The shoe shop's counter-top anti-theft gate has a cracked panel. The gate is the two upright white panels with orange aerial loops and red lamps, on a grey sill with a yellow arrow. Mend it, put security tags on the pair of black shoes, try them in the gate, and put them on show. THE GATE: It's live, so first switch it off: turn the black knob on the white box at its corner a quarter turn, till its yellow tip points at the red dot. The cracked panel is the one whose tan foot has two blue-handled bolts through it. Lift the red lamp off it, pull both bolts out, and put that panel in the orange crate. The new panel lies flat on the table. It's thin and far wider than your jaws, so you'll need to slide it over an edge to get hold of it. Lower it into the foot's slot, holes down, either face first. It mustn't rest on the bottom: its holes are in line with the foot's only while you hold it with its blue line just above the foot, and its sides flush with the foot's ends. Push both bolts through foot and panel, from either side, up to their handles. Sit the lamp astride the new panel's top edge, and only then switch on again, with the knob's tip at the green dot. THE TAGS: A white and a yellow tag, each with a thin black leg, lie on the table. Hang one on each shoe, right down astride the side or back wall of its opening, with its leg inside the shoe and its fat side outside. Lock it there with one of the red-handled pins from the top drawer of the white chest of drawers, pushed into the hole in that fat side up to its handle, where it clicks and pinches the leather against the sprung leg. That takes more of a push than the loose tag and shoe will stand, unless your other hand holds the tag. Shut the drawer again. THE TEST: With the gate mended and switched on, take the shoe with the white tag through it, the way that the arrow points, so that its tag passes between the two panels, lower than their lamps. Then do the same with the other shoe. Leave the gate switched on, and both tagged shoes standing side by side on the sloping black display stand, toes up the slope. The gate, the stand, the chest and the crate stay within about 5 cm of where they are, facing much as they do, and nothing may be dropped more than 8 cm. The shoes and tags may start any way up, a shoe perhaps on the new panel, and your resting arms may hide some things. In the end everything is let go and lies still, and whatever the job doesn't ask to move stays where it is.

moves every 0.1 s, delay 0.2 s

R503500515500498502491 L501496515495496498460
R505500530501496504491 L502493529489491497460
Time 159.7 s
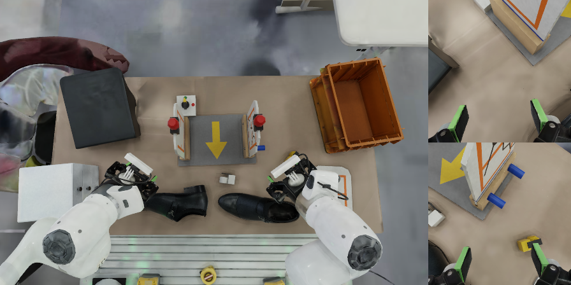C581 R550685260480585549579484560080e598575139 L440689259518587547584512447081e394575139

R507501540501496505494 L504489543485489496460
R505501536501496505500 L506489545485488496461
R508499527501495505500 L504489546484488495470
R513499522501495505500 L504488547483487495479
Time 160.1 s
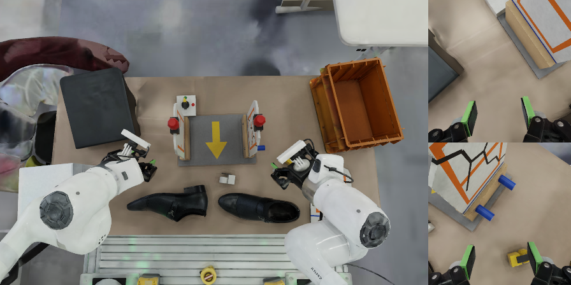C581 R553685271474583549577487563071e599575148 L440686270517592536591500458056e397576149

R517502515501496504500 L505488548483487495488
R517503509501497504500 L506489547484488495500
R518509500501497504500 L509492544485489495500
R519512495501496504500 L510494543486489496500
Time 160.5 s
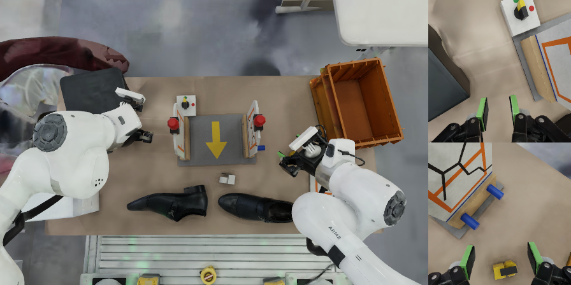C581 R558685279466581548574491567072e599576154 L442682289519597517596485478030e402582168

R518520487501495505500 L516501538488491497500
R518526481501495506500 L521506535491493497500
R519531476502495506500 L529517531494495497500
R520532476502495506500 L535524528495497498500
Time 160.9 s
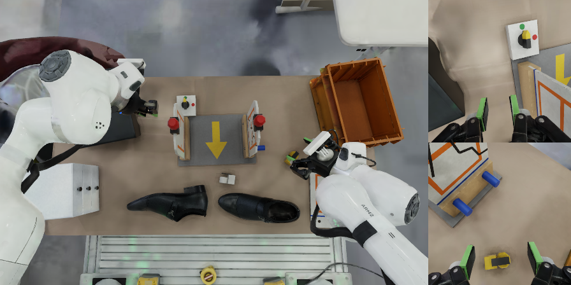C581 R566692275458578546570495571072e600576155 L446681305523597502597477496030e407594188

R516526481501495505500 L538528526496497499500
R512519487501496504500 L537526526497497499500
R505508495 L528518520
R501503499 L520513514498499500500
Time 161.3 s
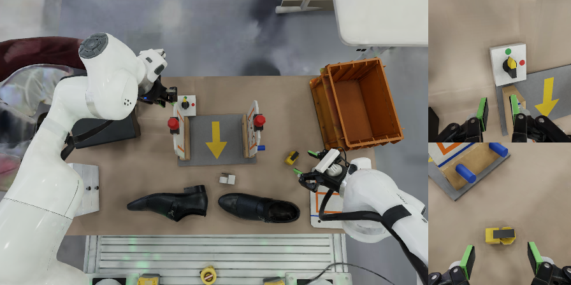C581 R574703267449574544565500576072e601576156 L460692316525597497597475502030e413610202

L509504507
L503500503
L499498500
L499499499
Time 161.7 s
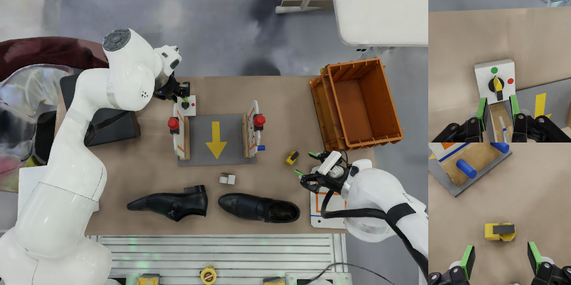C581 R575704266448573544565500576072e601577157 L467697321526596496597474504030e416623209

hold
hold
hold
R495508505 L502509500
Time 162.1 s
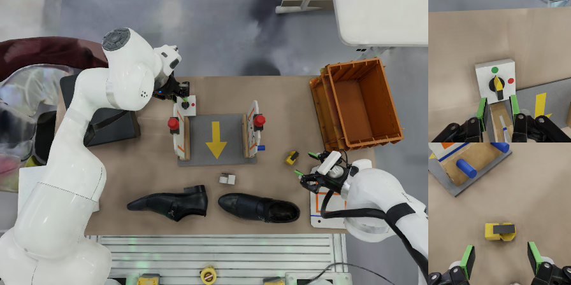C581 R575704266448573544565500576072e600577158 L467697321526597496597474504030e416623209

R490516510 L505519500
R487520512500501499500 L506523501
R489517511 L505519501
R493509508 L503511501
R496507506 L502509500
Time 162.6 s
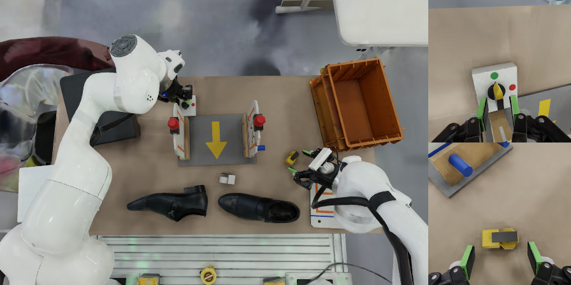C581 R571711269449574544565500576072e591579164 L469704320526597496597475504030e417624210

R498503504501500501460 L502506501501501499470
R499500501501500501460 L501503501501501499470
R501499500501500500460 L500499500500500499473
R501499500501500500460 L500499499499500499482
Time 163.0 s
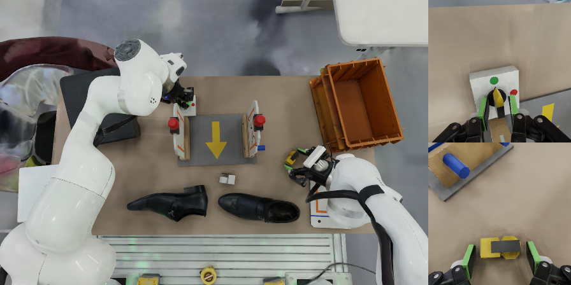C581 R569713271449574544565500576064e586581167 L469707321526597496597474504023e418625210

R500487500500499500460 L500499500503511497486
R500476501500499499460 L501499500506522495486
R500477506500495493460 L501499500507526493486
R499490509500491487490 L501500500508527493490
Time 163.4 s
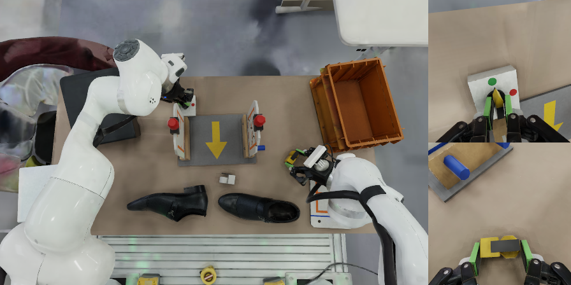C581 R569711271449574544565499576053e587580166 L470707321527596496596472492014e417625210

R497502515498487481490 L501500500509526493490
R497501521499485478490 L501500500509526494490
R499500522499484478490 L502500500509526494490
R500501520499484478490 L502500500509526494490
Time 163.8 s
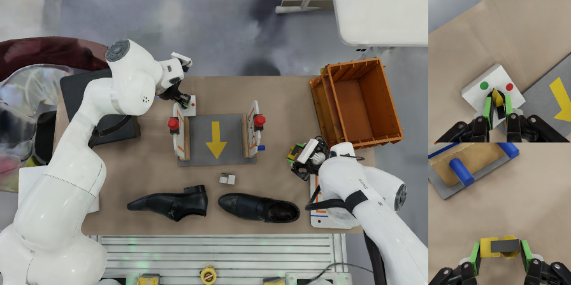C581 R568706276459583538551486585053e587580165 L470706321534594495582468453015e413624211

R501501520499485478490 L502501500510525493490
R500499520500485478490 L502501500511525493490
R502500519500485478490 L502501500511525493490
R504500517499486479490 L503502500511525493490
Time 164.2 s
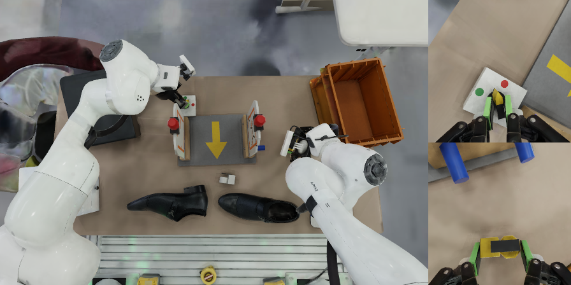C581 R567707285480593531522474594053e578583169 L470706321540592494555471421014e410624211

R506500506499487480490 L503502500512524493490
R507499495500488481490 L503502500512524493490
R508499484500486480490 L503503500512522493490
R509499481500485478490 L503503500511521493490
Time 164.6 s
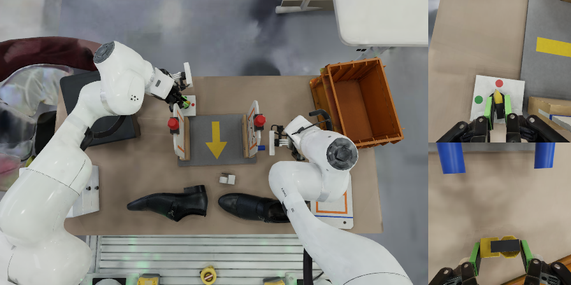C581 R568707289502596529493471595053e568587170 L470706321546589494519483403013e406623212

R509499480500485477490 L503503500506512496517
R508498480501485477490 L503503500502503499517
R509498481501485478490 L502503500501501500517
R509498481501485478490 L500502502500500500509
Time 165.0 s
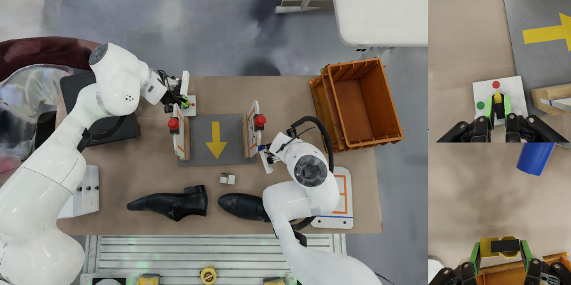C581 R570707282524591532463478590053e560588162 L470706320551586493496494400016e403623212

R507503487501490485490 L490485503
R505507491501494491490 L483469504
R505512498500497496490 L484451502501495500522
R503514500 L491445499501490500522
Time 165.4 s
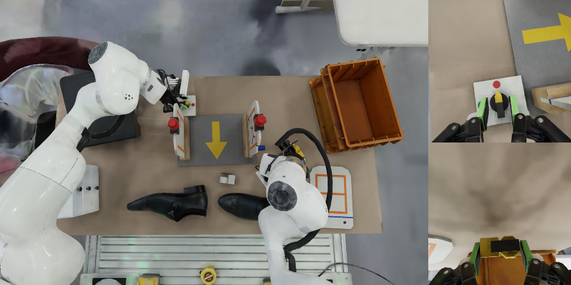C581 R572708275541582539443490581053e549593153 L469703321551586493496494400029e403622212

R501510502500500500515 L501443496501487500519
R501503502500500500515 L503443497501486500511
R501499501500500500515 L501442499502486499500
R500500499500500500510 L502442499502486499500
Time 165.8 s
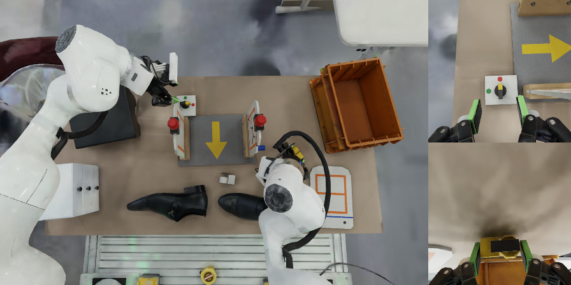C581 R573712275542581540441491580056e547595154 L466679321551586502510496401049e401610205

R493486492500501501500 L502442499501485500500
R486473485 L502442499501485500500
R483471473496503509467 L502442499501486500500
R488480468493506515467 L501441499501486500500
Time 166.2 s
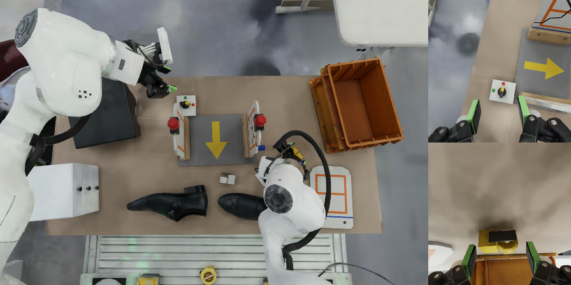C581 R571709274542581540441490580068e549593152 L467653321551585514531497405050e401600196

R494488467490508522471 L502442498501485500500
R492490468489508525479 L503442497501485500500
R482490478489508526487 L505452487501485500500
R477488491490509525500 L507460479501485500500
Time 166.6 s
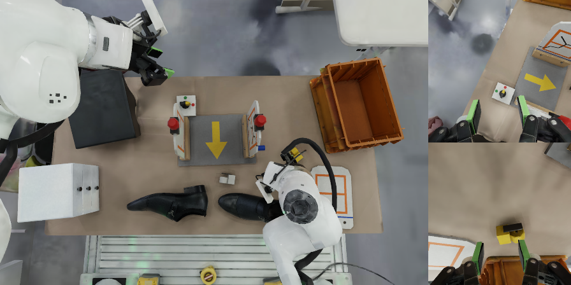C581 R567701262524593528452486587044e566582145 L468628320547584526551499414050e403594189

R472487508490509525500 L512477464502484500500
R472489517489508526500 L515485455502484500500
R475493526489508527500 L516497446502485500500
R479494530490509527500 L516501444502485500500
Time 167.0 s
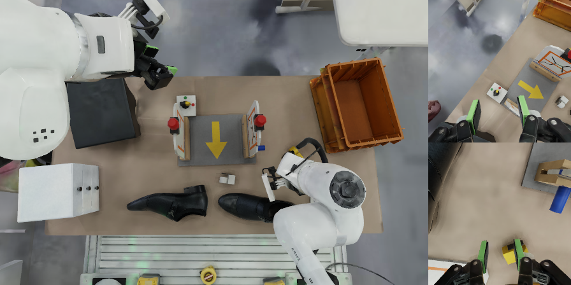C581 R557697260491599512470486594035e583577149 L472612309541583537568499427050e404586176

R479494531490509526500 L516504443502485500500
R478493530490509526500 L518502443502485500500
R481493526491508522500 L520503450502485500500
R485495522493506518500 L522507456502484500500
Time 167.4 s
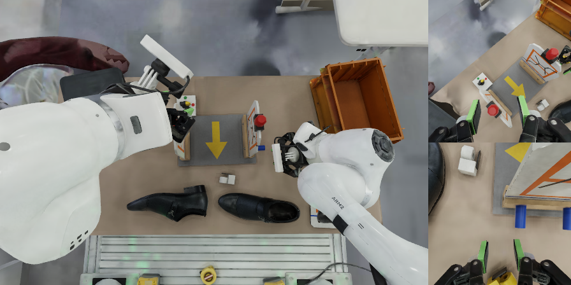C581 R548695271455590501488493599035e601580168 L480612286532583546582500443050e403577153

R491497510497503508500 L529514472503484500500
R496498503 L533518485503485500500
L541524504502485499500
L545529517502485499500
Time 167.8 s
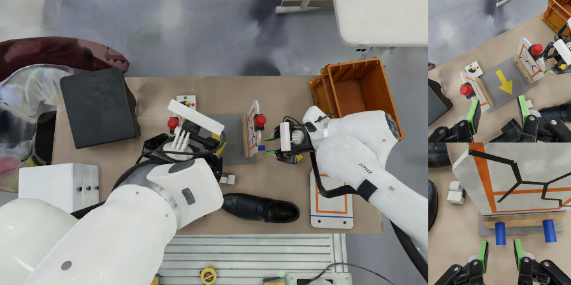C581 R543693279438578498496500600035e614587179 L491615269521581554593501463050e403576143

L548531525502485500500
L549530525502485500500
L547527522501486500500
L545526522502486500500
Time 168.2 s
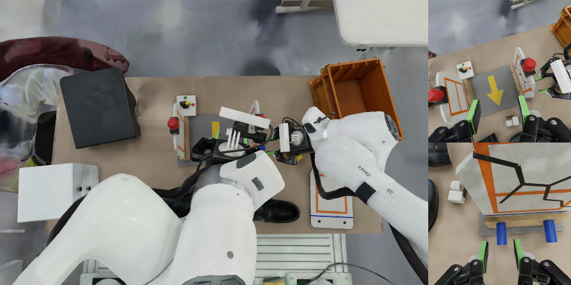C581 R543693278439579498496500600035e613586178 L509628275509580559599501483050e411581159

L535520518501489500500
L527515514501492500500
L511504508501496499500
L503499504
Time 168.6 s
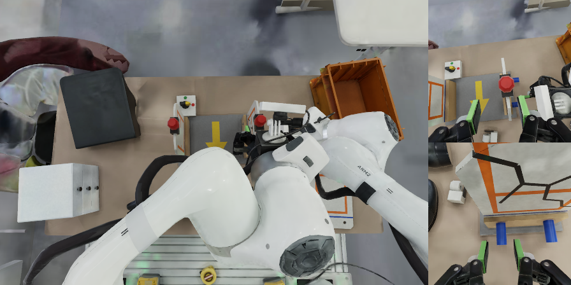C581 R543693278439579498496500600035e613586178 L526639282499579561600501501050e424592177

hold
hold
hold
hold
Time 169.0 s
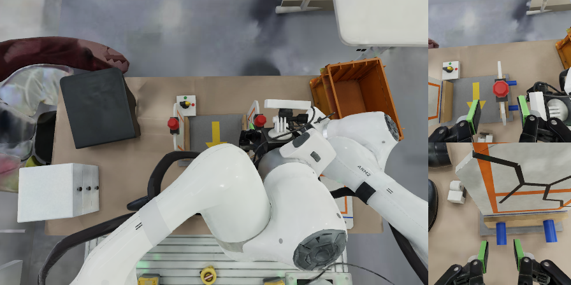C581 R543693278439579498496500600035e613586178 L528639283498579562600500503050e427595179

hold
hold
L500509506
L501517513500500501500
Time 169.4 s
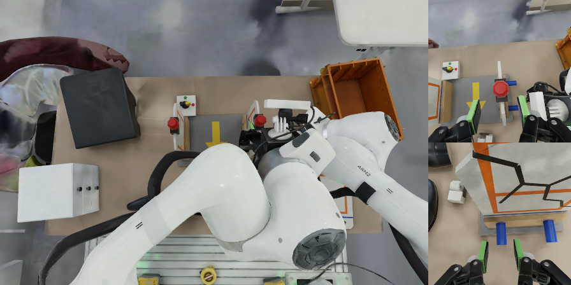C581 R543693278439579498496500600035e613586178 L528639284498579562600500503050e428595179

L503520516
L504516514
L502509509
L500507507
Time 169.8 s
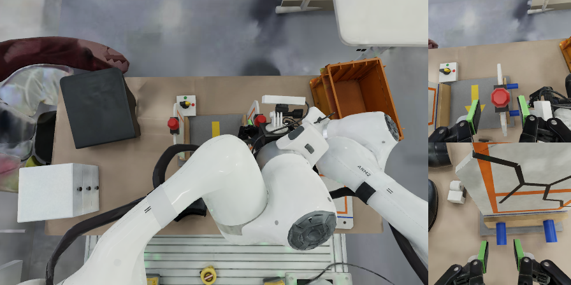C581 R543693278439579498496500600035e613586178 L528646288497579562600501503050e429597182

L501504504500500500460
L502501502500500500460
R495508501 L501499501500500500460
R489517501 L501500501500500501462
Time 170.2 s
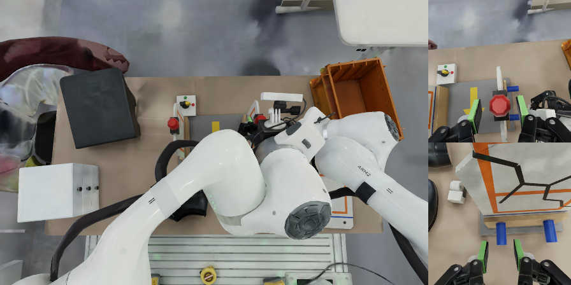C581 R543693278439579498496500600035e613586178 L528648290497579562600501503043e429599183

R487521501 L500501501500500501471
R490517501 L501501501500500500472
R493510501 L500488500500500500472
R494509501 L499476500499500500472
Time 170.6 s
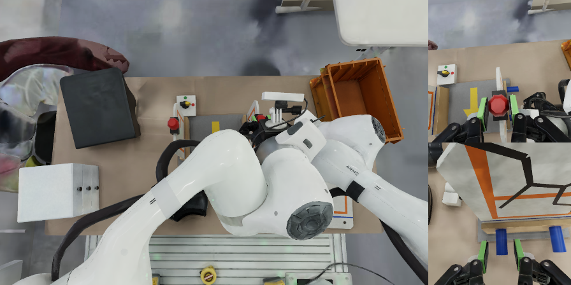C581 R539699278438578498496499600035e615589182 L528648290497579562600501503028e430599183

R497506501499500499464 L492475495
R500502501499500500464 L485484491
R501499501500499500468 L468496483
R500500500500499500476 L456498478
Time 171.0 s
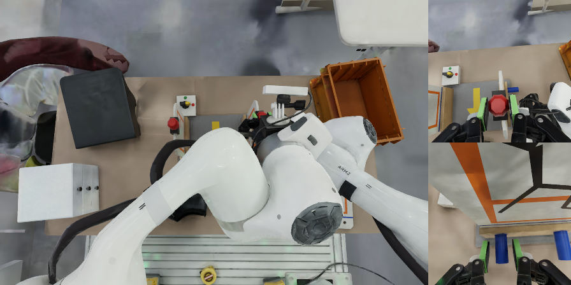C581 R536702278438579498496500600028e615591185 L526640290497579561600502503028e428597181

R510500500500500500482 L457504477
R520500500500500499482 L468510481
R527500500500500499482 L483529489
R525500500 L487540493
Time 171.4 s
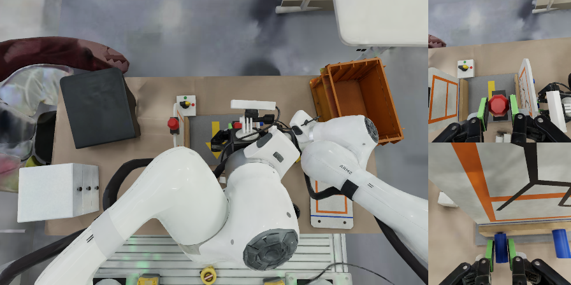C581 R538702279438578498496500600018e616591184 L511640282497579561600502503028e417586171

R517506500500499496490 L490553495
R513513499500499492490 L490557495
R510519499500500488490 L490560495
R509522501500501487490 L491560495
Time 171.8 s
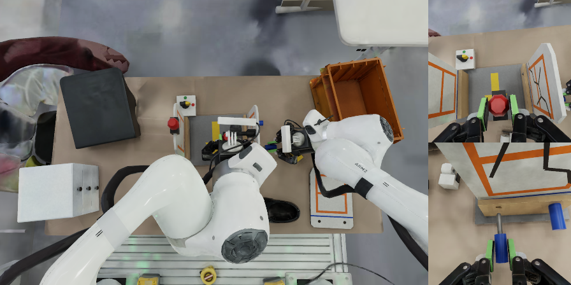C581 R548703279441580498496500600018e618590183 L505658279497580561600502503028e415584169

R506519500500500492490 L491560495
R503514501500500497490 L491559496502500499490
R503507502500500499518 L492552497
R502502501501500499518 L494545497
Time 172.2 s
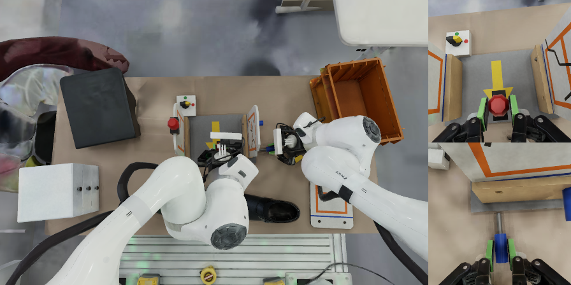C581 R550711279451587498496500600018e615591185 L501684277497579561600502503028e416586173

R500500501500500499518 L497528499
R501500500500500500511 L499518500
R505491501 L500513501
R509481502 L500515501
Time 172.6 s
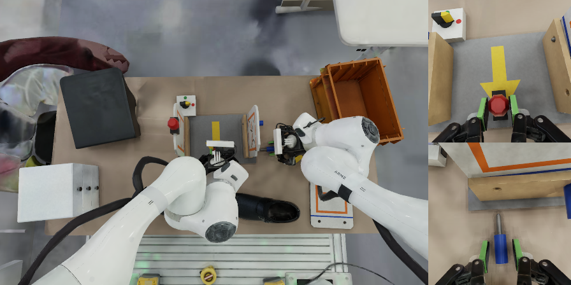C581 R550712279452588498496500600034e615591186 L499701275497579561600501503028e418590178

R505478507500500501500 L501510500500501500522
R498482512500500503500 L501502500500500500522
R486485525499500506500 L500501499500500500522
R482483535499500508500 L500501500500500500515
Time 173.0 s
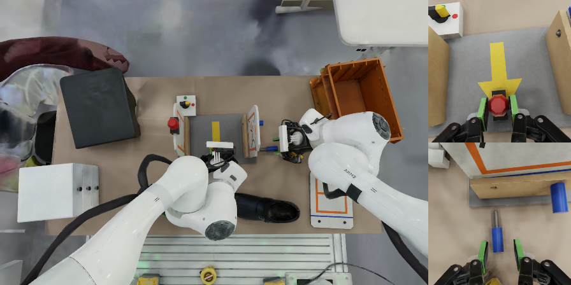C581 R552706281451587498496499600036e616591184 L499705276497579562600501503032e419591180

R480480539499500507500 L500500500500500500506
R481482536499500506500
R485486527499499505500 L501489492
R489490521500499504500 L501478483
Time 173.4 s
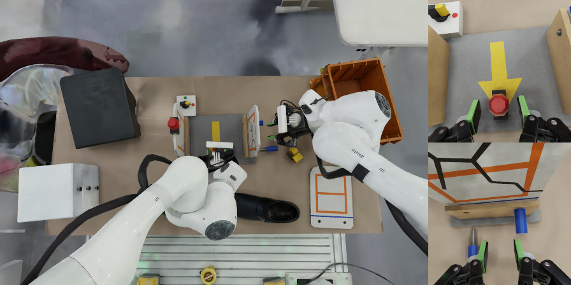C581 R545698294442581498496500600036e619597191 L499705276497579562600501503050e419591179

R497497510 L499474479
R499499503 L497479482
L498493492
L499499498
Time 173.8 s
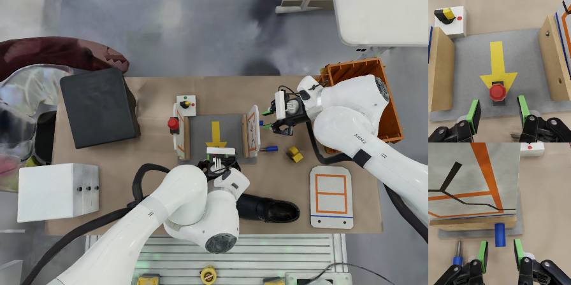C581 R541695301438578498495499600036e620602197 L499697270498578562600501503050e417587174

hold
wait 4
R492509500 L485497492499493499490
R485518500 L470495484499486499490
R483520501 L455490474499480499492
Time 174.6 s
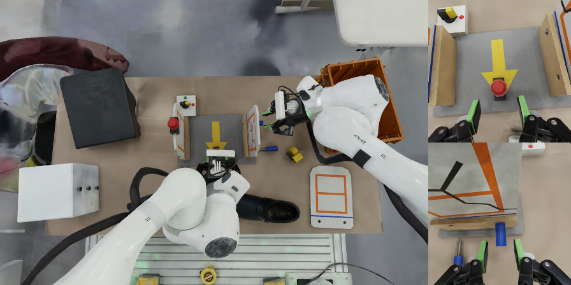C581 R541695301439579497495500600036e620603197 L498697268497579561600500505049e416586171

R489515502 L451488469499477498500
R498504501500501500464 L448490468499476499500
R499500501500501500464 L448490469499476499500
R499500501500500500467e506504502 L448490471499476498500
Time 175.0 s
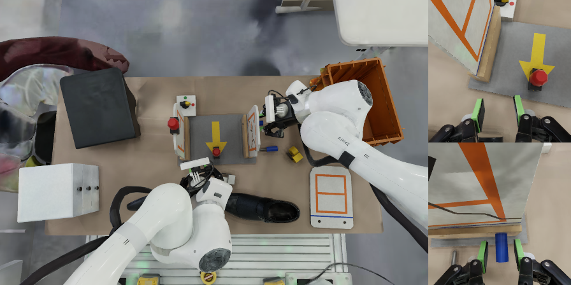C581 R536702301439579497495500600034e619606200 L481693258481580556594499534040e412581161

R499501500500500500476e506505502 L448489473498476498500
R509501501500500501482 L446488477498476498500
R519501501500500501482 L446488478498475498500
R527500501500500500482 L445487482499475498500
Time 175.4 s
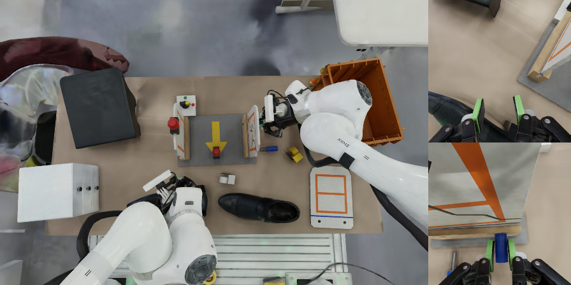C581 R536702301439579497496500600018e620606200 L459689247464582544576498565040e405577147

R526500501 L444487484499476498500
R517506500500500497490 L444487489499476498500
R511512499500500493490 L444486492499476498500
R508519500501500489490 L445485500499475498500
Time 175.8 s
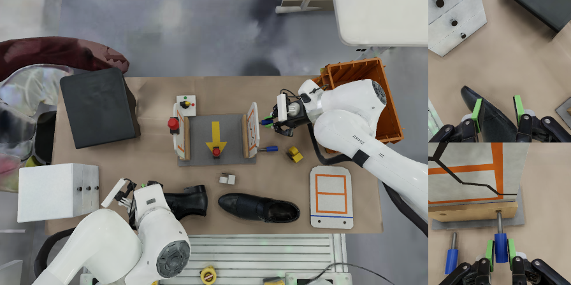C581 R546702301439579497496500600018e623606198 L436684239453584527547498588040e400576137

R508520501501500487490 L445485506499475498500
R505519501500500492490 L449485512498477498500
R502514501e505509506 L454486514498479498500
R501507502501500500518e511509504 L468489512499484499500
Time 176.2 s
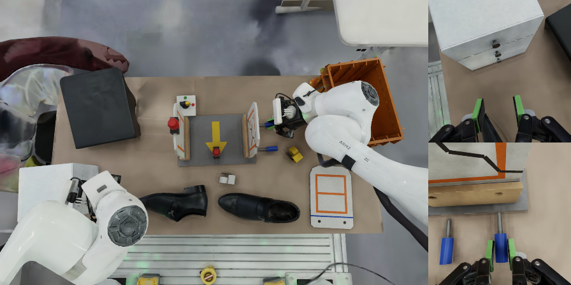C581 R549710301451587498496500600018e620605199 L412678239449585507512499599040e397576134

R502502502501500500518 L477492509500489499500
R500499501500500500518 L491496504500495500500
R498499500500500500517 L497498501
R506484500500501500509 L501500501
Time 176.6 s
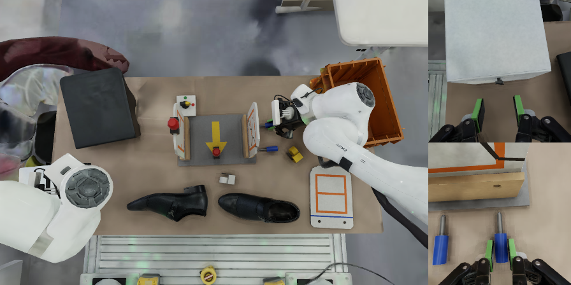C581 R550712301452588498496500600022e621607200 L399674243450586496492500600040e397575138

R514469501
R512452498499506500508
R503448495498511500508
R493445493499516499505e491470471
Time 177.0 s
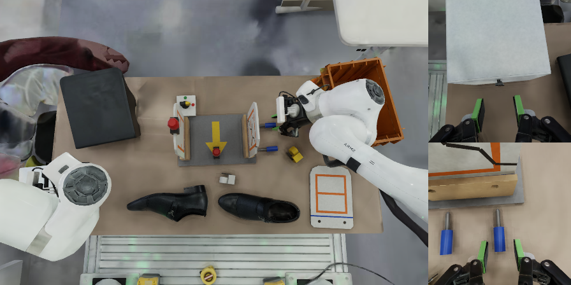C581 R553704302452588500499500600037e621603196 L399674243450586495491501600040e397575139

R492442492498519498500e488469467
R494440494499520498500
R492441494498519499500
R491440493498519499500
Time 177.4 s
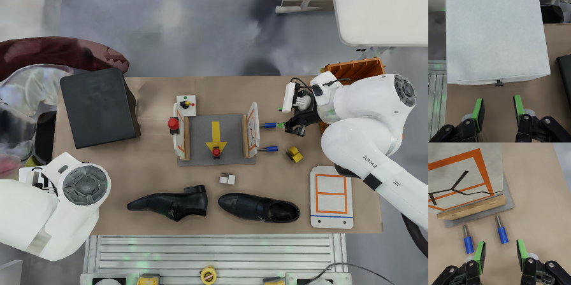C581 R552680301455589509523501597043e616591184 L399674243450586495491501600040e397575139

R493441493498519499500
R493441494498520499500
R493441494498520498500e476488474
R490452493498522498500e476491477
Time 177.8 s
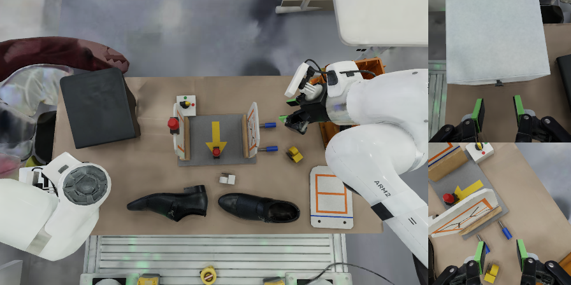C581 R548655299461590520550503587043e605581171 L399674243450586495491501600040e397575139

R489464492498524498500
R486483490498526498500
R484492489498527497500
R483504489497527497500
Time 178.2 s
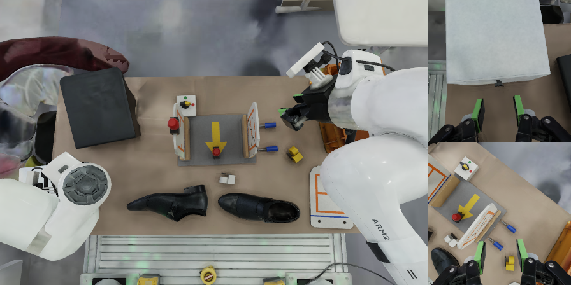C581 R544637296471591529576503565043e594578161 L399674243450586495491501600040e397575139

R482508491498527498500
R479520489498526498500
R477528487499524497500
R483521492500514498500e515502513
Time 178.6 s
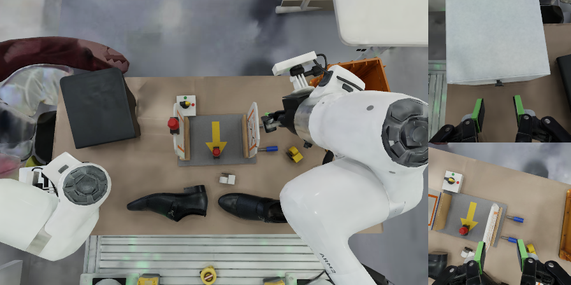C581 R536638290487593534596502530043e588577157 L399674243450586495491501600040e397575139

R490514497500509499500e520503517
R493513497499510500500
R491512495499506500500
R496503499
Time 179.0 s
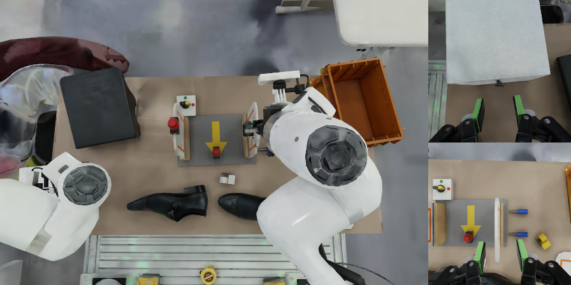C581 R530646286497594534600500508043e592578161 L399674243450586495491501600040e397575139

R503497502
hold
hold
hold
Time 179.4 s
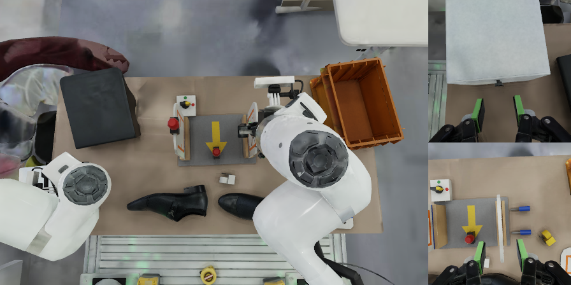C581 R529648286498594534600500504043e594578163 L399674243450586495491501600040e397575139

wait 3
R500510505 L495510500
R500520510 L491520499
R500525512499500499500 L489524500
R501520511 L491520500
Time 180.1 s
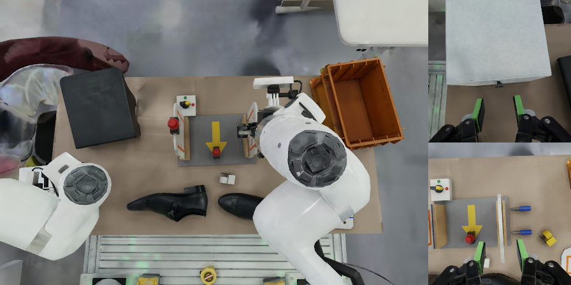C581 R528650286498594534600500505043e595579165 L398676243450586495491501600040e397575139

R500511507 L493512500
R500508505 L494511500
R500505503501500500460 L497506501501500499460
R500502502501500500460 L499502501501500499460
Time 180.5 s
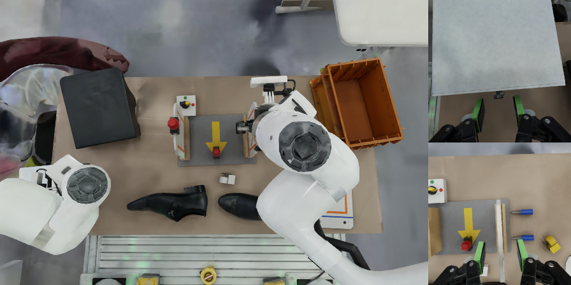C581 R529658290499594533600500505043e600582173 L394684242450586495491501600040e397575141

R500500501501500500460 L500500500500501499463
R501500500500500499468 L500500499500501500472
R501500500500500499476 L500500499500500500481
R501500500500500499485 L500500499500500500487
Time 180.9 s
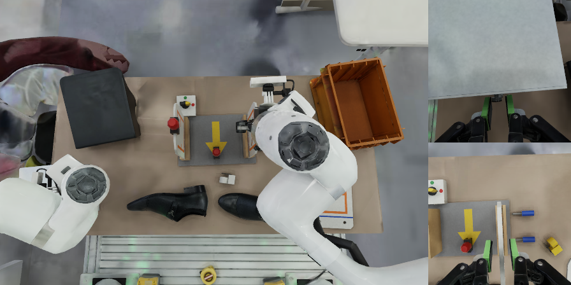C581 R528659290498594533600500505019e600582174 L394685243450586495491501600016e397576141

R500485501500500500492 L513500500500500500487
R500470501500500500492 L525500501500500500487
R503459500500500499492 L535500502
R506462499 L534500503
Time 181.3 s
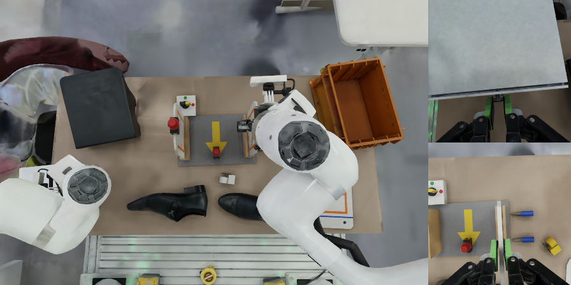C581 R529656291498594534600500505007e600582173 L397685243450587496492500600013e397576142

R520473505500498495492 L532500503
R532479511500497492492e505501502 L533500503
R545482516501497488492e507502504 L534499503
R548481518501496486492 L534499503
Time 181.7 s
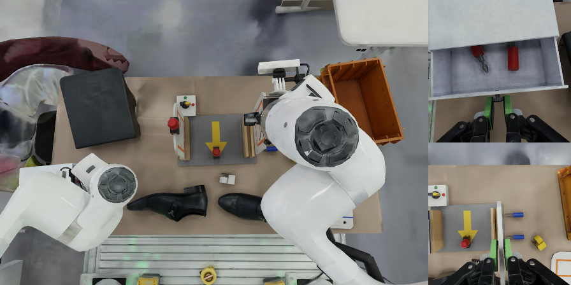C581 R534642292503594534600495506007e599581171 L410685244450587496492500600013e400576146

R552481518501496486492 L531499503
R551480518502496486492 L527499502
R549484517502496486492 L516499501500499500527
R548487516502497485492 L507499501500499500527
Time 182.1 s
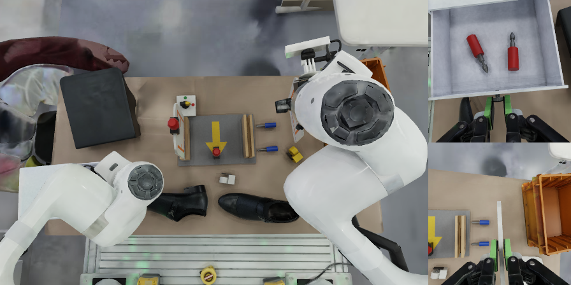C581 R554635300519591537596475511007e601581172 L423685245450587496492500600013e402577152

R541501513502498484492 L501499500500500500527
R536512511502498483492 L500500500499500500518
R528532507502499481492 L506490500499500500510
R526541507504500481492 L512479501
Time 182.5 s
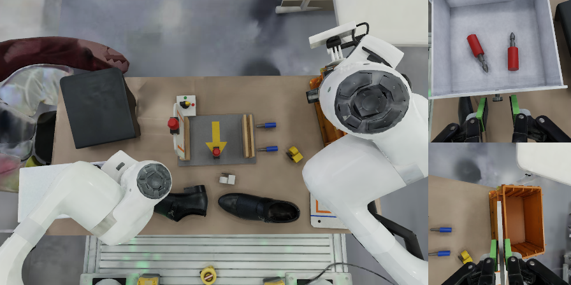C581 R573633306537584540588454514007e602582172 L426684246450587496491500600035e403577153

R525546506503500485492 L515474501
R526542506502499490492e512507512 L513478499
R528536507502500494492e515507511 L507490500
R527536507502500496492 L503495500
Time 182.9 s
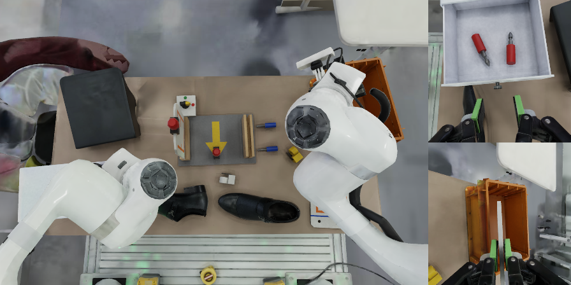C581 R584650308555571543574435513007e603583175 L430677246450587496491500600040e404577153

R527537505
R528535505501500498492
R524530505
R519526505501499498492
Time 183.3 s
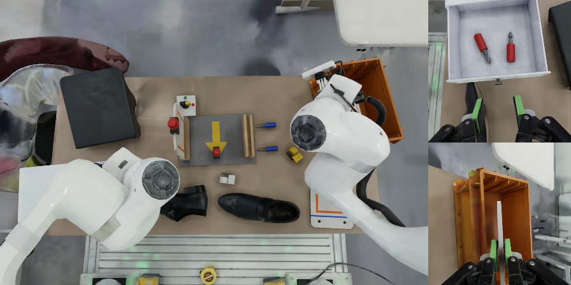C581 R596665310559568544571431512007e608586180 L432675246450587496491500600040e404577153

R514517504
R512513502
R507507501500500500518
R503502501500500499518
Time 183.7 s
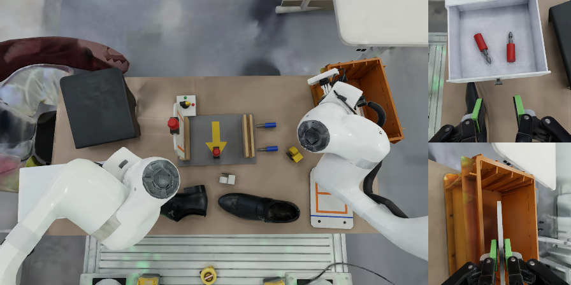C581 R603676312560567544570430512007e612588182 L432675246450587495491500600040e404577153

R501500501500500499518
R500500501500500500510
R492491495
R484482489
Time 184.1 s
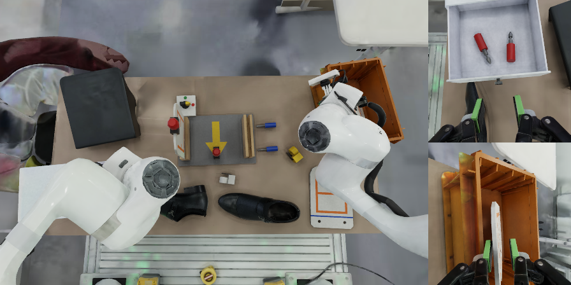C581 R605677312560566545570429512025e612588182 L432675246450587495491500600040e404577153

R474476479497496500540
R471479474493492501540
R475491473490488504537e488483469
R482498473489487504529e486485468
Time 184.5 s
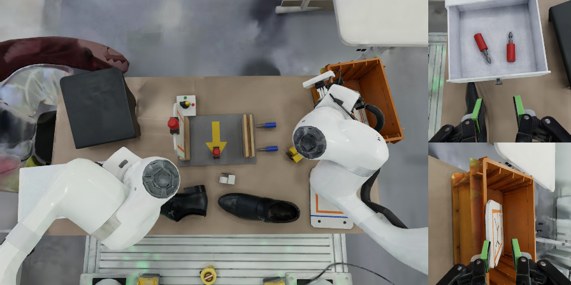C581 R596670307558568545569430517033e608585177 L432675246450587495491500600040e404577153

R488507472489486504521
R489511471490486504513
R491513470490486504505
R492514469489486504500
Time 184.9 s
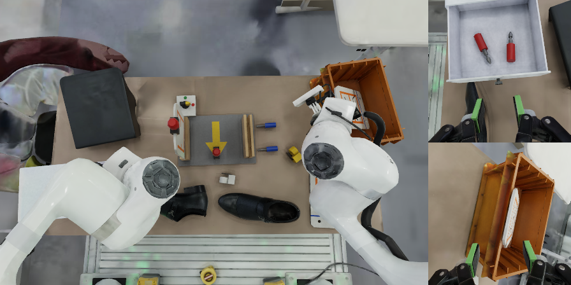C581 R589670296545577544567438540063e600579164 L432675246450587495491500600040e404577153

R489517466487484505500
R491522463485482506500
R494525458486481506500
R490525453486480506500
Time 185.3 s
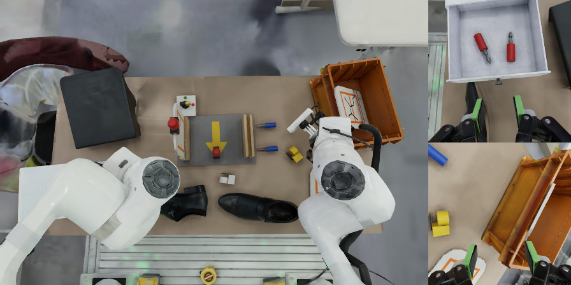C581 R585676283531587539558450565066e582577150 L432675246450587495491500600040e404577153

R490529450486480506500
R493531451485481506500
R494532450485481506500e495501483
R493530450486481506500e492502485
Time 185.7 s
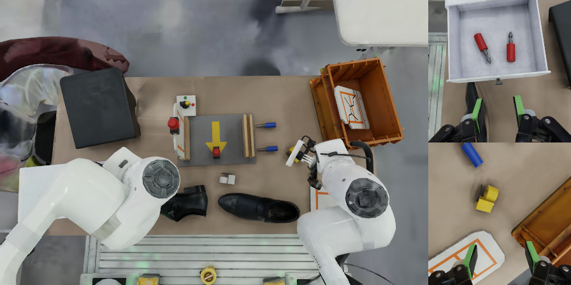C581 R582688264515595526538470587066e582576141 L432675246450587495491500600040e404577153

R494528453488483506500
R494527456488484505500
R495521468490487504500
R496516476493491503500e490502499
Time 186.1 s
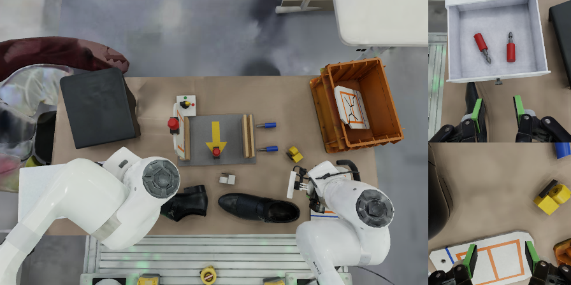C581 R580701244504600508515491599066e581577136 L432675246450587495491500600040e404577153

R497508489497496502500e487503498
R499502495
hold
hold
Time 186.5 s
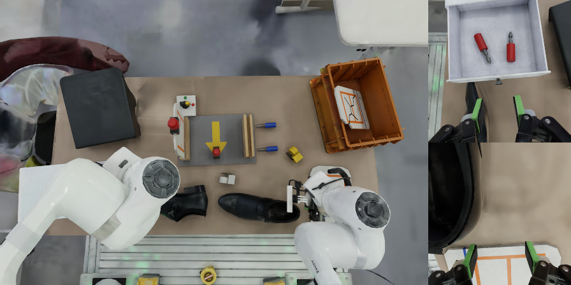C581 R578706236500600500504500600066e579577136 L432675246450587495491500600040e404577153

hold
hold
R500510500 L508496494496508507492
R501520500 L516492489491517513492
R502524501 L524489486490520518494
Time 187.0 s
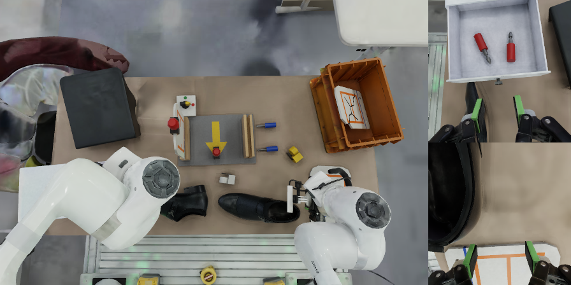C581 R578706236500600500504500600066e579577136 L432675246449586495493502600040e405578154

R502519502 L521488487490520517500
R501511502e499501512 L518490488490520517500
R500510500e498501509 L520491487490520517500
R506506500 L521495487490520518500
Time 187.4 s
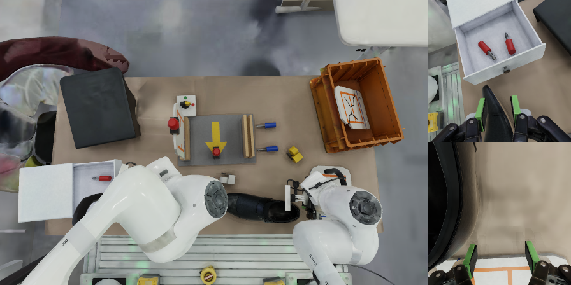C581 R579714236499600500504500600066e582576143 L440671240430571500520519596032e410580159

R511503500 L520498488490520517500
R522500500 L520502488490520517500
R527500499500499500500 L520503488489521517500
R531501498 L521507488489521517500
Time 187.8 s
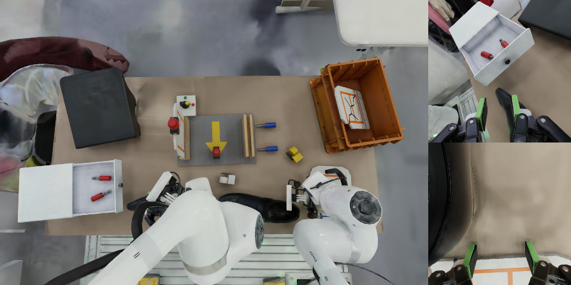C581 R582716236500600500504500600066e582576145 L449669234416553514540541582032e418583164

R531501497500499499500 L521509488490520517500
R531501498 L520509488490520517500
R531500498500498499500 L521509488490521517500
R532500498 L521508488490521516500
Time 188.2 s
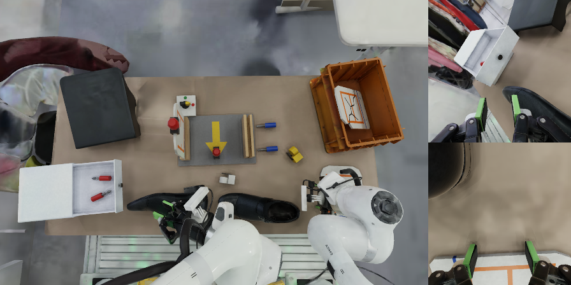C581 R593716236499600500503500600066e584576145 L457672228412535532548565559032e426587166

R532501497 L521508488490521516500
R531501498 L521510488490521516500
R531503497499498500500 L520511489490521517500
R530503497e505500509 L518513490490521517500
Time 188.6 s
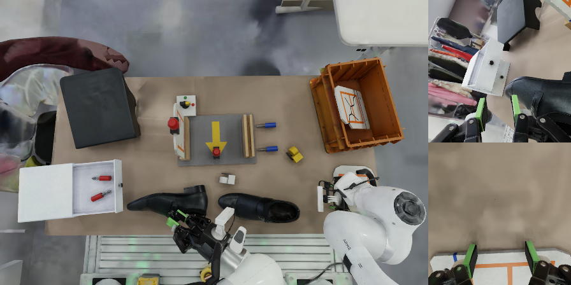C581 R606715236500600500502500600066e586576146 L467676223419522554544584533032e432590166

R528503498e505500509 L517514491490521516500
R500500500500500500500 L500500500500500500500
R500500500 L500500500500500500500
R483500500 L502500503496501503500
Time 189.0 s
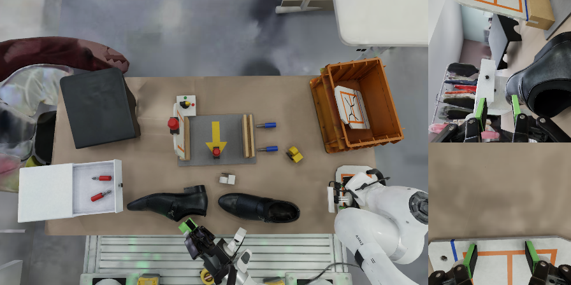C581 R614715236500600500501500600066e587576148 L473681218431514572531594512032e435591164

R499501497 L505506496499507503500
R504501499 L499500496
Re506499500 L500499504
Re505499500
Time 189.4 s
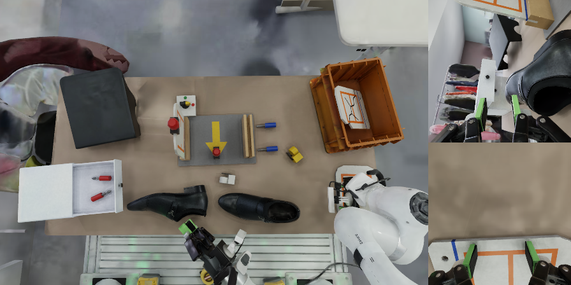C581 R612715235500600500501500600066e586576147 L474681218432513572529595510032e436591164

hold
hold
hold
hold
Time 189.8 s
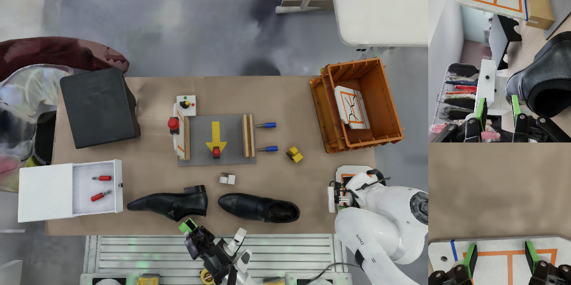C581 R612715236500600500501500600066e587576148 L474681218432514572530595510032e435591164

R498497500 L503500498497506504500
R496494500 L507500494494512509500
R488494500 L507503494492518513500
R482496501 L505507496491519515500
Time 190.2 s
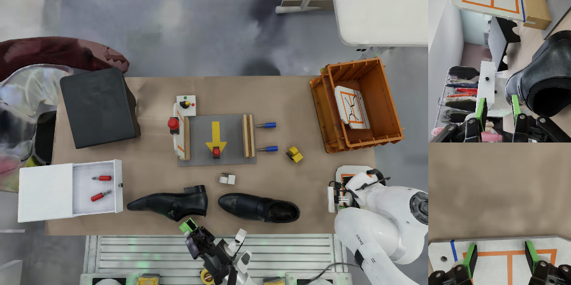C581 R612715236500600500501500600066e587576147 L475681218435514575526596505032e435591164

R483501501 L503523500491519514500
R489503500 L503534499491518514500
R495505500 L503534499493514511500
R497507501 L503525500495511508500
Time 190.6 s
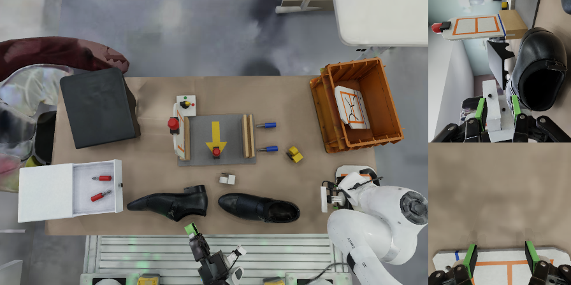C581 R606714236500600500501500600066e585576146 L477688216454513588505599488032e432588160

R503505501 L503511502497505504500
R508502501 L500503502
R509500501 L500498501
R508500501
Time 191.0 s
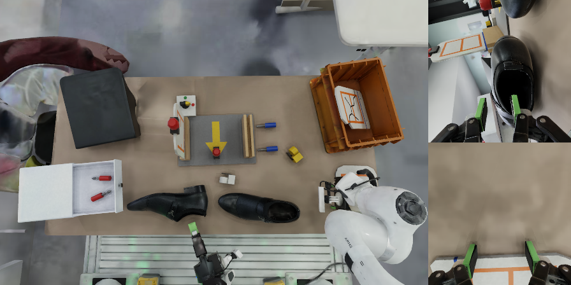C581 R606716236500600500501500600066e586576147 L478696216464515592493598481032e434590162

R509500501
R510499501
R506499501
R502500501
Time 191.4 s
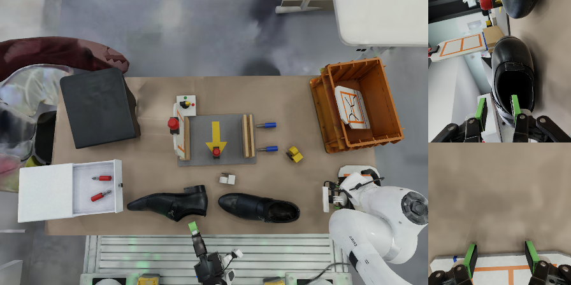C581 R609716236500600500501500600066e587576148 L478696216464515592493598481032e434589162

hold
hold
hold
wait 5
R506500500 L497501512
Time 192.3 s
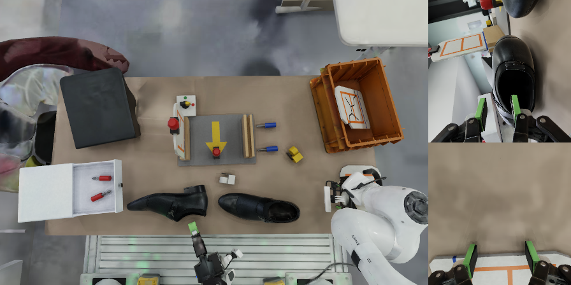C581 R610716236500600500501500600066e587576148 L478696216464515592493598481032e433589162

R511500500 L493503523
R514500499 L492505529
R513500499 L493505526499500501500
R512499500 L497502517
R513499500 L497502512
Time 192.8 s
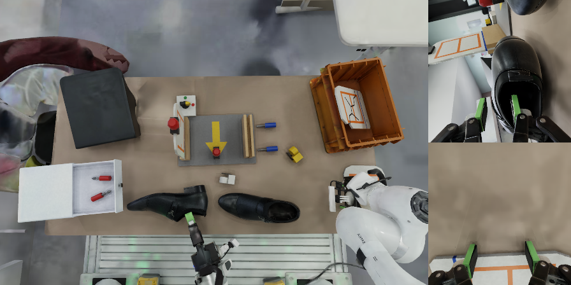C581 R614716236500600500501500600066e589576149 L475697224463515592493598481032e432589163

R507484500 L499501506500501499468
R500469499499501500500 L500501502500501499468
R500462499496504504500 L501500500500500500471
R505468498492507508500 L501501501500500500480
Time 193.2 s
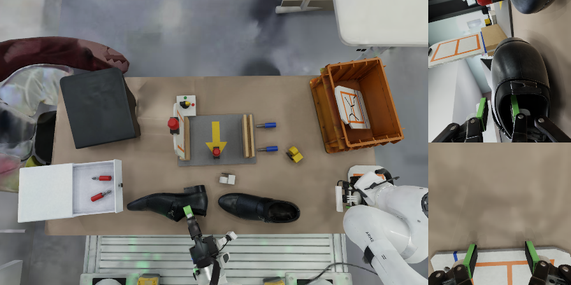C581 R618713236500600500502500600066e589576149 L473697228463515592492598481025e431589164

R519479500488512514474 L501503500500500499487
R524481502485515517474 L501504500499500499487
R524483502484515517477 L502493499496501499487
R524484503484515517486 L503481498493501499490
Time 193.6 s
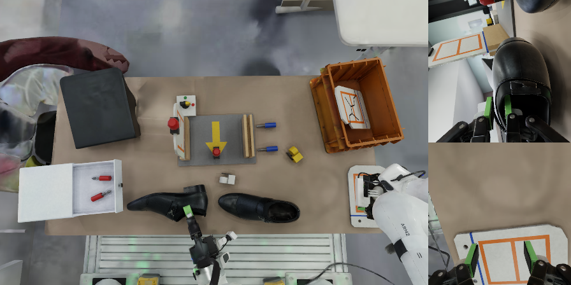C581 R622701235486598488515514598058e590576147 L473697229463514592492598482013e430588163

R524489502484515516494 L505479496486502498490
R526491502484515517500 L505484495481503498489
R527496503485515517500 L504494497478504498494
R527498503485515517500e569529516 L504496498477504499494
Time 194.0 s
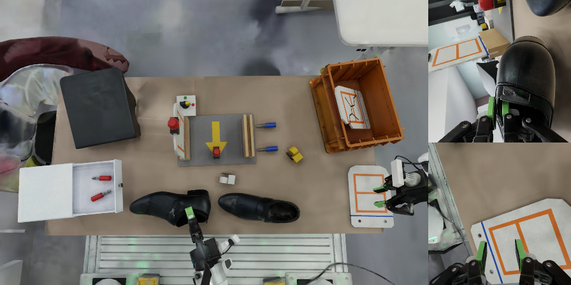C581 R633696235458587472530542586039e612579160 L476692227466529589494594467006e422583156

R527502503485515517500e571536511 L504497496476504499494
R529503504485515517500 L505498495476504499494
R528504505485515517500 L504497497476504498494
R526502507485515516500 L504497497476504499494
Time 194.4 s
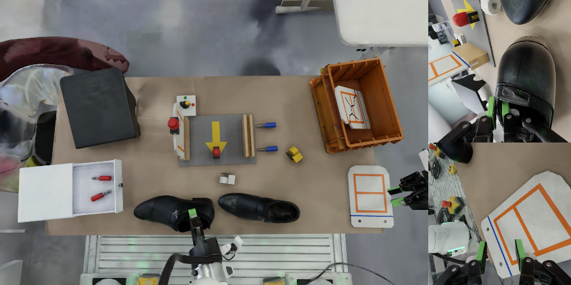C581 R645697235432566468535567565039e639591167 L479692225473559576495578437006e411577145

R526502505485515517500e548552501 L505497496475504499494
R525506504485515517500e546556496 L506499495474504499494
R520512505486516517500 L506501494475504499494
R516515505486516517500 L506501495476505499494
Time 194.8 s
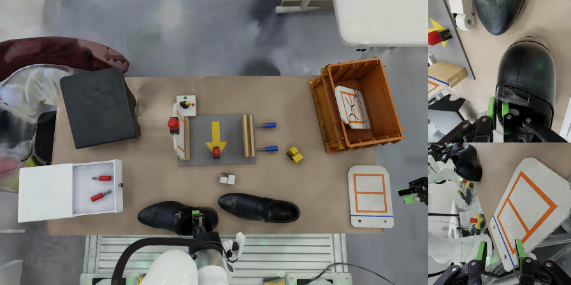C581 R656700236413541473529587539039e658611171 L482693223479584551494551414006e406576142

R508518506486515517500 L503501497486503500494
R506523506486515517500e522549487 L500498499495501501494
R505522504488514514500e519542481 L498497499
R505516504490513512500 L497497499
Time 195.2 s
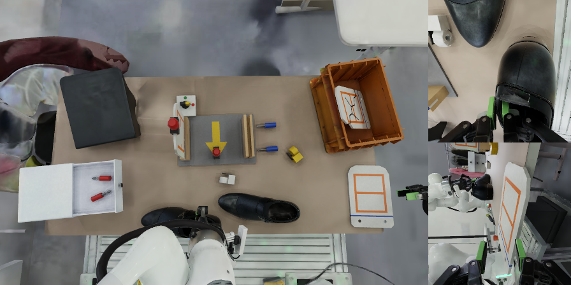C581 R662709237402514489512598513039e670632169 L484694222484595528491527404006e407577145

R503504503495506506500 L497497501
R498498506 L497497501
R498495505 L498497501
R501496501
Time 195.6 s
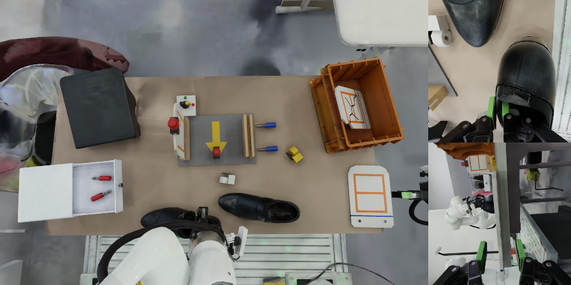C581 R663716237400499502499600499039e676644163 L484694222483594528490527404006e407577145

R501498499
R500497501
R499498502
hold
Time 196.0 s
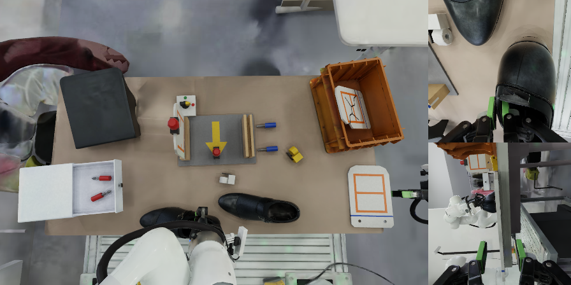C581 R664715237400500501500600499039e675644164 L484694222483594528490527404006e407577145

hold
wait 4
R488501501 L499506501504498500494
R477501501 L499511502508497501494
R473501501 L500514501506498500494
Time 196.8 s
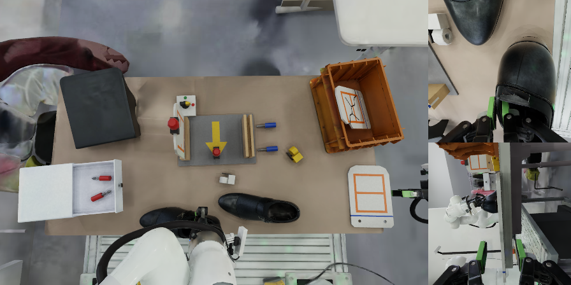C581 R663715238400499501499600500039e675643164 L483694222482594529491528404006e407577145

R478500501e501488488 L502512500
R486499500e503495486 L501505502500500499516
R488500499 L501502500500501500516
R494500499500501500460 L502502498500500500516
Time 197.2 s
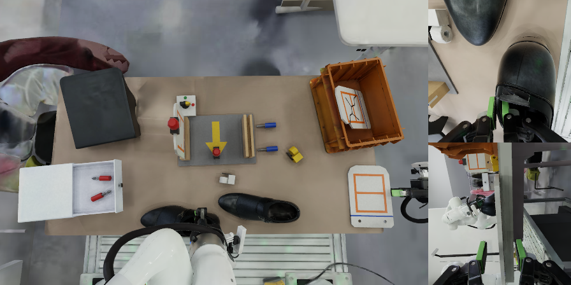C581 R654715238400500501500600500039e675638163 L483698223481592534493533406006e408577146

R497500500500500499460 L501502499500500500513
R500499500501500499463 L504486493
R500499500500500500472 L508470487
R500500500500500500480 L512455490497500495518
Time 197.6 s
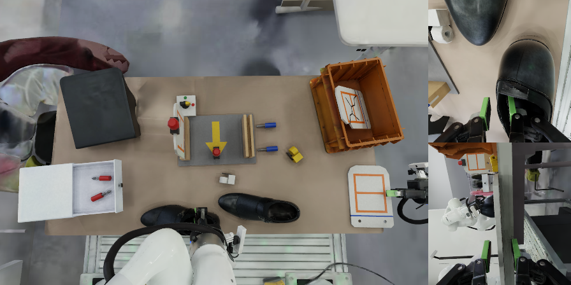C581 R651715238400500502500600500024e675637161 L483697223481592535492534406023e407577145

R500500500500500500489 L514454497495500490518
R500486500500500500492 L519455511493501482515
R499472499501500500492 L524453516492502478506
R491461495504500500492 L525450517491502477500
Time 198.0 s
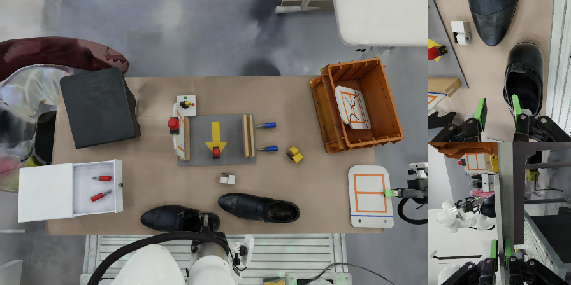C581 R651715238400500502500600500007e675635160 L489679221491594532495532405037e402576138

R483461492508499500492e494469479 L524450517490502478500
R467463486514499501492e492466471 L527450516491503477500
R459462482519500501492 L527449516491503477500
R454459477520500500492 L526450517491502477500
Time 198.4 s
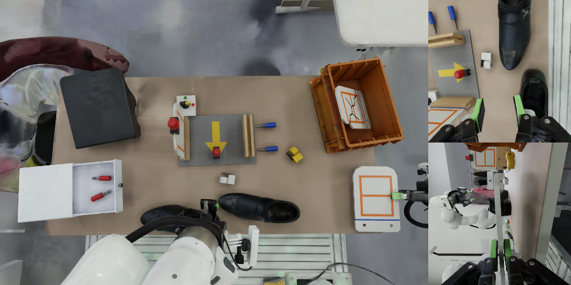C581 R647701236400500500500599510007e672625155 L499657229524595521502521402040e397576136

R454457479520500500492 L527449517491502477500
R453458482521500500492 L526452518492502478500
R453460484521501500492e472464470 L525454517492502480500
R450462487521501500492e470468471 L519465512494502485500
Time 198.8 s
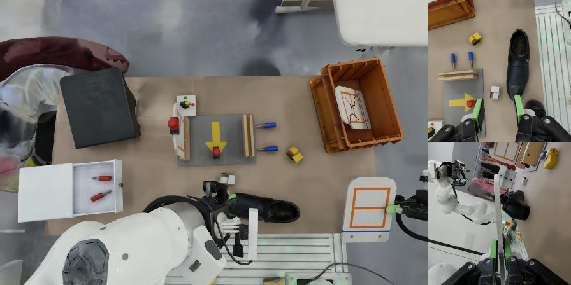C581 R629684228400499499499592540007e665608143 L510635236554583510505509401040e396575140

R448462490521500500492 L514476510495502489500
R445466496521500500492 L507491504498501494500
R443469501521500499492 L503499502
R443471505521500500492e482489480 L501503500
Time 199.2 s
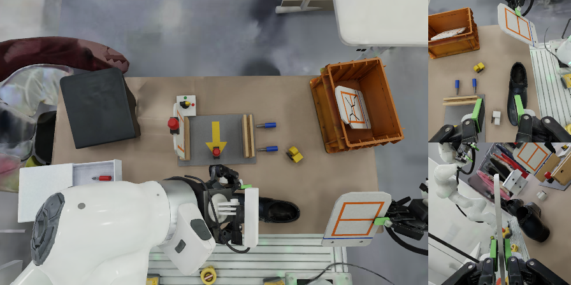C581 R609669223400499498498575567007e653596133 L516622241570571503503501400040e397576144

R443473506521500501492e494500475 L501502501
R443477513522501501492
R443481517522501501492
R442488525522500500492
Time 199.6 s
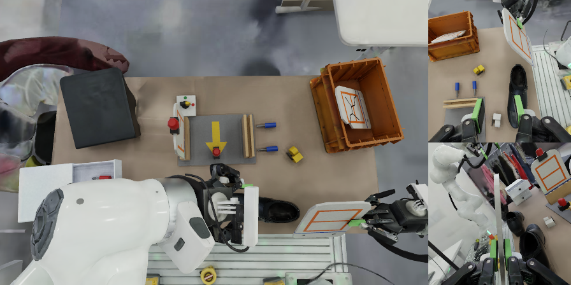C581 R585658225400499497497550587007e646590129 L517621241571571503503501400040e397576144

R442490530521499500492
R446494532520499501492
R449493531519499501492e512508540
R464495524515500501492e510508531
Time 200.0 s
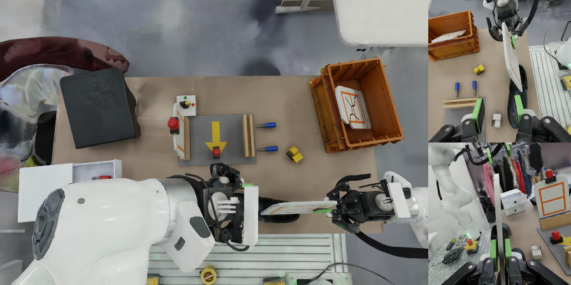C581 R561654234400501496496520598007e648592134 L517622241571571503503501400040e397576144

R474495518510501502492
R491496508505501502492
R497496504
R501496501
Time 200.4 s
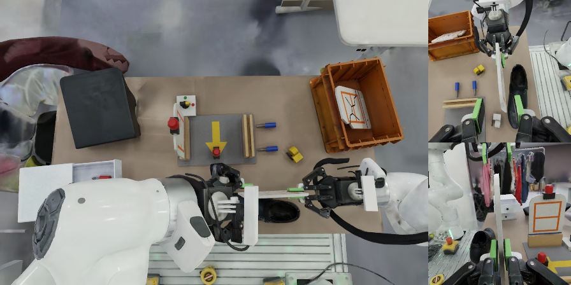C581 R546653242400501496496501600007e651593146 L517622241571570503503501400040e397576144

R501497500
R500497499
R500497500
R500497500
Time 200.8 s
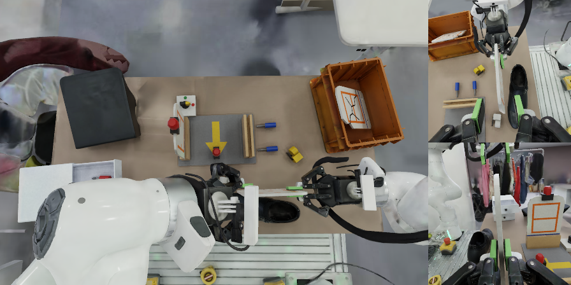C581 R546653243400501497497500600007e651594147 L517622241571570503503501400040e397576145

hold
hold
hold
hold
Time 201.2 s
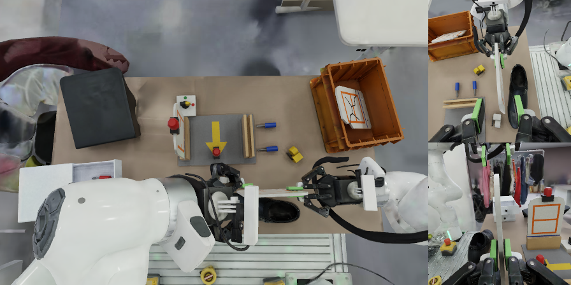C581 R546652243400500496496500600007e651594146 L517622241571570503503501400040e398576145

L508508500
L516517501
L521521502
L518519502
L512511501
L509508500
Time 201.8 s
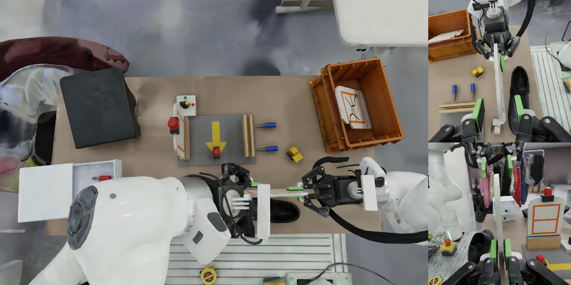C581 R546652242400500496496500600007e651594146 L523628242571571503503501400040e401576148

L505504500500499500460
L502501500500499500460
L499499500500500500463
L499500500500500500473
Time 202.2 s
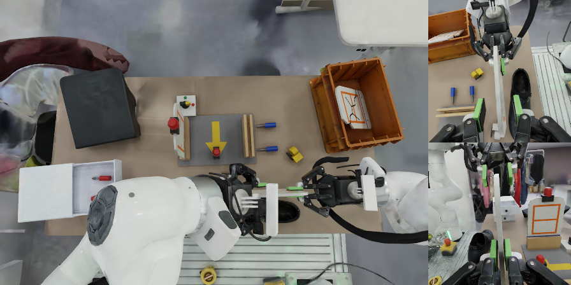C581 R546652242400500496496500600007e651594146 L526631242571570503503501400032e403577149

L499500500500500500482
L499500500500500500491
R500501500500500500522 L499500500500500500493
R500501500500500500522 L499500500500500500494
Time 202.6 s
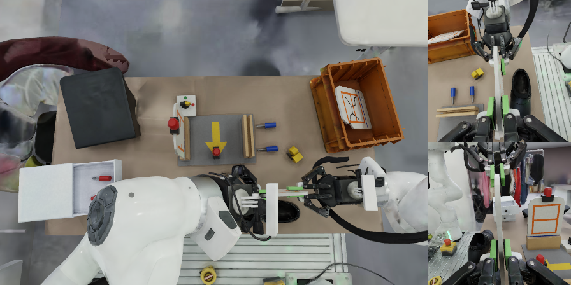C581 R546652243400500496496500600007e651594146 L526631242571570503504501400007e403577149

R500501500500500500521 L500500500500500500494
R500502501500500500514 L501498499
R511502501500500499506 L501498499
R522502501
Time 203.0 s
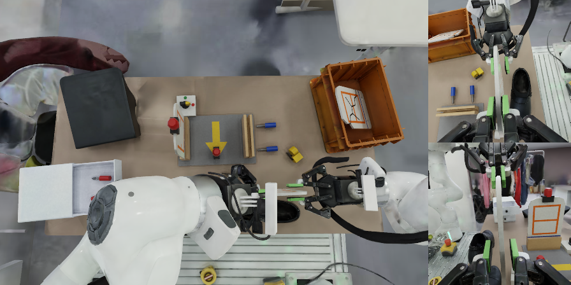C581 R546652242400500496496500600027e651594146 L526632242571571503503501400007e403577149

R528503504500499498500 L500492503500493500494
R525507507500499496500 L501484506500487500494
R512516517500499490506 L503483511501483501494
R505522525500499486506 L505490515500481501494
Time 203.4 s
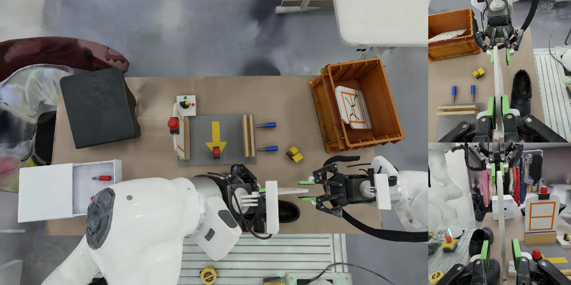C581 R555652244400501497497499600030e651594145 L526629243571570507510500400007e403577149

R499529534500499482500 L509499525501478501494
R499533538500500481500 L513502528501477501494
R499534539500500480500e478494536 L514505531501477501494
R499533538500499481500e480498535 L513504532501478501494
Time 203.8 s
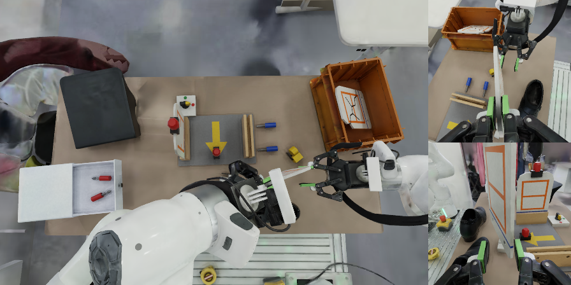C581 R557662255403522497496499600036e644590153 L528626250566570527538500407007e404577149

R500532538500499481500 L513504530501478500494
R501532537500500481500 L513503528501479500494
R500532538500500480500 L513504529501479501494
R499533539500500480500 L513504531501478501494
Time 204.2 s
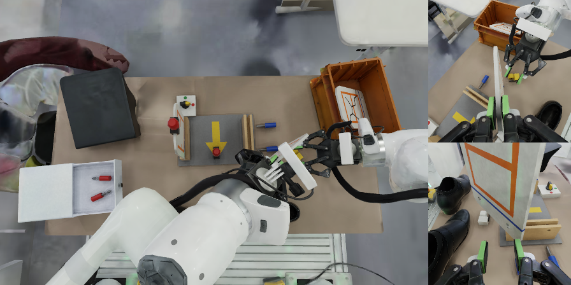C581 R556675270412548497496500600036e635589167 L533628262553571546565500424007e411579155

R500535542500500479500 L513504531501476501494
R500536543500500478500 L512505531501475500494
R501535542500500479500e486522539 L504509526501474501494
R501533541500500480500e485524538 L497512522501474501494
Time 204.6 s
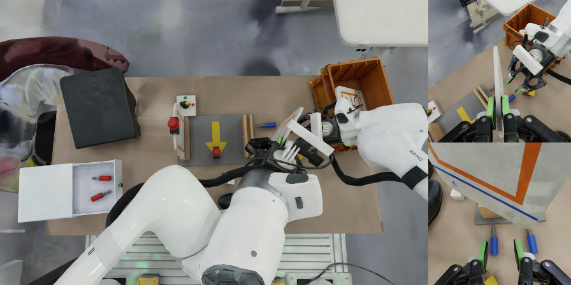C581 R555689286430571497496500600036e627592181 L537630274535571561586500450007e420584163

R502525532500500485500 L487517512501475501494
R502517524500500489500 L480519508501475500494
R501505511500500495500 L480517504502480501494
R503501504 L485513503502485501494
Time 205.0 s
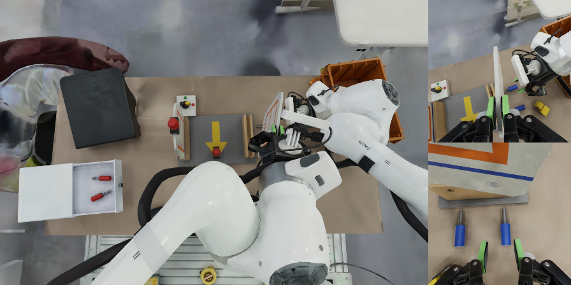C581 R555701300449586498496500600036e621600194 L533637281510572569599500485007e429589168

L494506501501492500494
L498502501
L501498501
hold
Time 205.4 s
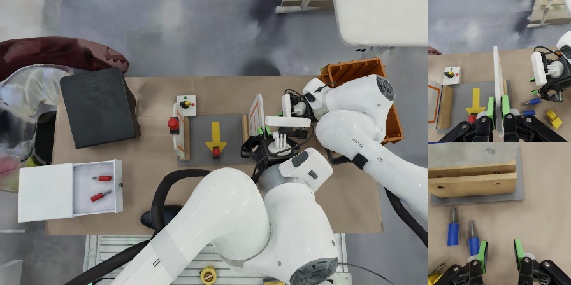C581 R555702302452588498496501600036e619601196 L528641282497571570600501504007e432591167

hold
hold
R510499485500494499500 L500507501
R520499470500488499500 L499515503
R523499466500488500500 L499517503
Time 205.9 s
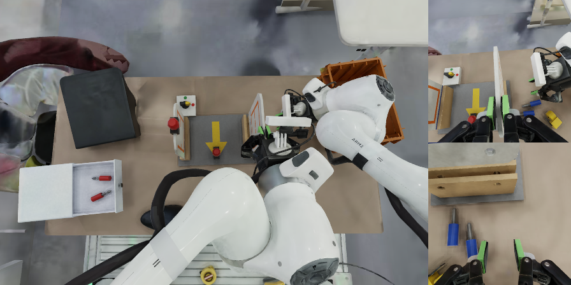C581 R555702301452588497494500600036e620601195 L528641282497571570600501504007e432591167

R518499472500490501500 L500512502
R506501486500494501500 L500506500
R502500495 L500507500
R498499501 L500514500
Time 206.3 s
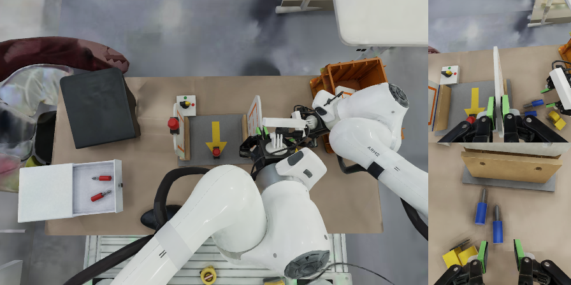C581 R563702290453588490479500598036e623597190 L528647282497571570600501504007e432591168

L501519501
L501521501
L501519501
L500509500
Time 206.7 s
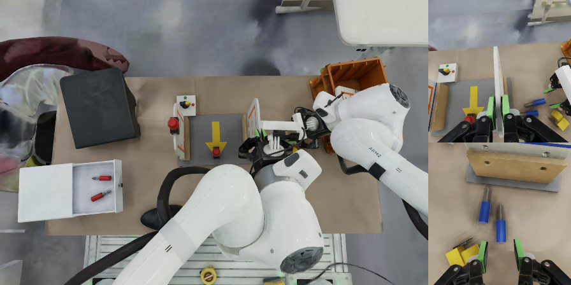C581 R564702289453588489478500597036e623597189 L528653282497571570600501504007e432591168

L500502500
hold
hold
hold
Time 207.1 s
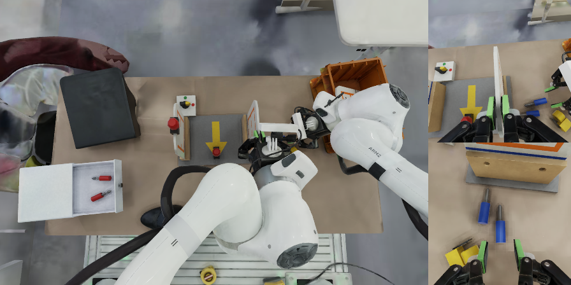C581 R563702289453588489478500598036e623597189 L528657282497571570600501504007e433592169

hold
R495510499500501500500
R490519498
R488523498
R491519499500501499500
R495512500
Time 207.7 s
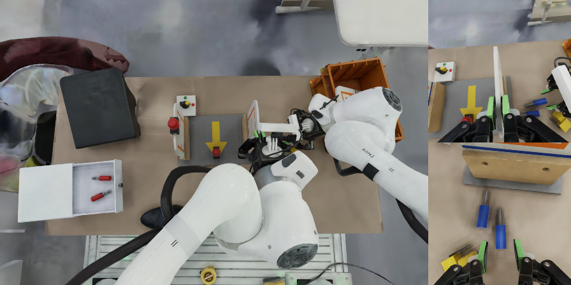C581 R561707289453587489479500598036e622598191 L528656282497571571600501504007e433592169

R495510499
R497506500500501500464
R501502500500501500464
R501500500500500500467
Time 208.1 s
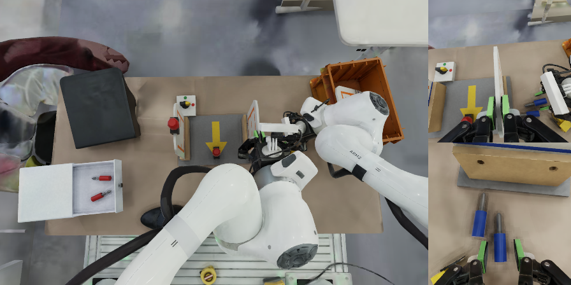C581 R558712288453588490480501598034e622600193 L528656282497571571600501504007e433592169

R500500499500499500475
R499492501500500501482
R498484503500501501482
R491479515499506506482
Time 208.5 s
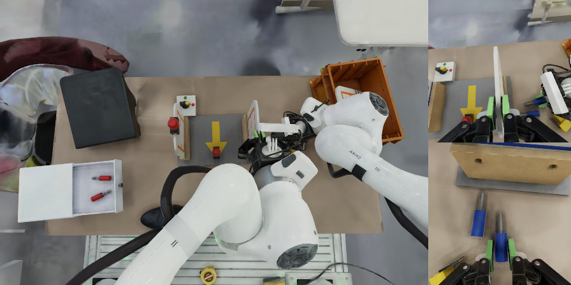C581 R558712289453588490480500598018e622600193 L528656282497571571600501504007e433592169

R485481525499509510490e511514508
R483486530499509511490e514520514
R485490527499509509490
R482492515500505505490
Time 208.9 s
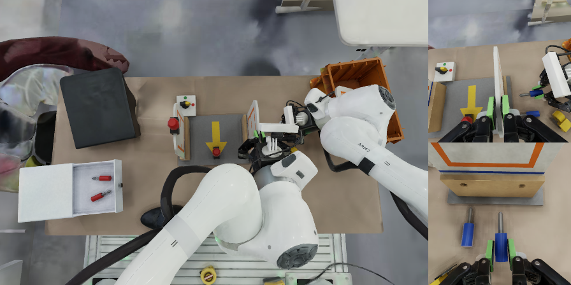C581 R554704296444583494489500599018e623602194 L528656282497571571600501504007e433592169

R477494506
R486499501
R497500502
R504501501
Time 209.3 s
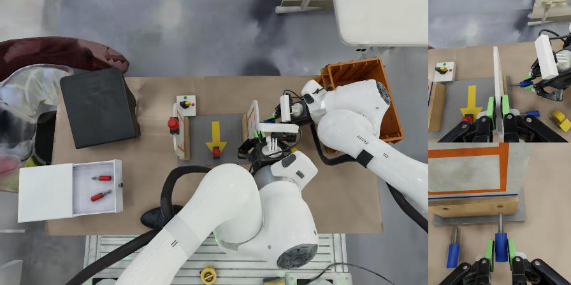C581 R546702301439579497495500600018e624606198 L528656282497571571600501504007e433592169

hold
hold
hold
hold
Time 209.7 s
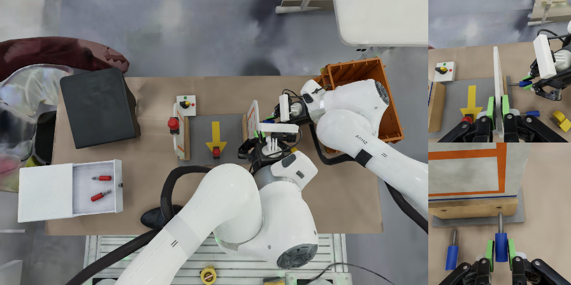C581 R546702301438579497495500600018e624606198 L528656282497571571600501504007e433592169

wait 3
R496500499 L500500500501500500494
R492501499
R489501499
R489501501
R490501501
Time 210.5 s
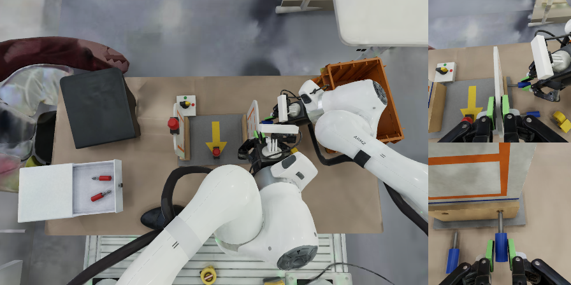C581 R544702301439579497495500600018e624606198 L528656282497570571600501504007e433592169

R490501501
R489500501
R489501501
R488501501
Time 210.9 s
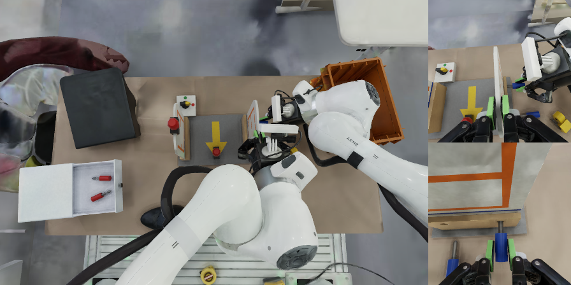C581 R540702301438579497495500600018e622606199 L528656282497570571600501504007e433592169

R488501501
R493501501
R497501501e502504502
R497501501e503504502
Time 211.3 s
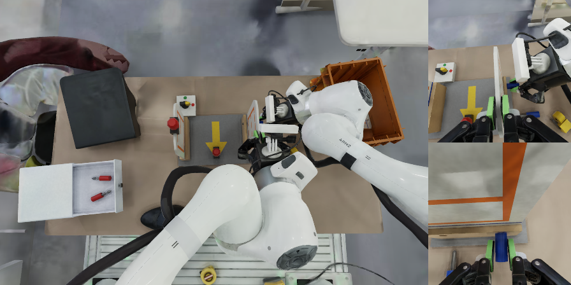C581 R536702301439579497495500600018e621607200 L528656282497570571600501504007e433592169

R497501501
R497501501
R497501501
R497501501
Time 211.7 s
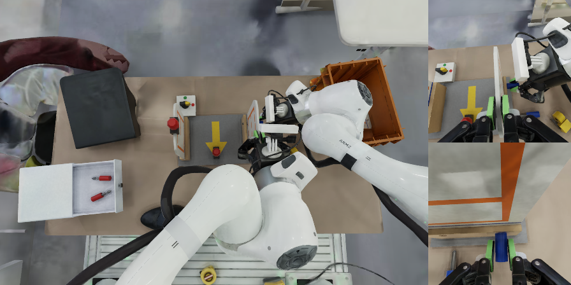C581 R536702301439579497495500600018e621607200 L528656282497570571600501504007e433592169

R497501500
R497501500
R497501500
R497501500
R497501500
R497501500
R497501500500500500518
R498501500500500500518
R497501500500500500518
R501500501500501500511
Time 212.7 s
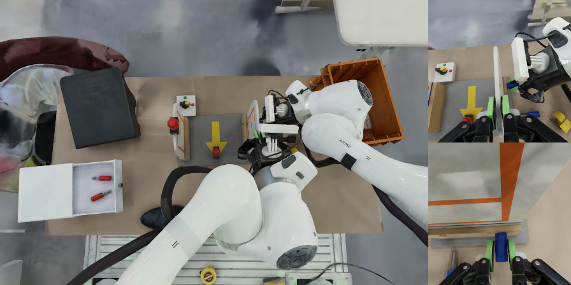C581 R535702301439579497495500600021e621607200 L528656282497570571600501504007e433592169

R509492500
R514484499
R518486491499499499500
R517494484499499497500
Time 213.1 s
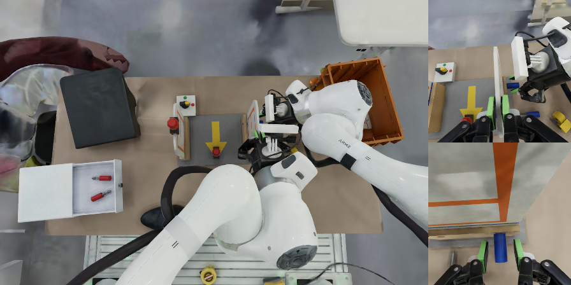C581 R537701301439579498496500600036e622607200 L528656282497570571600501504007e433592169

R519506472500499495500
R524509464501499493500
R528510460501499492500e506476470
R526509463500500493500e505479472
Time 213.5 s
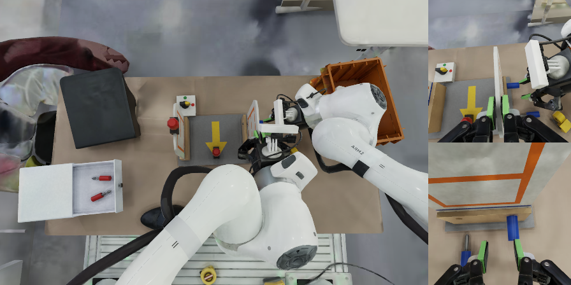C581 R545699294443582497495501600036e623601194 L528656282497570571600501504007e433592169

R519507472500500495500
R515506479500500496500
R506502489
R502500496
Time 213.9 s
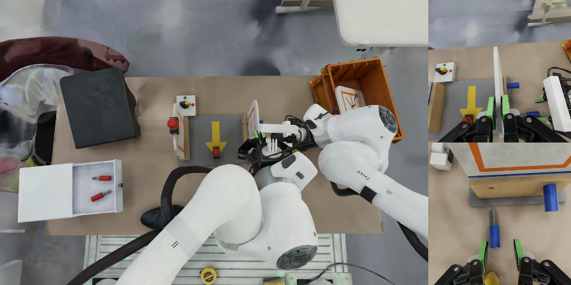C581 R555703281451587496494501600036e625593184 L528656282497570571600501504007e433592169

hold
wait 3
R495509499500499500500
R490518499
R489521500
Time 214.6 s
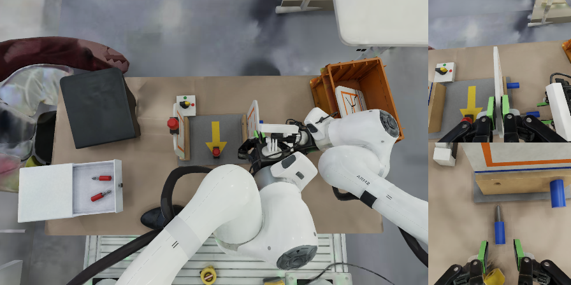C581 R555703279452588496494501600036e624592183 L528656282497570571600501504007e433592169

R492517501501500499500
R496510501
R495510501
R497506501500500500464
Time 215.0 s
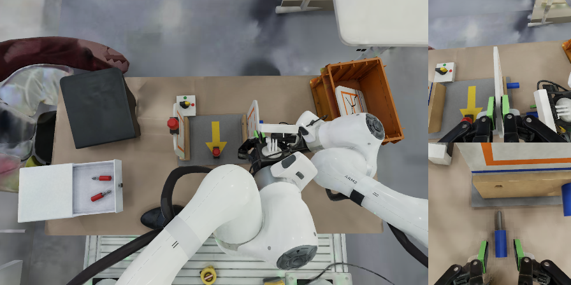C581 R552710279452588496493500600036e624595186 L528656282497570571600501504007e433592169

R500503501500500500464
R502499501500500499467
R501500500500500499476
R498489500500500502482
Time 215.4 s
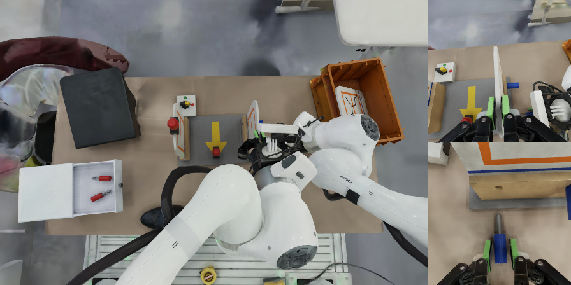C581 R550712279452587496493500600021e624596188 L528656282497570571600501504007e433592169

R496477500500501506482
R492471499500502511482
R491474498500502514490
R492488498500501510490e520508497
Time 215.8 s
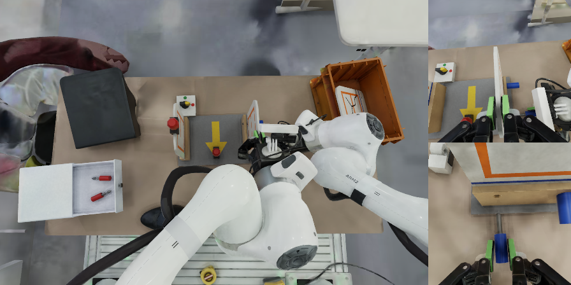C581 R549706280447585497494500600018e626596186 L528656282497570571600501504007e433592169

R498497500500501504490e512507500
hold
R498499500
hold
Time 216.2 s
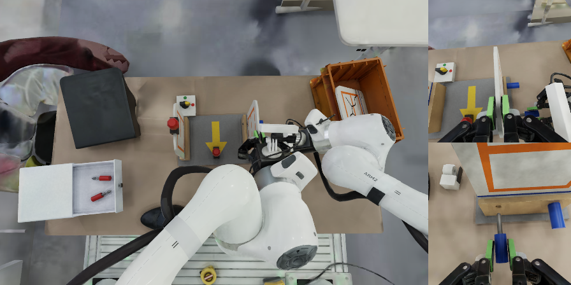C581 R547702279438578497496500600018e632597184 L528656282497570571600501504007e433592169

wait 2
R496500500 L500501500
R492499500 L500501499501500501494
R489499500
R489499500
R490500500
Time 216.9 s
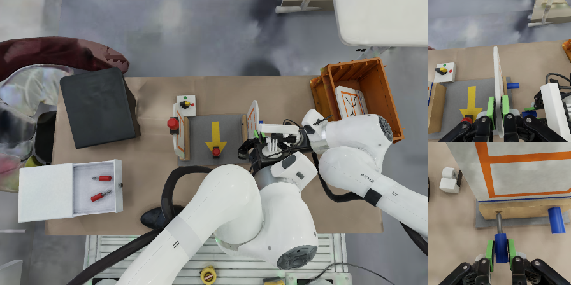C581 R545701279438579498496500600018e631597185 L528657282496570572600501504007e433592169

R489500500
R488500500
R488500501
R487499501
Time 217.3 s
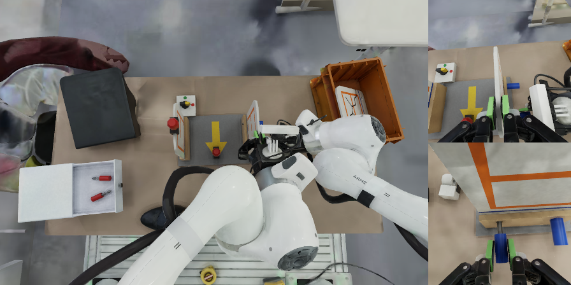C581 R541702279439579498496500600018e629597186 L528657282496570572600502504007e433592169

R486499501
R491499501
R497499501
R498499501
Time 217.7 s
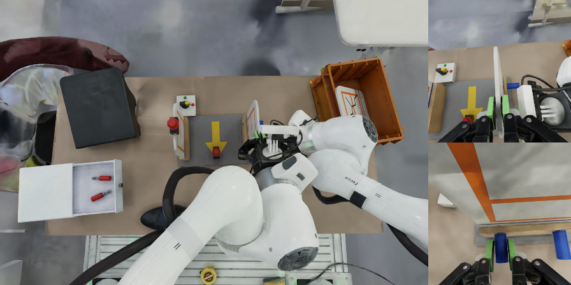C581 R536702278439579498496500600018e627597187 L528657282496569572600502504007e433592168

R498499501
R498499501
R498499501
R498499501
R498499501
R498499501
R498499501
R498499501
R498499501
R498499501
R498499501500500500518 L500500500500500499514
R498499501500500500518 L500499500500500499511
R498499501500500500518 L500500500500500500510
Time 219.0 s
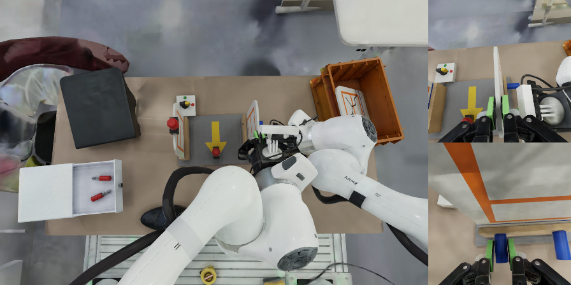C581 R536702279439579497496500600018e627597187 L528657282496569572600502504007e433592168

R501501499500500500511
R512492498 L500489490
R517481498 L501476478
R516478492500504499500 L498461477499504501511
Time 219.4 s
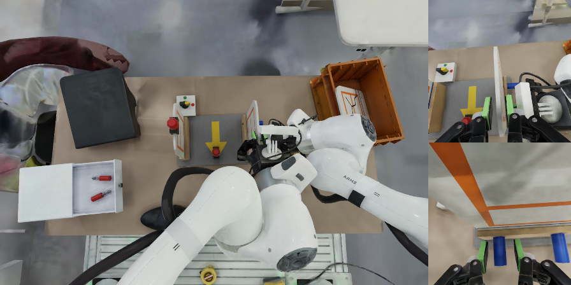C581 R536701279438579498496500600036e627597187 L528656282496569572600501504018e432591168

R509484487499509499500 L495459485498507501511
R497494476500517499514 L492454502497512500508
R494498470500522500514 L492450506497515501500
R490501466501525499511 L484455511496516501500
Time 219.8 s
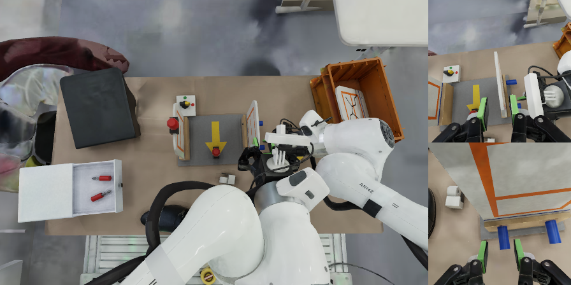C581 R540694276438579503506501600037e627591179 L527640275501570572600502496028e427586163

R487501467501526499500 L478465516496515502500
R481500474501527499500 L469482526496516501500
R478501478500527499500 L462490531496517501500
R473501487500527499500 L456498534496517501500
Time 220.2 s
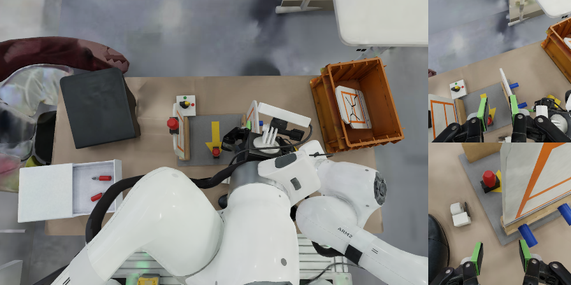C581 R536693264443578525541500591050e620583166 L519623281515573567597504474028e418583162

R470501493500526499500 L456499534497516501500
R470502500500524499500 L460501532497515501500
R477504503499519499500 L461500531497515500500
R485501506500513499500 L478499518498509500500
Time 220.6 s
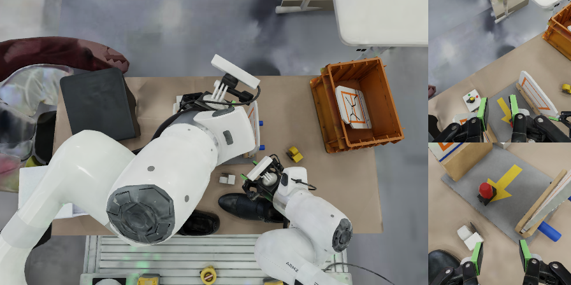C581 R524693259457579544572501569050e602578162 L501621295527576559588505453028e412581163

R490492508501510501500 L479500519498509500500
R491493507501509501500 L491500509499506501500
R492505502500508498500 L491500509499503499500
R487515503498515498500e447511481 L486500513499506500500
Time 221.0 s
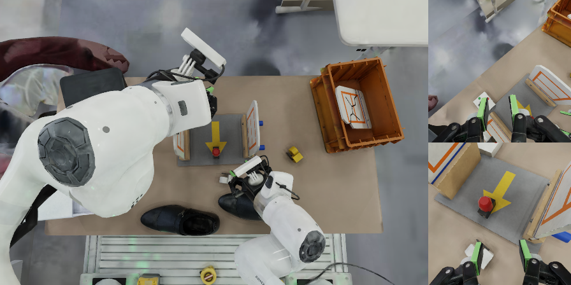C581 R517692261465578552584501555050e584578156 L490621304534578552580505441028e410582166

R477513510499523499500e423521470 L472504523497512501500
R465511513499527498500e404535457 L455508536496515501500
R467507514500524497500 L469515528497516501500
R477500516499522499500 L481520520497516500500
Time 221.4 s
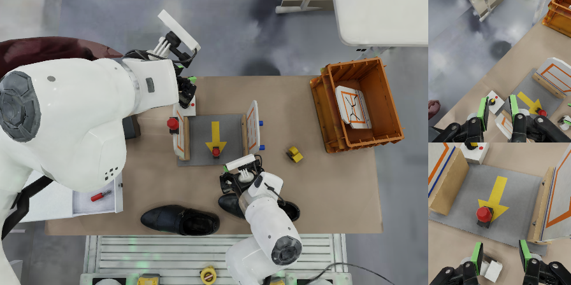C581 R511694263478579558594502534050e567582148 L479623311539580546573504432028e409584171

R485499514499518500500 L484535515497516500500
R483501510500515499500 L486544513497517500500
R492503503500508500500 L496555507497517501500
R500500502 L500558504497517501500
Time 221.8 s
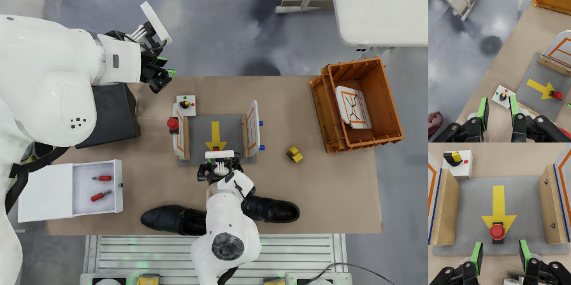C581 R501695268496579561600501505050e542598134 L469635319546582533555502417028e408589182

R504499501 L500559502497516500500
R502501500 L498559502497516500500
R500502500 L498560502497516501500
L499559503497516501500
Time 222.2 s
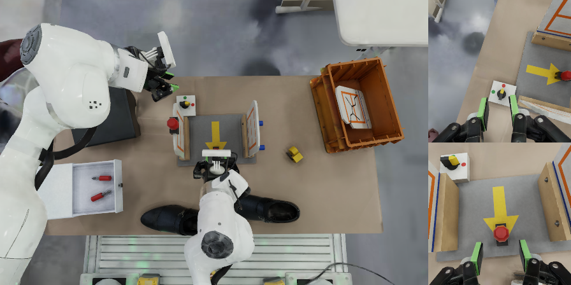C581 R499695269499579561600501500050e538602132 L467660320550585517534499406028e408597192

L499558503498516500500
L498558504498516500500
L498546503498513501500
L500535503498510501500
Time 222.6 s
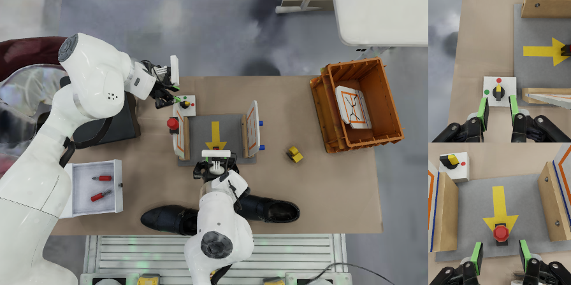C581 R499696269499579561600501500050e538602132 L466686320551586502511495401028e408609203

L500513502499505500500
L500502501
L499496500
L500498499
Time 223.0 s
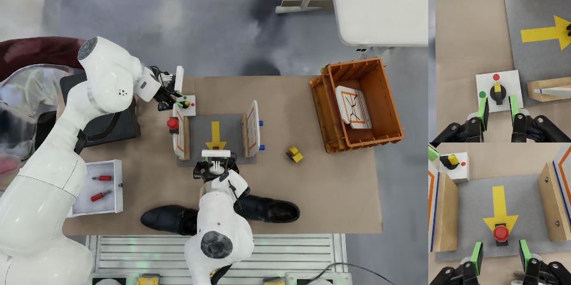C581 R499696269499579561600500500050e538602132 L466699321550586494499493400028e408619209

hold
hold
hold
hold
hold
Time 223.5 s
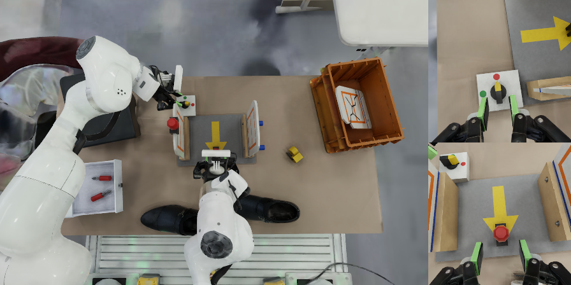C581 R499696269499579561600500500050e538602133 L466698321550586494499493400028e408619209

R501508506
R501517513
R501520517500501499500
R500517515
R497512508
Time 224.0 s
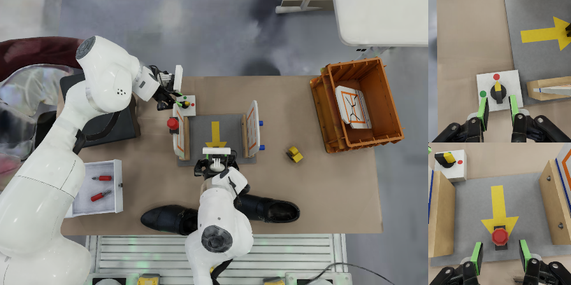C581 R500700272500579561600500500050e537603136 L466698321550586494499493400028e407619209

R499510506
R501504505501500501460
R500501502501500500460
R499500499501499500460
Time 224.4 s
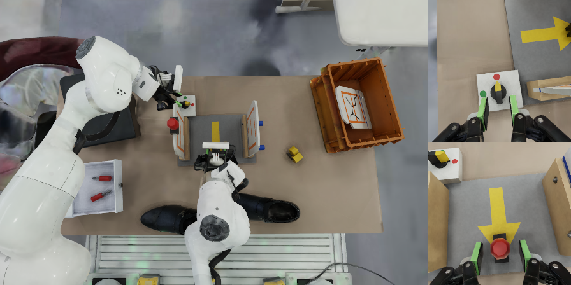C581 R500704276501579561600500499049e534606140 L466698321550586494499493400028e407619209

R500501499500500500461
R501483501500500500470
R501467502500500500471
R499454510500499500471
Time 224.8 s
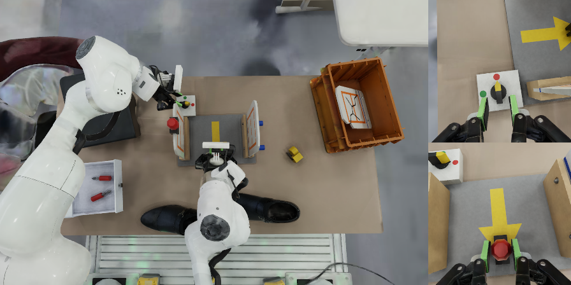C581 R500704276501579561600500499028e534606140 L466698321550586494499493400028e407619209

R501456518499499500471
R503456531
R502454534
R507450529500498499490
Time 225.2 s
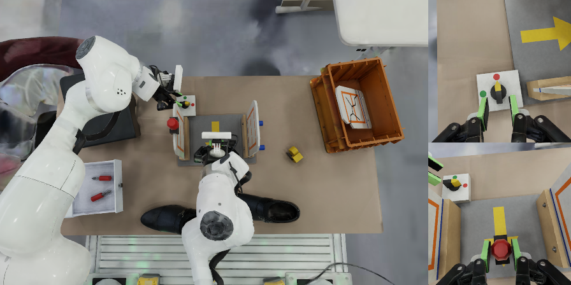C581 R500687282500579562600500500028e538602140 L466698321550586494499493400028e407619209

R513449523
R522449510
R527450501499499500490e530474496
R532453492e534472488
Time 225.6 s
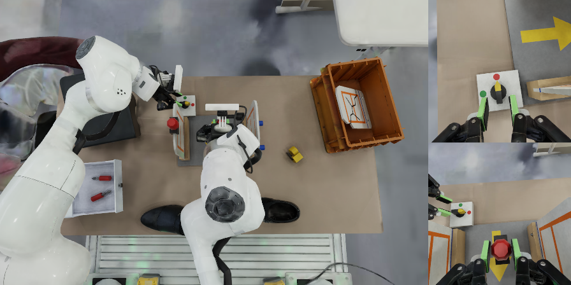C581 R504666294500579562600500501028e544597145 L466698321550586494499493400028e407619209

R535455488499498500490
R533458488
R529461488
R522474492
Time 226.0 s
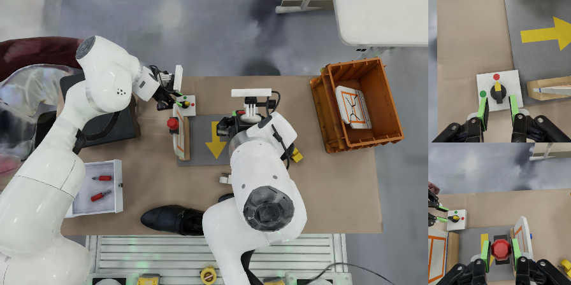C581 R518646293498579561600500503028e555587142 L466698321550586494499493400028e407619209

R517484494500499500490
R509503498
R507513500
R502512502
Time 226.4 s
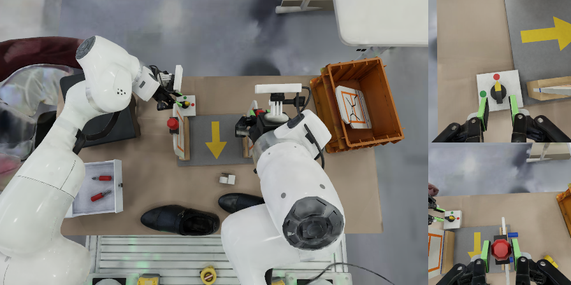C581 R527636290498579561600500503028e561584138 L466698321550586494499493400028e407619209

R500503502
R498498500
hold
hold
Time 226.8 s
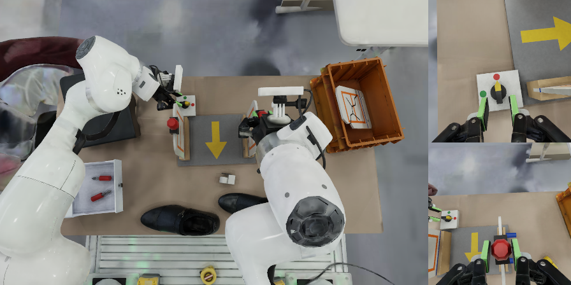C581 R528639290498579561600500503028e561584138 L466698321550586494499493400028e407619209

hold
hold
R500504500 L506512500
R501509501 L511523500
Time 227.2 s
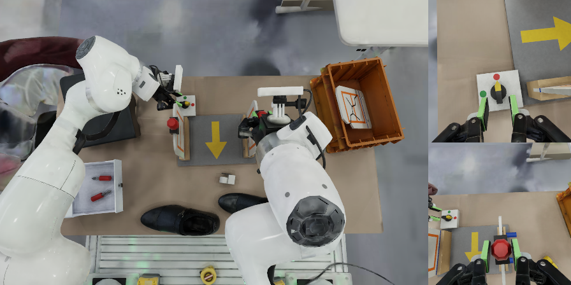C581 R528639290498579561600500503028e561584138 L466698321550586494499493400028e408619210

R501511501 L513525501
R501509501 L510516501
R500507501 L503502500501500500472
R500508501 L500499500501500500472
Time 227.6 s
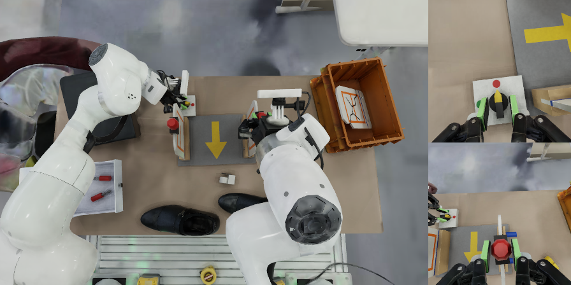C581 R528642290498579561600500504028e561584138 L470706321550586493499493400028e409622211

R500511501 L499500500500500500475
R501517499 L500500499500500500485
R501516498498501500521 L500500501500500500489
R500503501500501500521 L500500501500500500489
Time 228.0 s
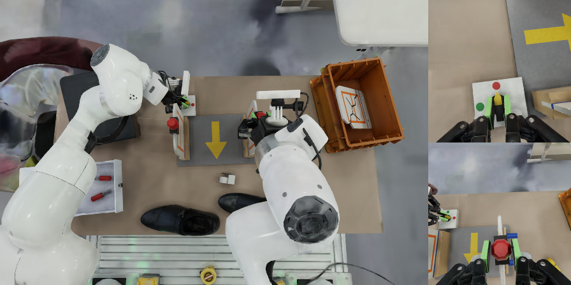C581 R528645290498579561600500504028e561584139 L470706321550586494499493400012e409622211

R500499501499501500521 L500500501500500500489
R500500501500500500515
R500490492500500500507
R500479483
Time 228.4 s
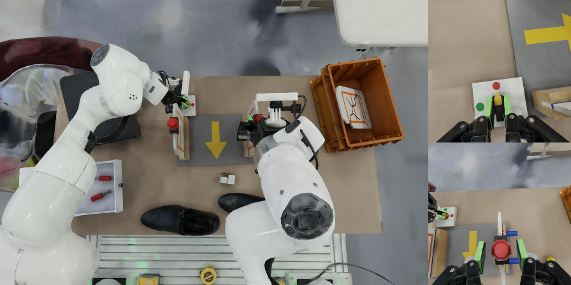C581 R528647290498579561600500503046e561584138 L470706321550586494499493400012e409622211

R501476480
R501481483
R502492492
R502498497
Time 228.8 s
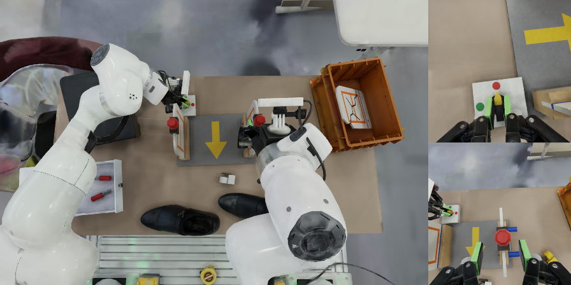C581 R528640285498579561600500504050e562584133 L470706321550586493499493400012e409623211

R502502500
hold
hold
hold
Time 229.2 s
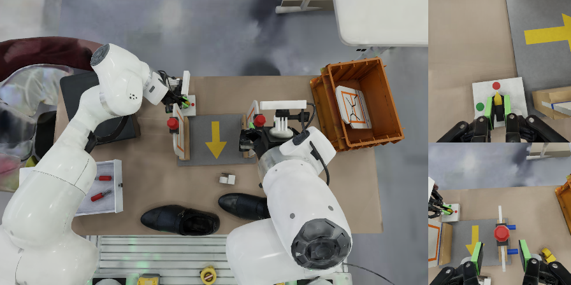C581 R529638284498579561600500503050e562584131 L470706321550586493499493400012e410623211

R511495495500491501495 L499500500495489503490
R523491491500482502495 L499501500490479506490
R532495486499475504500 L499501500488475508490
R532501486499473503500 L498501499488475508490
R527509485499474504500 L498501499488475507490
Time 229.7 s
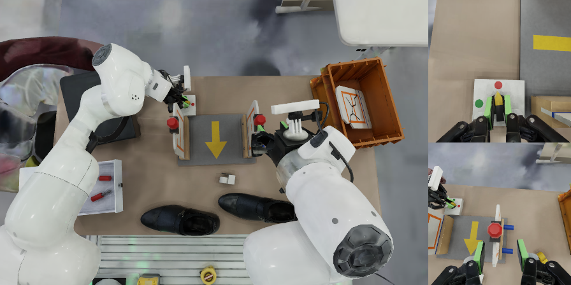C581 R535636282487579560598501520044e569581129 L470707321547588495519484403013e411622210

R525517486499474504500e515496498 L498501498488475507490
R523526489499473504500e508497507 L498500498488475507490
R522528490499473503500 L498500498488475506490
R521530490499473504500 L497501498489475506490
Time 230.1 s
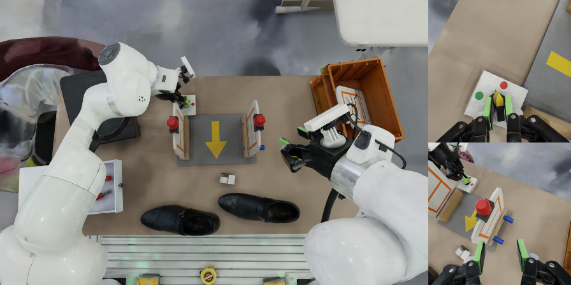C581 R546641277463579549583505555044e582577129 L470707321540591496555473421015e415623210

R518532492499474504500 L497501497489474506490
R514533493499474504500e509498533 L497501497490474506490
R514532493499474503500e508500537 L497500497490474506490
R513532494499474503500 L497500497490474506490
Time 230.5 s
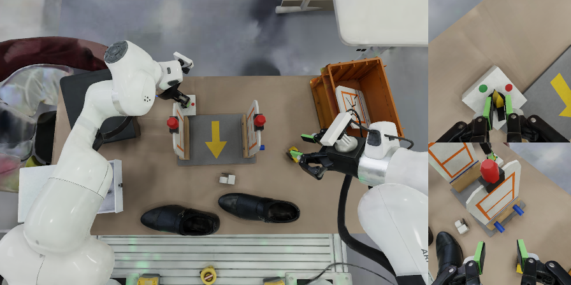C581 R555654273444577529556509583044e588575138 L470707322534594497582468452015e418624209

R514533495499474503500 L497500497491474506490
R512528496499479502500 L498501496492475506490
R511520497499484501500 L498501496492477505490
R505508497499492500500 L498501496495487503514
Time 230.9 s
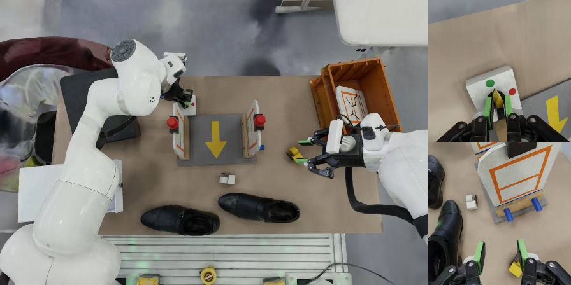C581 R560668271434575506522511597044e594576153 L469706321528596497596472491014e420625209

R501502498 L498500496497497501515
L498501496498499500514
L499500497499500500507
L497487498
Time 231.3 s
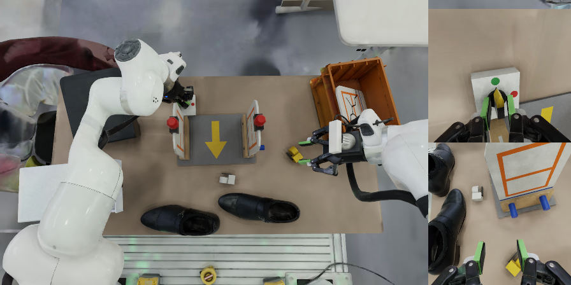C581 R562671270433574499511512599044e598577159 L469707321525597497597475507025e421625209

L493474499
L491469498
L491476498
L497492498
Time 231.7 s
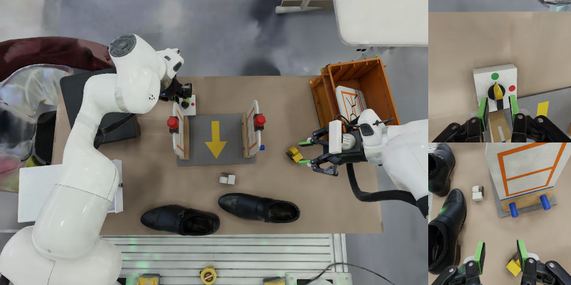C581 R562671270433574498511512599044e598577159 L467700322525597497597475507028e421624208

L500498498
L500501498
L500501498
L500500498
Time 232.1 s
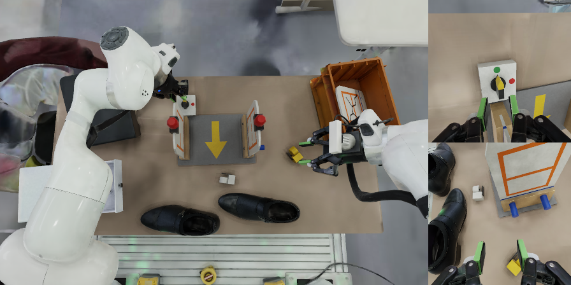C581 R562672270433574498511512599044e598577159 L466696321525597497597475507028e419622208

L500500498
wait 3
Re499500499
R499502499e499500500
R498503499e499500500
R497505499e499500501
R496506499e499500501
R494507498499500500500e500501502
R493508498e500501503
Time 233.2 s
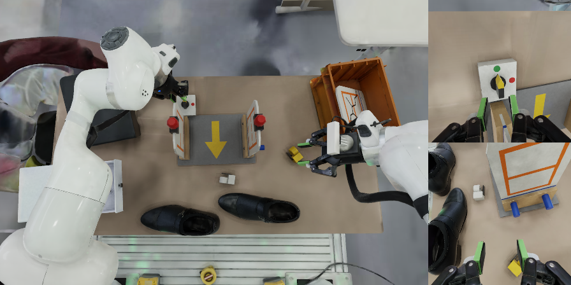C581 R562673269433574498511513599044e598577159 L466696321525597496597475508028e419622208

R493508499499501501500e500501504
R493510498e501501504
R491510498499500502500e501501504
R490510497e501501504
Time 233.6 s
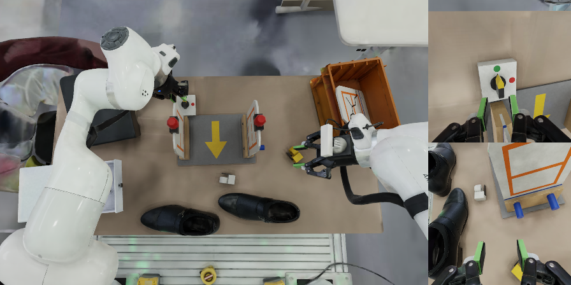C581 R559676267433574497511515598044e598577160 L466696321525597496597475508028e419622208

R489510497e502501504
R490510496499501501500e501501502
R489509495e502500502
R489508496499500502500e504500502
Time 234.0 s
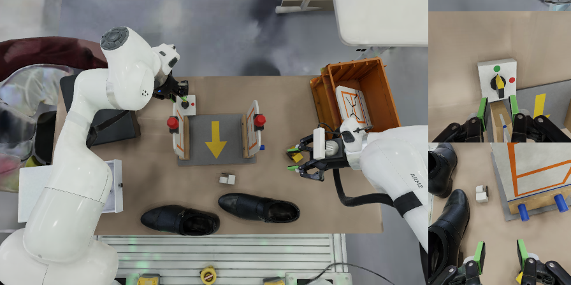C581 R555680265432573495511516598044e598577161 L466696321525597496597475508028e419622208

R488507496e505500502
R489507496e507500501
R489506495501501501500e507500498
R488504494e508499497
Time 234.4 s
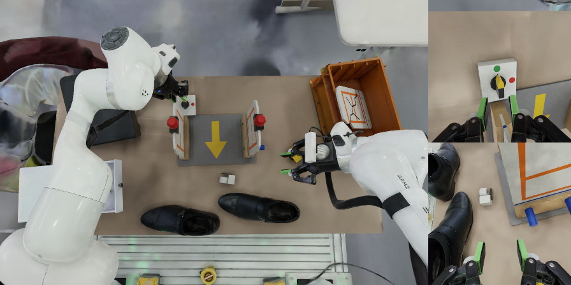C581 R551683263431572494510518598044e597578161 L466696321525597496597475508028e419622208

R488502494501500502500e510499497
R489502494e514499498
R491503495e516499498
R491502495e516499496
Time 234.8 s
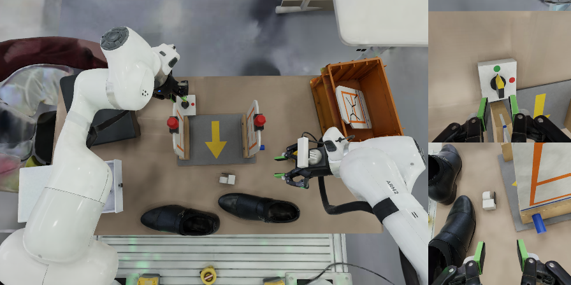C581 R546685260430571494510518598044e596577159 L466696321525597496597475508028e419622208

R490500495502501501500e516499495
R491500495e517498494
R492501494502501500500e518499495
R493501495e519499496
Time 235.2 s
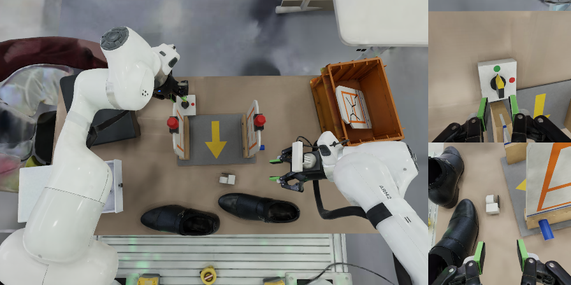C581 R543685257429571495510518598044e595577158 L466696321525597496597475508028e419622208

R494501496502500499500e519499496
R494501496e520499497
R494501496502501499500e520499497
R495502496e520499497
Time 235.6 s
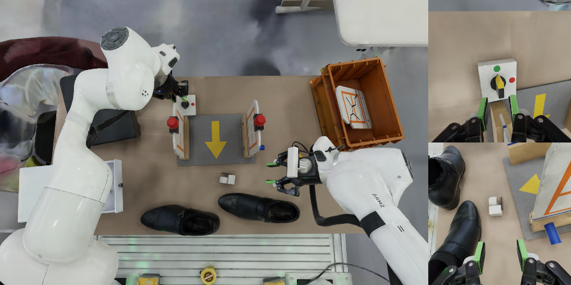C581 R540686255430572496511516598044e594576155 L466696321525597496597475508028e419622208

R497502496502501499500e520499498
R497502497e520499500
R497502498501500499500e520499500
R497503498501500498500e519499501
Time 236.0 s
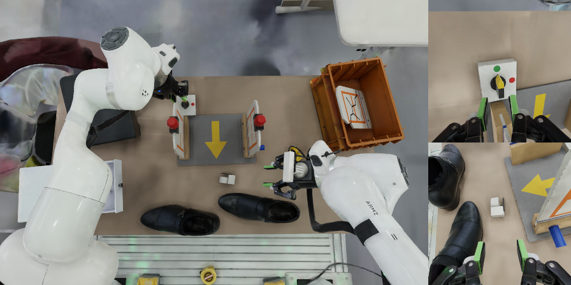C581 R538686253431573498512514598044e592576153 L466696321525597496597475508028e419622208

R498502498e519499501
R500502498e519499501
R500501499e520499502
Re520499504
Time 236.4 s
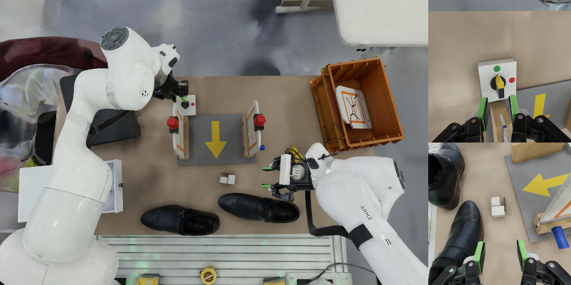C581 R537687252433574499512512599044e592576151 L466696321525597496597475508028e419622208

Re520499504
Re520499504
Re520499504
Re520499504
Re520499504
Re499500500
R500502500e499500500
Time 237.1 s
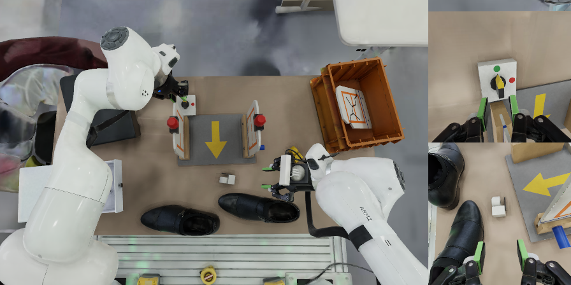C581 R537687252433574499512512599044e592576151 L466696321525597496597475508028e419622208

R499502500501500499500e498500500
R498503500e497500500
R498504501e496501501
R498505501500500499500e495501502
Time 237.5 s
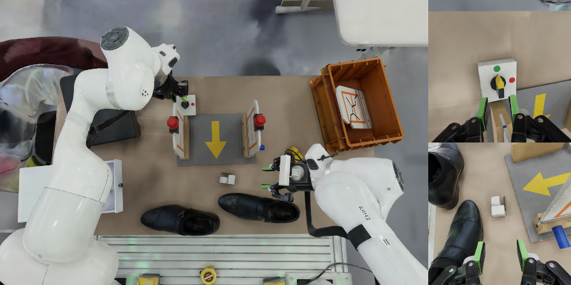C581 R537688252433574499512512599044e591576151 L466696321525597496597475508028e419622208

R498506501e494501502
R496507501500500498500e494501503
R496507501e494501503
R496508501e494501504
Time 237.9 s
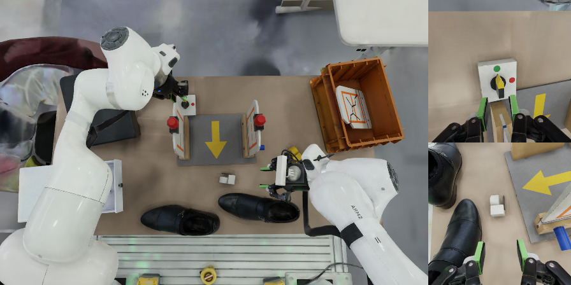C581 R536690252434575499512511599044e589576152 L466696321525597496597475508028e419622208

R495509501500500499500e494502505
R495510501e495502506
R494510501e496502506
R494511500e496502507
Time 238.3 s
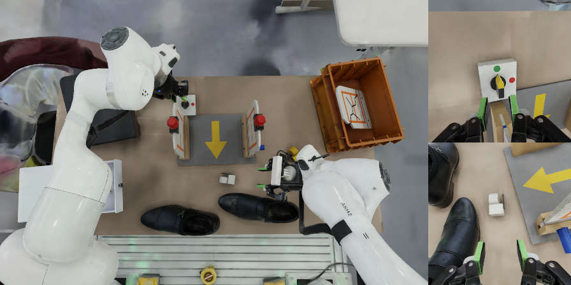C581 R534694252436576499512511599044e587577154 L466696321525597496597475508028e419622208

R495511500e497502507
R493510499e497502507
R493509499e497502507
R492509499e498502507
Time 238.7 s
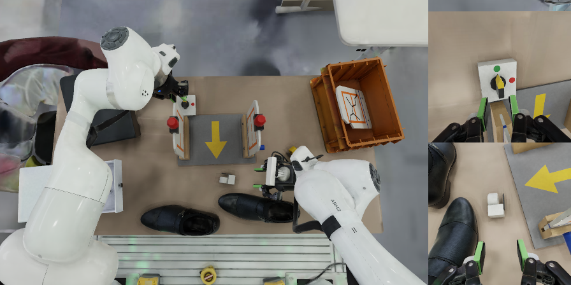C581 R532698252436577499512511599044e585578156 L466696321525597496597475508028e419622208

R493508499e500502508
R493507499e501502508
R492506499499499501500e501502507
R492505499e500502507
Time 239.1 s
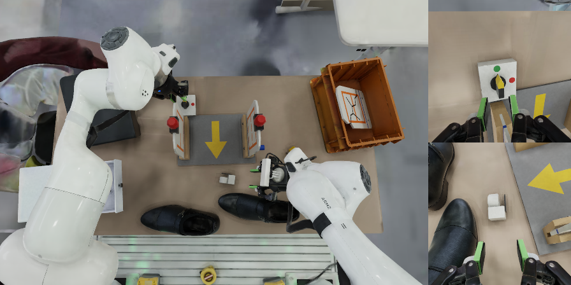C581 R529702251436577499512511599044e584578159 L466696321525597496597475508028e419622208

R493504500e500502506
R493504499500500501500e501501504
R493503499e501501504
R495502500500500502500e502501503
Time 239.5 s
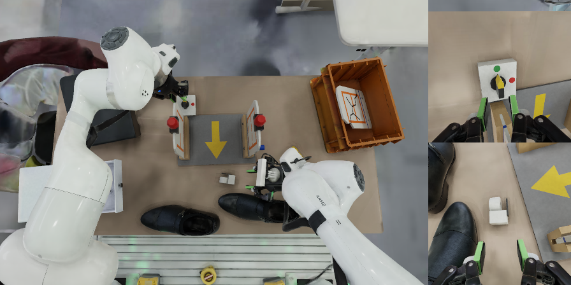C581 R526703251435576498511512599044e584579161 L466696321525597496597475508028e419622208

R495501500e502500502
R495501499e502500502
R496501499e501500501
R497500499500501501500e501500500
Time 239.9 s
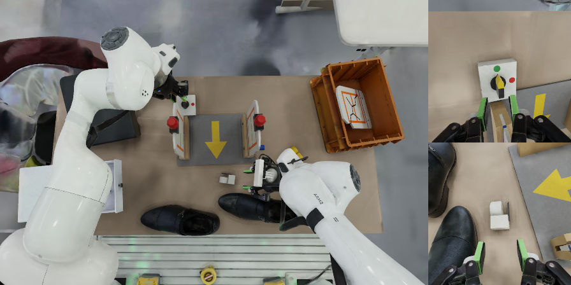C581 R524704250433575498511512599044e585579162 L466696321525597496597475508028e419622208

Re501500500
Re501500500
hold
hold
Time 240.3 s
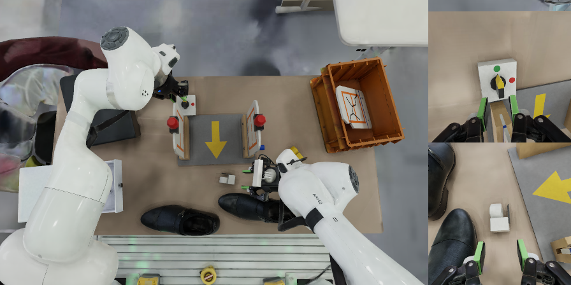C581 R523704251433574499512512599044e585579163 L466696321525597496597475508028e419622208

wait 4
R493508500 L489486494501492502495
R485516501 L479472487503483504495
R482520502 L468461474504477507500
R485517503 L467464466504474508500
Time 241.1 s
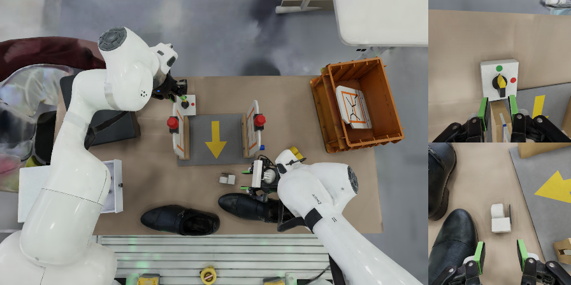C581 R522706250433574499511512599044e584580163 L464693321524597499596477515025e419618205

R490510503 L467478459505473509500
R492508502 L467485453505472509500
R495506501500500499460 L467489446505472508500
R497503500500499499460 L466488446505473508500
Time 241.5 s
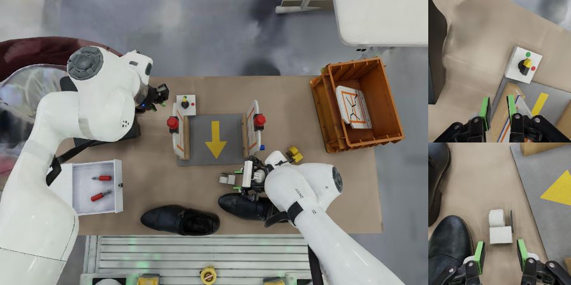C581 R517711250433574499512512599044e578582166 L450679307511599511586485549023e416594184

R500501500500500500460 L466489447505473508500
R500500501500500500466 L467489447505472509500
R501486498500500500466 L466488448505472509500
R501472494500500500466 L465488447505473509500
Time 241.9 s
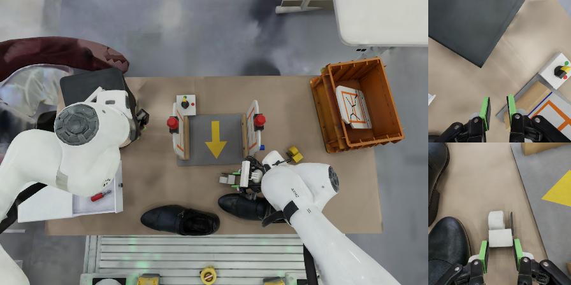C581 R516712250433575499511512599034e577582166 L437674284493598518561489579023e404580163

R502466492 L468487449505474508500
R504473491 L469488451505474508500
R503490496 L474495461504478507500
R500498499 L479501469503482506500
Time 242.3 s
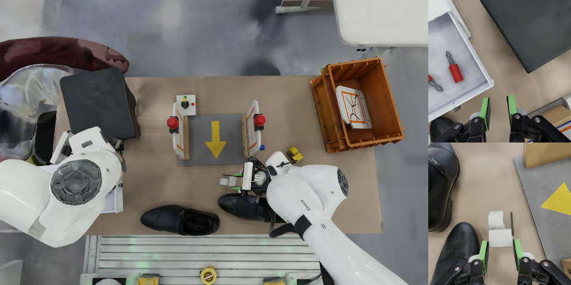C581 R516702248433574499511512599034e584579162 L424670263475595518527489596023e389576147

R499502500 L485513480503485504500
L488518486503486504500
L494513494502492502500
L499503500
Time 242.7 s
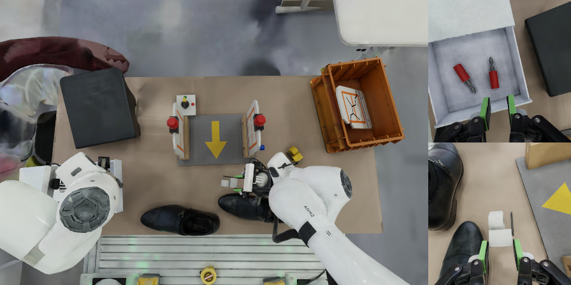C581 R517700247433575498511512599034e587578160 L417672250463592514503486599023e384576140

L500497503
L499499501
hold
hold
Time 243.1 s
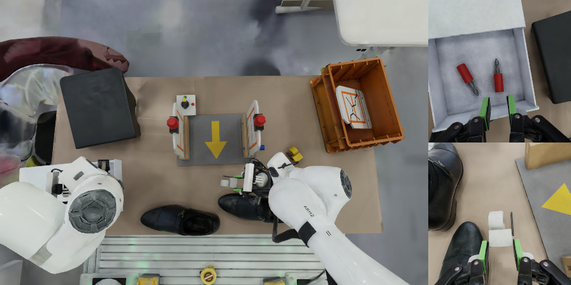C581 R516700247433575499511512599034e587578160 L416674250462591514499485599023e385576140

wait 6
R505486490493507502490 L494510502
R509473480486513504490 L489521503
R513459470482516505490 L487526504
R515458468480518505490 L490523504
R515461468480519504490 L493514503
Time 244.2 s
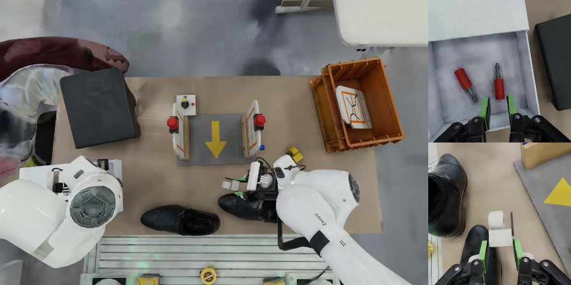C581 R518694243430572498524526594034e595577155 L413679250461591513498485599023e386576142

R514461468480518504490 L494512503
R514461469480518504490 L497506502500500500477
R514460469480518504490 L499502501500500500477
R514462469480519503490 L501500501500500500480
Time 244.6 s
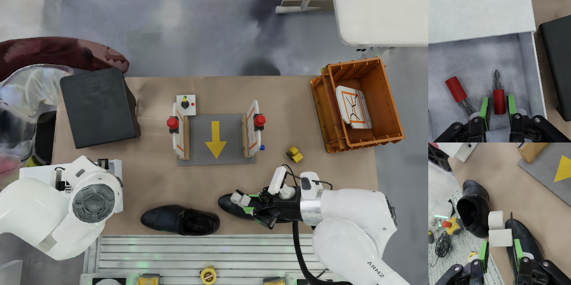C581 R524677231424565497544554571034e616577139 L410685251461591513498485599021e387576143

R513462469481519503490 L500500500500500500485
R506466473481519504490 L501484500500500500485
R500471477480518504490 L501467500500500500485
R488479485480518504490 L506458498498498497490
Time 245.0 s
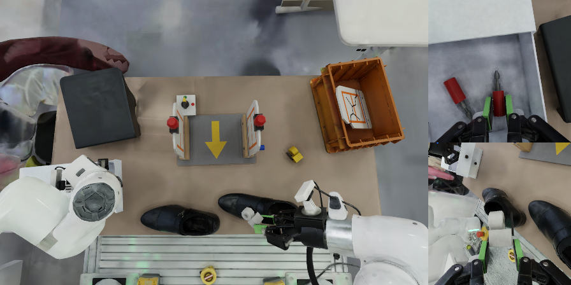C581 R528660219420560501556574537034e628583119 L410685251461591513498485599016e387576143

R480483490480519504490 L511464496496496495490
R469490496481520504490 L526475497493492490490
R462494500481520504490 L538477496490488487490
R454498506481519504490 L547479496487486484490
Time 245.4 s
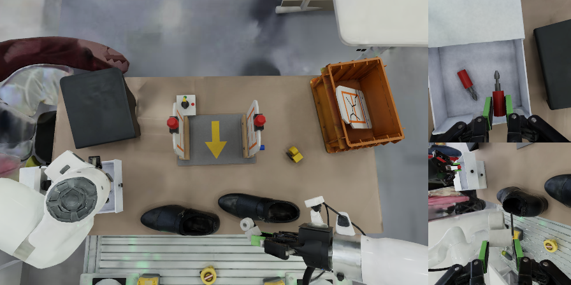C581 R523651214417555505555583497034e629586109 L414670251466594508492488599016e385576141

R450500509480519504490 L547479497487485483490
R449501510480519504490 L550483496487485482490
R451502509481519504490 L549487495487485482490
R459509507481520504490 L551494496487484482490
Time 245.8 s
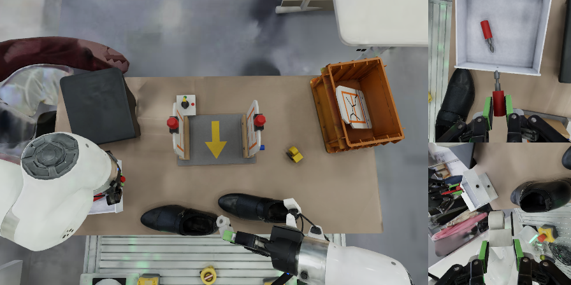C581 R504651215416553513544579458034e621581117 L433662249490599488471509595016e392576148

R466515506481520505490 L551499497488484482490
R477527503481519505490 L549507497488484482490
R483533502481519505490 L546513497488484482490
R491542500481519504490 L540524498488485482490
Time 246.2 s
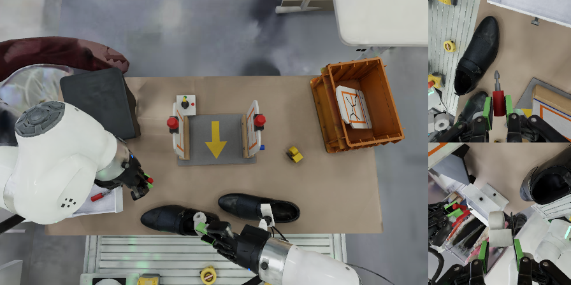C581 R488656217418553521522564426034e609576128 L455660247521593471456535583016e398577156

R494545498482519504490 L538531498488485482490
R497537499486515504490 L535538498488484482490
R498527501490511503490 L534540499488484482490
R499509502496505502490 L531539499489485482490
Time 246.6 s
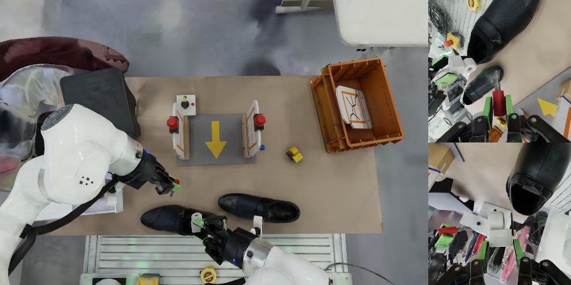C581 R484673216421555527496540408034e598575137 L472669246551578463452561563016e402579162

L531536500490485483490
R500497501 L524527500492488487490
L518521499495491491490
L508507501498496495490
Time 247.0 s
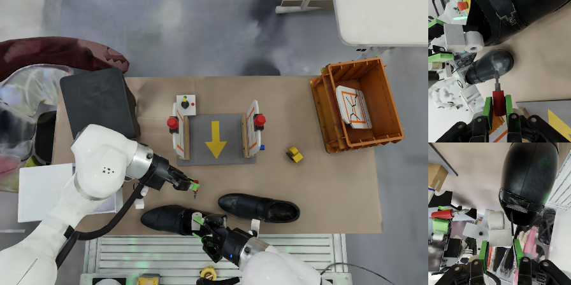C581 R484678216422555529489534407034e594575140 L485685245575557466458581541016e408583169

L501502501
L498499501
hold
hold
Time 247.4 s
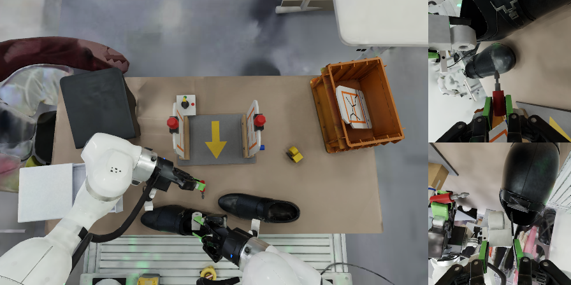C581 R484678216422555530489534407034e594575140 L488689245581550469461585536016e411584171

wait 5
R502504503
R503508507500499501490
R502511508
R501511506
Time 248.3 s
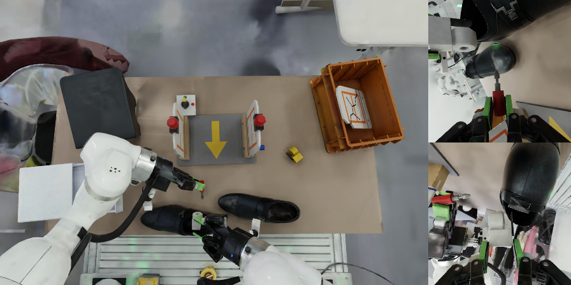C581 R484678217422555529489535407034e594575140 L488688245580550469461585536016e410584171

R500509503
R499507504
R499511506
R499513506
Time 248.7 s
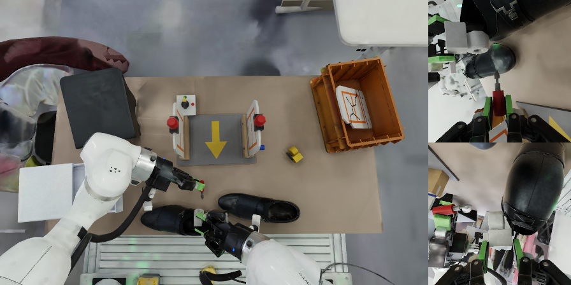C581 R485682219421554529490534407034e592575142 L488688245580551469461585536016e410584171

R500513506 L501504493
R500511505 L501508486
R499507503 L501506489
R499503502 L501501498
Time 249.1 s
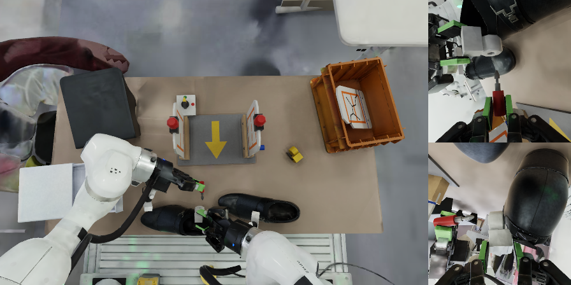C581 R485687221421554529490534407034e590575145 L488690244580551468461585536016e410584171

R500502501 L501498502
R500502500
R500502500
R500502500
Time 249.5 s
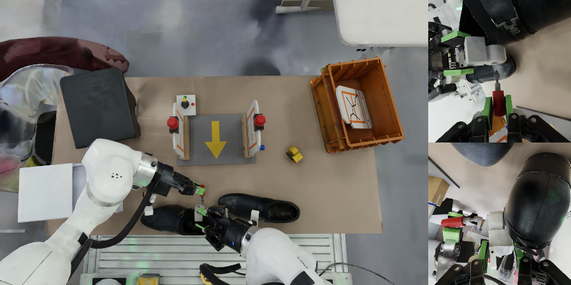C581 R485688221421554529489535407034e589575146 L488690242580551469461584537016e410583170

R500502500
R500502500
R500502500
R500502500
R500502500
R500502500
R500502499
R500502499 L499500500498503502490
R500502499 L499500500495507504490
R500502499 L498500502494510505490
R500502499 L498501503494510505490
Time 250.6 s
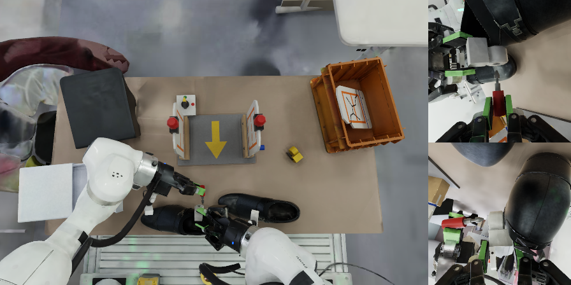C581 R485688221421554529489534407034e589575146 L488690241579551466461585536016e411584171

R500502499 L498502497497506503490
R500502499 L498502492
R500502499 L498503489
R500502499 L498503489
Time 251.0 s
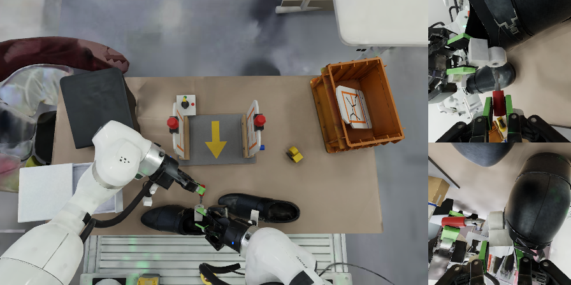C581 R485688221421554529489534407034e589575146 L488691241572552454460585534016e414587176

R500502499 L499504489
L499504487
L499505485
L500505487
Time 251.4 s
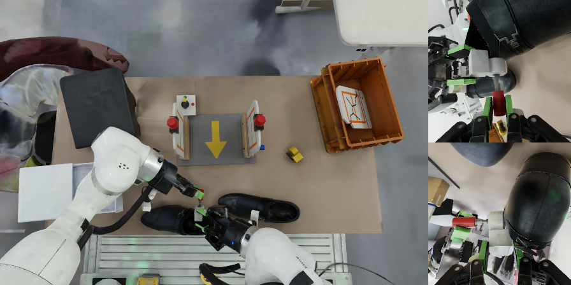C581 R485688221421554529489534407034e589575146 L487692237572552454460585534016e413586174

L499506484
L499508480498502500490
L499509478498502501490
L499509478
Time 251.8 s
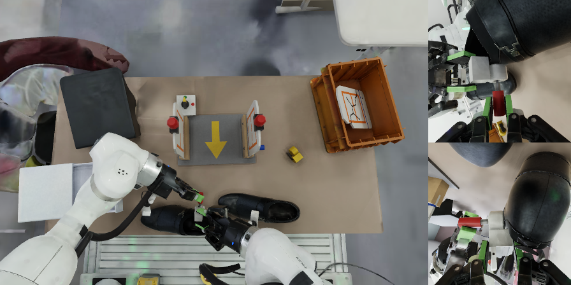C581 R485688221421554529489534407034e589575146 L487693235573552456460585534016e412585172

L499508479499503501490
R501501502 L499508480498503501490
R502500505 L499507484498503500490
R502500505 L499507484498503501490
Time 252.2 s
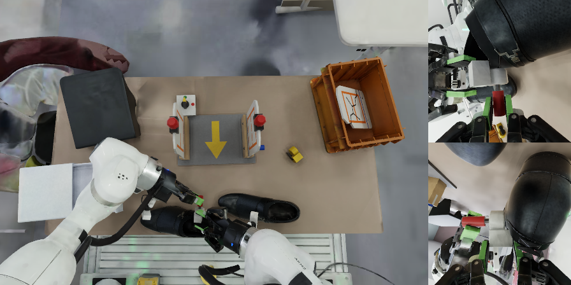C581 R484688220421554528490534406033e588575146 L487694233573552457459585534016e411584171

R502500505 L499507484498504501490
R502500505 L499507484499504501490
R502500505 L500506485499504501490
R502500505 L499506485499503501490
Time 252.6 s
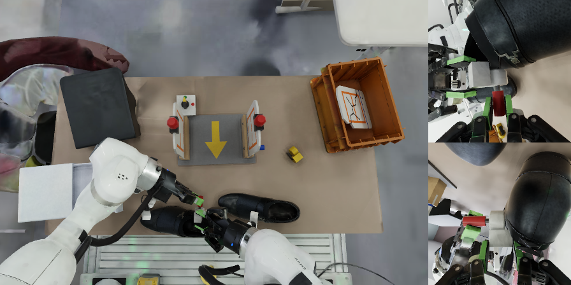C581 R484688220421554528490534406033e589575146 L487694233573552456459585533016e411584171

R502500505 L499506485499503501490
R502500505 L499506485499503501490
R502500505 L499506485499503501490
R502500505 L499506485499503501490
R502500505 L499506485499503501490
R502500505 L499506485499503501490
R502500505 L499506485499503501490
R502500505 L499507483499503501490
R502500505 L498507482499503501490
R502500505 L498507482498503501490
R502500505 L498507482498504501490
R502500505 L498507482498504500490
R502500505 L498507482498504500490
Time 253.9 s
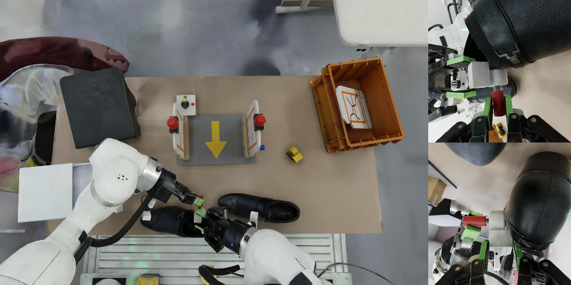C581 R484688220421554528490534406033e589575146 L487694233573552457459585534016e411584171

R502500505 L498507482498504501490
R502500505 L498507482498504501490
R502500505 L498507482498504501490
R502500505 L498507482498504501490
R502500505 L498507482498504501490
R502500505 L498507482498504501490
R502500505 L498507482498504501490
R502500505 L498507482498504501490
R502500505 L498507482498504501490
R502499505 L498506482498504501490
R502498505 L498506482498504501490
R502497505 L498505482498504501490
R502496505 L498504482498504501490
R502496505 L498505482498504501490
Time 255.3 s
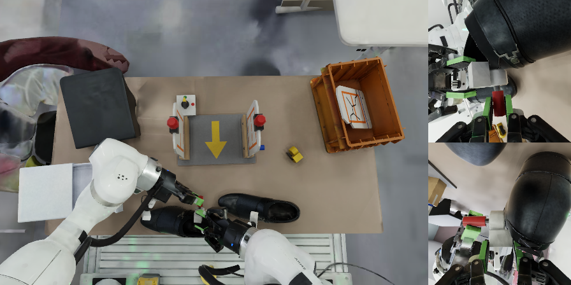C581 R484688220421554528490534406033e589575146 L487694233574552457460585534016e411584171

R503496506 L498505483498503501490
R503496507 L498505484498503501490
R503496507 L498505484499503501490
R503496507 L498504484499503501490
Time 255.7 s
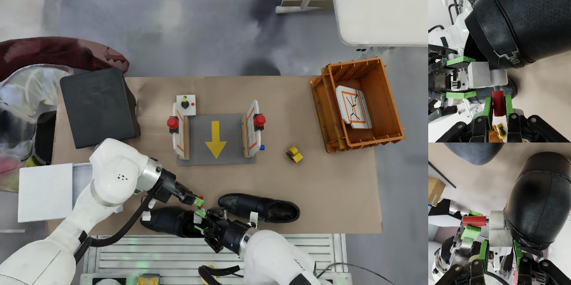C581 R484688220421555528490534406033e589575146 L487694232573552456460585533016e411584171

R503496507 L498504484499503501490
R503496507 L498505484498504501490
R503496507 L499505484498504501490
R503496507 L499505485498504501490
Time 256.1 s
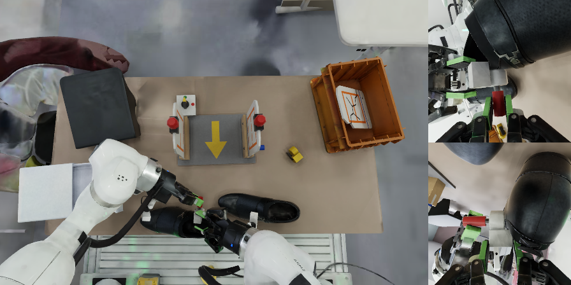C581 R484688219421555528490533406033e589575146 L486694232573552456459585534016e411584171

R503496507 L498505485498503501490
R503496507 L498505485498503501490
R503496507 L498505485499503500490
R503496507 L499505485499503500490
R503496507 L499505487495502500490
R503496507 L498506490491501501490
R503496508 L500506490493504501490
R503496508 L501504491498508502490
R503496507 L500504491503507502490
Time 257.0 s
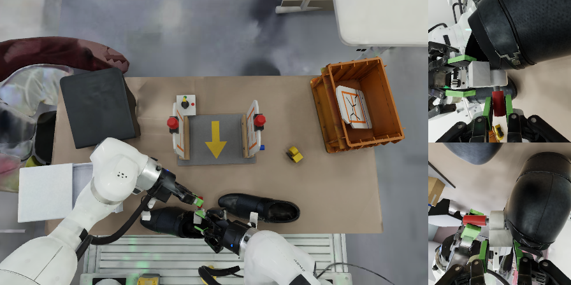C581 R484688219421555528490533406033e589575146 L486694232574549454459587528016e412585172

R503497507 L499503490505505502490
R503497507 L498503490505501500490
R503497507 L498503490505498499490
R503497507 L497504491500496498490
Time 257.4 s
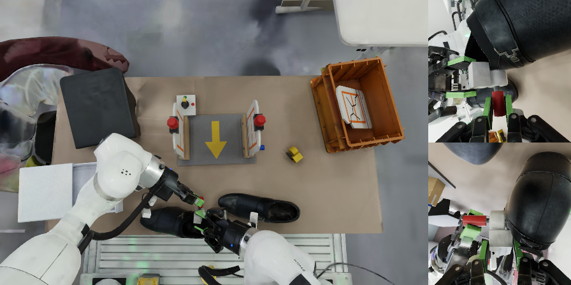C581 R484688219421555528490533406033e589575146 L487694232571552452460585534016e412585173

R503497507 L497505491497495498490
R503497507 L498505491493499500490
R503497507 L499506491492503501490
R503497507 L499506488496506502490
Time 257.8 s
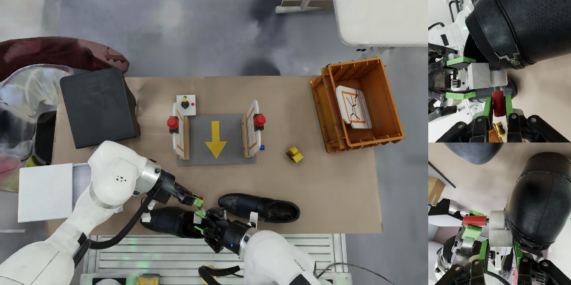C581 R484688219421555528490534406033e589575146 L486694232575551458460586531016e410584171

R503497507 L499505486502506502490
R503496507 L498505486504504502490
R502497505 L498506486501503501490
R502499503 L497506488499503500490
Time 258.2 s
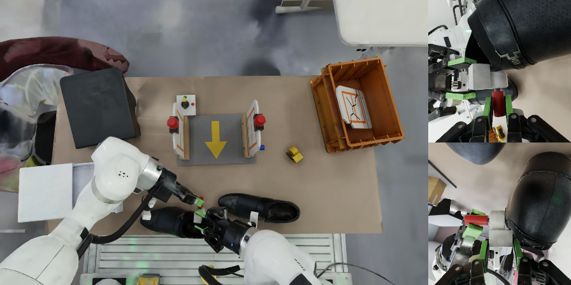C581 R484688220421554528490534406033e589575146 L487694231573551454460586531016e412585172

R502499503 L497506488499503500490
R502499503 L497506488499503501490
R502499503 L497506488499503501490
R502498503 L497506488499503501490
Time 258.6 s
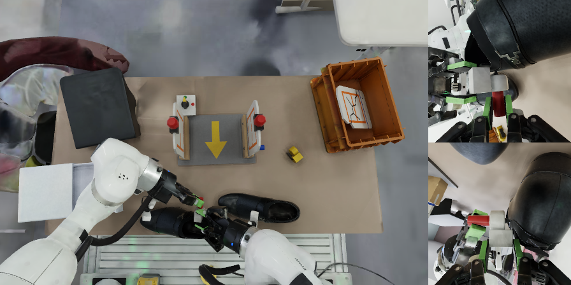C581 R485687221421554528490534407033e589575146 L487694231573551455460586532016e411584172

R502498503 L497506488499503501490
R502499503 L497506488499503501490
R502499503 L497506488499503501490
R502499503 L497506488499503501490
R502499503 L497506488499503501490
R502499503 L497506488499503501490
R502499503 L499504492
R502499503 L500502496499501500490
R502499503 L501501499
R501498502 L501498503500499499490
R500498502 L501498502500500500514
L500498500500500500509
R499499498500500500514 L500499498500501500509
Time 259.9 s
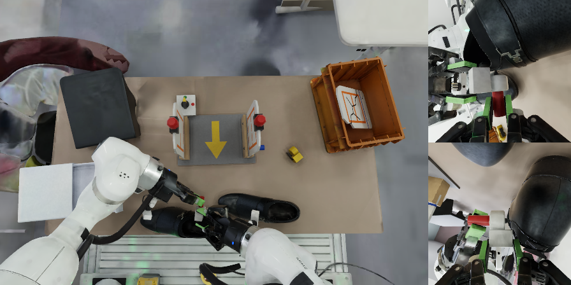C581 R485687222421554529489534407033e589575146 L487694232574551455460586531016e412585172

R499499498500500500510
R499499498500500500510 L493491512
R499499498500500500505 L487482525
R513491493 L486477526504503499500
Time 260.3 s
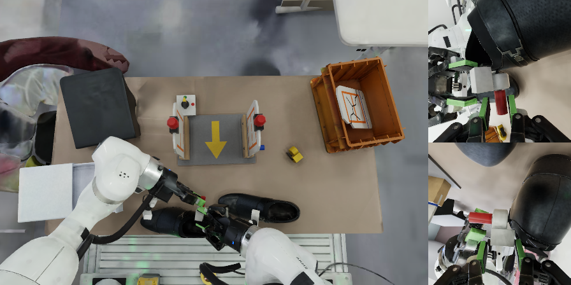C581 R485687222421554529489535407040e589575145 L487693233574550455460586532024e412585172

R527482489 L490481516508506497500
R539477494498503501500 L495483504516510495500
R541482503496505501500 L494480500521513493500
R546489517495508501500 L492479498523514493500
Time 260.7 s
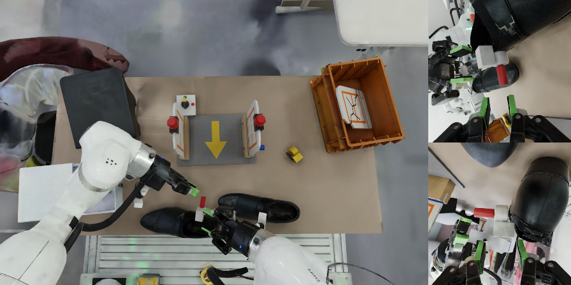C581 R492682220422554530488535407043e596575140 L483685241572552455466584542024e410585173

R551489523494510501500 L493482498523515493500
R555490524494512501500 L490485499523515493500
R554494523494512501500 L488485499522515493500
R553502524494512501500 L484487497522516493500
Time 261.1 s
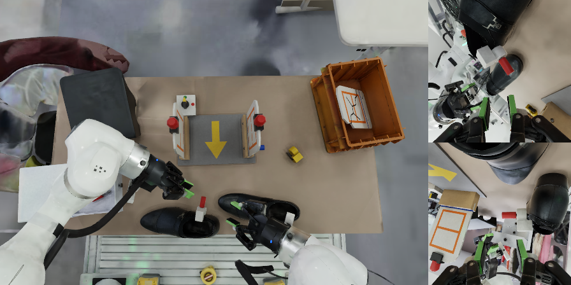C581 R512677228426556537474528407043e608575132 L480677241569559458487567573024e405581166

R553506525494512501500 L482490497522516494500
R553511525494511501500 L478492498521516494500
R552513524494511501500 L476493498521517494500
R552515524494511502500 L473495498521518495500
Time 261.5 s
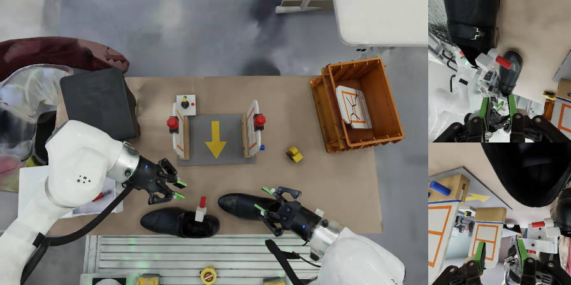C581 R535677239433558546457519412043e615577129 L474671241566565463512540591024e400579160

R551516525494511501500 L473496498521518495500
R551516526494511501500 L473496497521518495500
R552515527494512501500 L472497498521518495500
R546519524494511501500 L472496498520518496500
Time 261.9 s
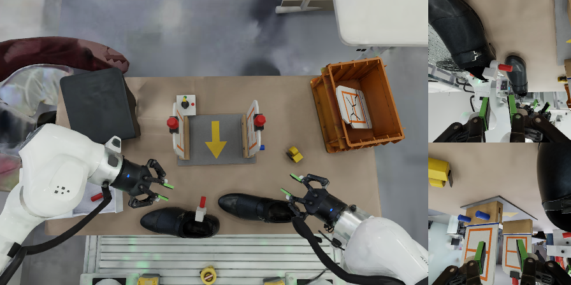C581 R557683249440561552442511420043e615577131 L463669240562571467539509592024e395577154

R541521521494510501500 L472496497520519496500
R528532516494510501500 L472496497520520496500
R521539512495510501500 L473496498519519497500
R511539507497508500500 L473497498519520497500
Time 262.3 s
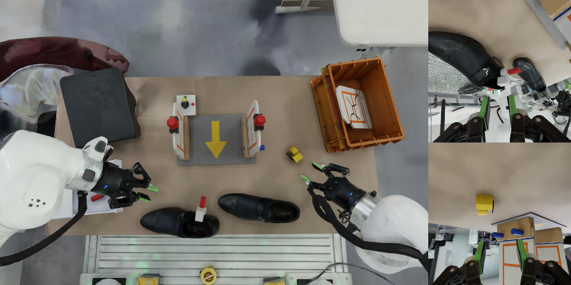C581 R575691258449565556429504430043e611576140 L452667239558577472563480575024e389576147

R507530507498506500500 L473497498519521498500
R503512505500503501500 L472497498518521498500
R501503502 L472496498518521498500
R500498501 L473498498518521498500
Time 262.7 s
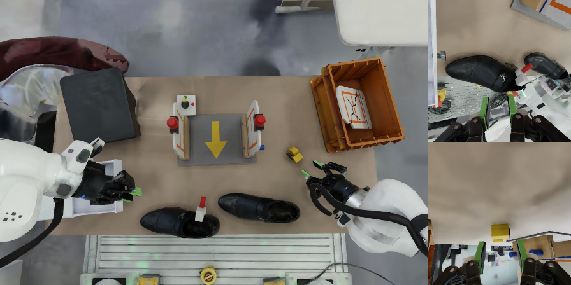C581 R580705261454568557422500438043e603576153 L441665238553582477580460545024e384576141

L473500497518521499500
L474502498517522499500
L474503498517523499500
L474505498516523500500
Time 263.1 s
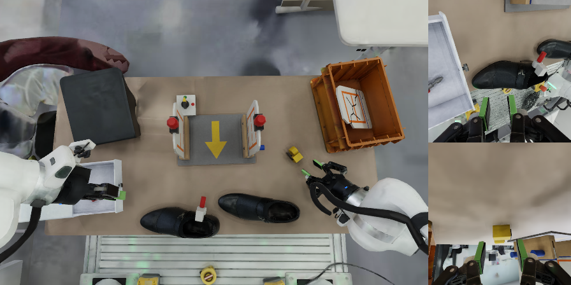C581 R581705262454567558422500438043e602576153 L430665238548586483587452506024e379577135

L475507498516523501500
L476508498516523501500
L476509499515523501500
L476510498515523501500
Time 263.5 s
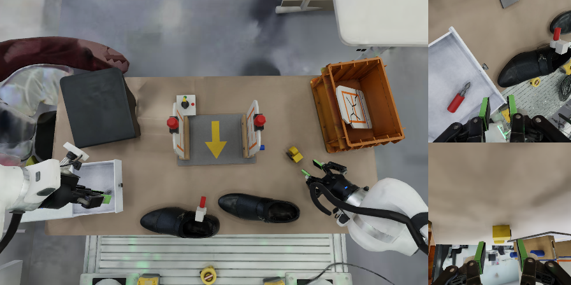C581 R580705262454567558422500438043e602576153 L419667237543590488583456465024e375578130

L476510499515524501500
L477510499516524501500
L477509498515523502500
L479508498514520501500
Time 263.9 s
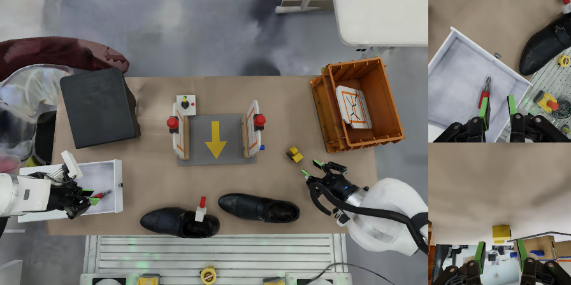C581 R580705262454567558422500438043e602576153 L409671237538592493564469430024e371580126

L482507498512518501500
L490505500507510500500
L497502500502503500500
hold
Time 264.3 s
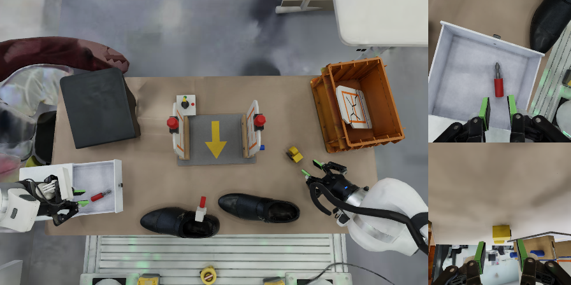C581 R580705262454567558422500438043e602576153 L400674236535594500543484411024e366583121

hold
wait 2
R495507506 L504511500
R489514513 L508521500
R487518517 L510527500
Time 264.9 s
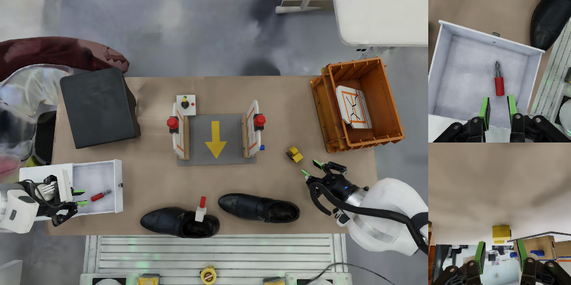C581 R580705262454567558422500438043e601576155 L400674236535594500541485410024e365583121

R489516516 L508522500
R493509511 L505514500
R495507508 L505512500
R497505505500500499460 L503506501500500500476
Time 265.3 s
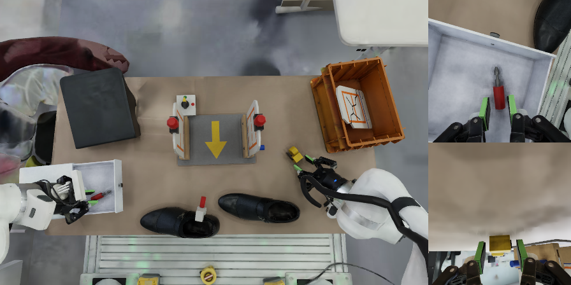C581 R576711267454568557422500438043e595578163 L403683236535594500541485410024e366582124

R499502503500500499460 L501502501500500500476
R500499501500500499460 L500499500500500500479
R500500500500500500467 L501500499500500500485
R500485500501499500467 L501484499500500500485
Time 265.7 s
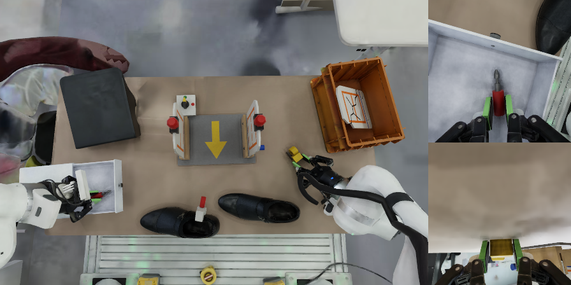C581 R575713268454568557422500438033e593579165 L404685237535594500541485410016e367581125

R499471500501498500467 L501466500501499500485
R498467496505492496490 L505456497499498499490
R496476491508485493490 L509461493497497499490
R495486488510480491490 L523474491494494497490
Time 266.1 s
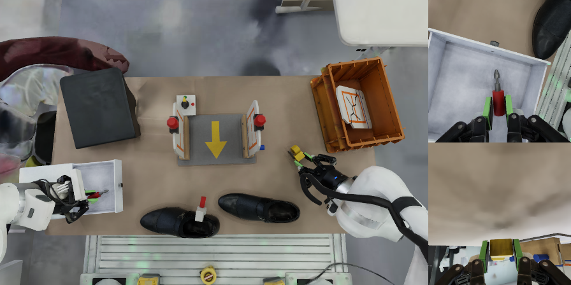C581 R574705269453567557424503435033e597577160 L405677237535594501542485411016e366582122

R496484490511477490490 L533479490493492495490
R496482489512477490490 L545492485492490494490
R496484488511477490490 L551500482492489494490
R495485488511477490490 L557507480491488493490
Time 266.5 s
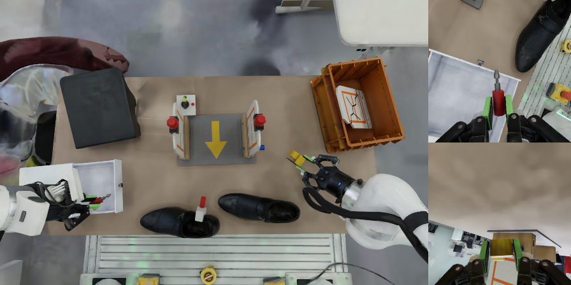C581 R572698264446566553448523418033e603576151 L415666233541591497549475417016e366583120

R495484489511476490490 L557508481491488493490
R496484489512476490490 L557507481491488493490
R497485488512477490490 L559507482491487493490
R496485488512477490490 L559508482491487493490
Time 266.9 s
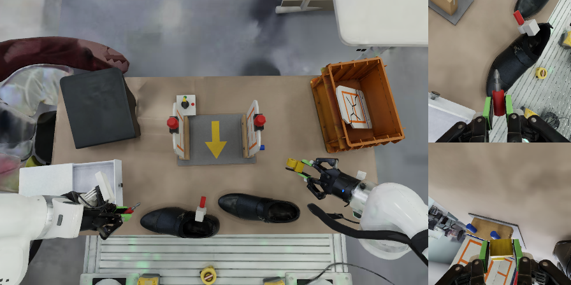C581 R570692260439566544484544412033e609575144 L438668225550586492559459430016e366582121

R495484488511477490490 L558508482491488493490
R495484489511477490490 L558507482491488493490
R496485488512476491490 L558508483491487493490
R495487487513476492490 L559509482491487493490
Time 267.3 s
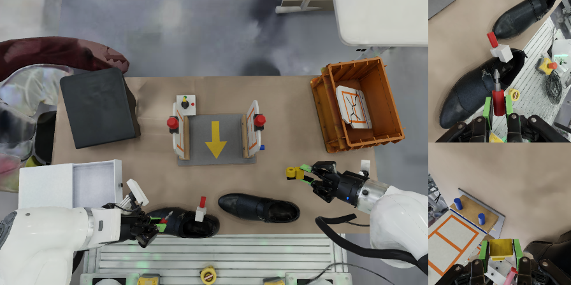C581 R568685255436569534521559422033e613576137 L463671217561579491565444449016e368581125

R495488487513476493490 L559508482491487493490
R494489486513477494490 L558507483491488493490
R494490485513477495490 L557507484492488493490
R494491486513479496490 L554506485492489493490
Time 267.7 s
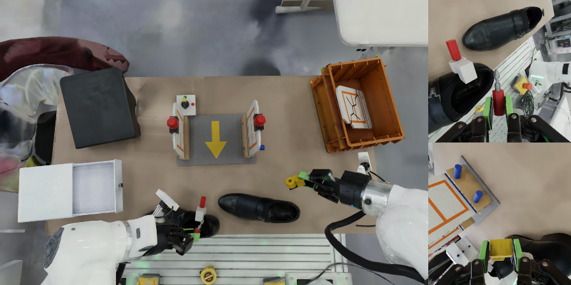C581 R565680250434571525552567448033e616577132 L487674210570571492566431470016e374578133

R494492486512480497490 L551507485493489494490
R494493487512480498490 L549506486493490494490
R494493487512480499490 L548506486493490494490
R495493487512481499490 L548506487493490494490
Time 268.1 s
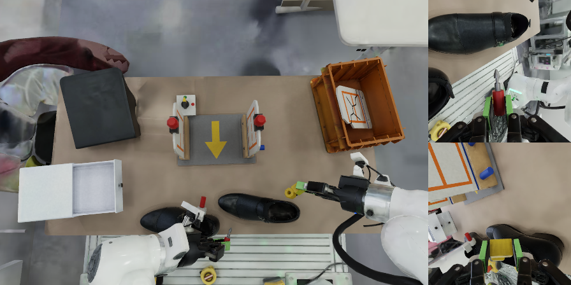C581 R563677244431571517568571480033e619578128 L509677203577563496563423489016e386576142

R494493487512481499490 L548505488493489494490
R494494486513480500490 L549506486493489494490
R493495486513479501490 L549508485493489494490
R493498486514479501490 L545514488493489494490
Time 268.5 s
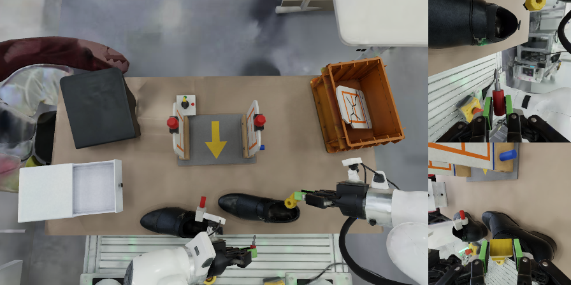C581 R560674239429570509570570513033e622579126 L529679197583556501556417507016e402576146

R493500485515478502490 L540518490493490494490
R492503484516478503490 L529521493495492495490
R492505483516478504490 L521520495496494496490
R492506484517478504490 L509510498498497498490
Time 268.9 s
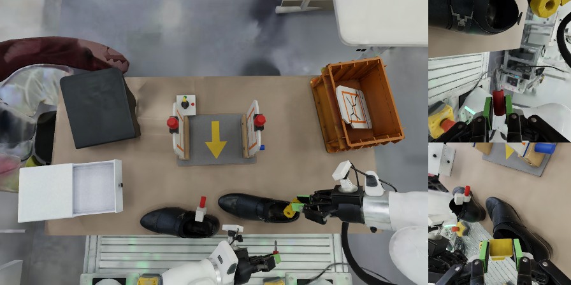C581 R557673233426567500559564549033e626580125 L546685192587549507547415524016e417579148

R492506484516477504490 L503502499
R493505484516477504490 L500497500
R492505484516477504490
R493505486515480504490
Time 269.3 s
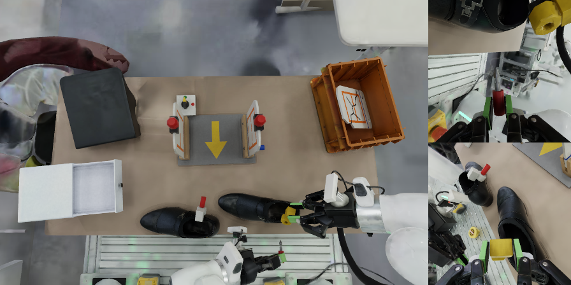C581 R554676226424564491533551579033e631582126 L550689191588547510543414527016e423582149

R494505487514482504490
R497503493508491502490
hold
hold
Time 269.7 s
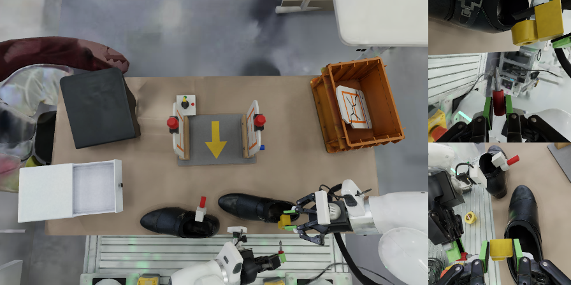C581 R551678220424563483507534594033e633583129 L550689191588547510543414527016e423581149

hold
hold
R501504499
R501510498502500500490
R500512498
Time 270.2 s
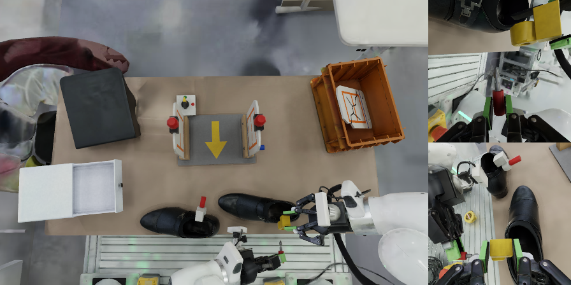C581 R551678220424563483507534594033e634583128 L550689191588547509543414527016e423581149

R500511498
R499508498
R499509498
R498511498 L501502505
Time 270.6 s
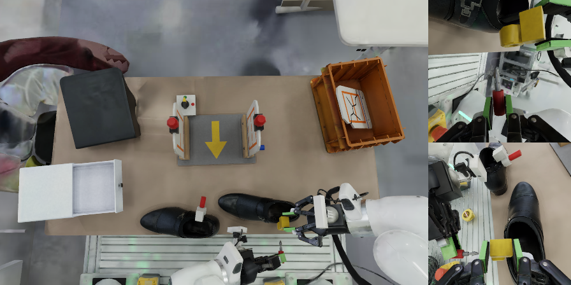C581 R551682219424563484507532594033e634583129 L550689191588547509543414527016e423581149

R499512498 L501505510
R499512497 L503507513
R499512497 L504507512
R498507499 L504504507
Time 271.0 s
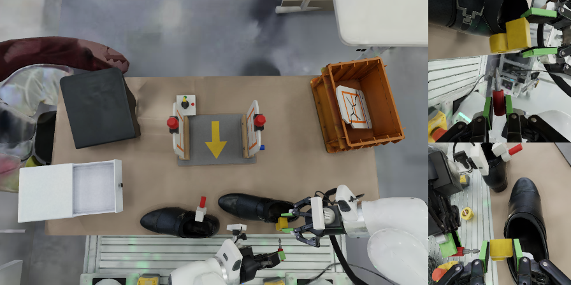C581 R551687217425564484507532594033e634583130 L550690193588547510543414527016e423582150

R499505500 L502501503
R499505500
R499505500
R499505500
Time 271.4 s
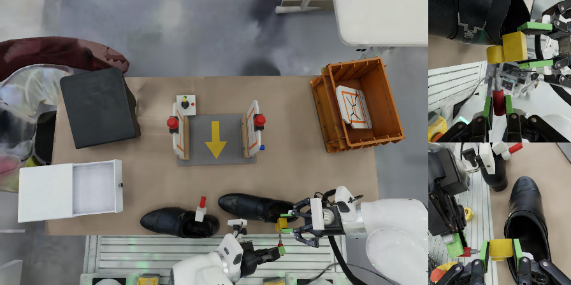C581 R551688217424563484506532595033e634583130 L550691196588547509543414527016e425583151

R499505500
R499505500
R499505500
R499505500
R499505500
R499505500
R499505500
R499505500
R499503500 L501498504499499501490
R500501500 L502496508497499501490
L502498510
L501503510
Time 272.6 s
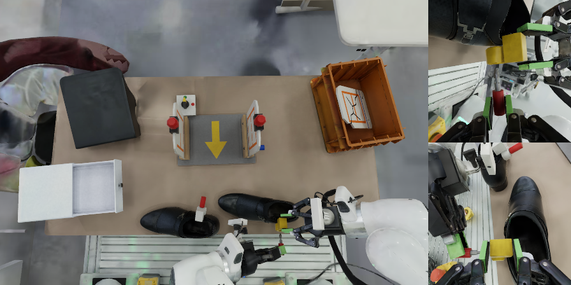C581 R551688217424563484506532595033e634583130 L551691197587548510543415529016e426583151

L501506510
L501504511
L500504513
L501505514
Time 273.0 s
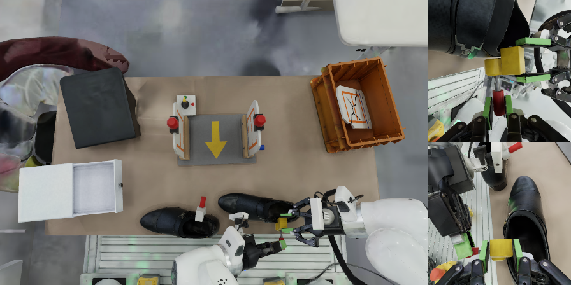C581 R551688217424563484507532595033e634583130 L551691201587548509544415530016e427584152

L500504514501499500490
L500504515
R499500498 L500504517
R499500498 L500506521
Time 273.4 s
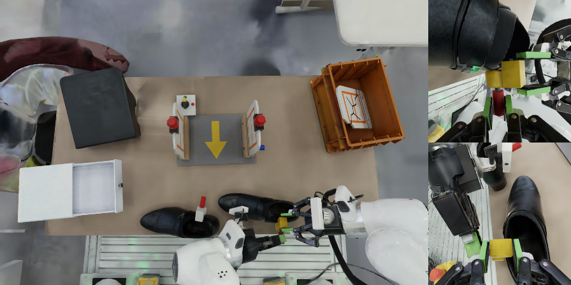C581 R551688217424563484507532595033e633583130 L552693204587548509544415530016e428585154

R498500497 L499506520
R497501495 L498505516
R497501495 L497504514
R497501495 L497504514
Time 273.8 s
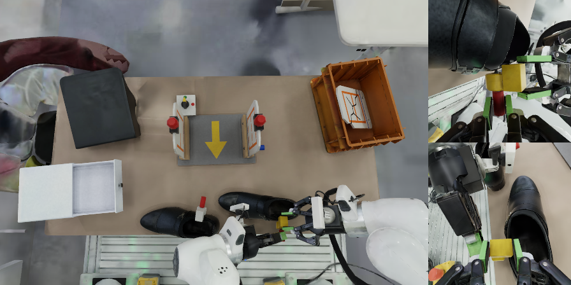C581 R552688218424564485508531595033e633583130 L552693206588547508543415529016e429585155

R497501495 L497504514
R497501495 L497504514
R497501495 L497504514
R497501495 L497504514
R497501495 L497504514
R497501495 L497504514
R497501495 L497504514
R497501495 L497504514
R497501495 L497504514
R497501494 L496504514501499504490
R497501493 L496504515502499505490
R496500493 L495504515502499506490
R496500492 L495503515502499506490
R500500500 L500500500500500500490
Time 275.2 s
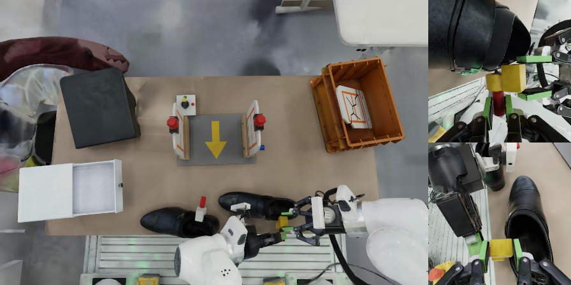C581 R552688218424564485507531595033e633583130 L552693206586550507546416528016e429585154

R500500500500500500490 L500500500500500500490
R500502497 L499502498
hold
L500499502
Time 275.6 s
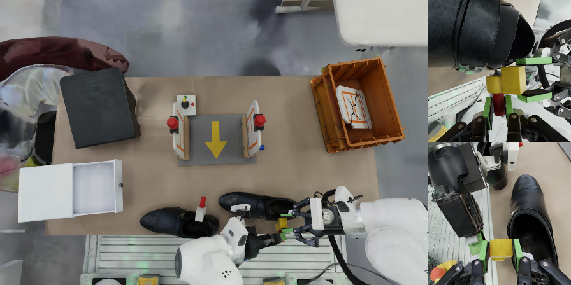C581 R551688216425564484507532595033e633582131 L552694205586551507548417528016e430585154

L500499502
L500499502
hold
hold
hold
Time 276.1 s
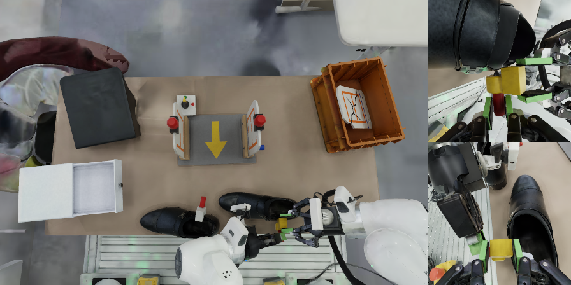C581 R551688217425564484507531595033e633582130 L552694205585552507548417528016e430585154

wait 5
R500500500500500500514
R500500500500500500510
R500500500500500500510
R500500501500500500505
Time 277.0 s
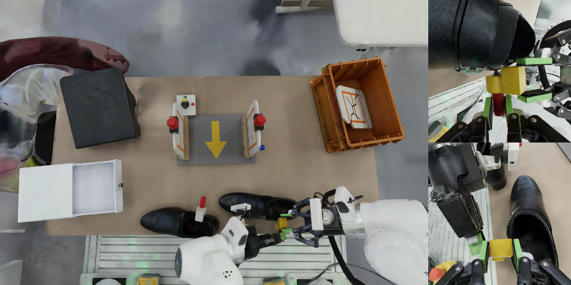C581 R551688217425564484507531595035e633583130 L552694206585552507548417528016e430585154

R514488505 L500501497500500500514
R527477507 L499501497500500500509
R544468505 L500500498500500500509
R550470501
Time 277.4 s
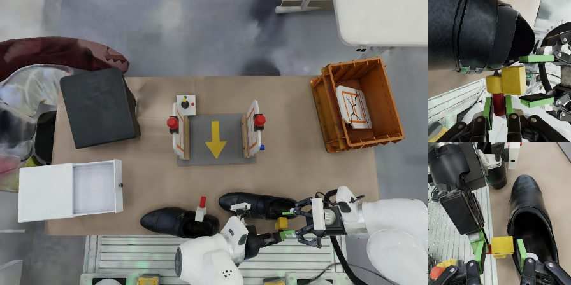C581 R554686217425564484507532595043e633583128 L552694206585552507548417528019e430585154

R554474500 L490492492
R554474501 L480484486
R551476500 L469479488498497503476
R547477500 L468481496497493506476
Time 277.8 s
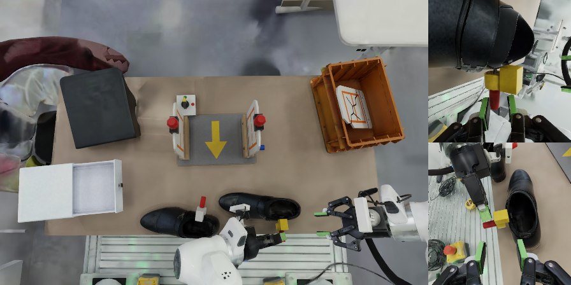C581 R575674218425564485507532595043e634586117 L550692204585552507548417528025e427584154

R535483500 L470486504497491508479
R526487500 L473487505496491508488
R516493501 L472488507495491508500
R514493501 L473488508495491509500
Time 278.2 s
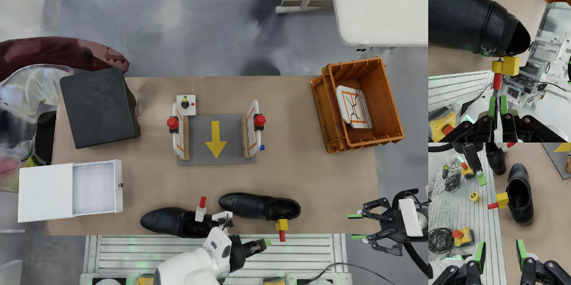C581 R593666218424564484507532595043e634587113 L537685204580559514551422536002e416579149

R510495501 L476491506496492508500
R507497501 L480493504497493507500
R503499502 L483495504497494505500
R501500502 L484495504498495505500
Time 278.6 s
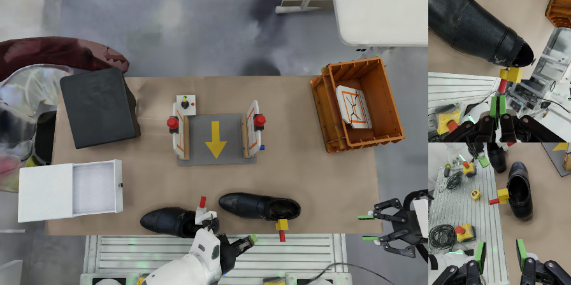C581 R598664218425564484507532595043e634587113 L527680207571568520554430548000e408577146

R500500502 L485496503498496505500
R500499502 L484496504498495505500
R500499502 L484496504497495505500
L485495504497495505500
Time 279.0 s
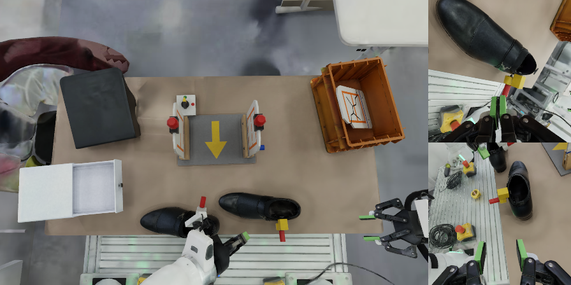C581 R598664218425564484507532595043e634587113 L521678209564573523554435554000e402576143

L481495505497494506500
L478495507497492506500
L471496508496491508500
L469495509496490509500
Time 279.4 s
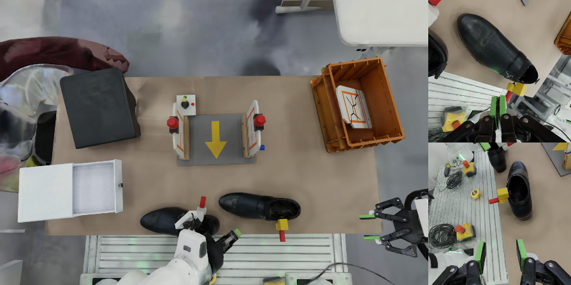C581 R598664218425564484507532595043e634587114 L514676212557578525553442561000e396576137

L461496512495488512500
L456497514494486513500
L447498518493483515500
L444498520493482516500
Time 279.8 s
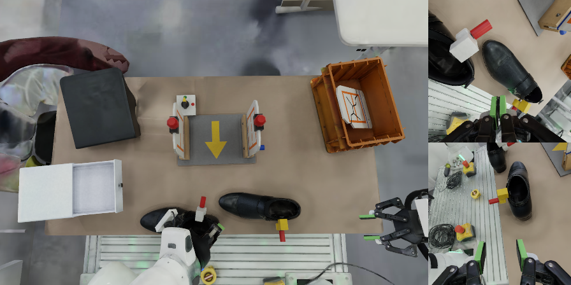C581 R598663218425564484507532595043e634587114 L499675216542587527550453573000e393576127

L441499520492482517500
L441499521492481516500
L441499521492481516500
L441499521493482517500
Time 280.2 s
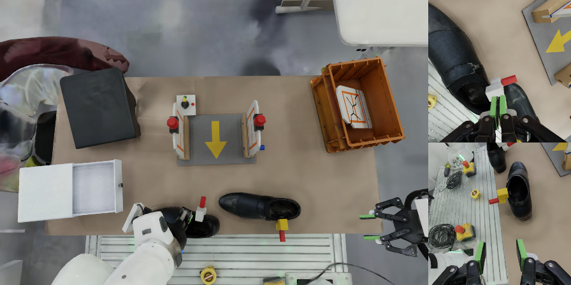C581 R598663218425564484507532595043e634587114 L476674224515596524536472589000e395578119

L443500520492482517500
L445500521492482516500
L452506518493484514500
L457510516494486513500
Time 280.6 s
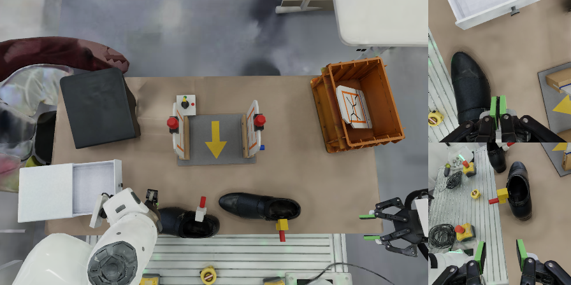C581 R598663218425564484507532595043e634587114 L450674232487598513515489598000e400577123

L466517510495488511500
L470519509496490509500
L473516504498494505500
L471511501499497503500
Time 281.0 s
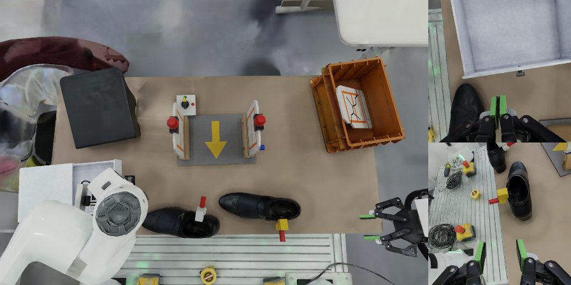C581 R598663218425564484507532595043e634587114 L433679237470595500496499600000e403576134

L464503498
L458501497
L454500496
L455500496
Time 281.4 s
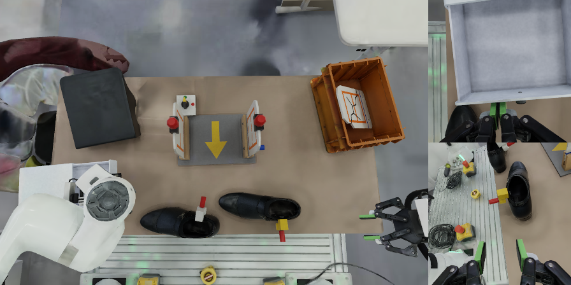C581 R598663218425564484507532595043e634587114 L420683237466594496491501600000e403576135

L459501496
L461500497
L470501497
L477500498
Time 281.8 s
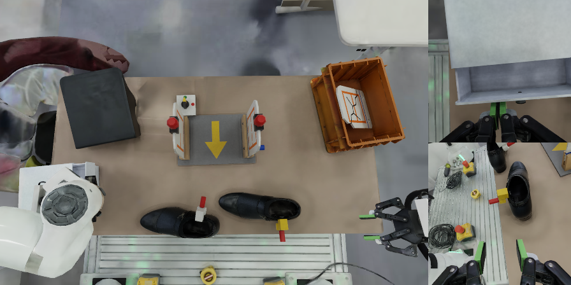C581 R598663218425564484507532595043e634587114 L402683236466594497491500600000e402576128

L487497499
L492493499
L507481499
L518470499
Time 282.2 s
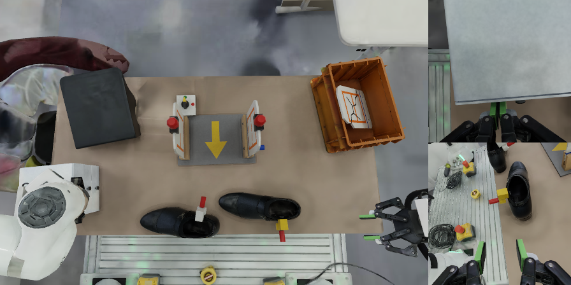C581 R598663218425564484507532595043e634587114 L394682235466594497491500600000e401577125

L532469495499500500518
L535476491498499500518
L543489486498500499515
L548492483498500499507
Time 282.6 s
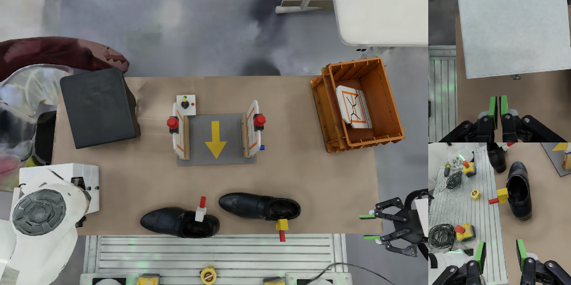C581 R598663218425564484507532595043e634587114 L403672234466594497492500600007e402577122

L553497479497500498500
L553499479497500498500
L554502481497500498500
L554505481
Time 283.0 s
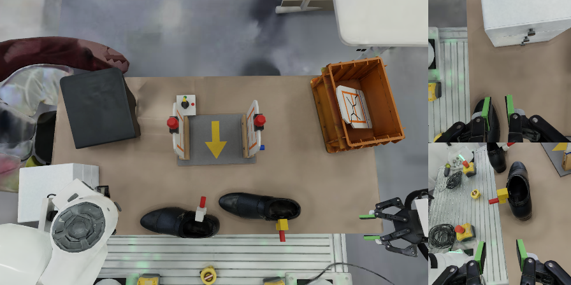C581 R598663218425564484507532595043e634587114 L423669227468595495493503600019e402578122

L555508480498501499500
L554509480498501498500
L553513481497500498500
L552515482497500499500
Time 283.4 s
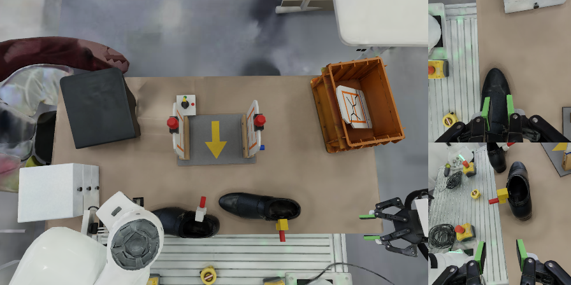C581 R598663218425564484507532595043e634587114 L446671219470595493494506600019e404577126

L552518482497500499500
L552519482498500498500
L548520484
L546520484498501499500
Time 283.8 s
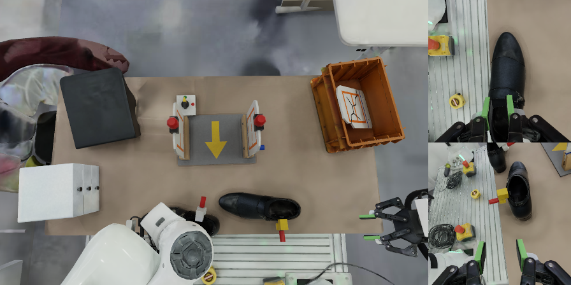C581 R598663218425564484507532595043e634587114 L468678211472596490495510599019e407577136

L536516489
L526511493499500499500
L511505498
L503501499
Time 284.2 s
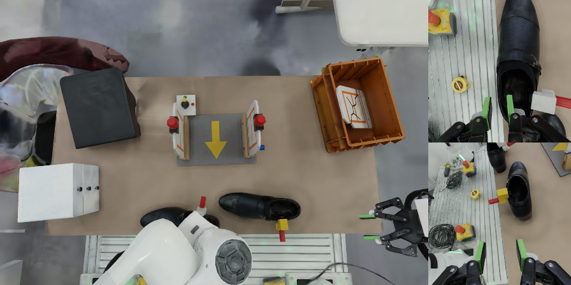C581 R598663218425564484507532595043e634587114 L485685205474596487497512599019e410578147

hold
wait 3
L496511499
L493523497
L492529497
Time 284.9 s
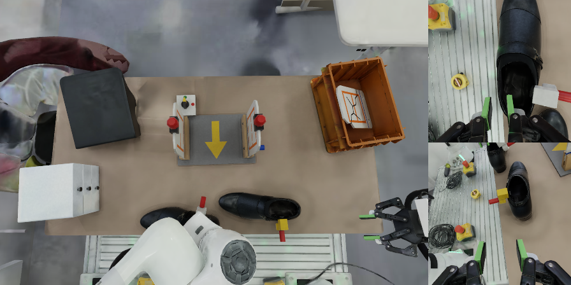C581 R598663218425564484507532595043e634587114 L486686205474596488497512599019e411578150

L494526498
L496517499
L498514498
L500507499500500500482
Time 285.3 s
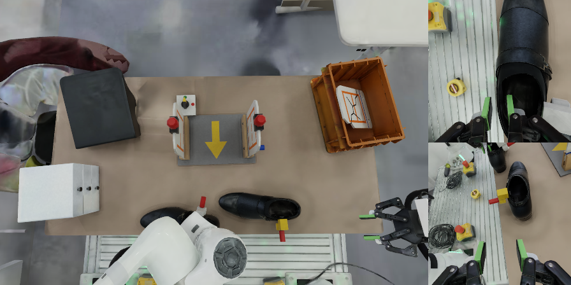C581 R598663218425564484507532595043e634587114 L483696204474596487497512599019e411578151

L501503500500500500482
L501500500500500500485
L501501500500500500492
L501490500500500500492
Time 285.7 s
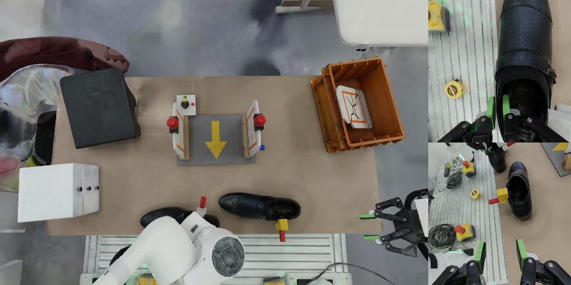C581 R598663218425564484507532595043e634587114 L483698203474596488497512599008e411578151

L501479500500500500493
L501468500
L499466499
L500474499
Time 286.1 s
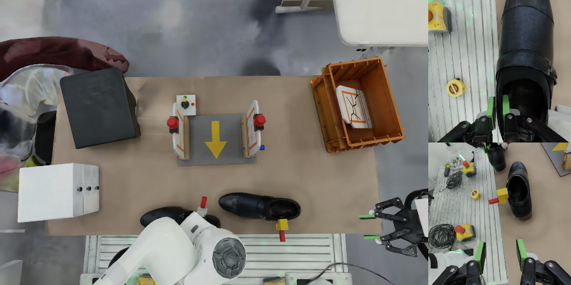C581 R598663218425564484507532595043e634587114 L483693204474596488496512599008e411578149

L500480499
L500490499
L500495499
hold
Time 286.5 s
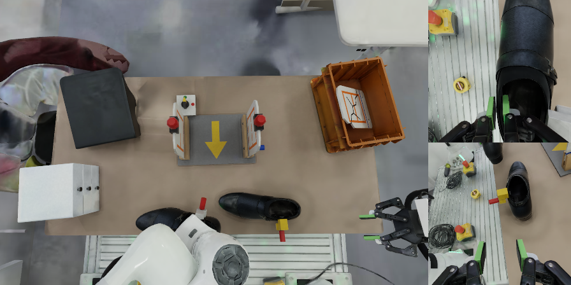C581 R598663218425564484507532595043e634587114 L483684204474596488496512599008e410577144

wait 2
L504483511503507503493
L507466523506513507493
L510449534509518510493
L511447536509520511493
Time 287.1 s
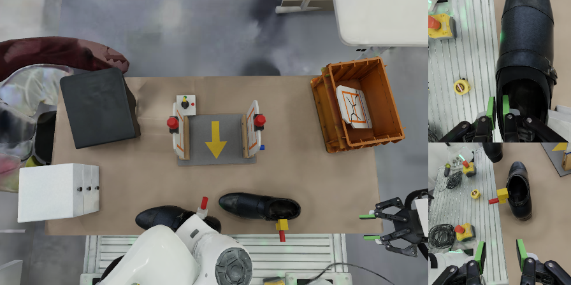C581 R598663218425564484507532595043e634587114 L483680206471595492503509600008e410577145

L511447538510521511493
L512447536510520511493
L512447537510520511493
L511447539510521511493
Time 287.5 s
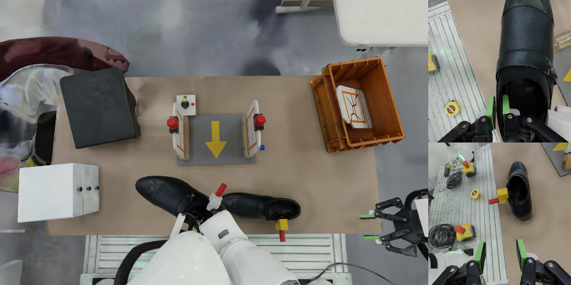C581 R598663218425564484507532595043e634587114 L487658221458590516532498595008e413579152

L510452544509520511493
L508456549509519510493
L506468557507516509493
L504475560505515508493
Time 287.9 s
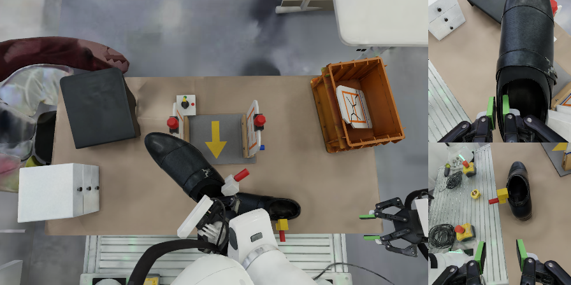C581 R598663218425564484507532595043e634587114 L491637238454579541559493580008e416581158

L501487564503512508493
L500493566503510506493
L499499566502508506493
L499499566502508505493
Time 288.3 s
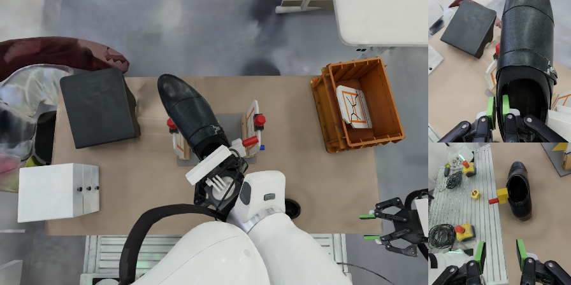C581 R598663218425564484507532595043e634587114 L491629263454570554574497567008e419585167

L498499565501507505493
L498499565501507505493
L498504561502507505493
L499508557502507505493
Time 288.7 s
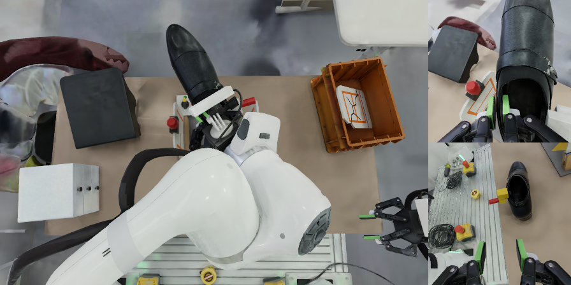C581 R598663218425564484507532595043e634587114 L489630290455566560581502559008e422593179

L499522544502506503493
L498532534502504501493
L499548519503503500493
L498557511503502499493
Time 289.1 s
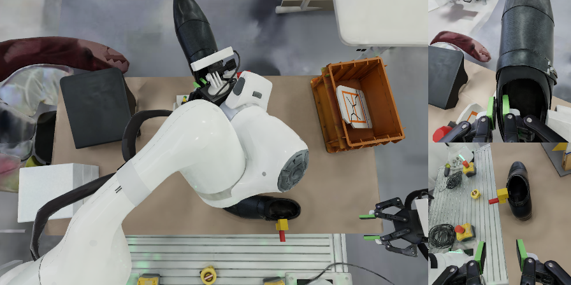C581 R598663218425564484507532595043e634587114 L487637311456563565585506552008e426601189

L498562506503503498493
L497561507503503497493
L497549503503502498493
L499540498502502499493
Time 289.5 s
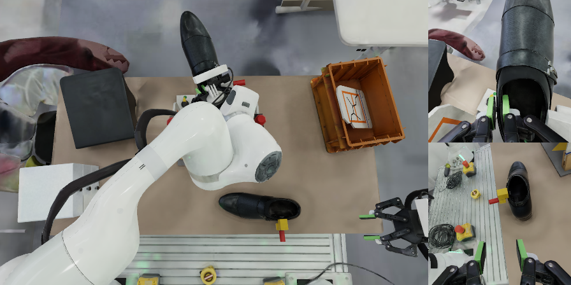C581 R598663218425564484507532595043e634587114 L486661315459562568587503549008e424603192

L501521484501503501493
L499511474501504502493
L498498455500506504493
L498493444499507505493
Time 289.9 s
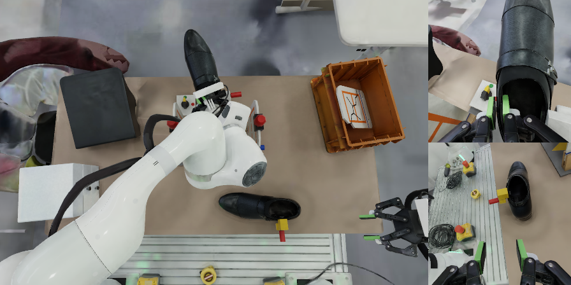C581 R598663218425564484507532595043e634587114 L485677312462561569589503546008e422602192

L498491437498507505493
L497492439498507505493
L498493440498507504493
L497493440498507505493
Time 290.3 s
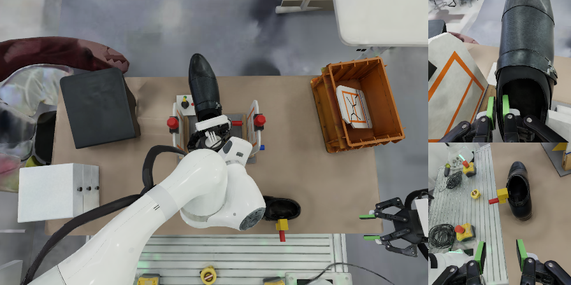C581 R598663218425564484507532595043e634587114 L485675290464560572592511537008e418590178

L497484444498507503493
L496477448498507501493
L494461459498506498493
L491451465499505495493
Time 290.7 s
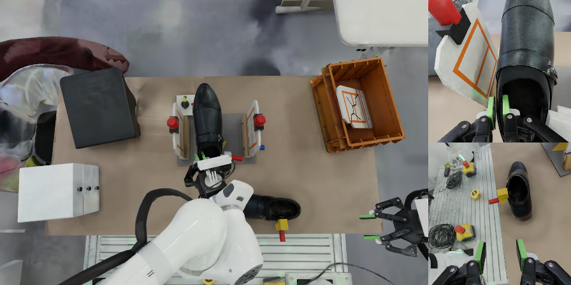C581 R598663218425564484507532595043e634587114 L485670266468560573595517528008e413581160

L491444471499505493493
L490444473498505493493
L485451478497504494493
L481456484498504494493
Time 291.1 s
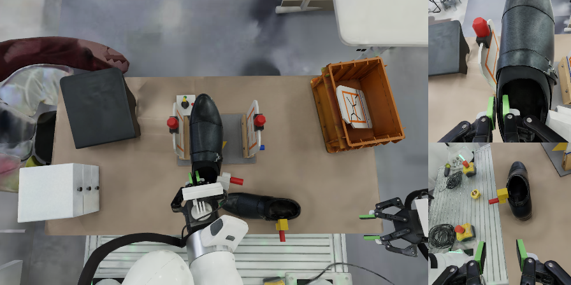C581 R598663218425564484507532595043e634587114 L483649252478563574597510520008e404576136

L468471496498502495493
L460481503498501495493
L449494515497500497493
L445499520497500497493
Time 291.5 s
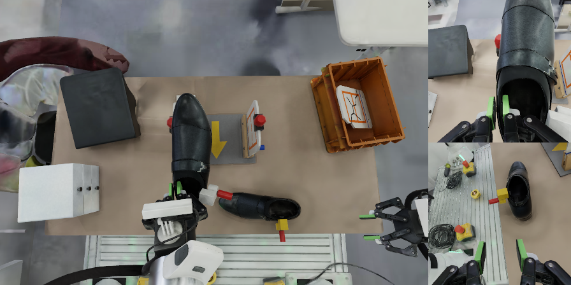C581 R598663218425564484507532595043e634587114 L472633247485567573598503517008e394578120

L441503523497499498493
L443501524498499498493
L443501524498499498493
L443502524498499498493
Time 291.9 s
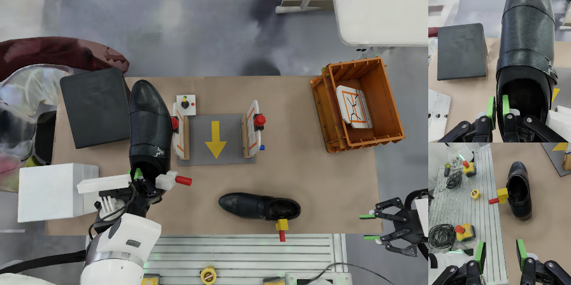C581 R598663218425564484507532595043e634587114 L448633255486570570598500520008e388579114

L445508527496499498493
L448513530496499499493
L457523536494498500493
L463528541494497501493
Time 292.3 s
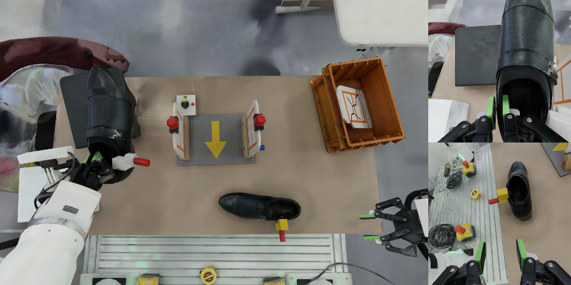C581 R598663218425564484507532595043e634587114 L424635265485574565597499523008e386579116

L474536544492497501493
L479539545492497501493
L484541543491497502493
L486539542492497502493
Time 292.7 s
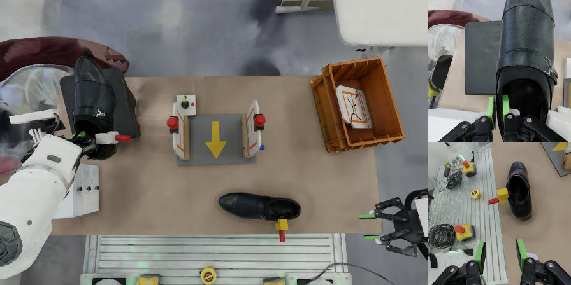C581 R598663218425564484507532595043e634587114 L408649280481581556596503527008e389576132

L490529533494498501493
L492521525495498501493
L498506511
L500500504
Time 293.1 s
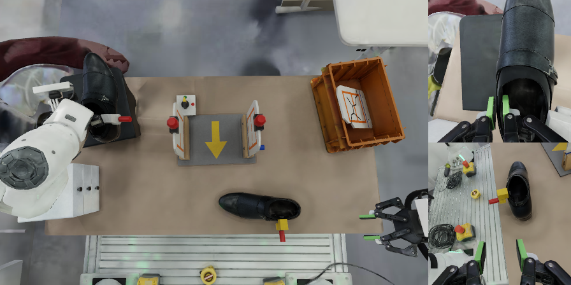C581 R598663218425564484507532595043e634587114 L402665295477586545595509531008e395577153

L502497500
hold
hold
hold
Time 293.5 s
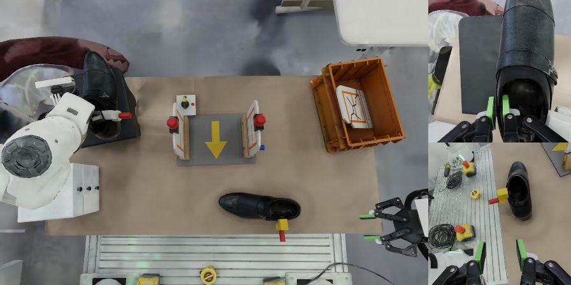C581 R598663218425564484507532595043e634587114 L402666297476587544595510531008e396578157

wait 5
L498511502
L496522505
L496527507
L497521508
L499511505
L499508503
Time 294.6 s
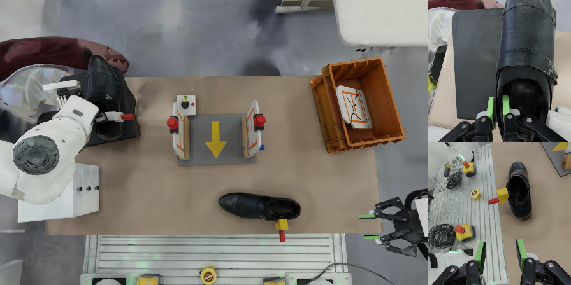C581 R598663218425564484507532595043e634587114 L401674298477587544595509531008e396578161

L499506502501500500514
L500504501500500500511
L500504501500500500510
L499504500
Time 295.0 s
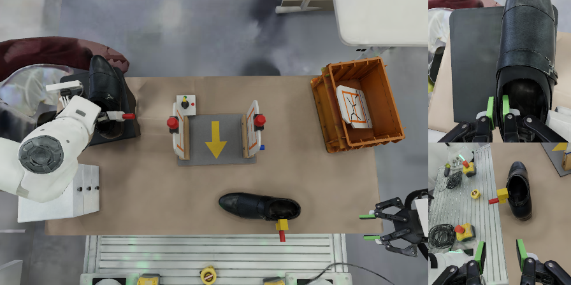C581 R598663218425564484507532595043e634587114 L401676299477587545595509531012e397579162

L503487492
L508470483
L515463473499498500500
L519471469499497499500
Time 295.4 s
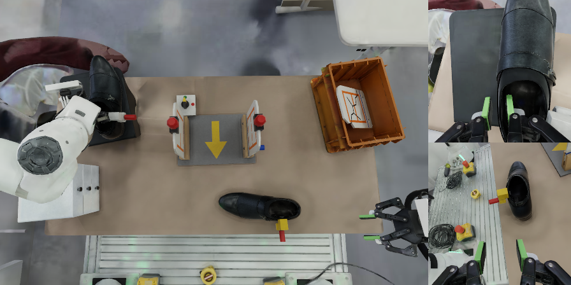C581 R598663218425564484507532595043e634587114 L402673298477586545595509531018e396579160

L530491467498493497500
L539500463498490496500
L546502457498489496500
L547501457499488495500
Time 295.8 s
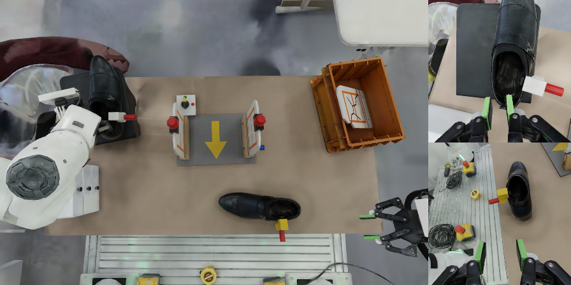C581 R598663218425564484507532595043e634587114 L412663286477587543593506537018e395576148

L546502456498487495500
L547503457498488495500
L550504460498488496500
L550505462499487495500
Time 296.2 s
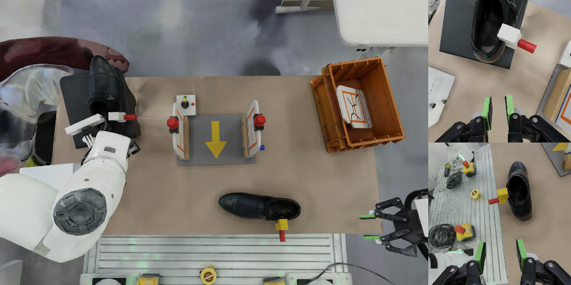C581 R598663218425564484507532595043e634587114 L432663269477590537585500553018e395575141

L554507467498487495500
L556508471498488495500
L557510476498487496500
L558510476498487496500
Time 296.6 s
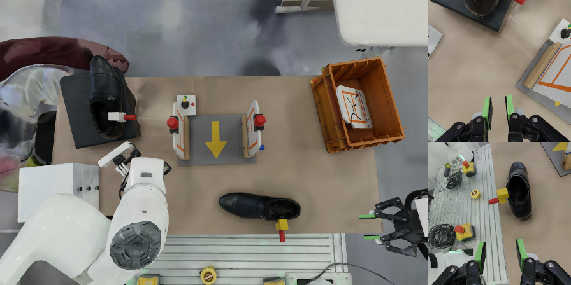C581 R598663218425564484507532595043e634587114 L455664254478592532574494567018e398576140

L558510477498487496500
L558510477498488495500
L558512480498488496500
L559513482498487496500
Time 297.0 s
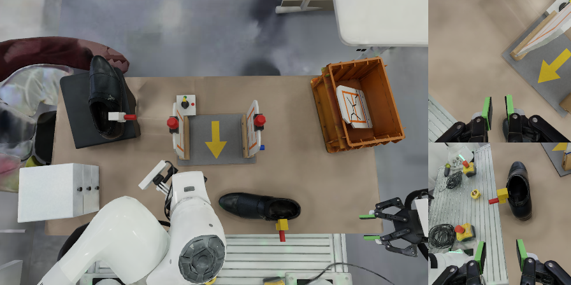C581 R598663218425564484507532595043e634587114 L479668244480594526560491580018e406577149

L561514487499487496500
L562514490499488496500
L561515492499488496500
L561516495499487496500
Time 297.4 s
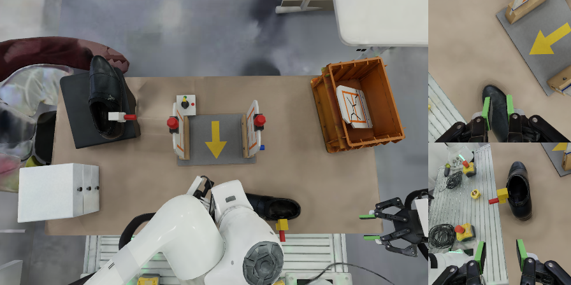C581 R598663218425564484507532595043e634587114 L505674237483596521544488589018e417582160

L561517496499487496500
L561516495499488496500
L560515496499488496500
L558515496499488496500
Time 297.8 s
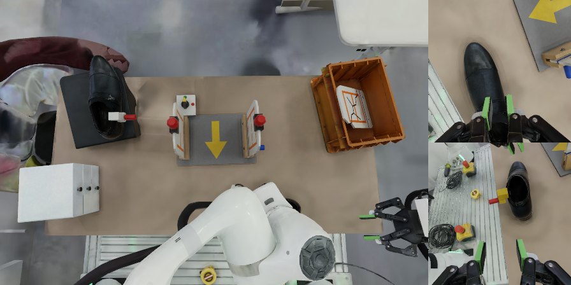C581 R598663218425564484507532595043e634587114 L530680235487598516526487596018e432593172

L546513497499491498500
L535509498499493499500
L516503500500496500500
L504501500
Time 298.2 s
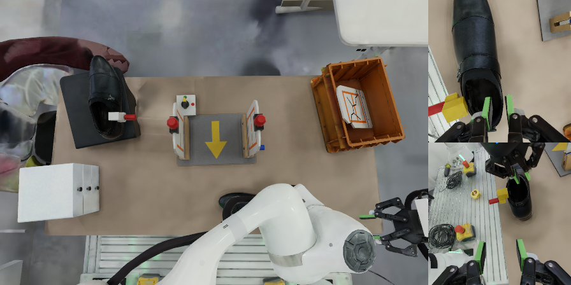C581 R598663218425564484507532595043e634587114 L552686233491599513511488599018e447608177

L497501500
L498501500
L500502500
L500503500
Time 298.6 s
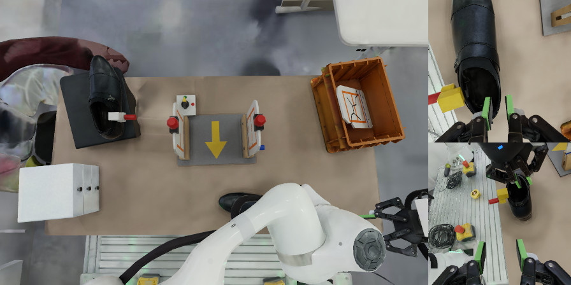C581 R598663218425564484507532595043e634587114 L555686233491599513509488599018e450612177

hold
hold
hold
hold
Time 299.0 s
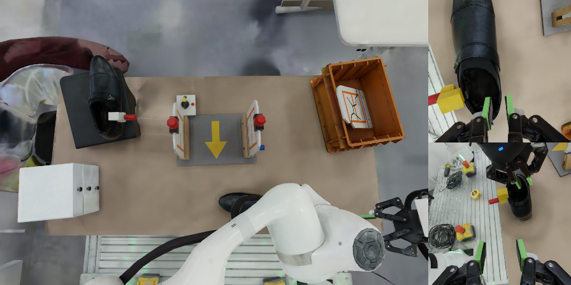C581 R598663218425564484507532595043e634587114 L555686233490599513509488599018e450612177

hold
L500511502
L500523504
L500528505
L500524504
L498514503
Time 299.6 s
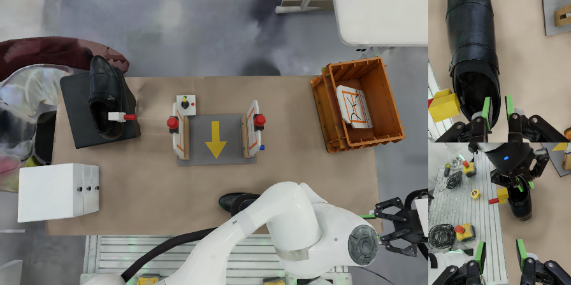C581 R598663218425564484507532595043e634587114 L555692234490599513509488599018e451613178

L498511502
L499506501500499499482e503498493
L500502500500499499482e503497492
L500498498500500500485
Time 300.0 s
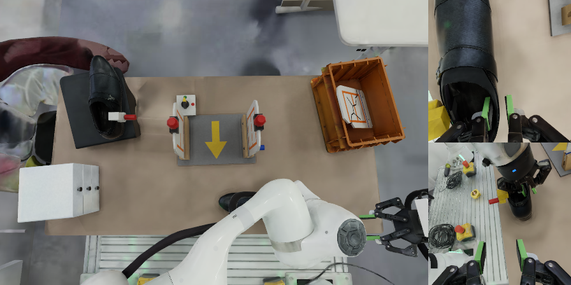C581 R598663218425564484507532595043e634587114 L554699236490599513509488599017e451614178

L499498499500500500493
L499488500499499500493
L500477499499500500493
L500468499
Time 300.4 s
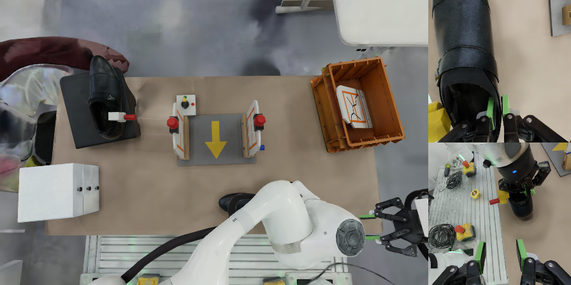C581 R598663218425564484507532595043e634587114 L554699236490599513508488599007e452614176

L498468498e501493490
L499475499e502495491
L500479498
L499489499
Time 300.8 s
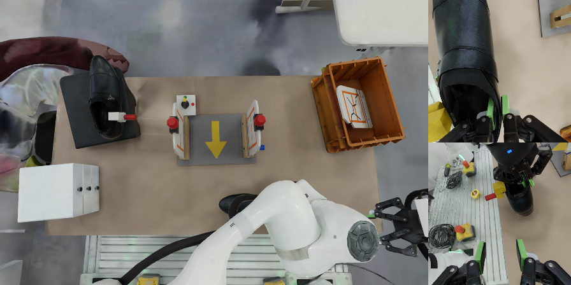C581 R598663218425564484507532595043e634587114 L554688236491599513508488599007e452612175

L498496501
hold
hold
hold
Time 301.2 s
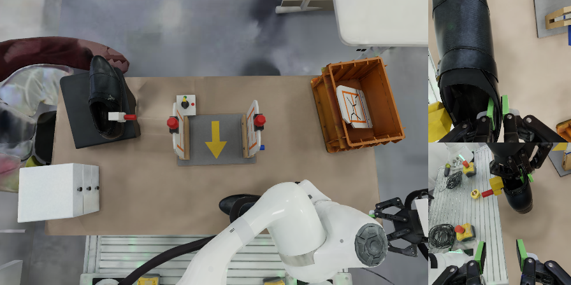C581 R598663218425564484507532595043e634587114 L554684236490599513508488599007e452612174

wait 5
L490488508502510503494
L480476516504520505494
L470464523506525507494
L469465522505526507494
L470468522505527507494
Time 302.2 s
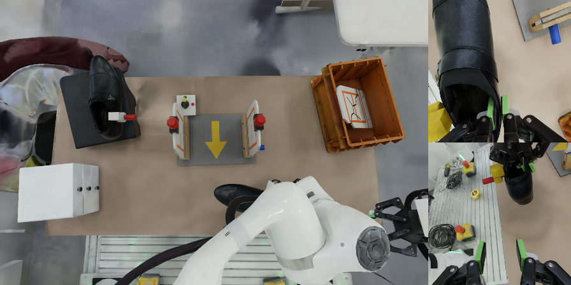C581 R598663218425564484507532595043e634587114 L549677240489598518528486595007e449608173

L472469523505528507494
L470466523506528507494
L471466522506527507494
L472467523506527506494
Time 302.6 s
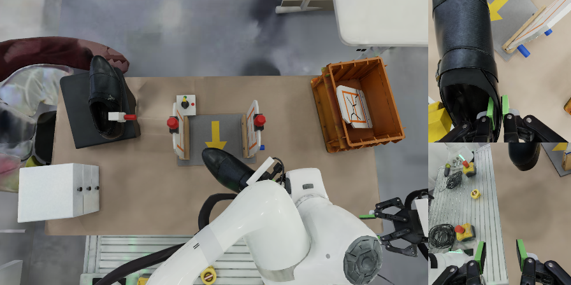C581 R598663218425564484507532595043e634587114 L536662249488595529565485575007e439597171

L472468525506527506494
L472468532506528507494
L474468536507528507494
L480472548508525505494
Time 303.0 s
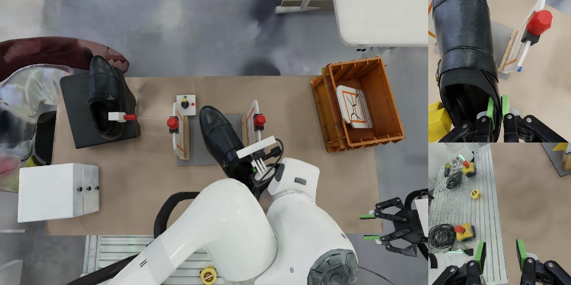C581 R598663218425564484507532595043e634587114 L524648258493591541590489541007e428588167

L484476556508522504494
L494485563508516502494
L502490566508511500494
L508496566507508499494
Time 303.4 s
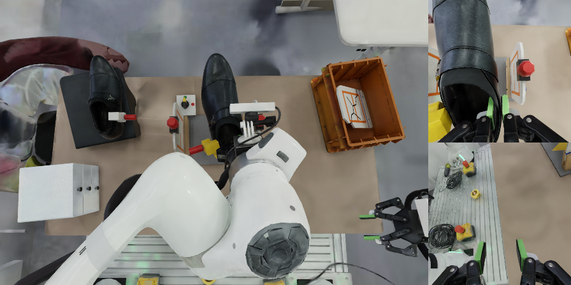C581 R598663218425564484507532595043e634587114 L515636278502586551600494507007e422587169

L508496567507507499494
L505501560505506497494
L504508551503506496494
L500523535498506494494
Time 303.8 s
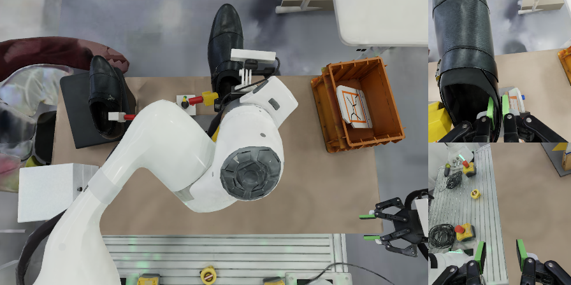C581 R598663218425564484507532595043e634587114 L515635305509581558600493495007e426595181

L497532525494506492494
L492548511489506489494
L489557505486506487494
L490554497487506488494
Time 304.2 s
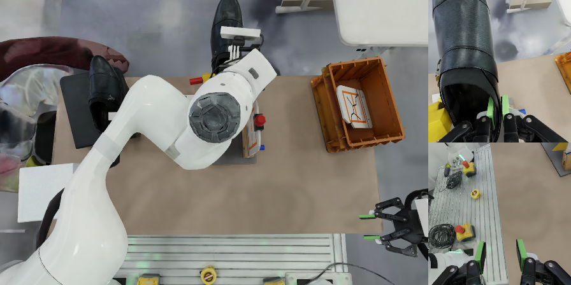C581 R598663218425564484507532595043e634587114 L514646318521583552598483489007e426603191

L493544495489505490494
L498526481493504493494
L499517470496503496494
L500506454e491467468
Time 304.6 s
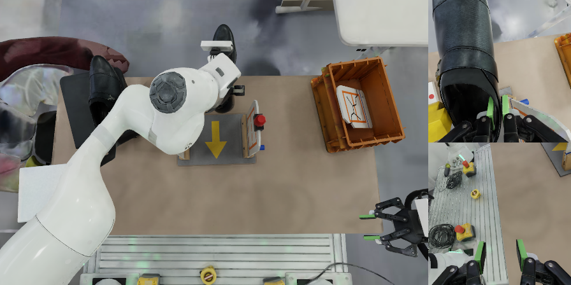C581 R598663218425564484507532595043e634587114 L510667316537586535593466487007e418603195

L500502443e492462459
L501500438501501499494
L500502440
L499503442501501499494
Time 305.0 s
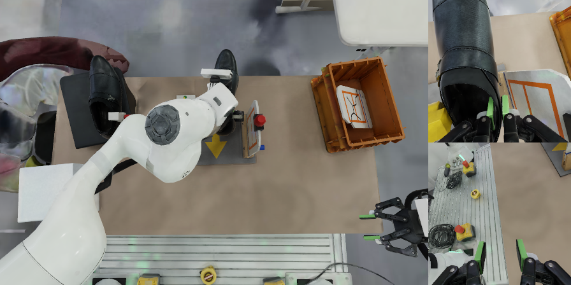C581 R598663218425564484507532595043e634587114 L511670297539586531592464485007e415593184

L500502441
L500498442502500500494
L499497445
L494485455504499501494
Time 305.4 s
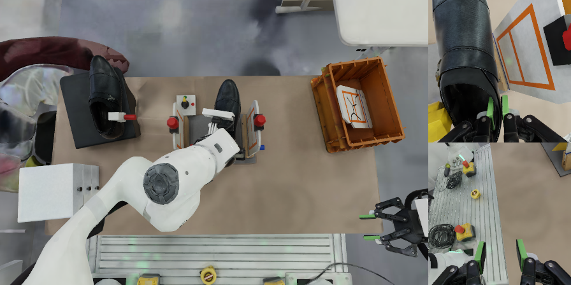C581 R598663218425564484507532595043e634587114 L511671272540586531592464483007e411583168

L489475463505499501494
L481457475508497503494
L477449478510497504494
L475443482511496504494
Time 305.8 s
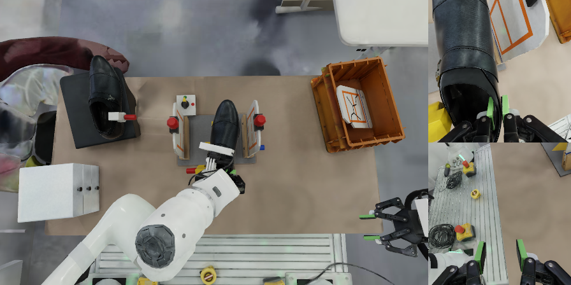C581 R598663218425564484507532595043e634587114 L509663254538585536592467481007e407577149

L474443481511496504494
L471450486509496505494
L468453490508495504494
L460468501504495503494
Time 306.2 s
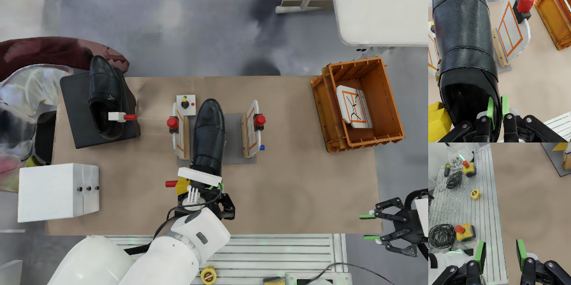C581 R598663218425564484507532595043e634587114 L499641245531581550595475481007e400577127

L454479509501495503494
L447495520496494503494
L445502525494494502494
L444507528493495502494
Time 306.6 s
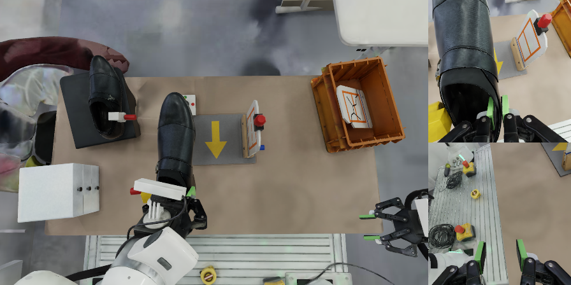C581 R598663218425564484507532595043e634587114 L481629245522581555598481488007e395579115

L444508528493495501494
L445509529492494501494
L445508529492494501494
L445507530493494502494
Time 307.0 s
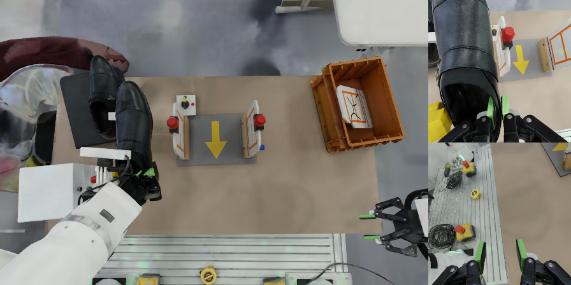C581 R598663218425564484507532595043e634587114 L456633255515587548599483499007e394578118

L444508530493495502494
L443509529493494502494
L444508530492494502494
L444507530492494502494
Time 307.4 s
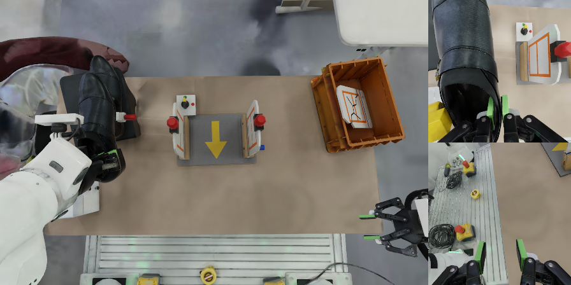C581 R598663218425564484507532595043e634587114 L432637266509592538599486510007e394576126

L444508530492494502494
L445510530494495502494
L449511529494495502494
L463518527498498502494
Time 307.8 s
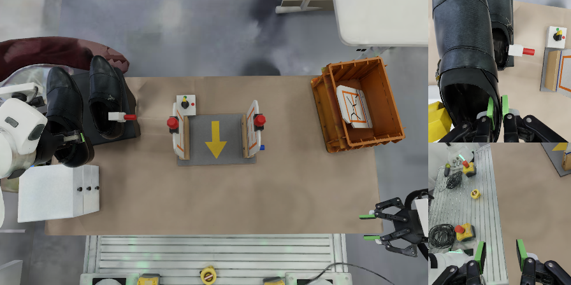C581 R598663218425564484507532595043e634587114 L408642277504596528597490520007e394576139

L474526526501501502494
L492540524507504501494
L499549523510506501494
L505543519510506501494
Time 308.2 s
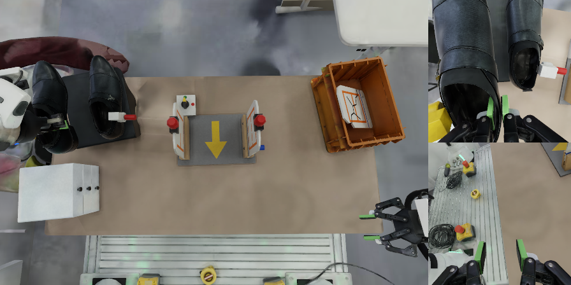C581 R598663218425564484507532595043e634587114 L394651287501597525597493522007e394576151

L504532514508504501494
L502511508504502500494
L500501504
L500497502
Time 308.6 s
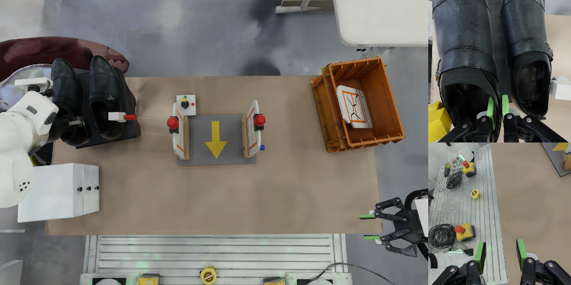C581 R598663218425564484507532595043e634587114 L395667293502593536599492514007e394577155

L499497502
hold
hold
hold
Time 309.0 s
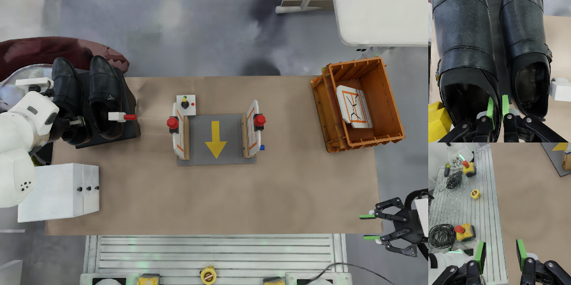C581 R598663218425564484507532595043e634587114 L395667293503593536599492514007e394577156

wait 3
L501511504
L502523507
L503527509
L503521508
L501510504
L500508502
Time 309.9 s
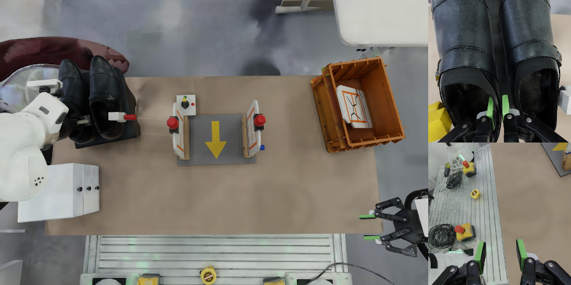C581 R598663218425564484507532595043e634587114 L396675296502593536599492514007e394578160

L500506501500500500514
L500503501500500500512
L500502500500500500511
L500503499
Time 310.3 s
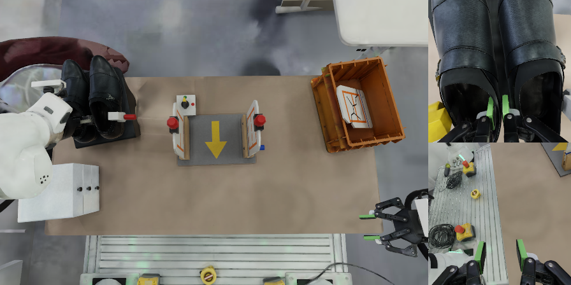C581 R598663218425564484507532595043e634587114 L396677297502593537599492514011e394579162

L500489493
L500475487
L499457480
L498453477
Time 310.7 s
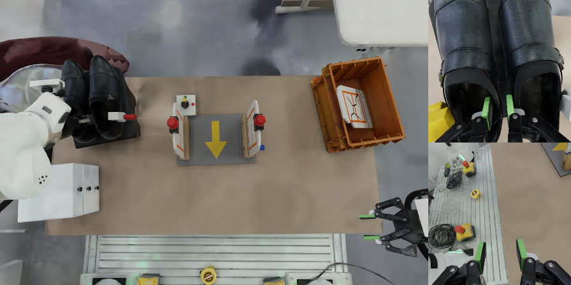C581 R598663218425564484507532595043e634587114 L396674296502593537599492513018e394578160

L497457480
L498461482
L499471487
L499478489
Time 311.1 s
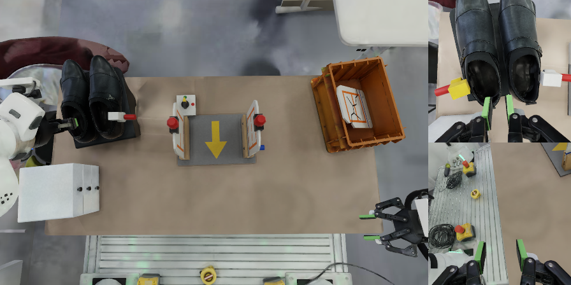C581 R598663218425564484507532595043e634587114 L395655289503593537599492513018e393576147

L499492495
L499499498
L500503499
L500503499
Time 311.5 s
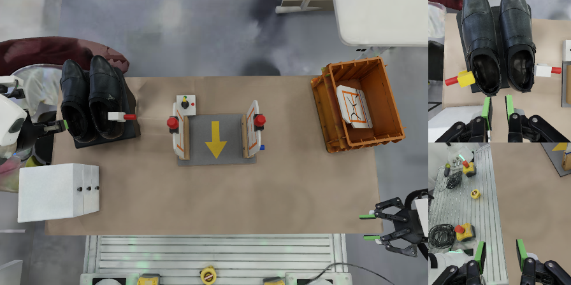C581 R598663218425564484507532595043e634587114 L395647285503593537599492513018e393576142

L500502499
hold
hold
hold
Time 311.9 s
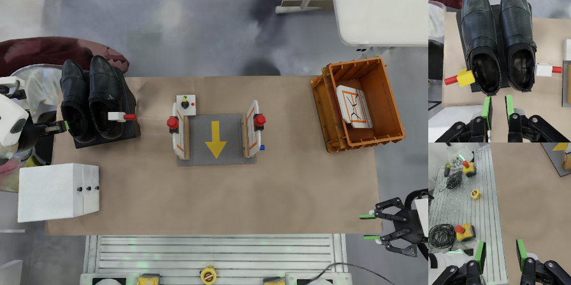C581 R598663218425564484507532595043e634587114 L395647285502593537599492513018e393576142

hold
hold
hold
hold
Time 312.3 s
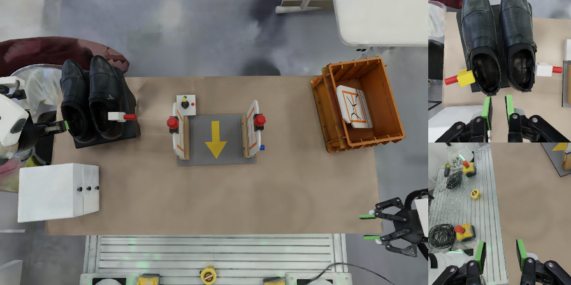C581 R598663218425564484507532595043e634587114 L395647285502593537599492514018e393576142

hold
hold
hold
hold
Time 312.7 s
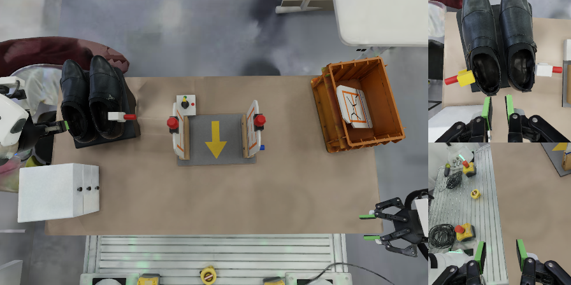C581 R598663218425564484507532595043e634587114 L395647285502593537599492514018e393576142

hold
hold
hold
hold
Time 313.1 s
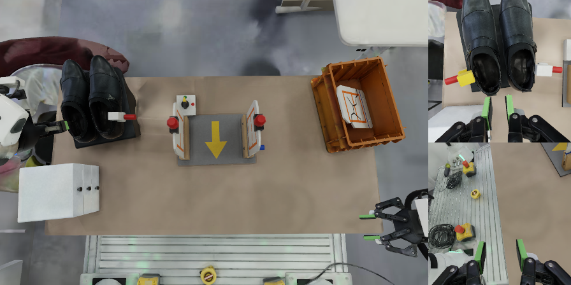C581 R598663218425564484507532595043e634587114 L395647285502593537599492514018e393576142

done
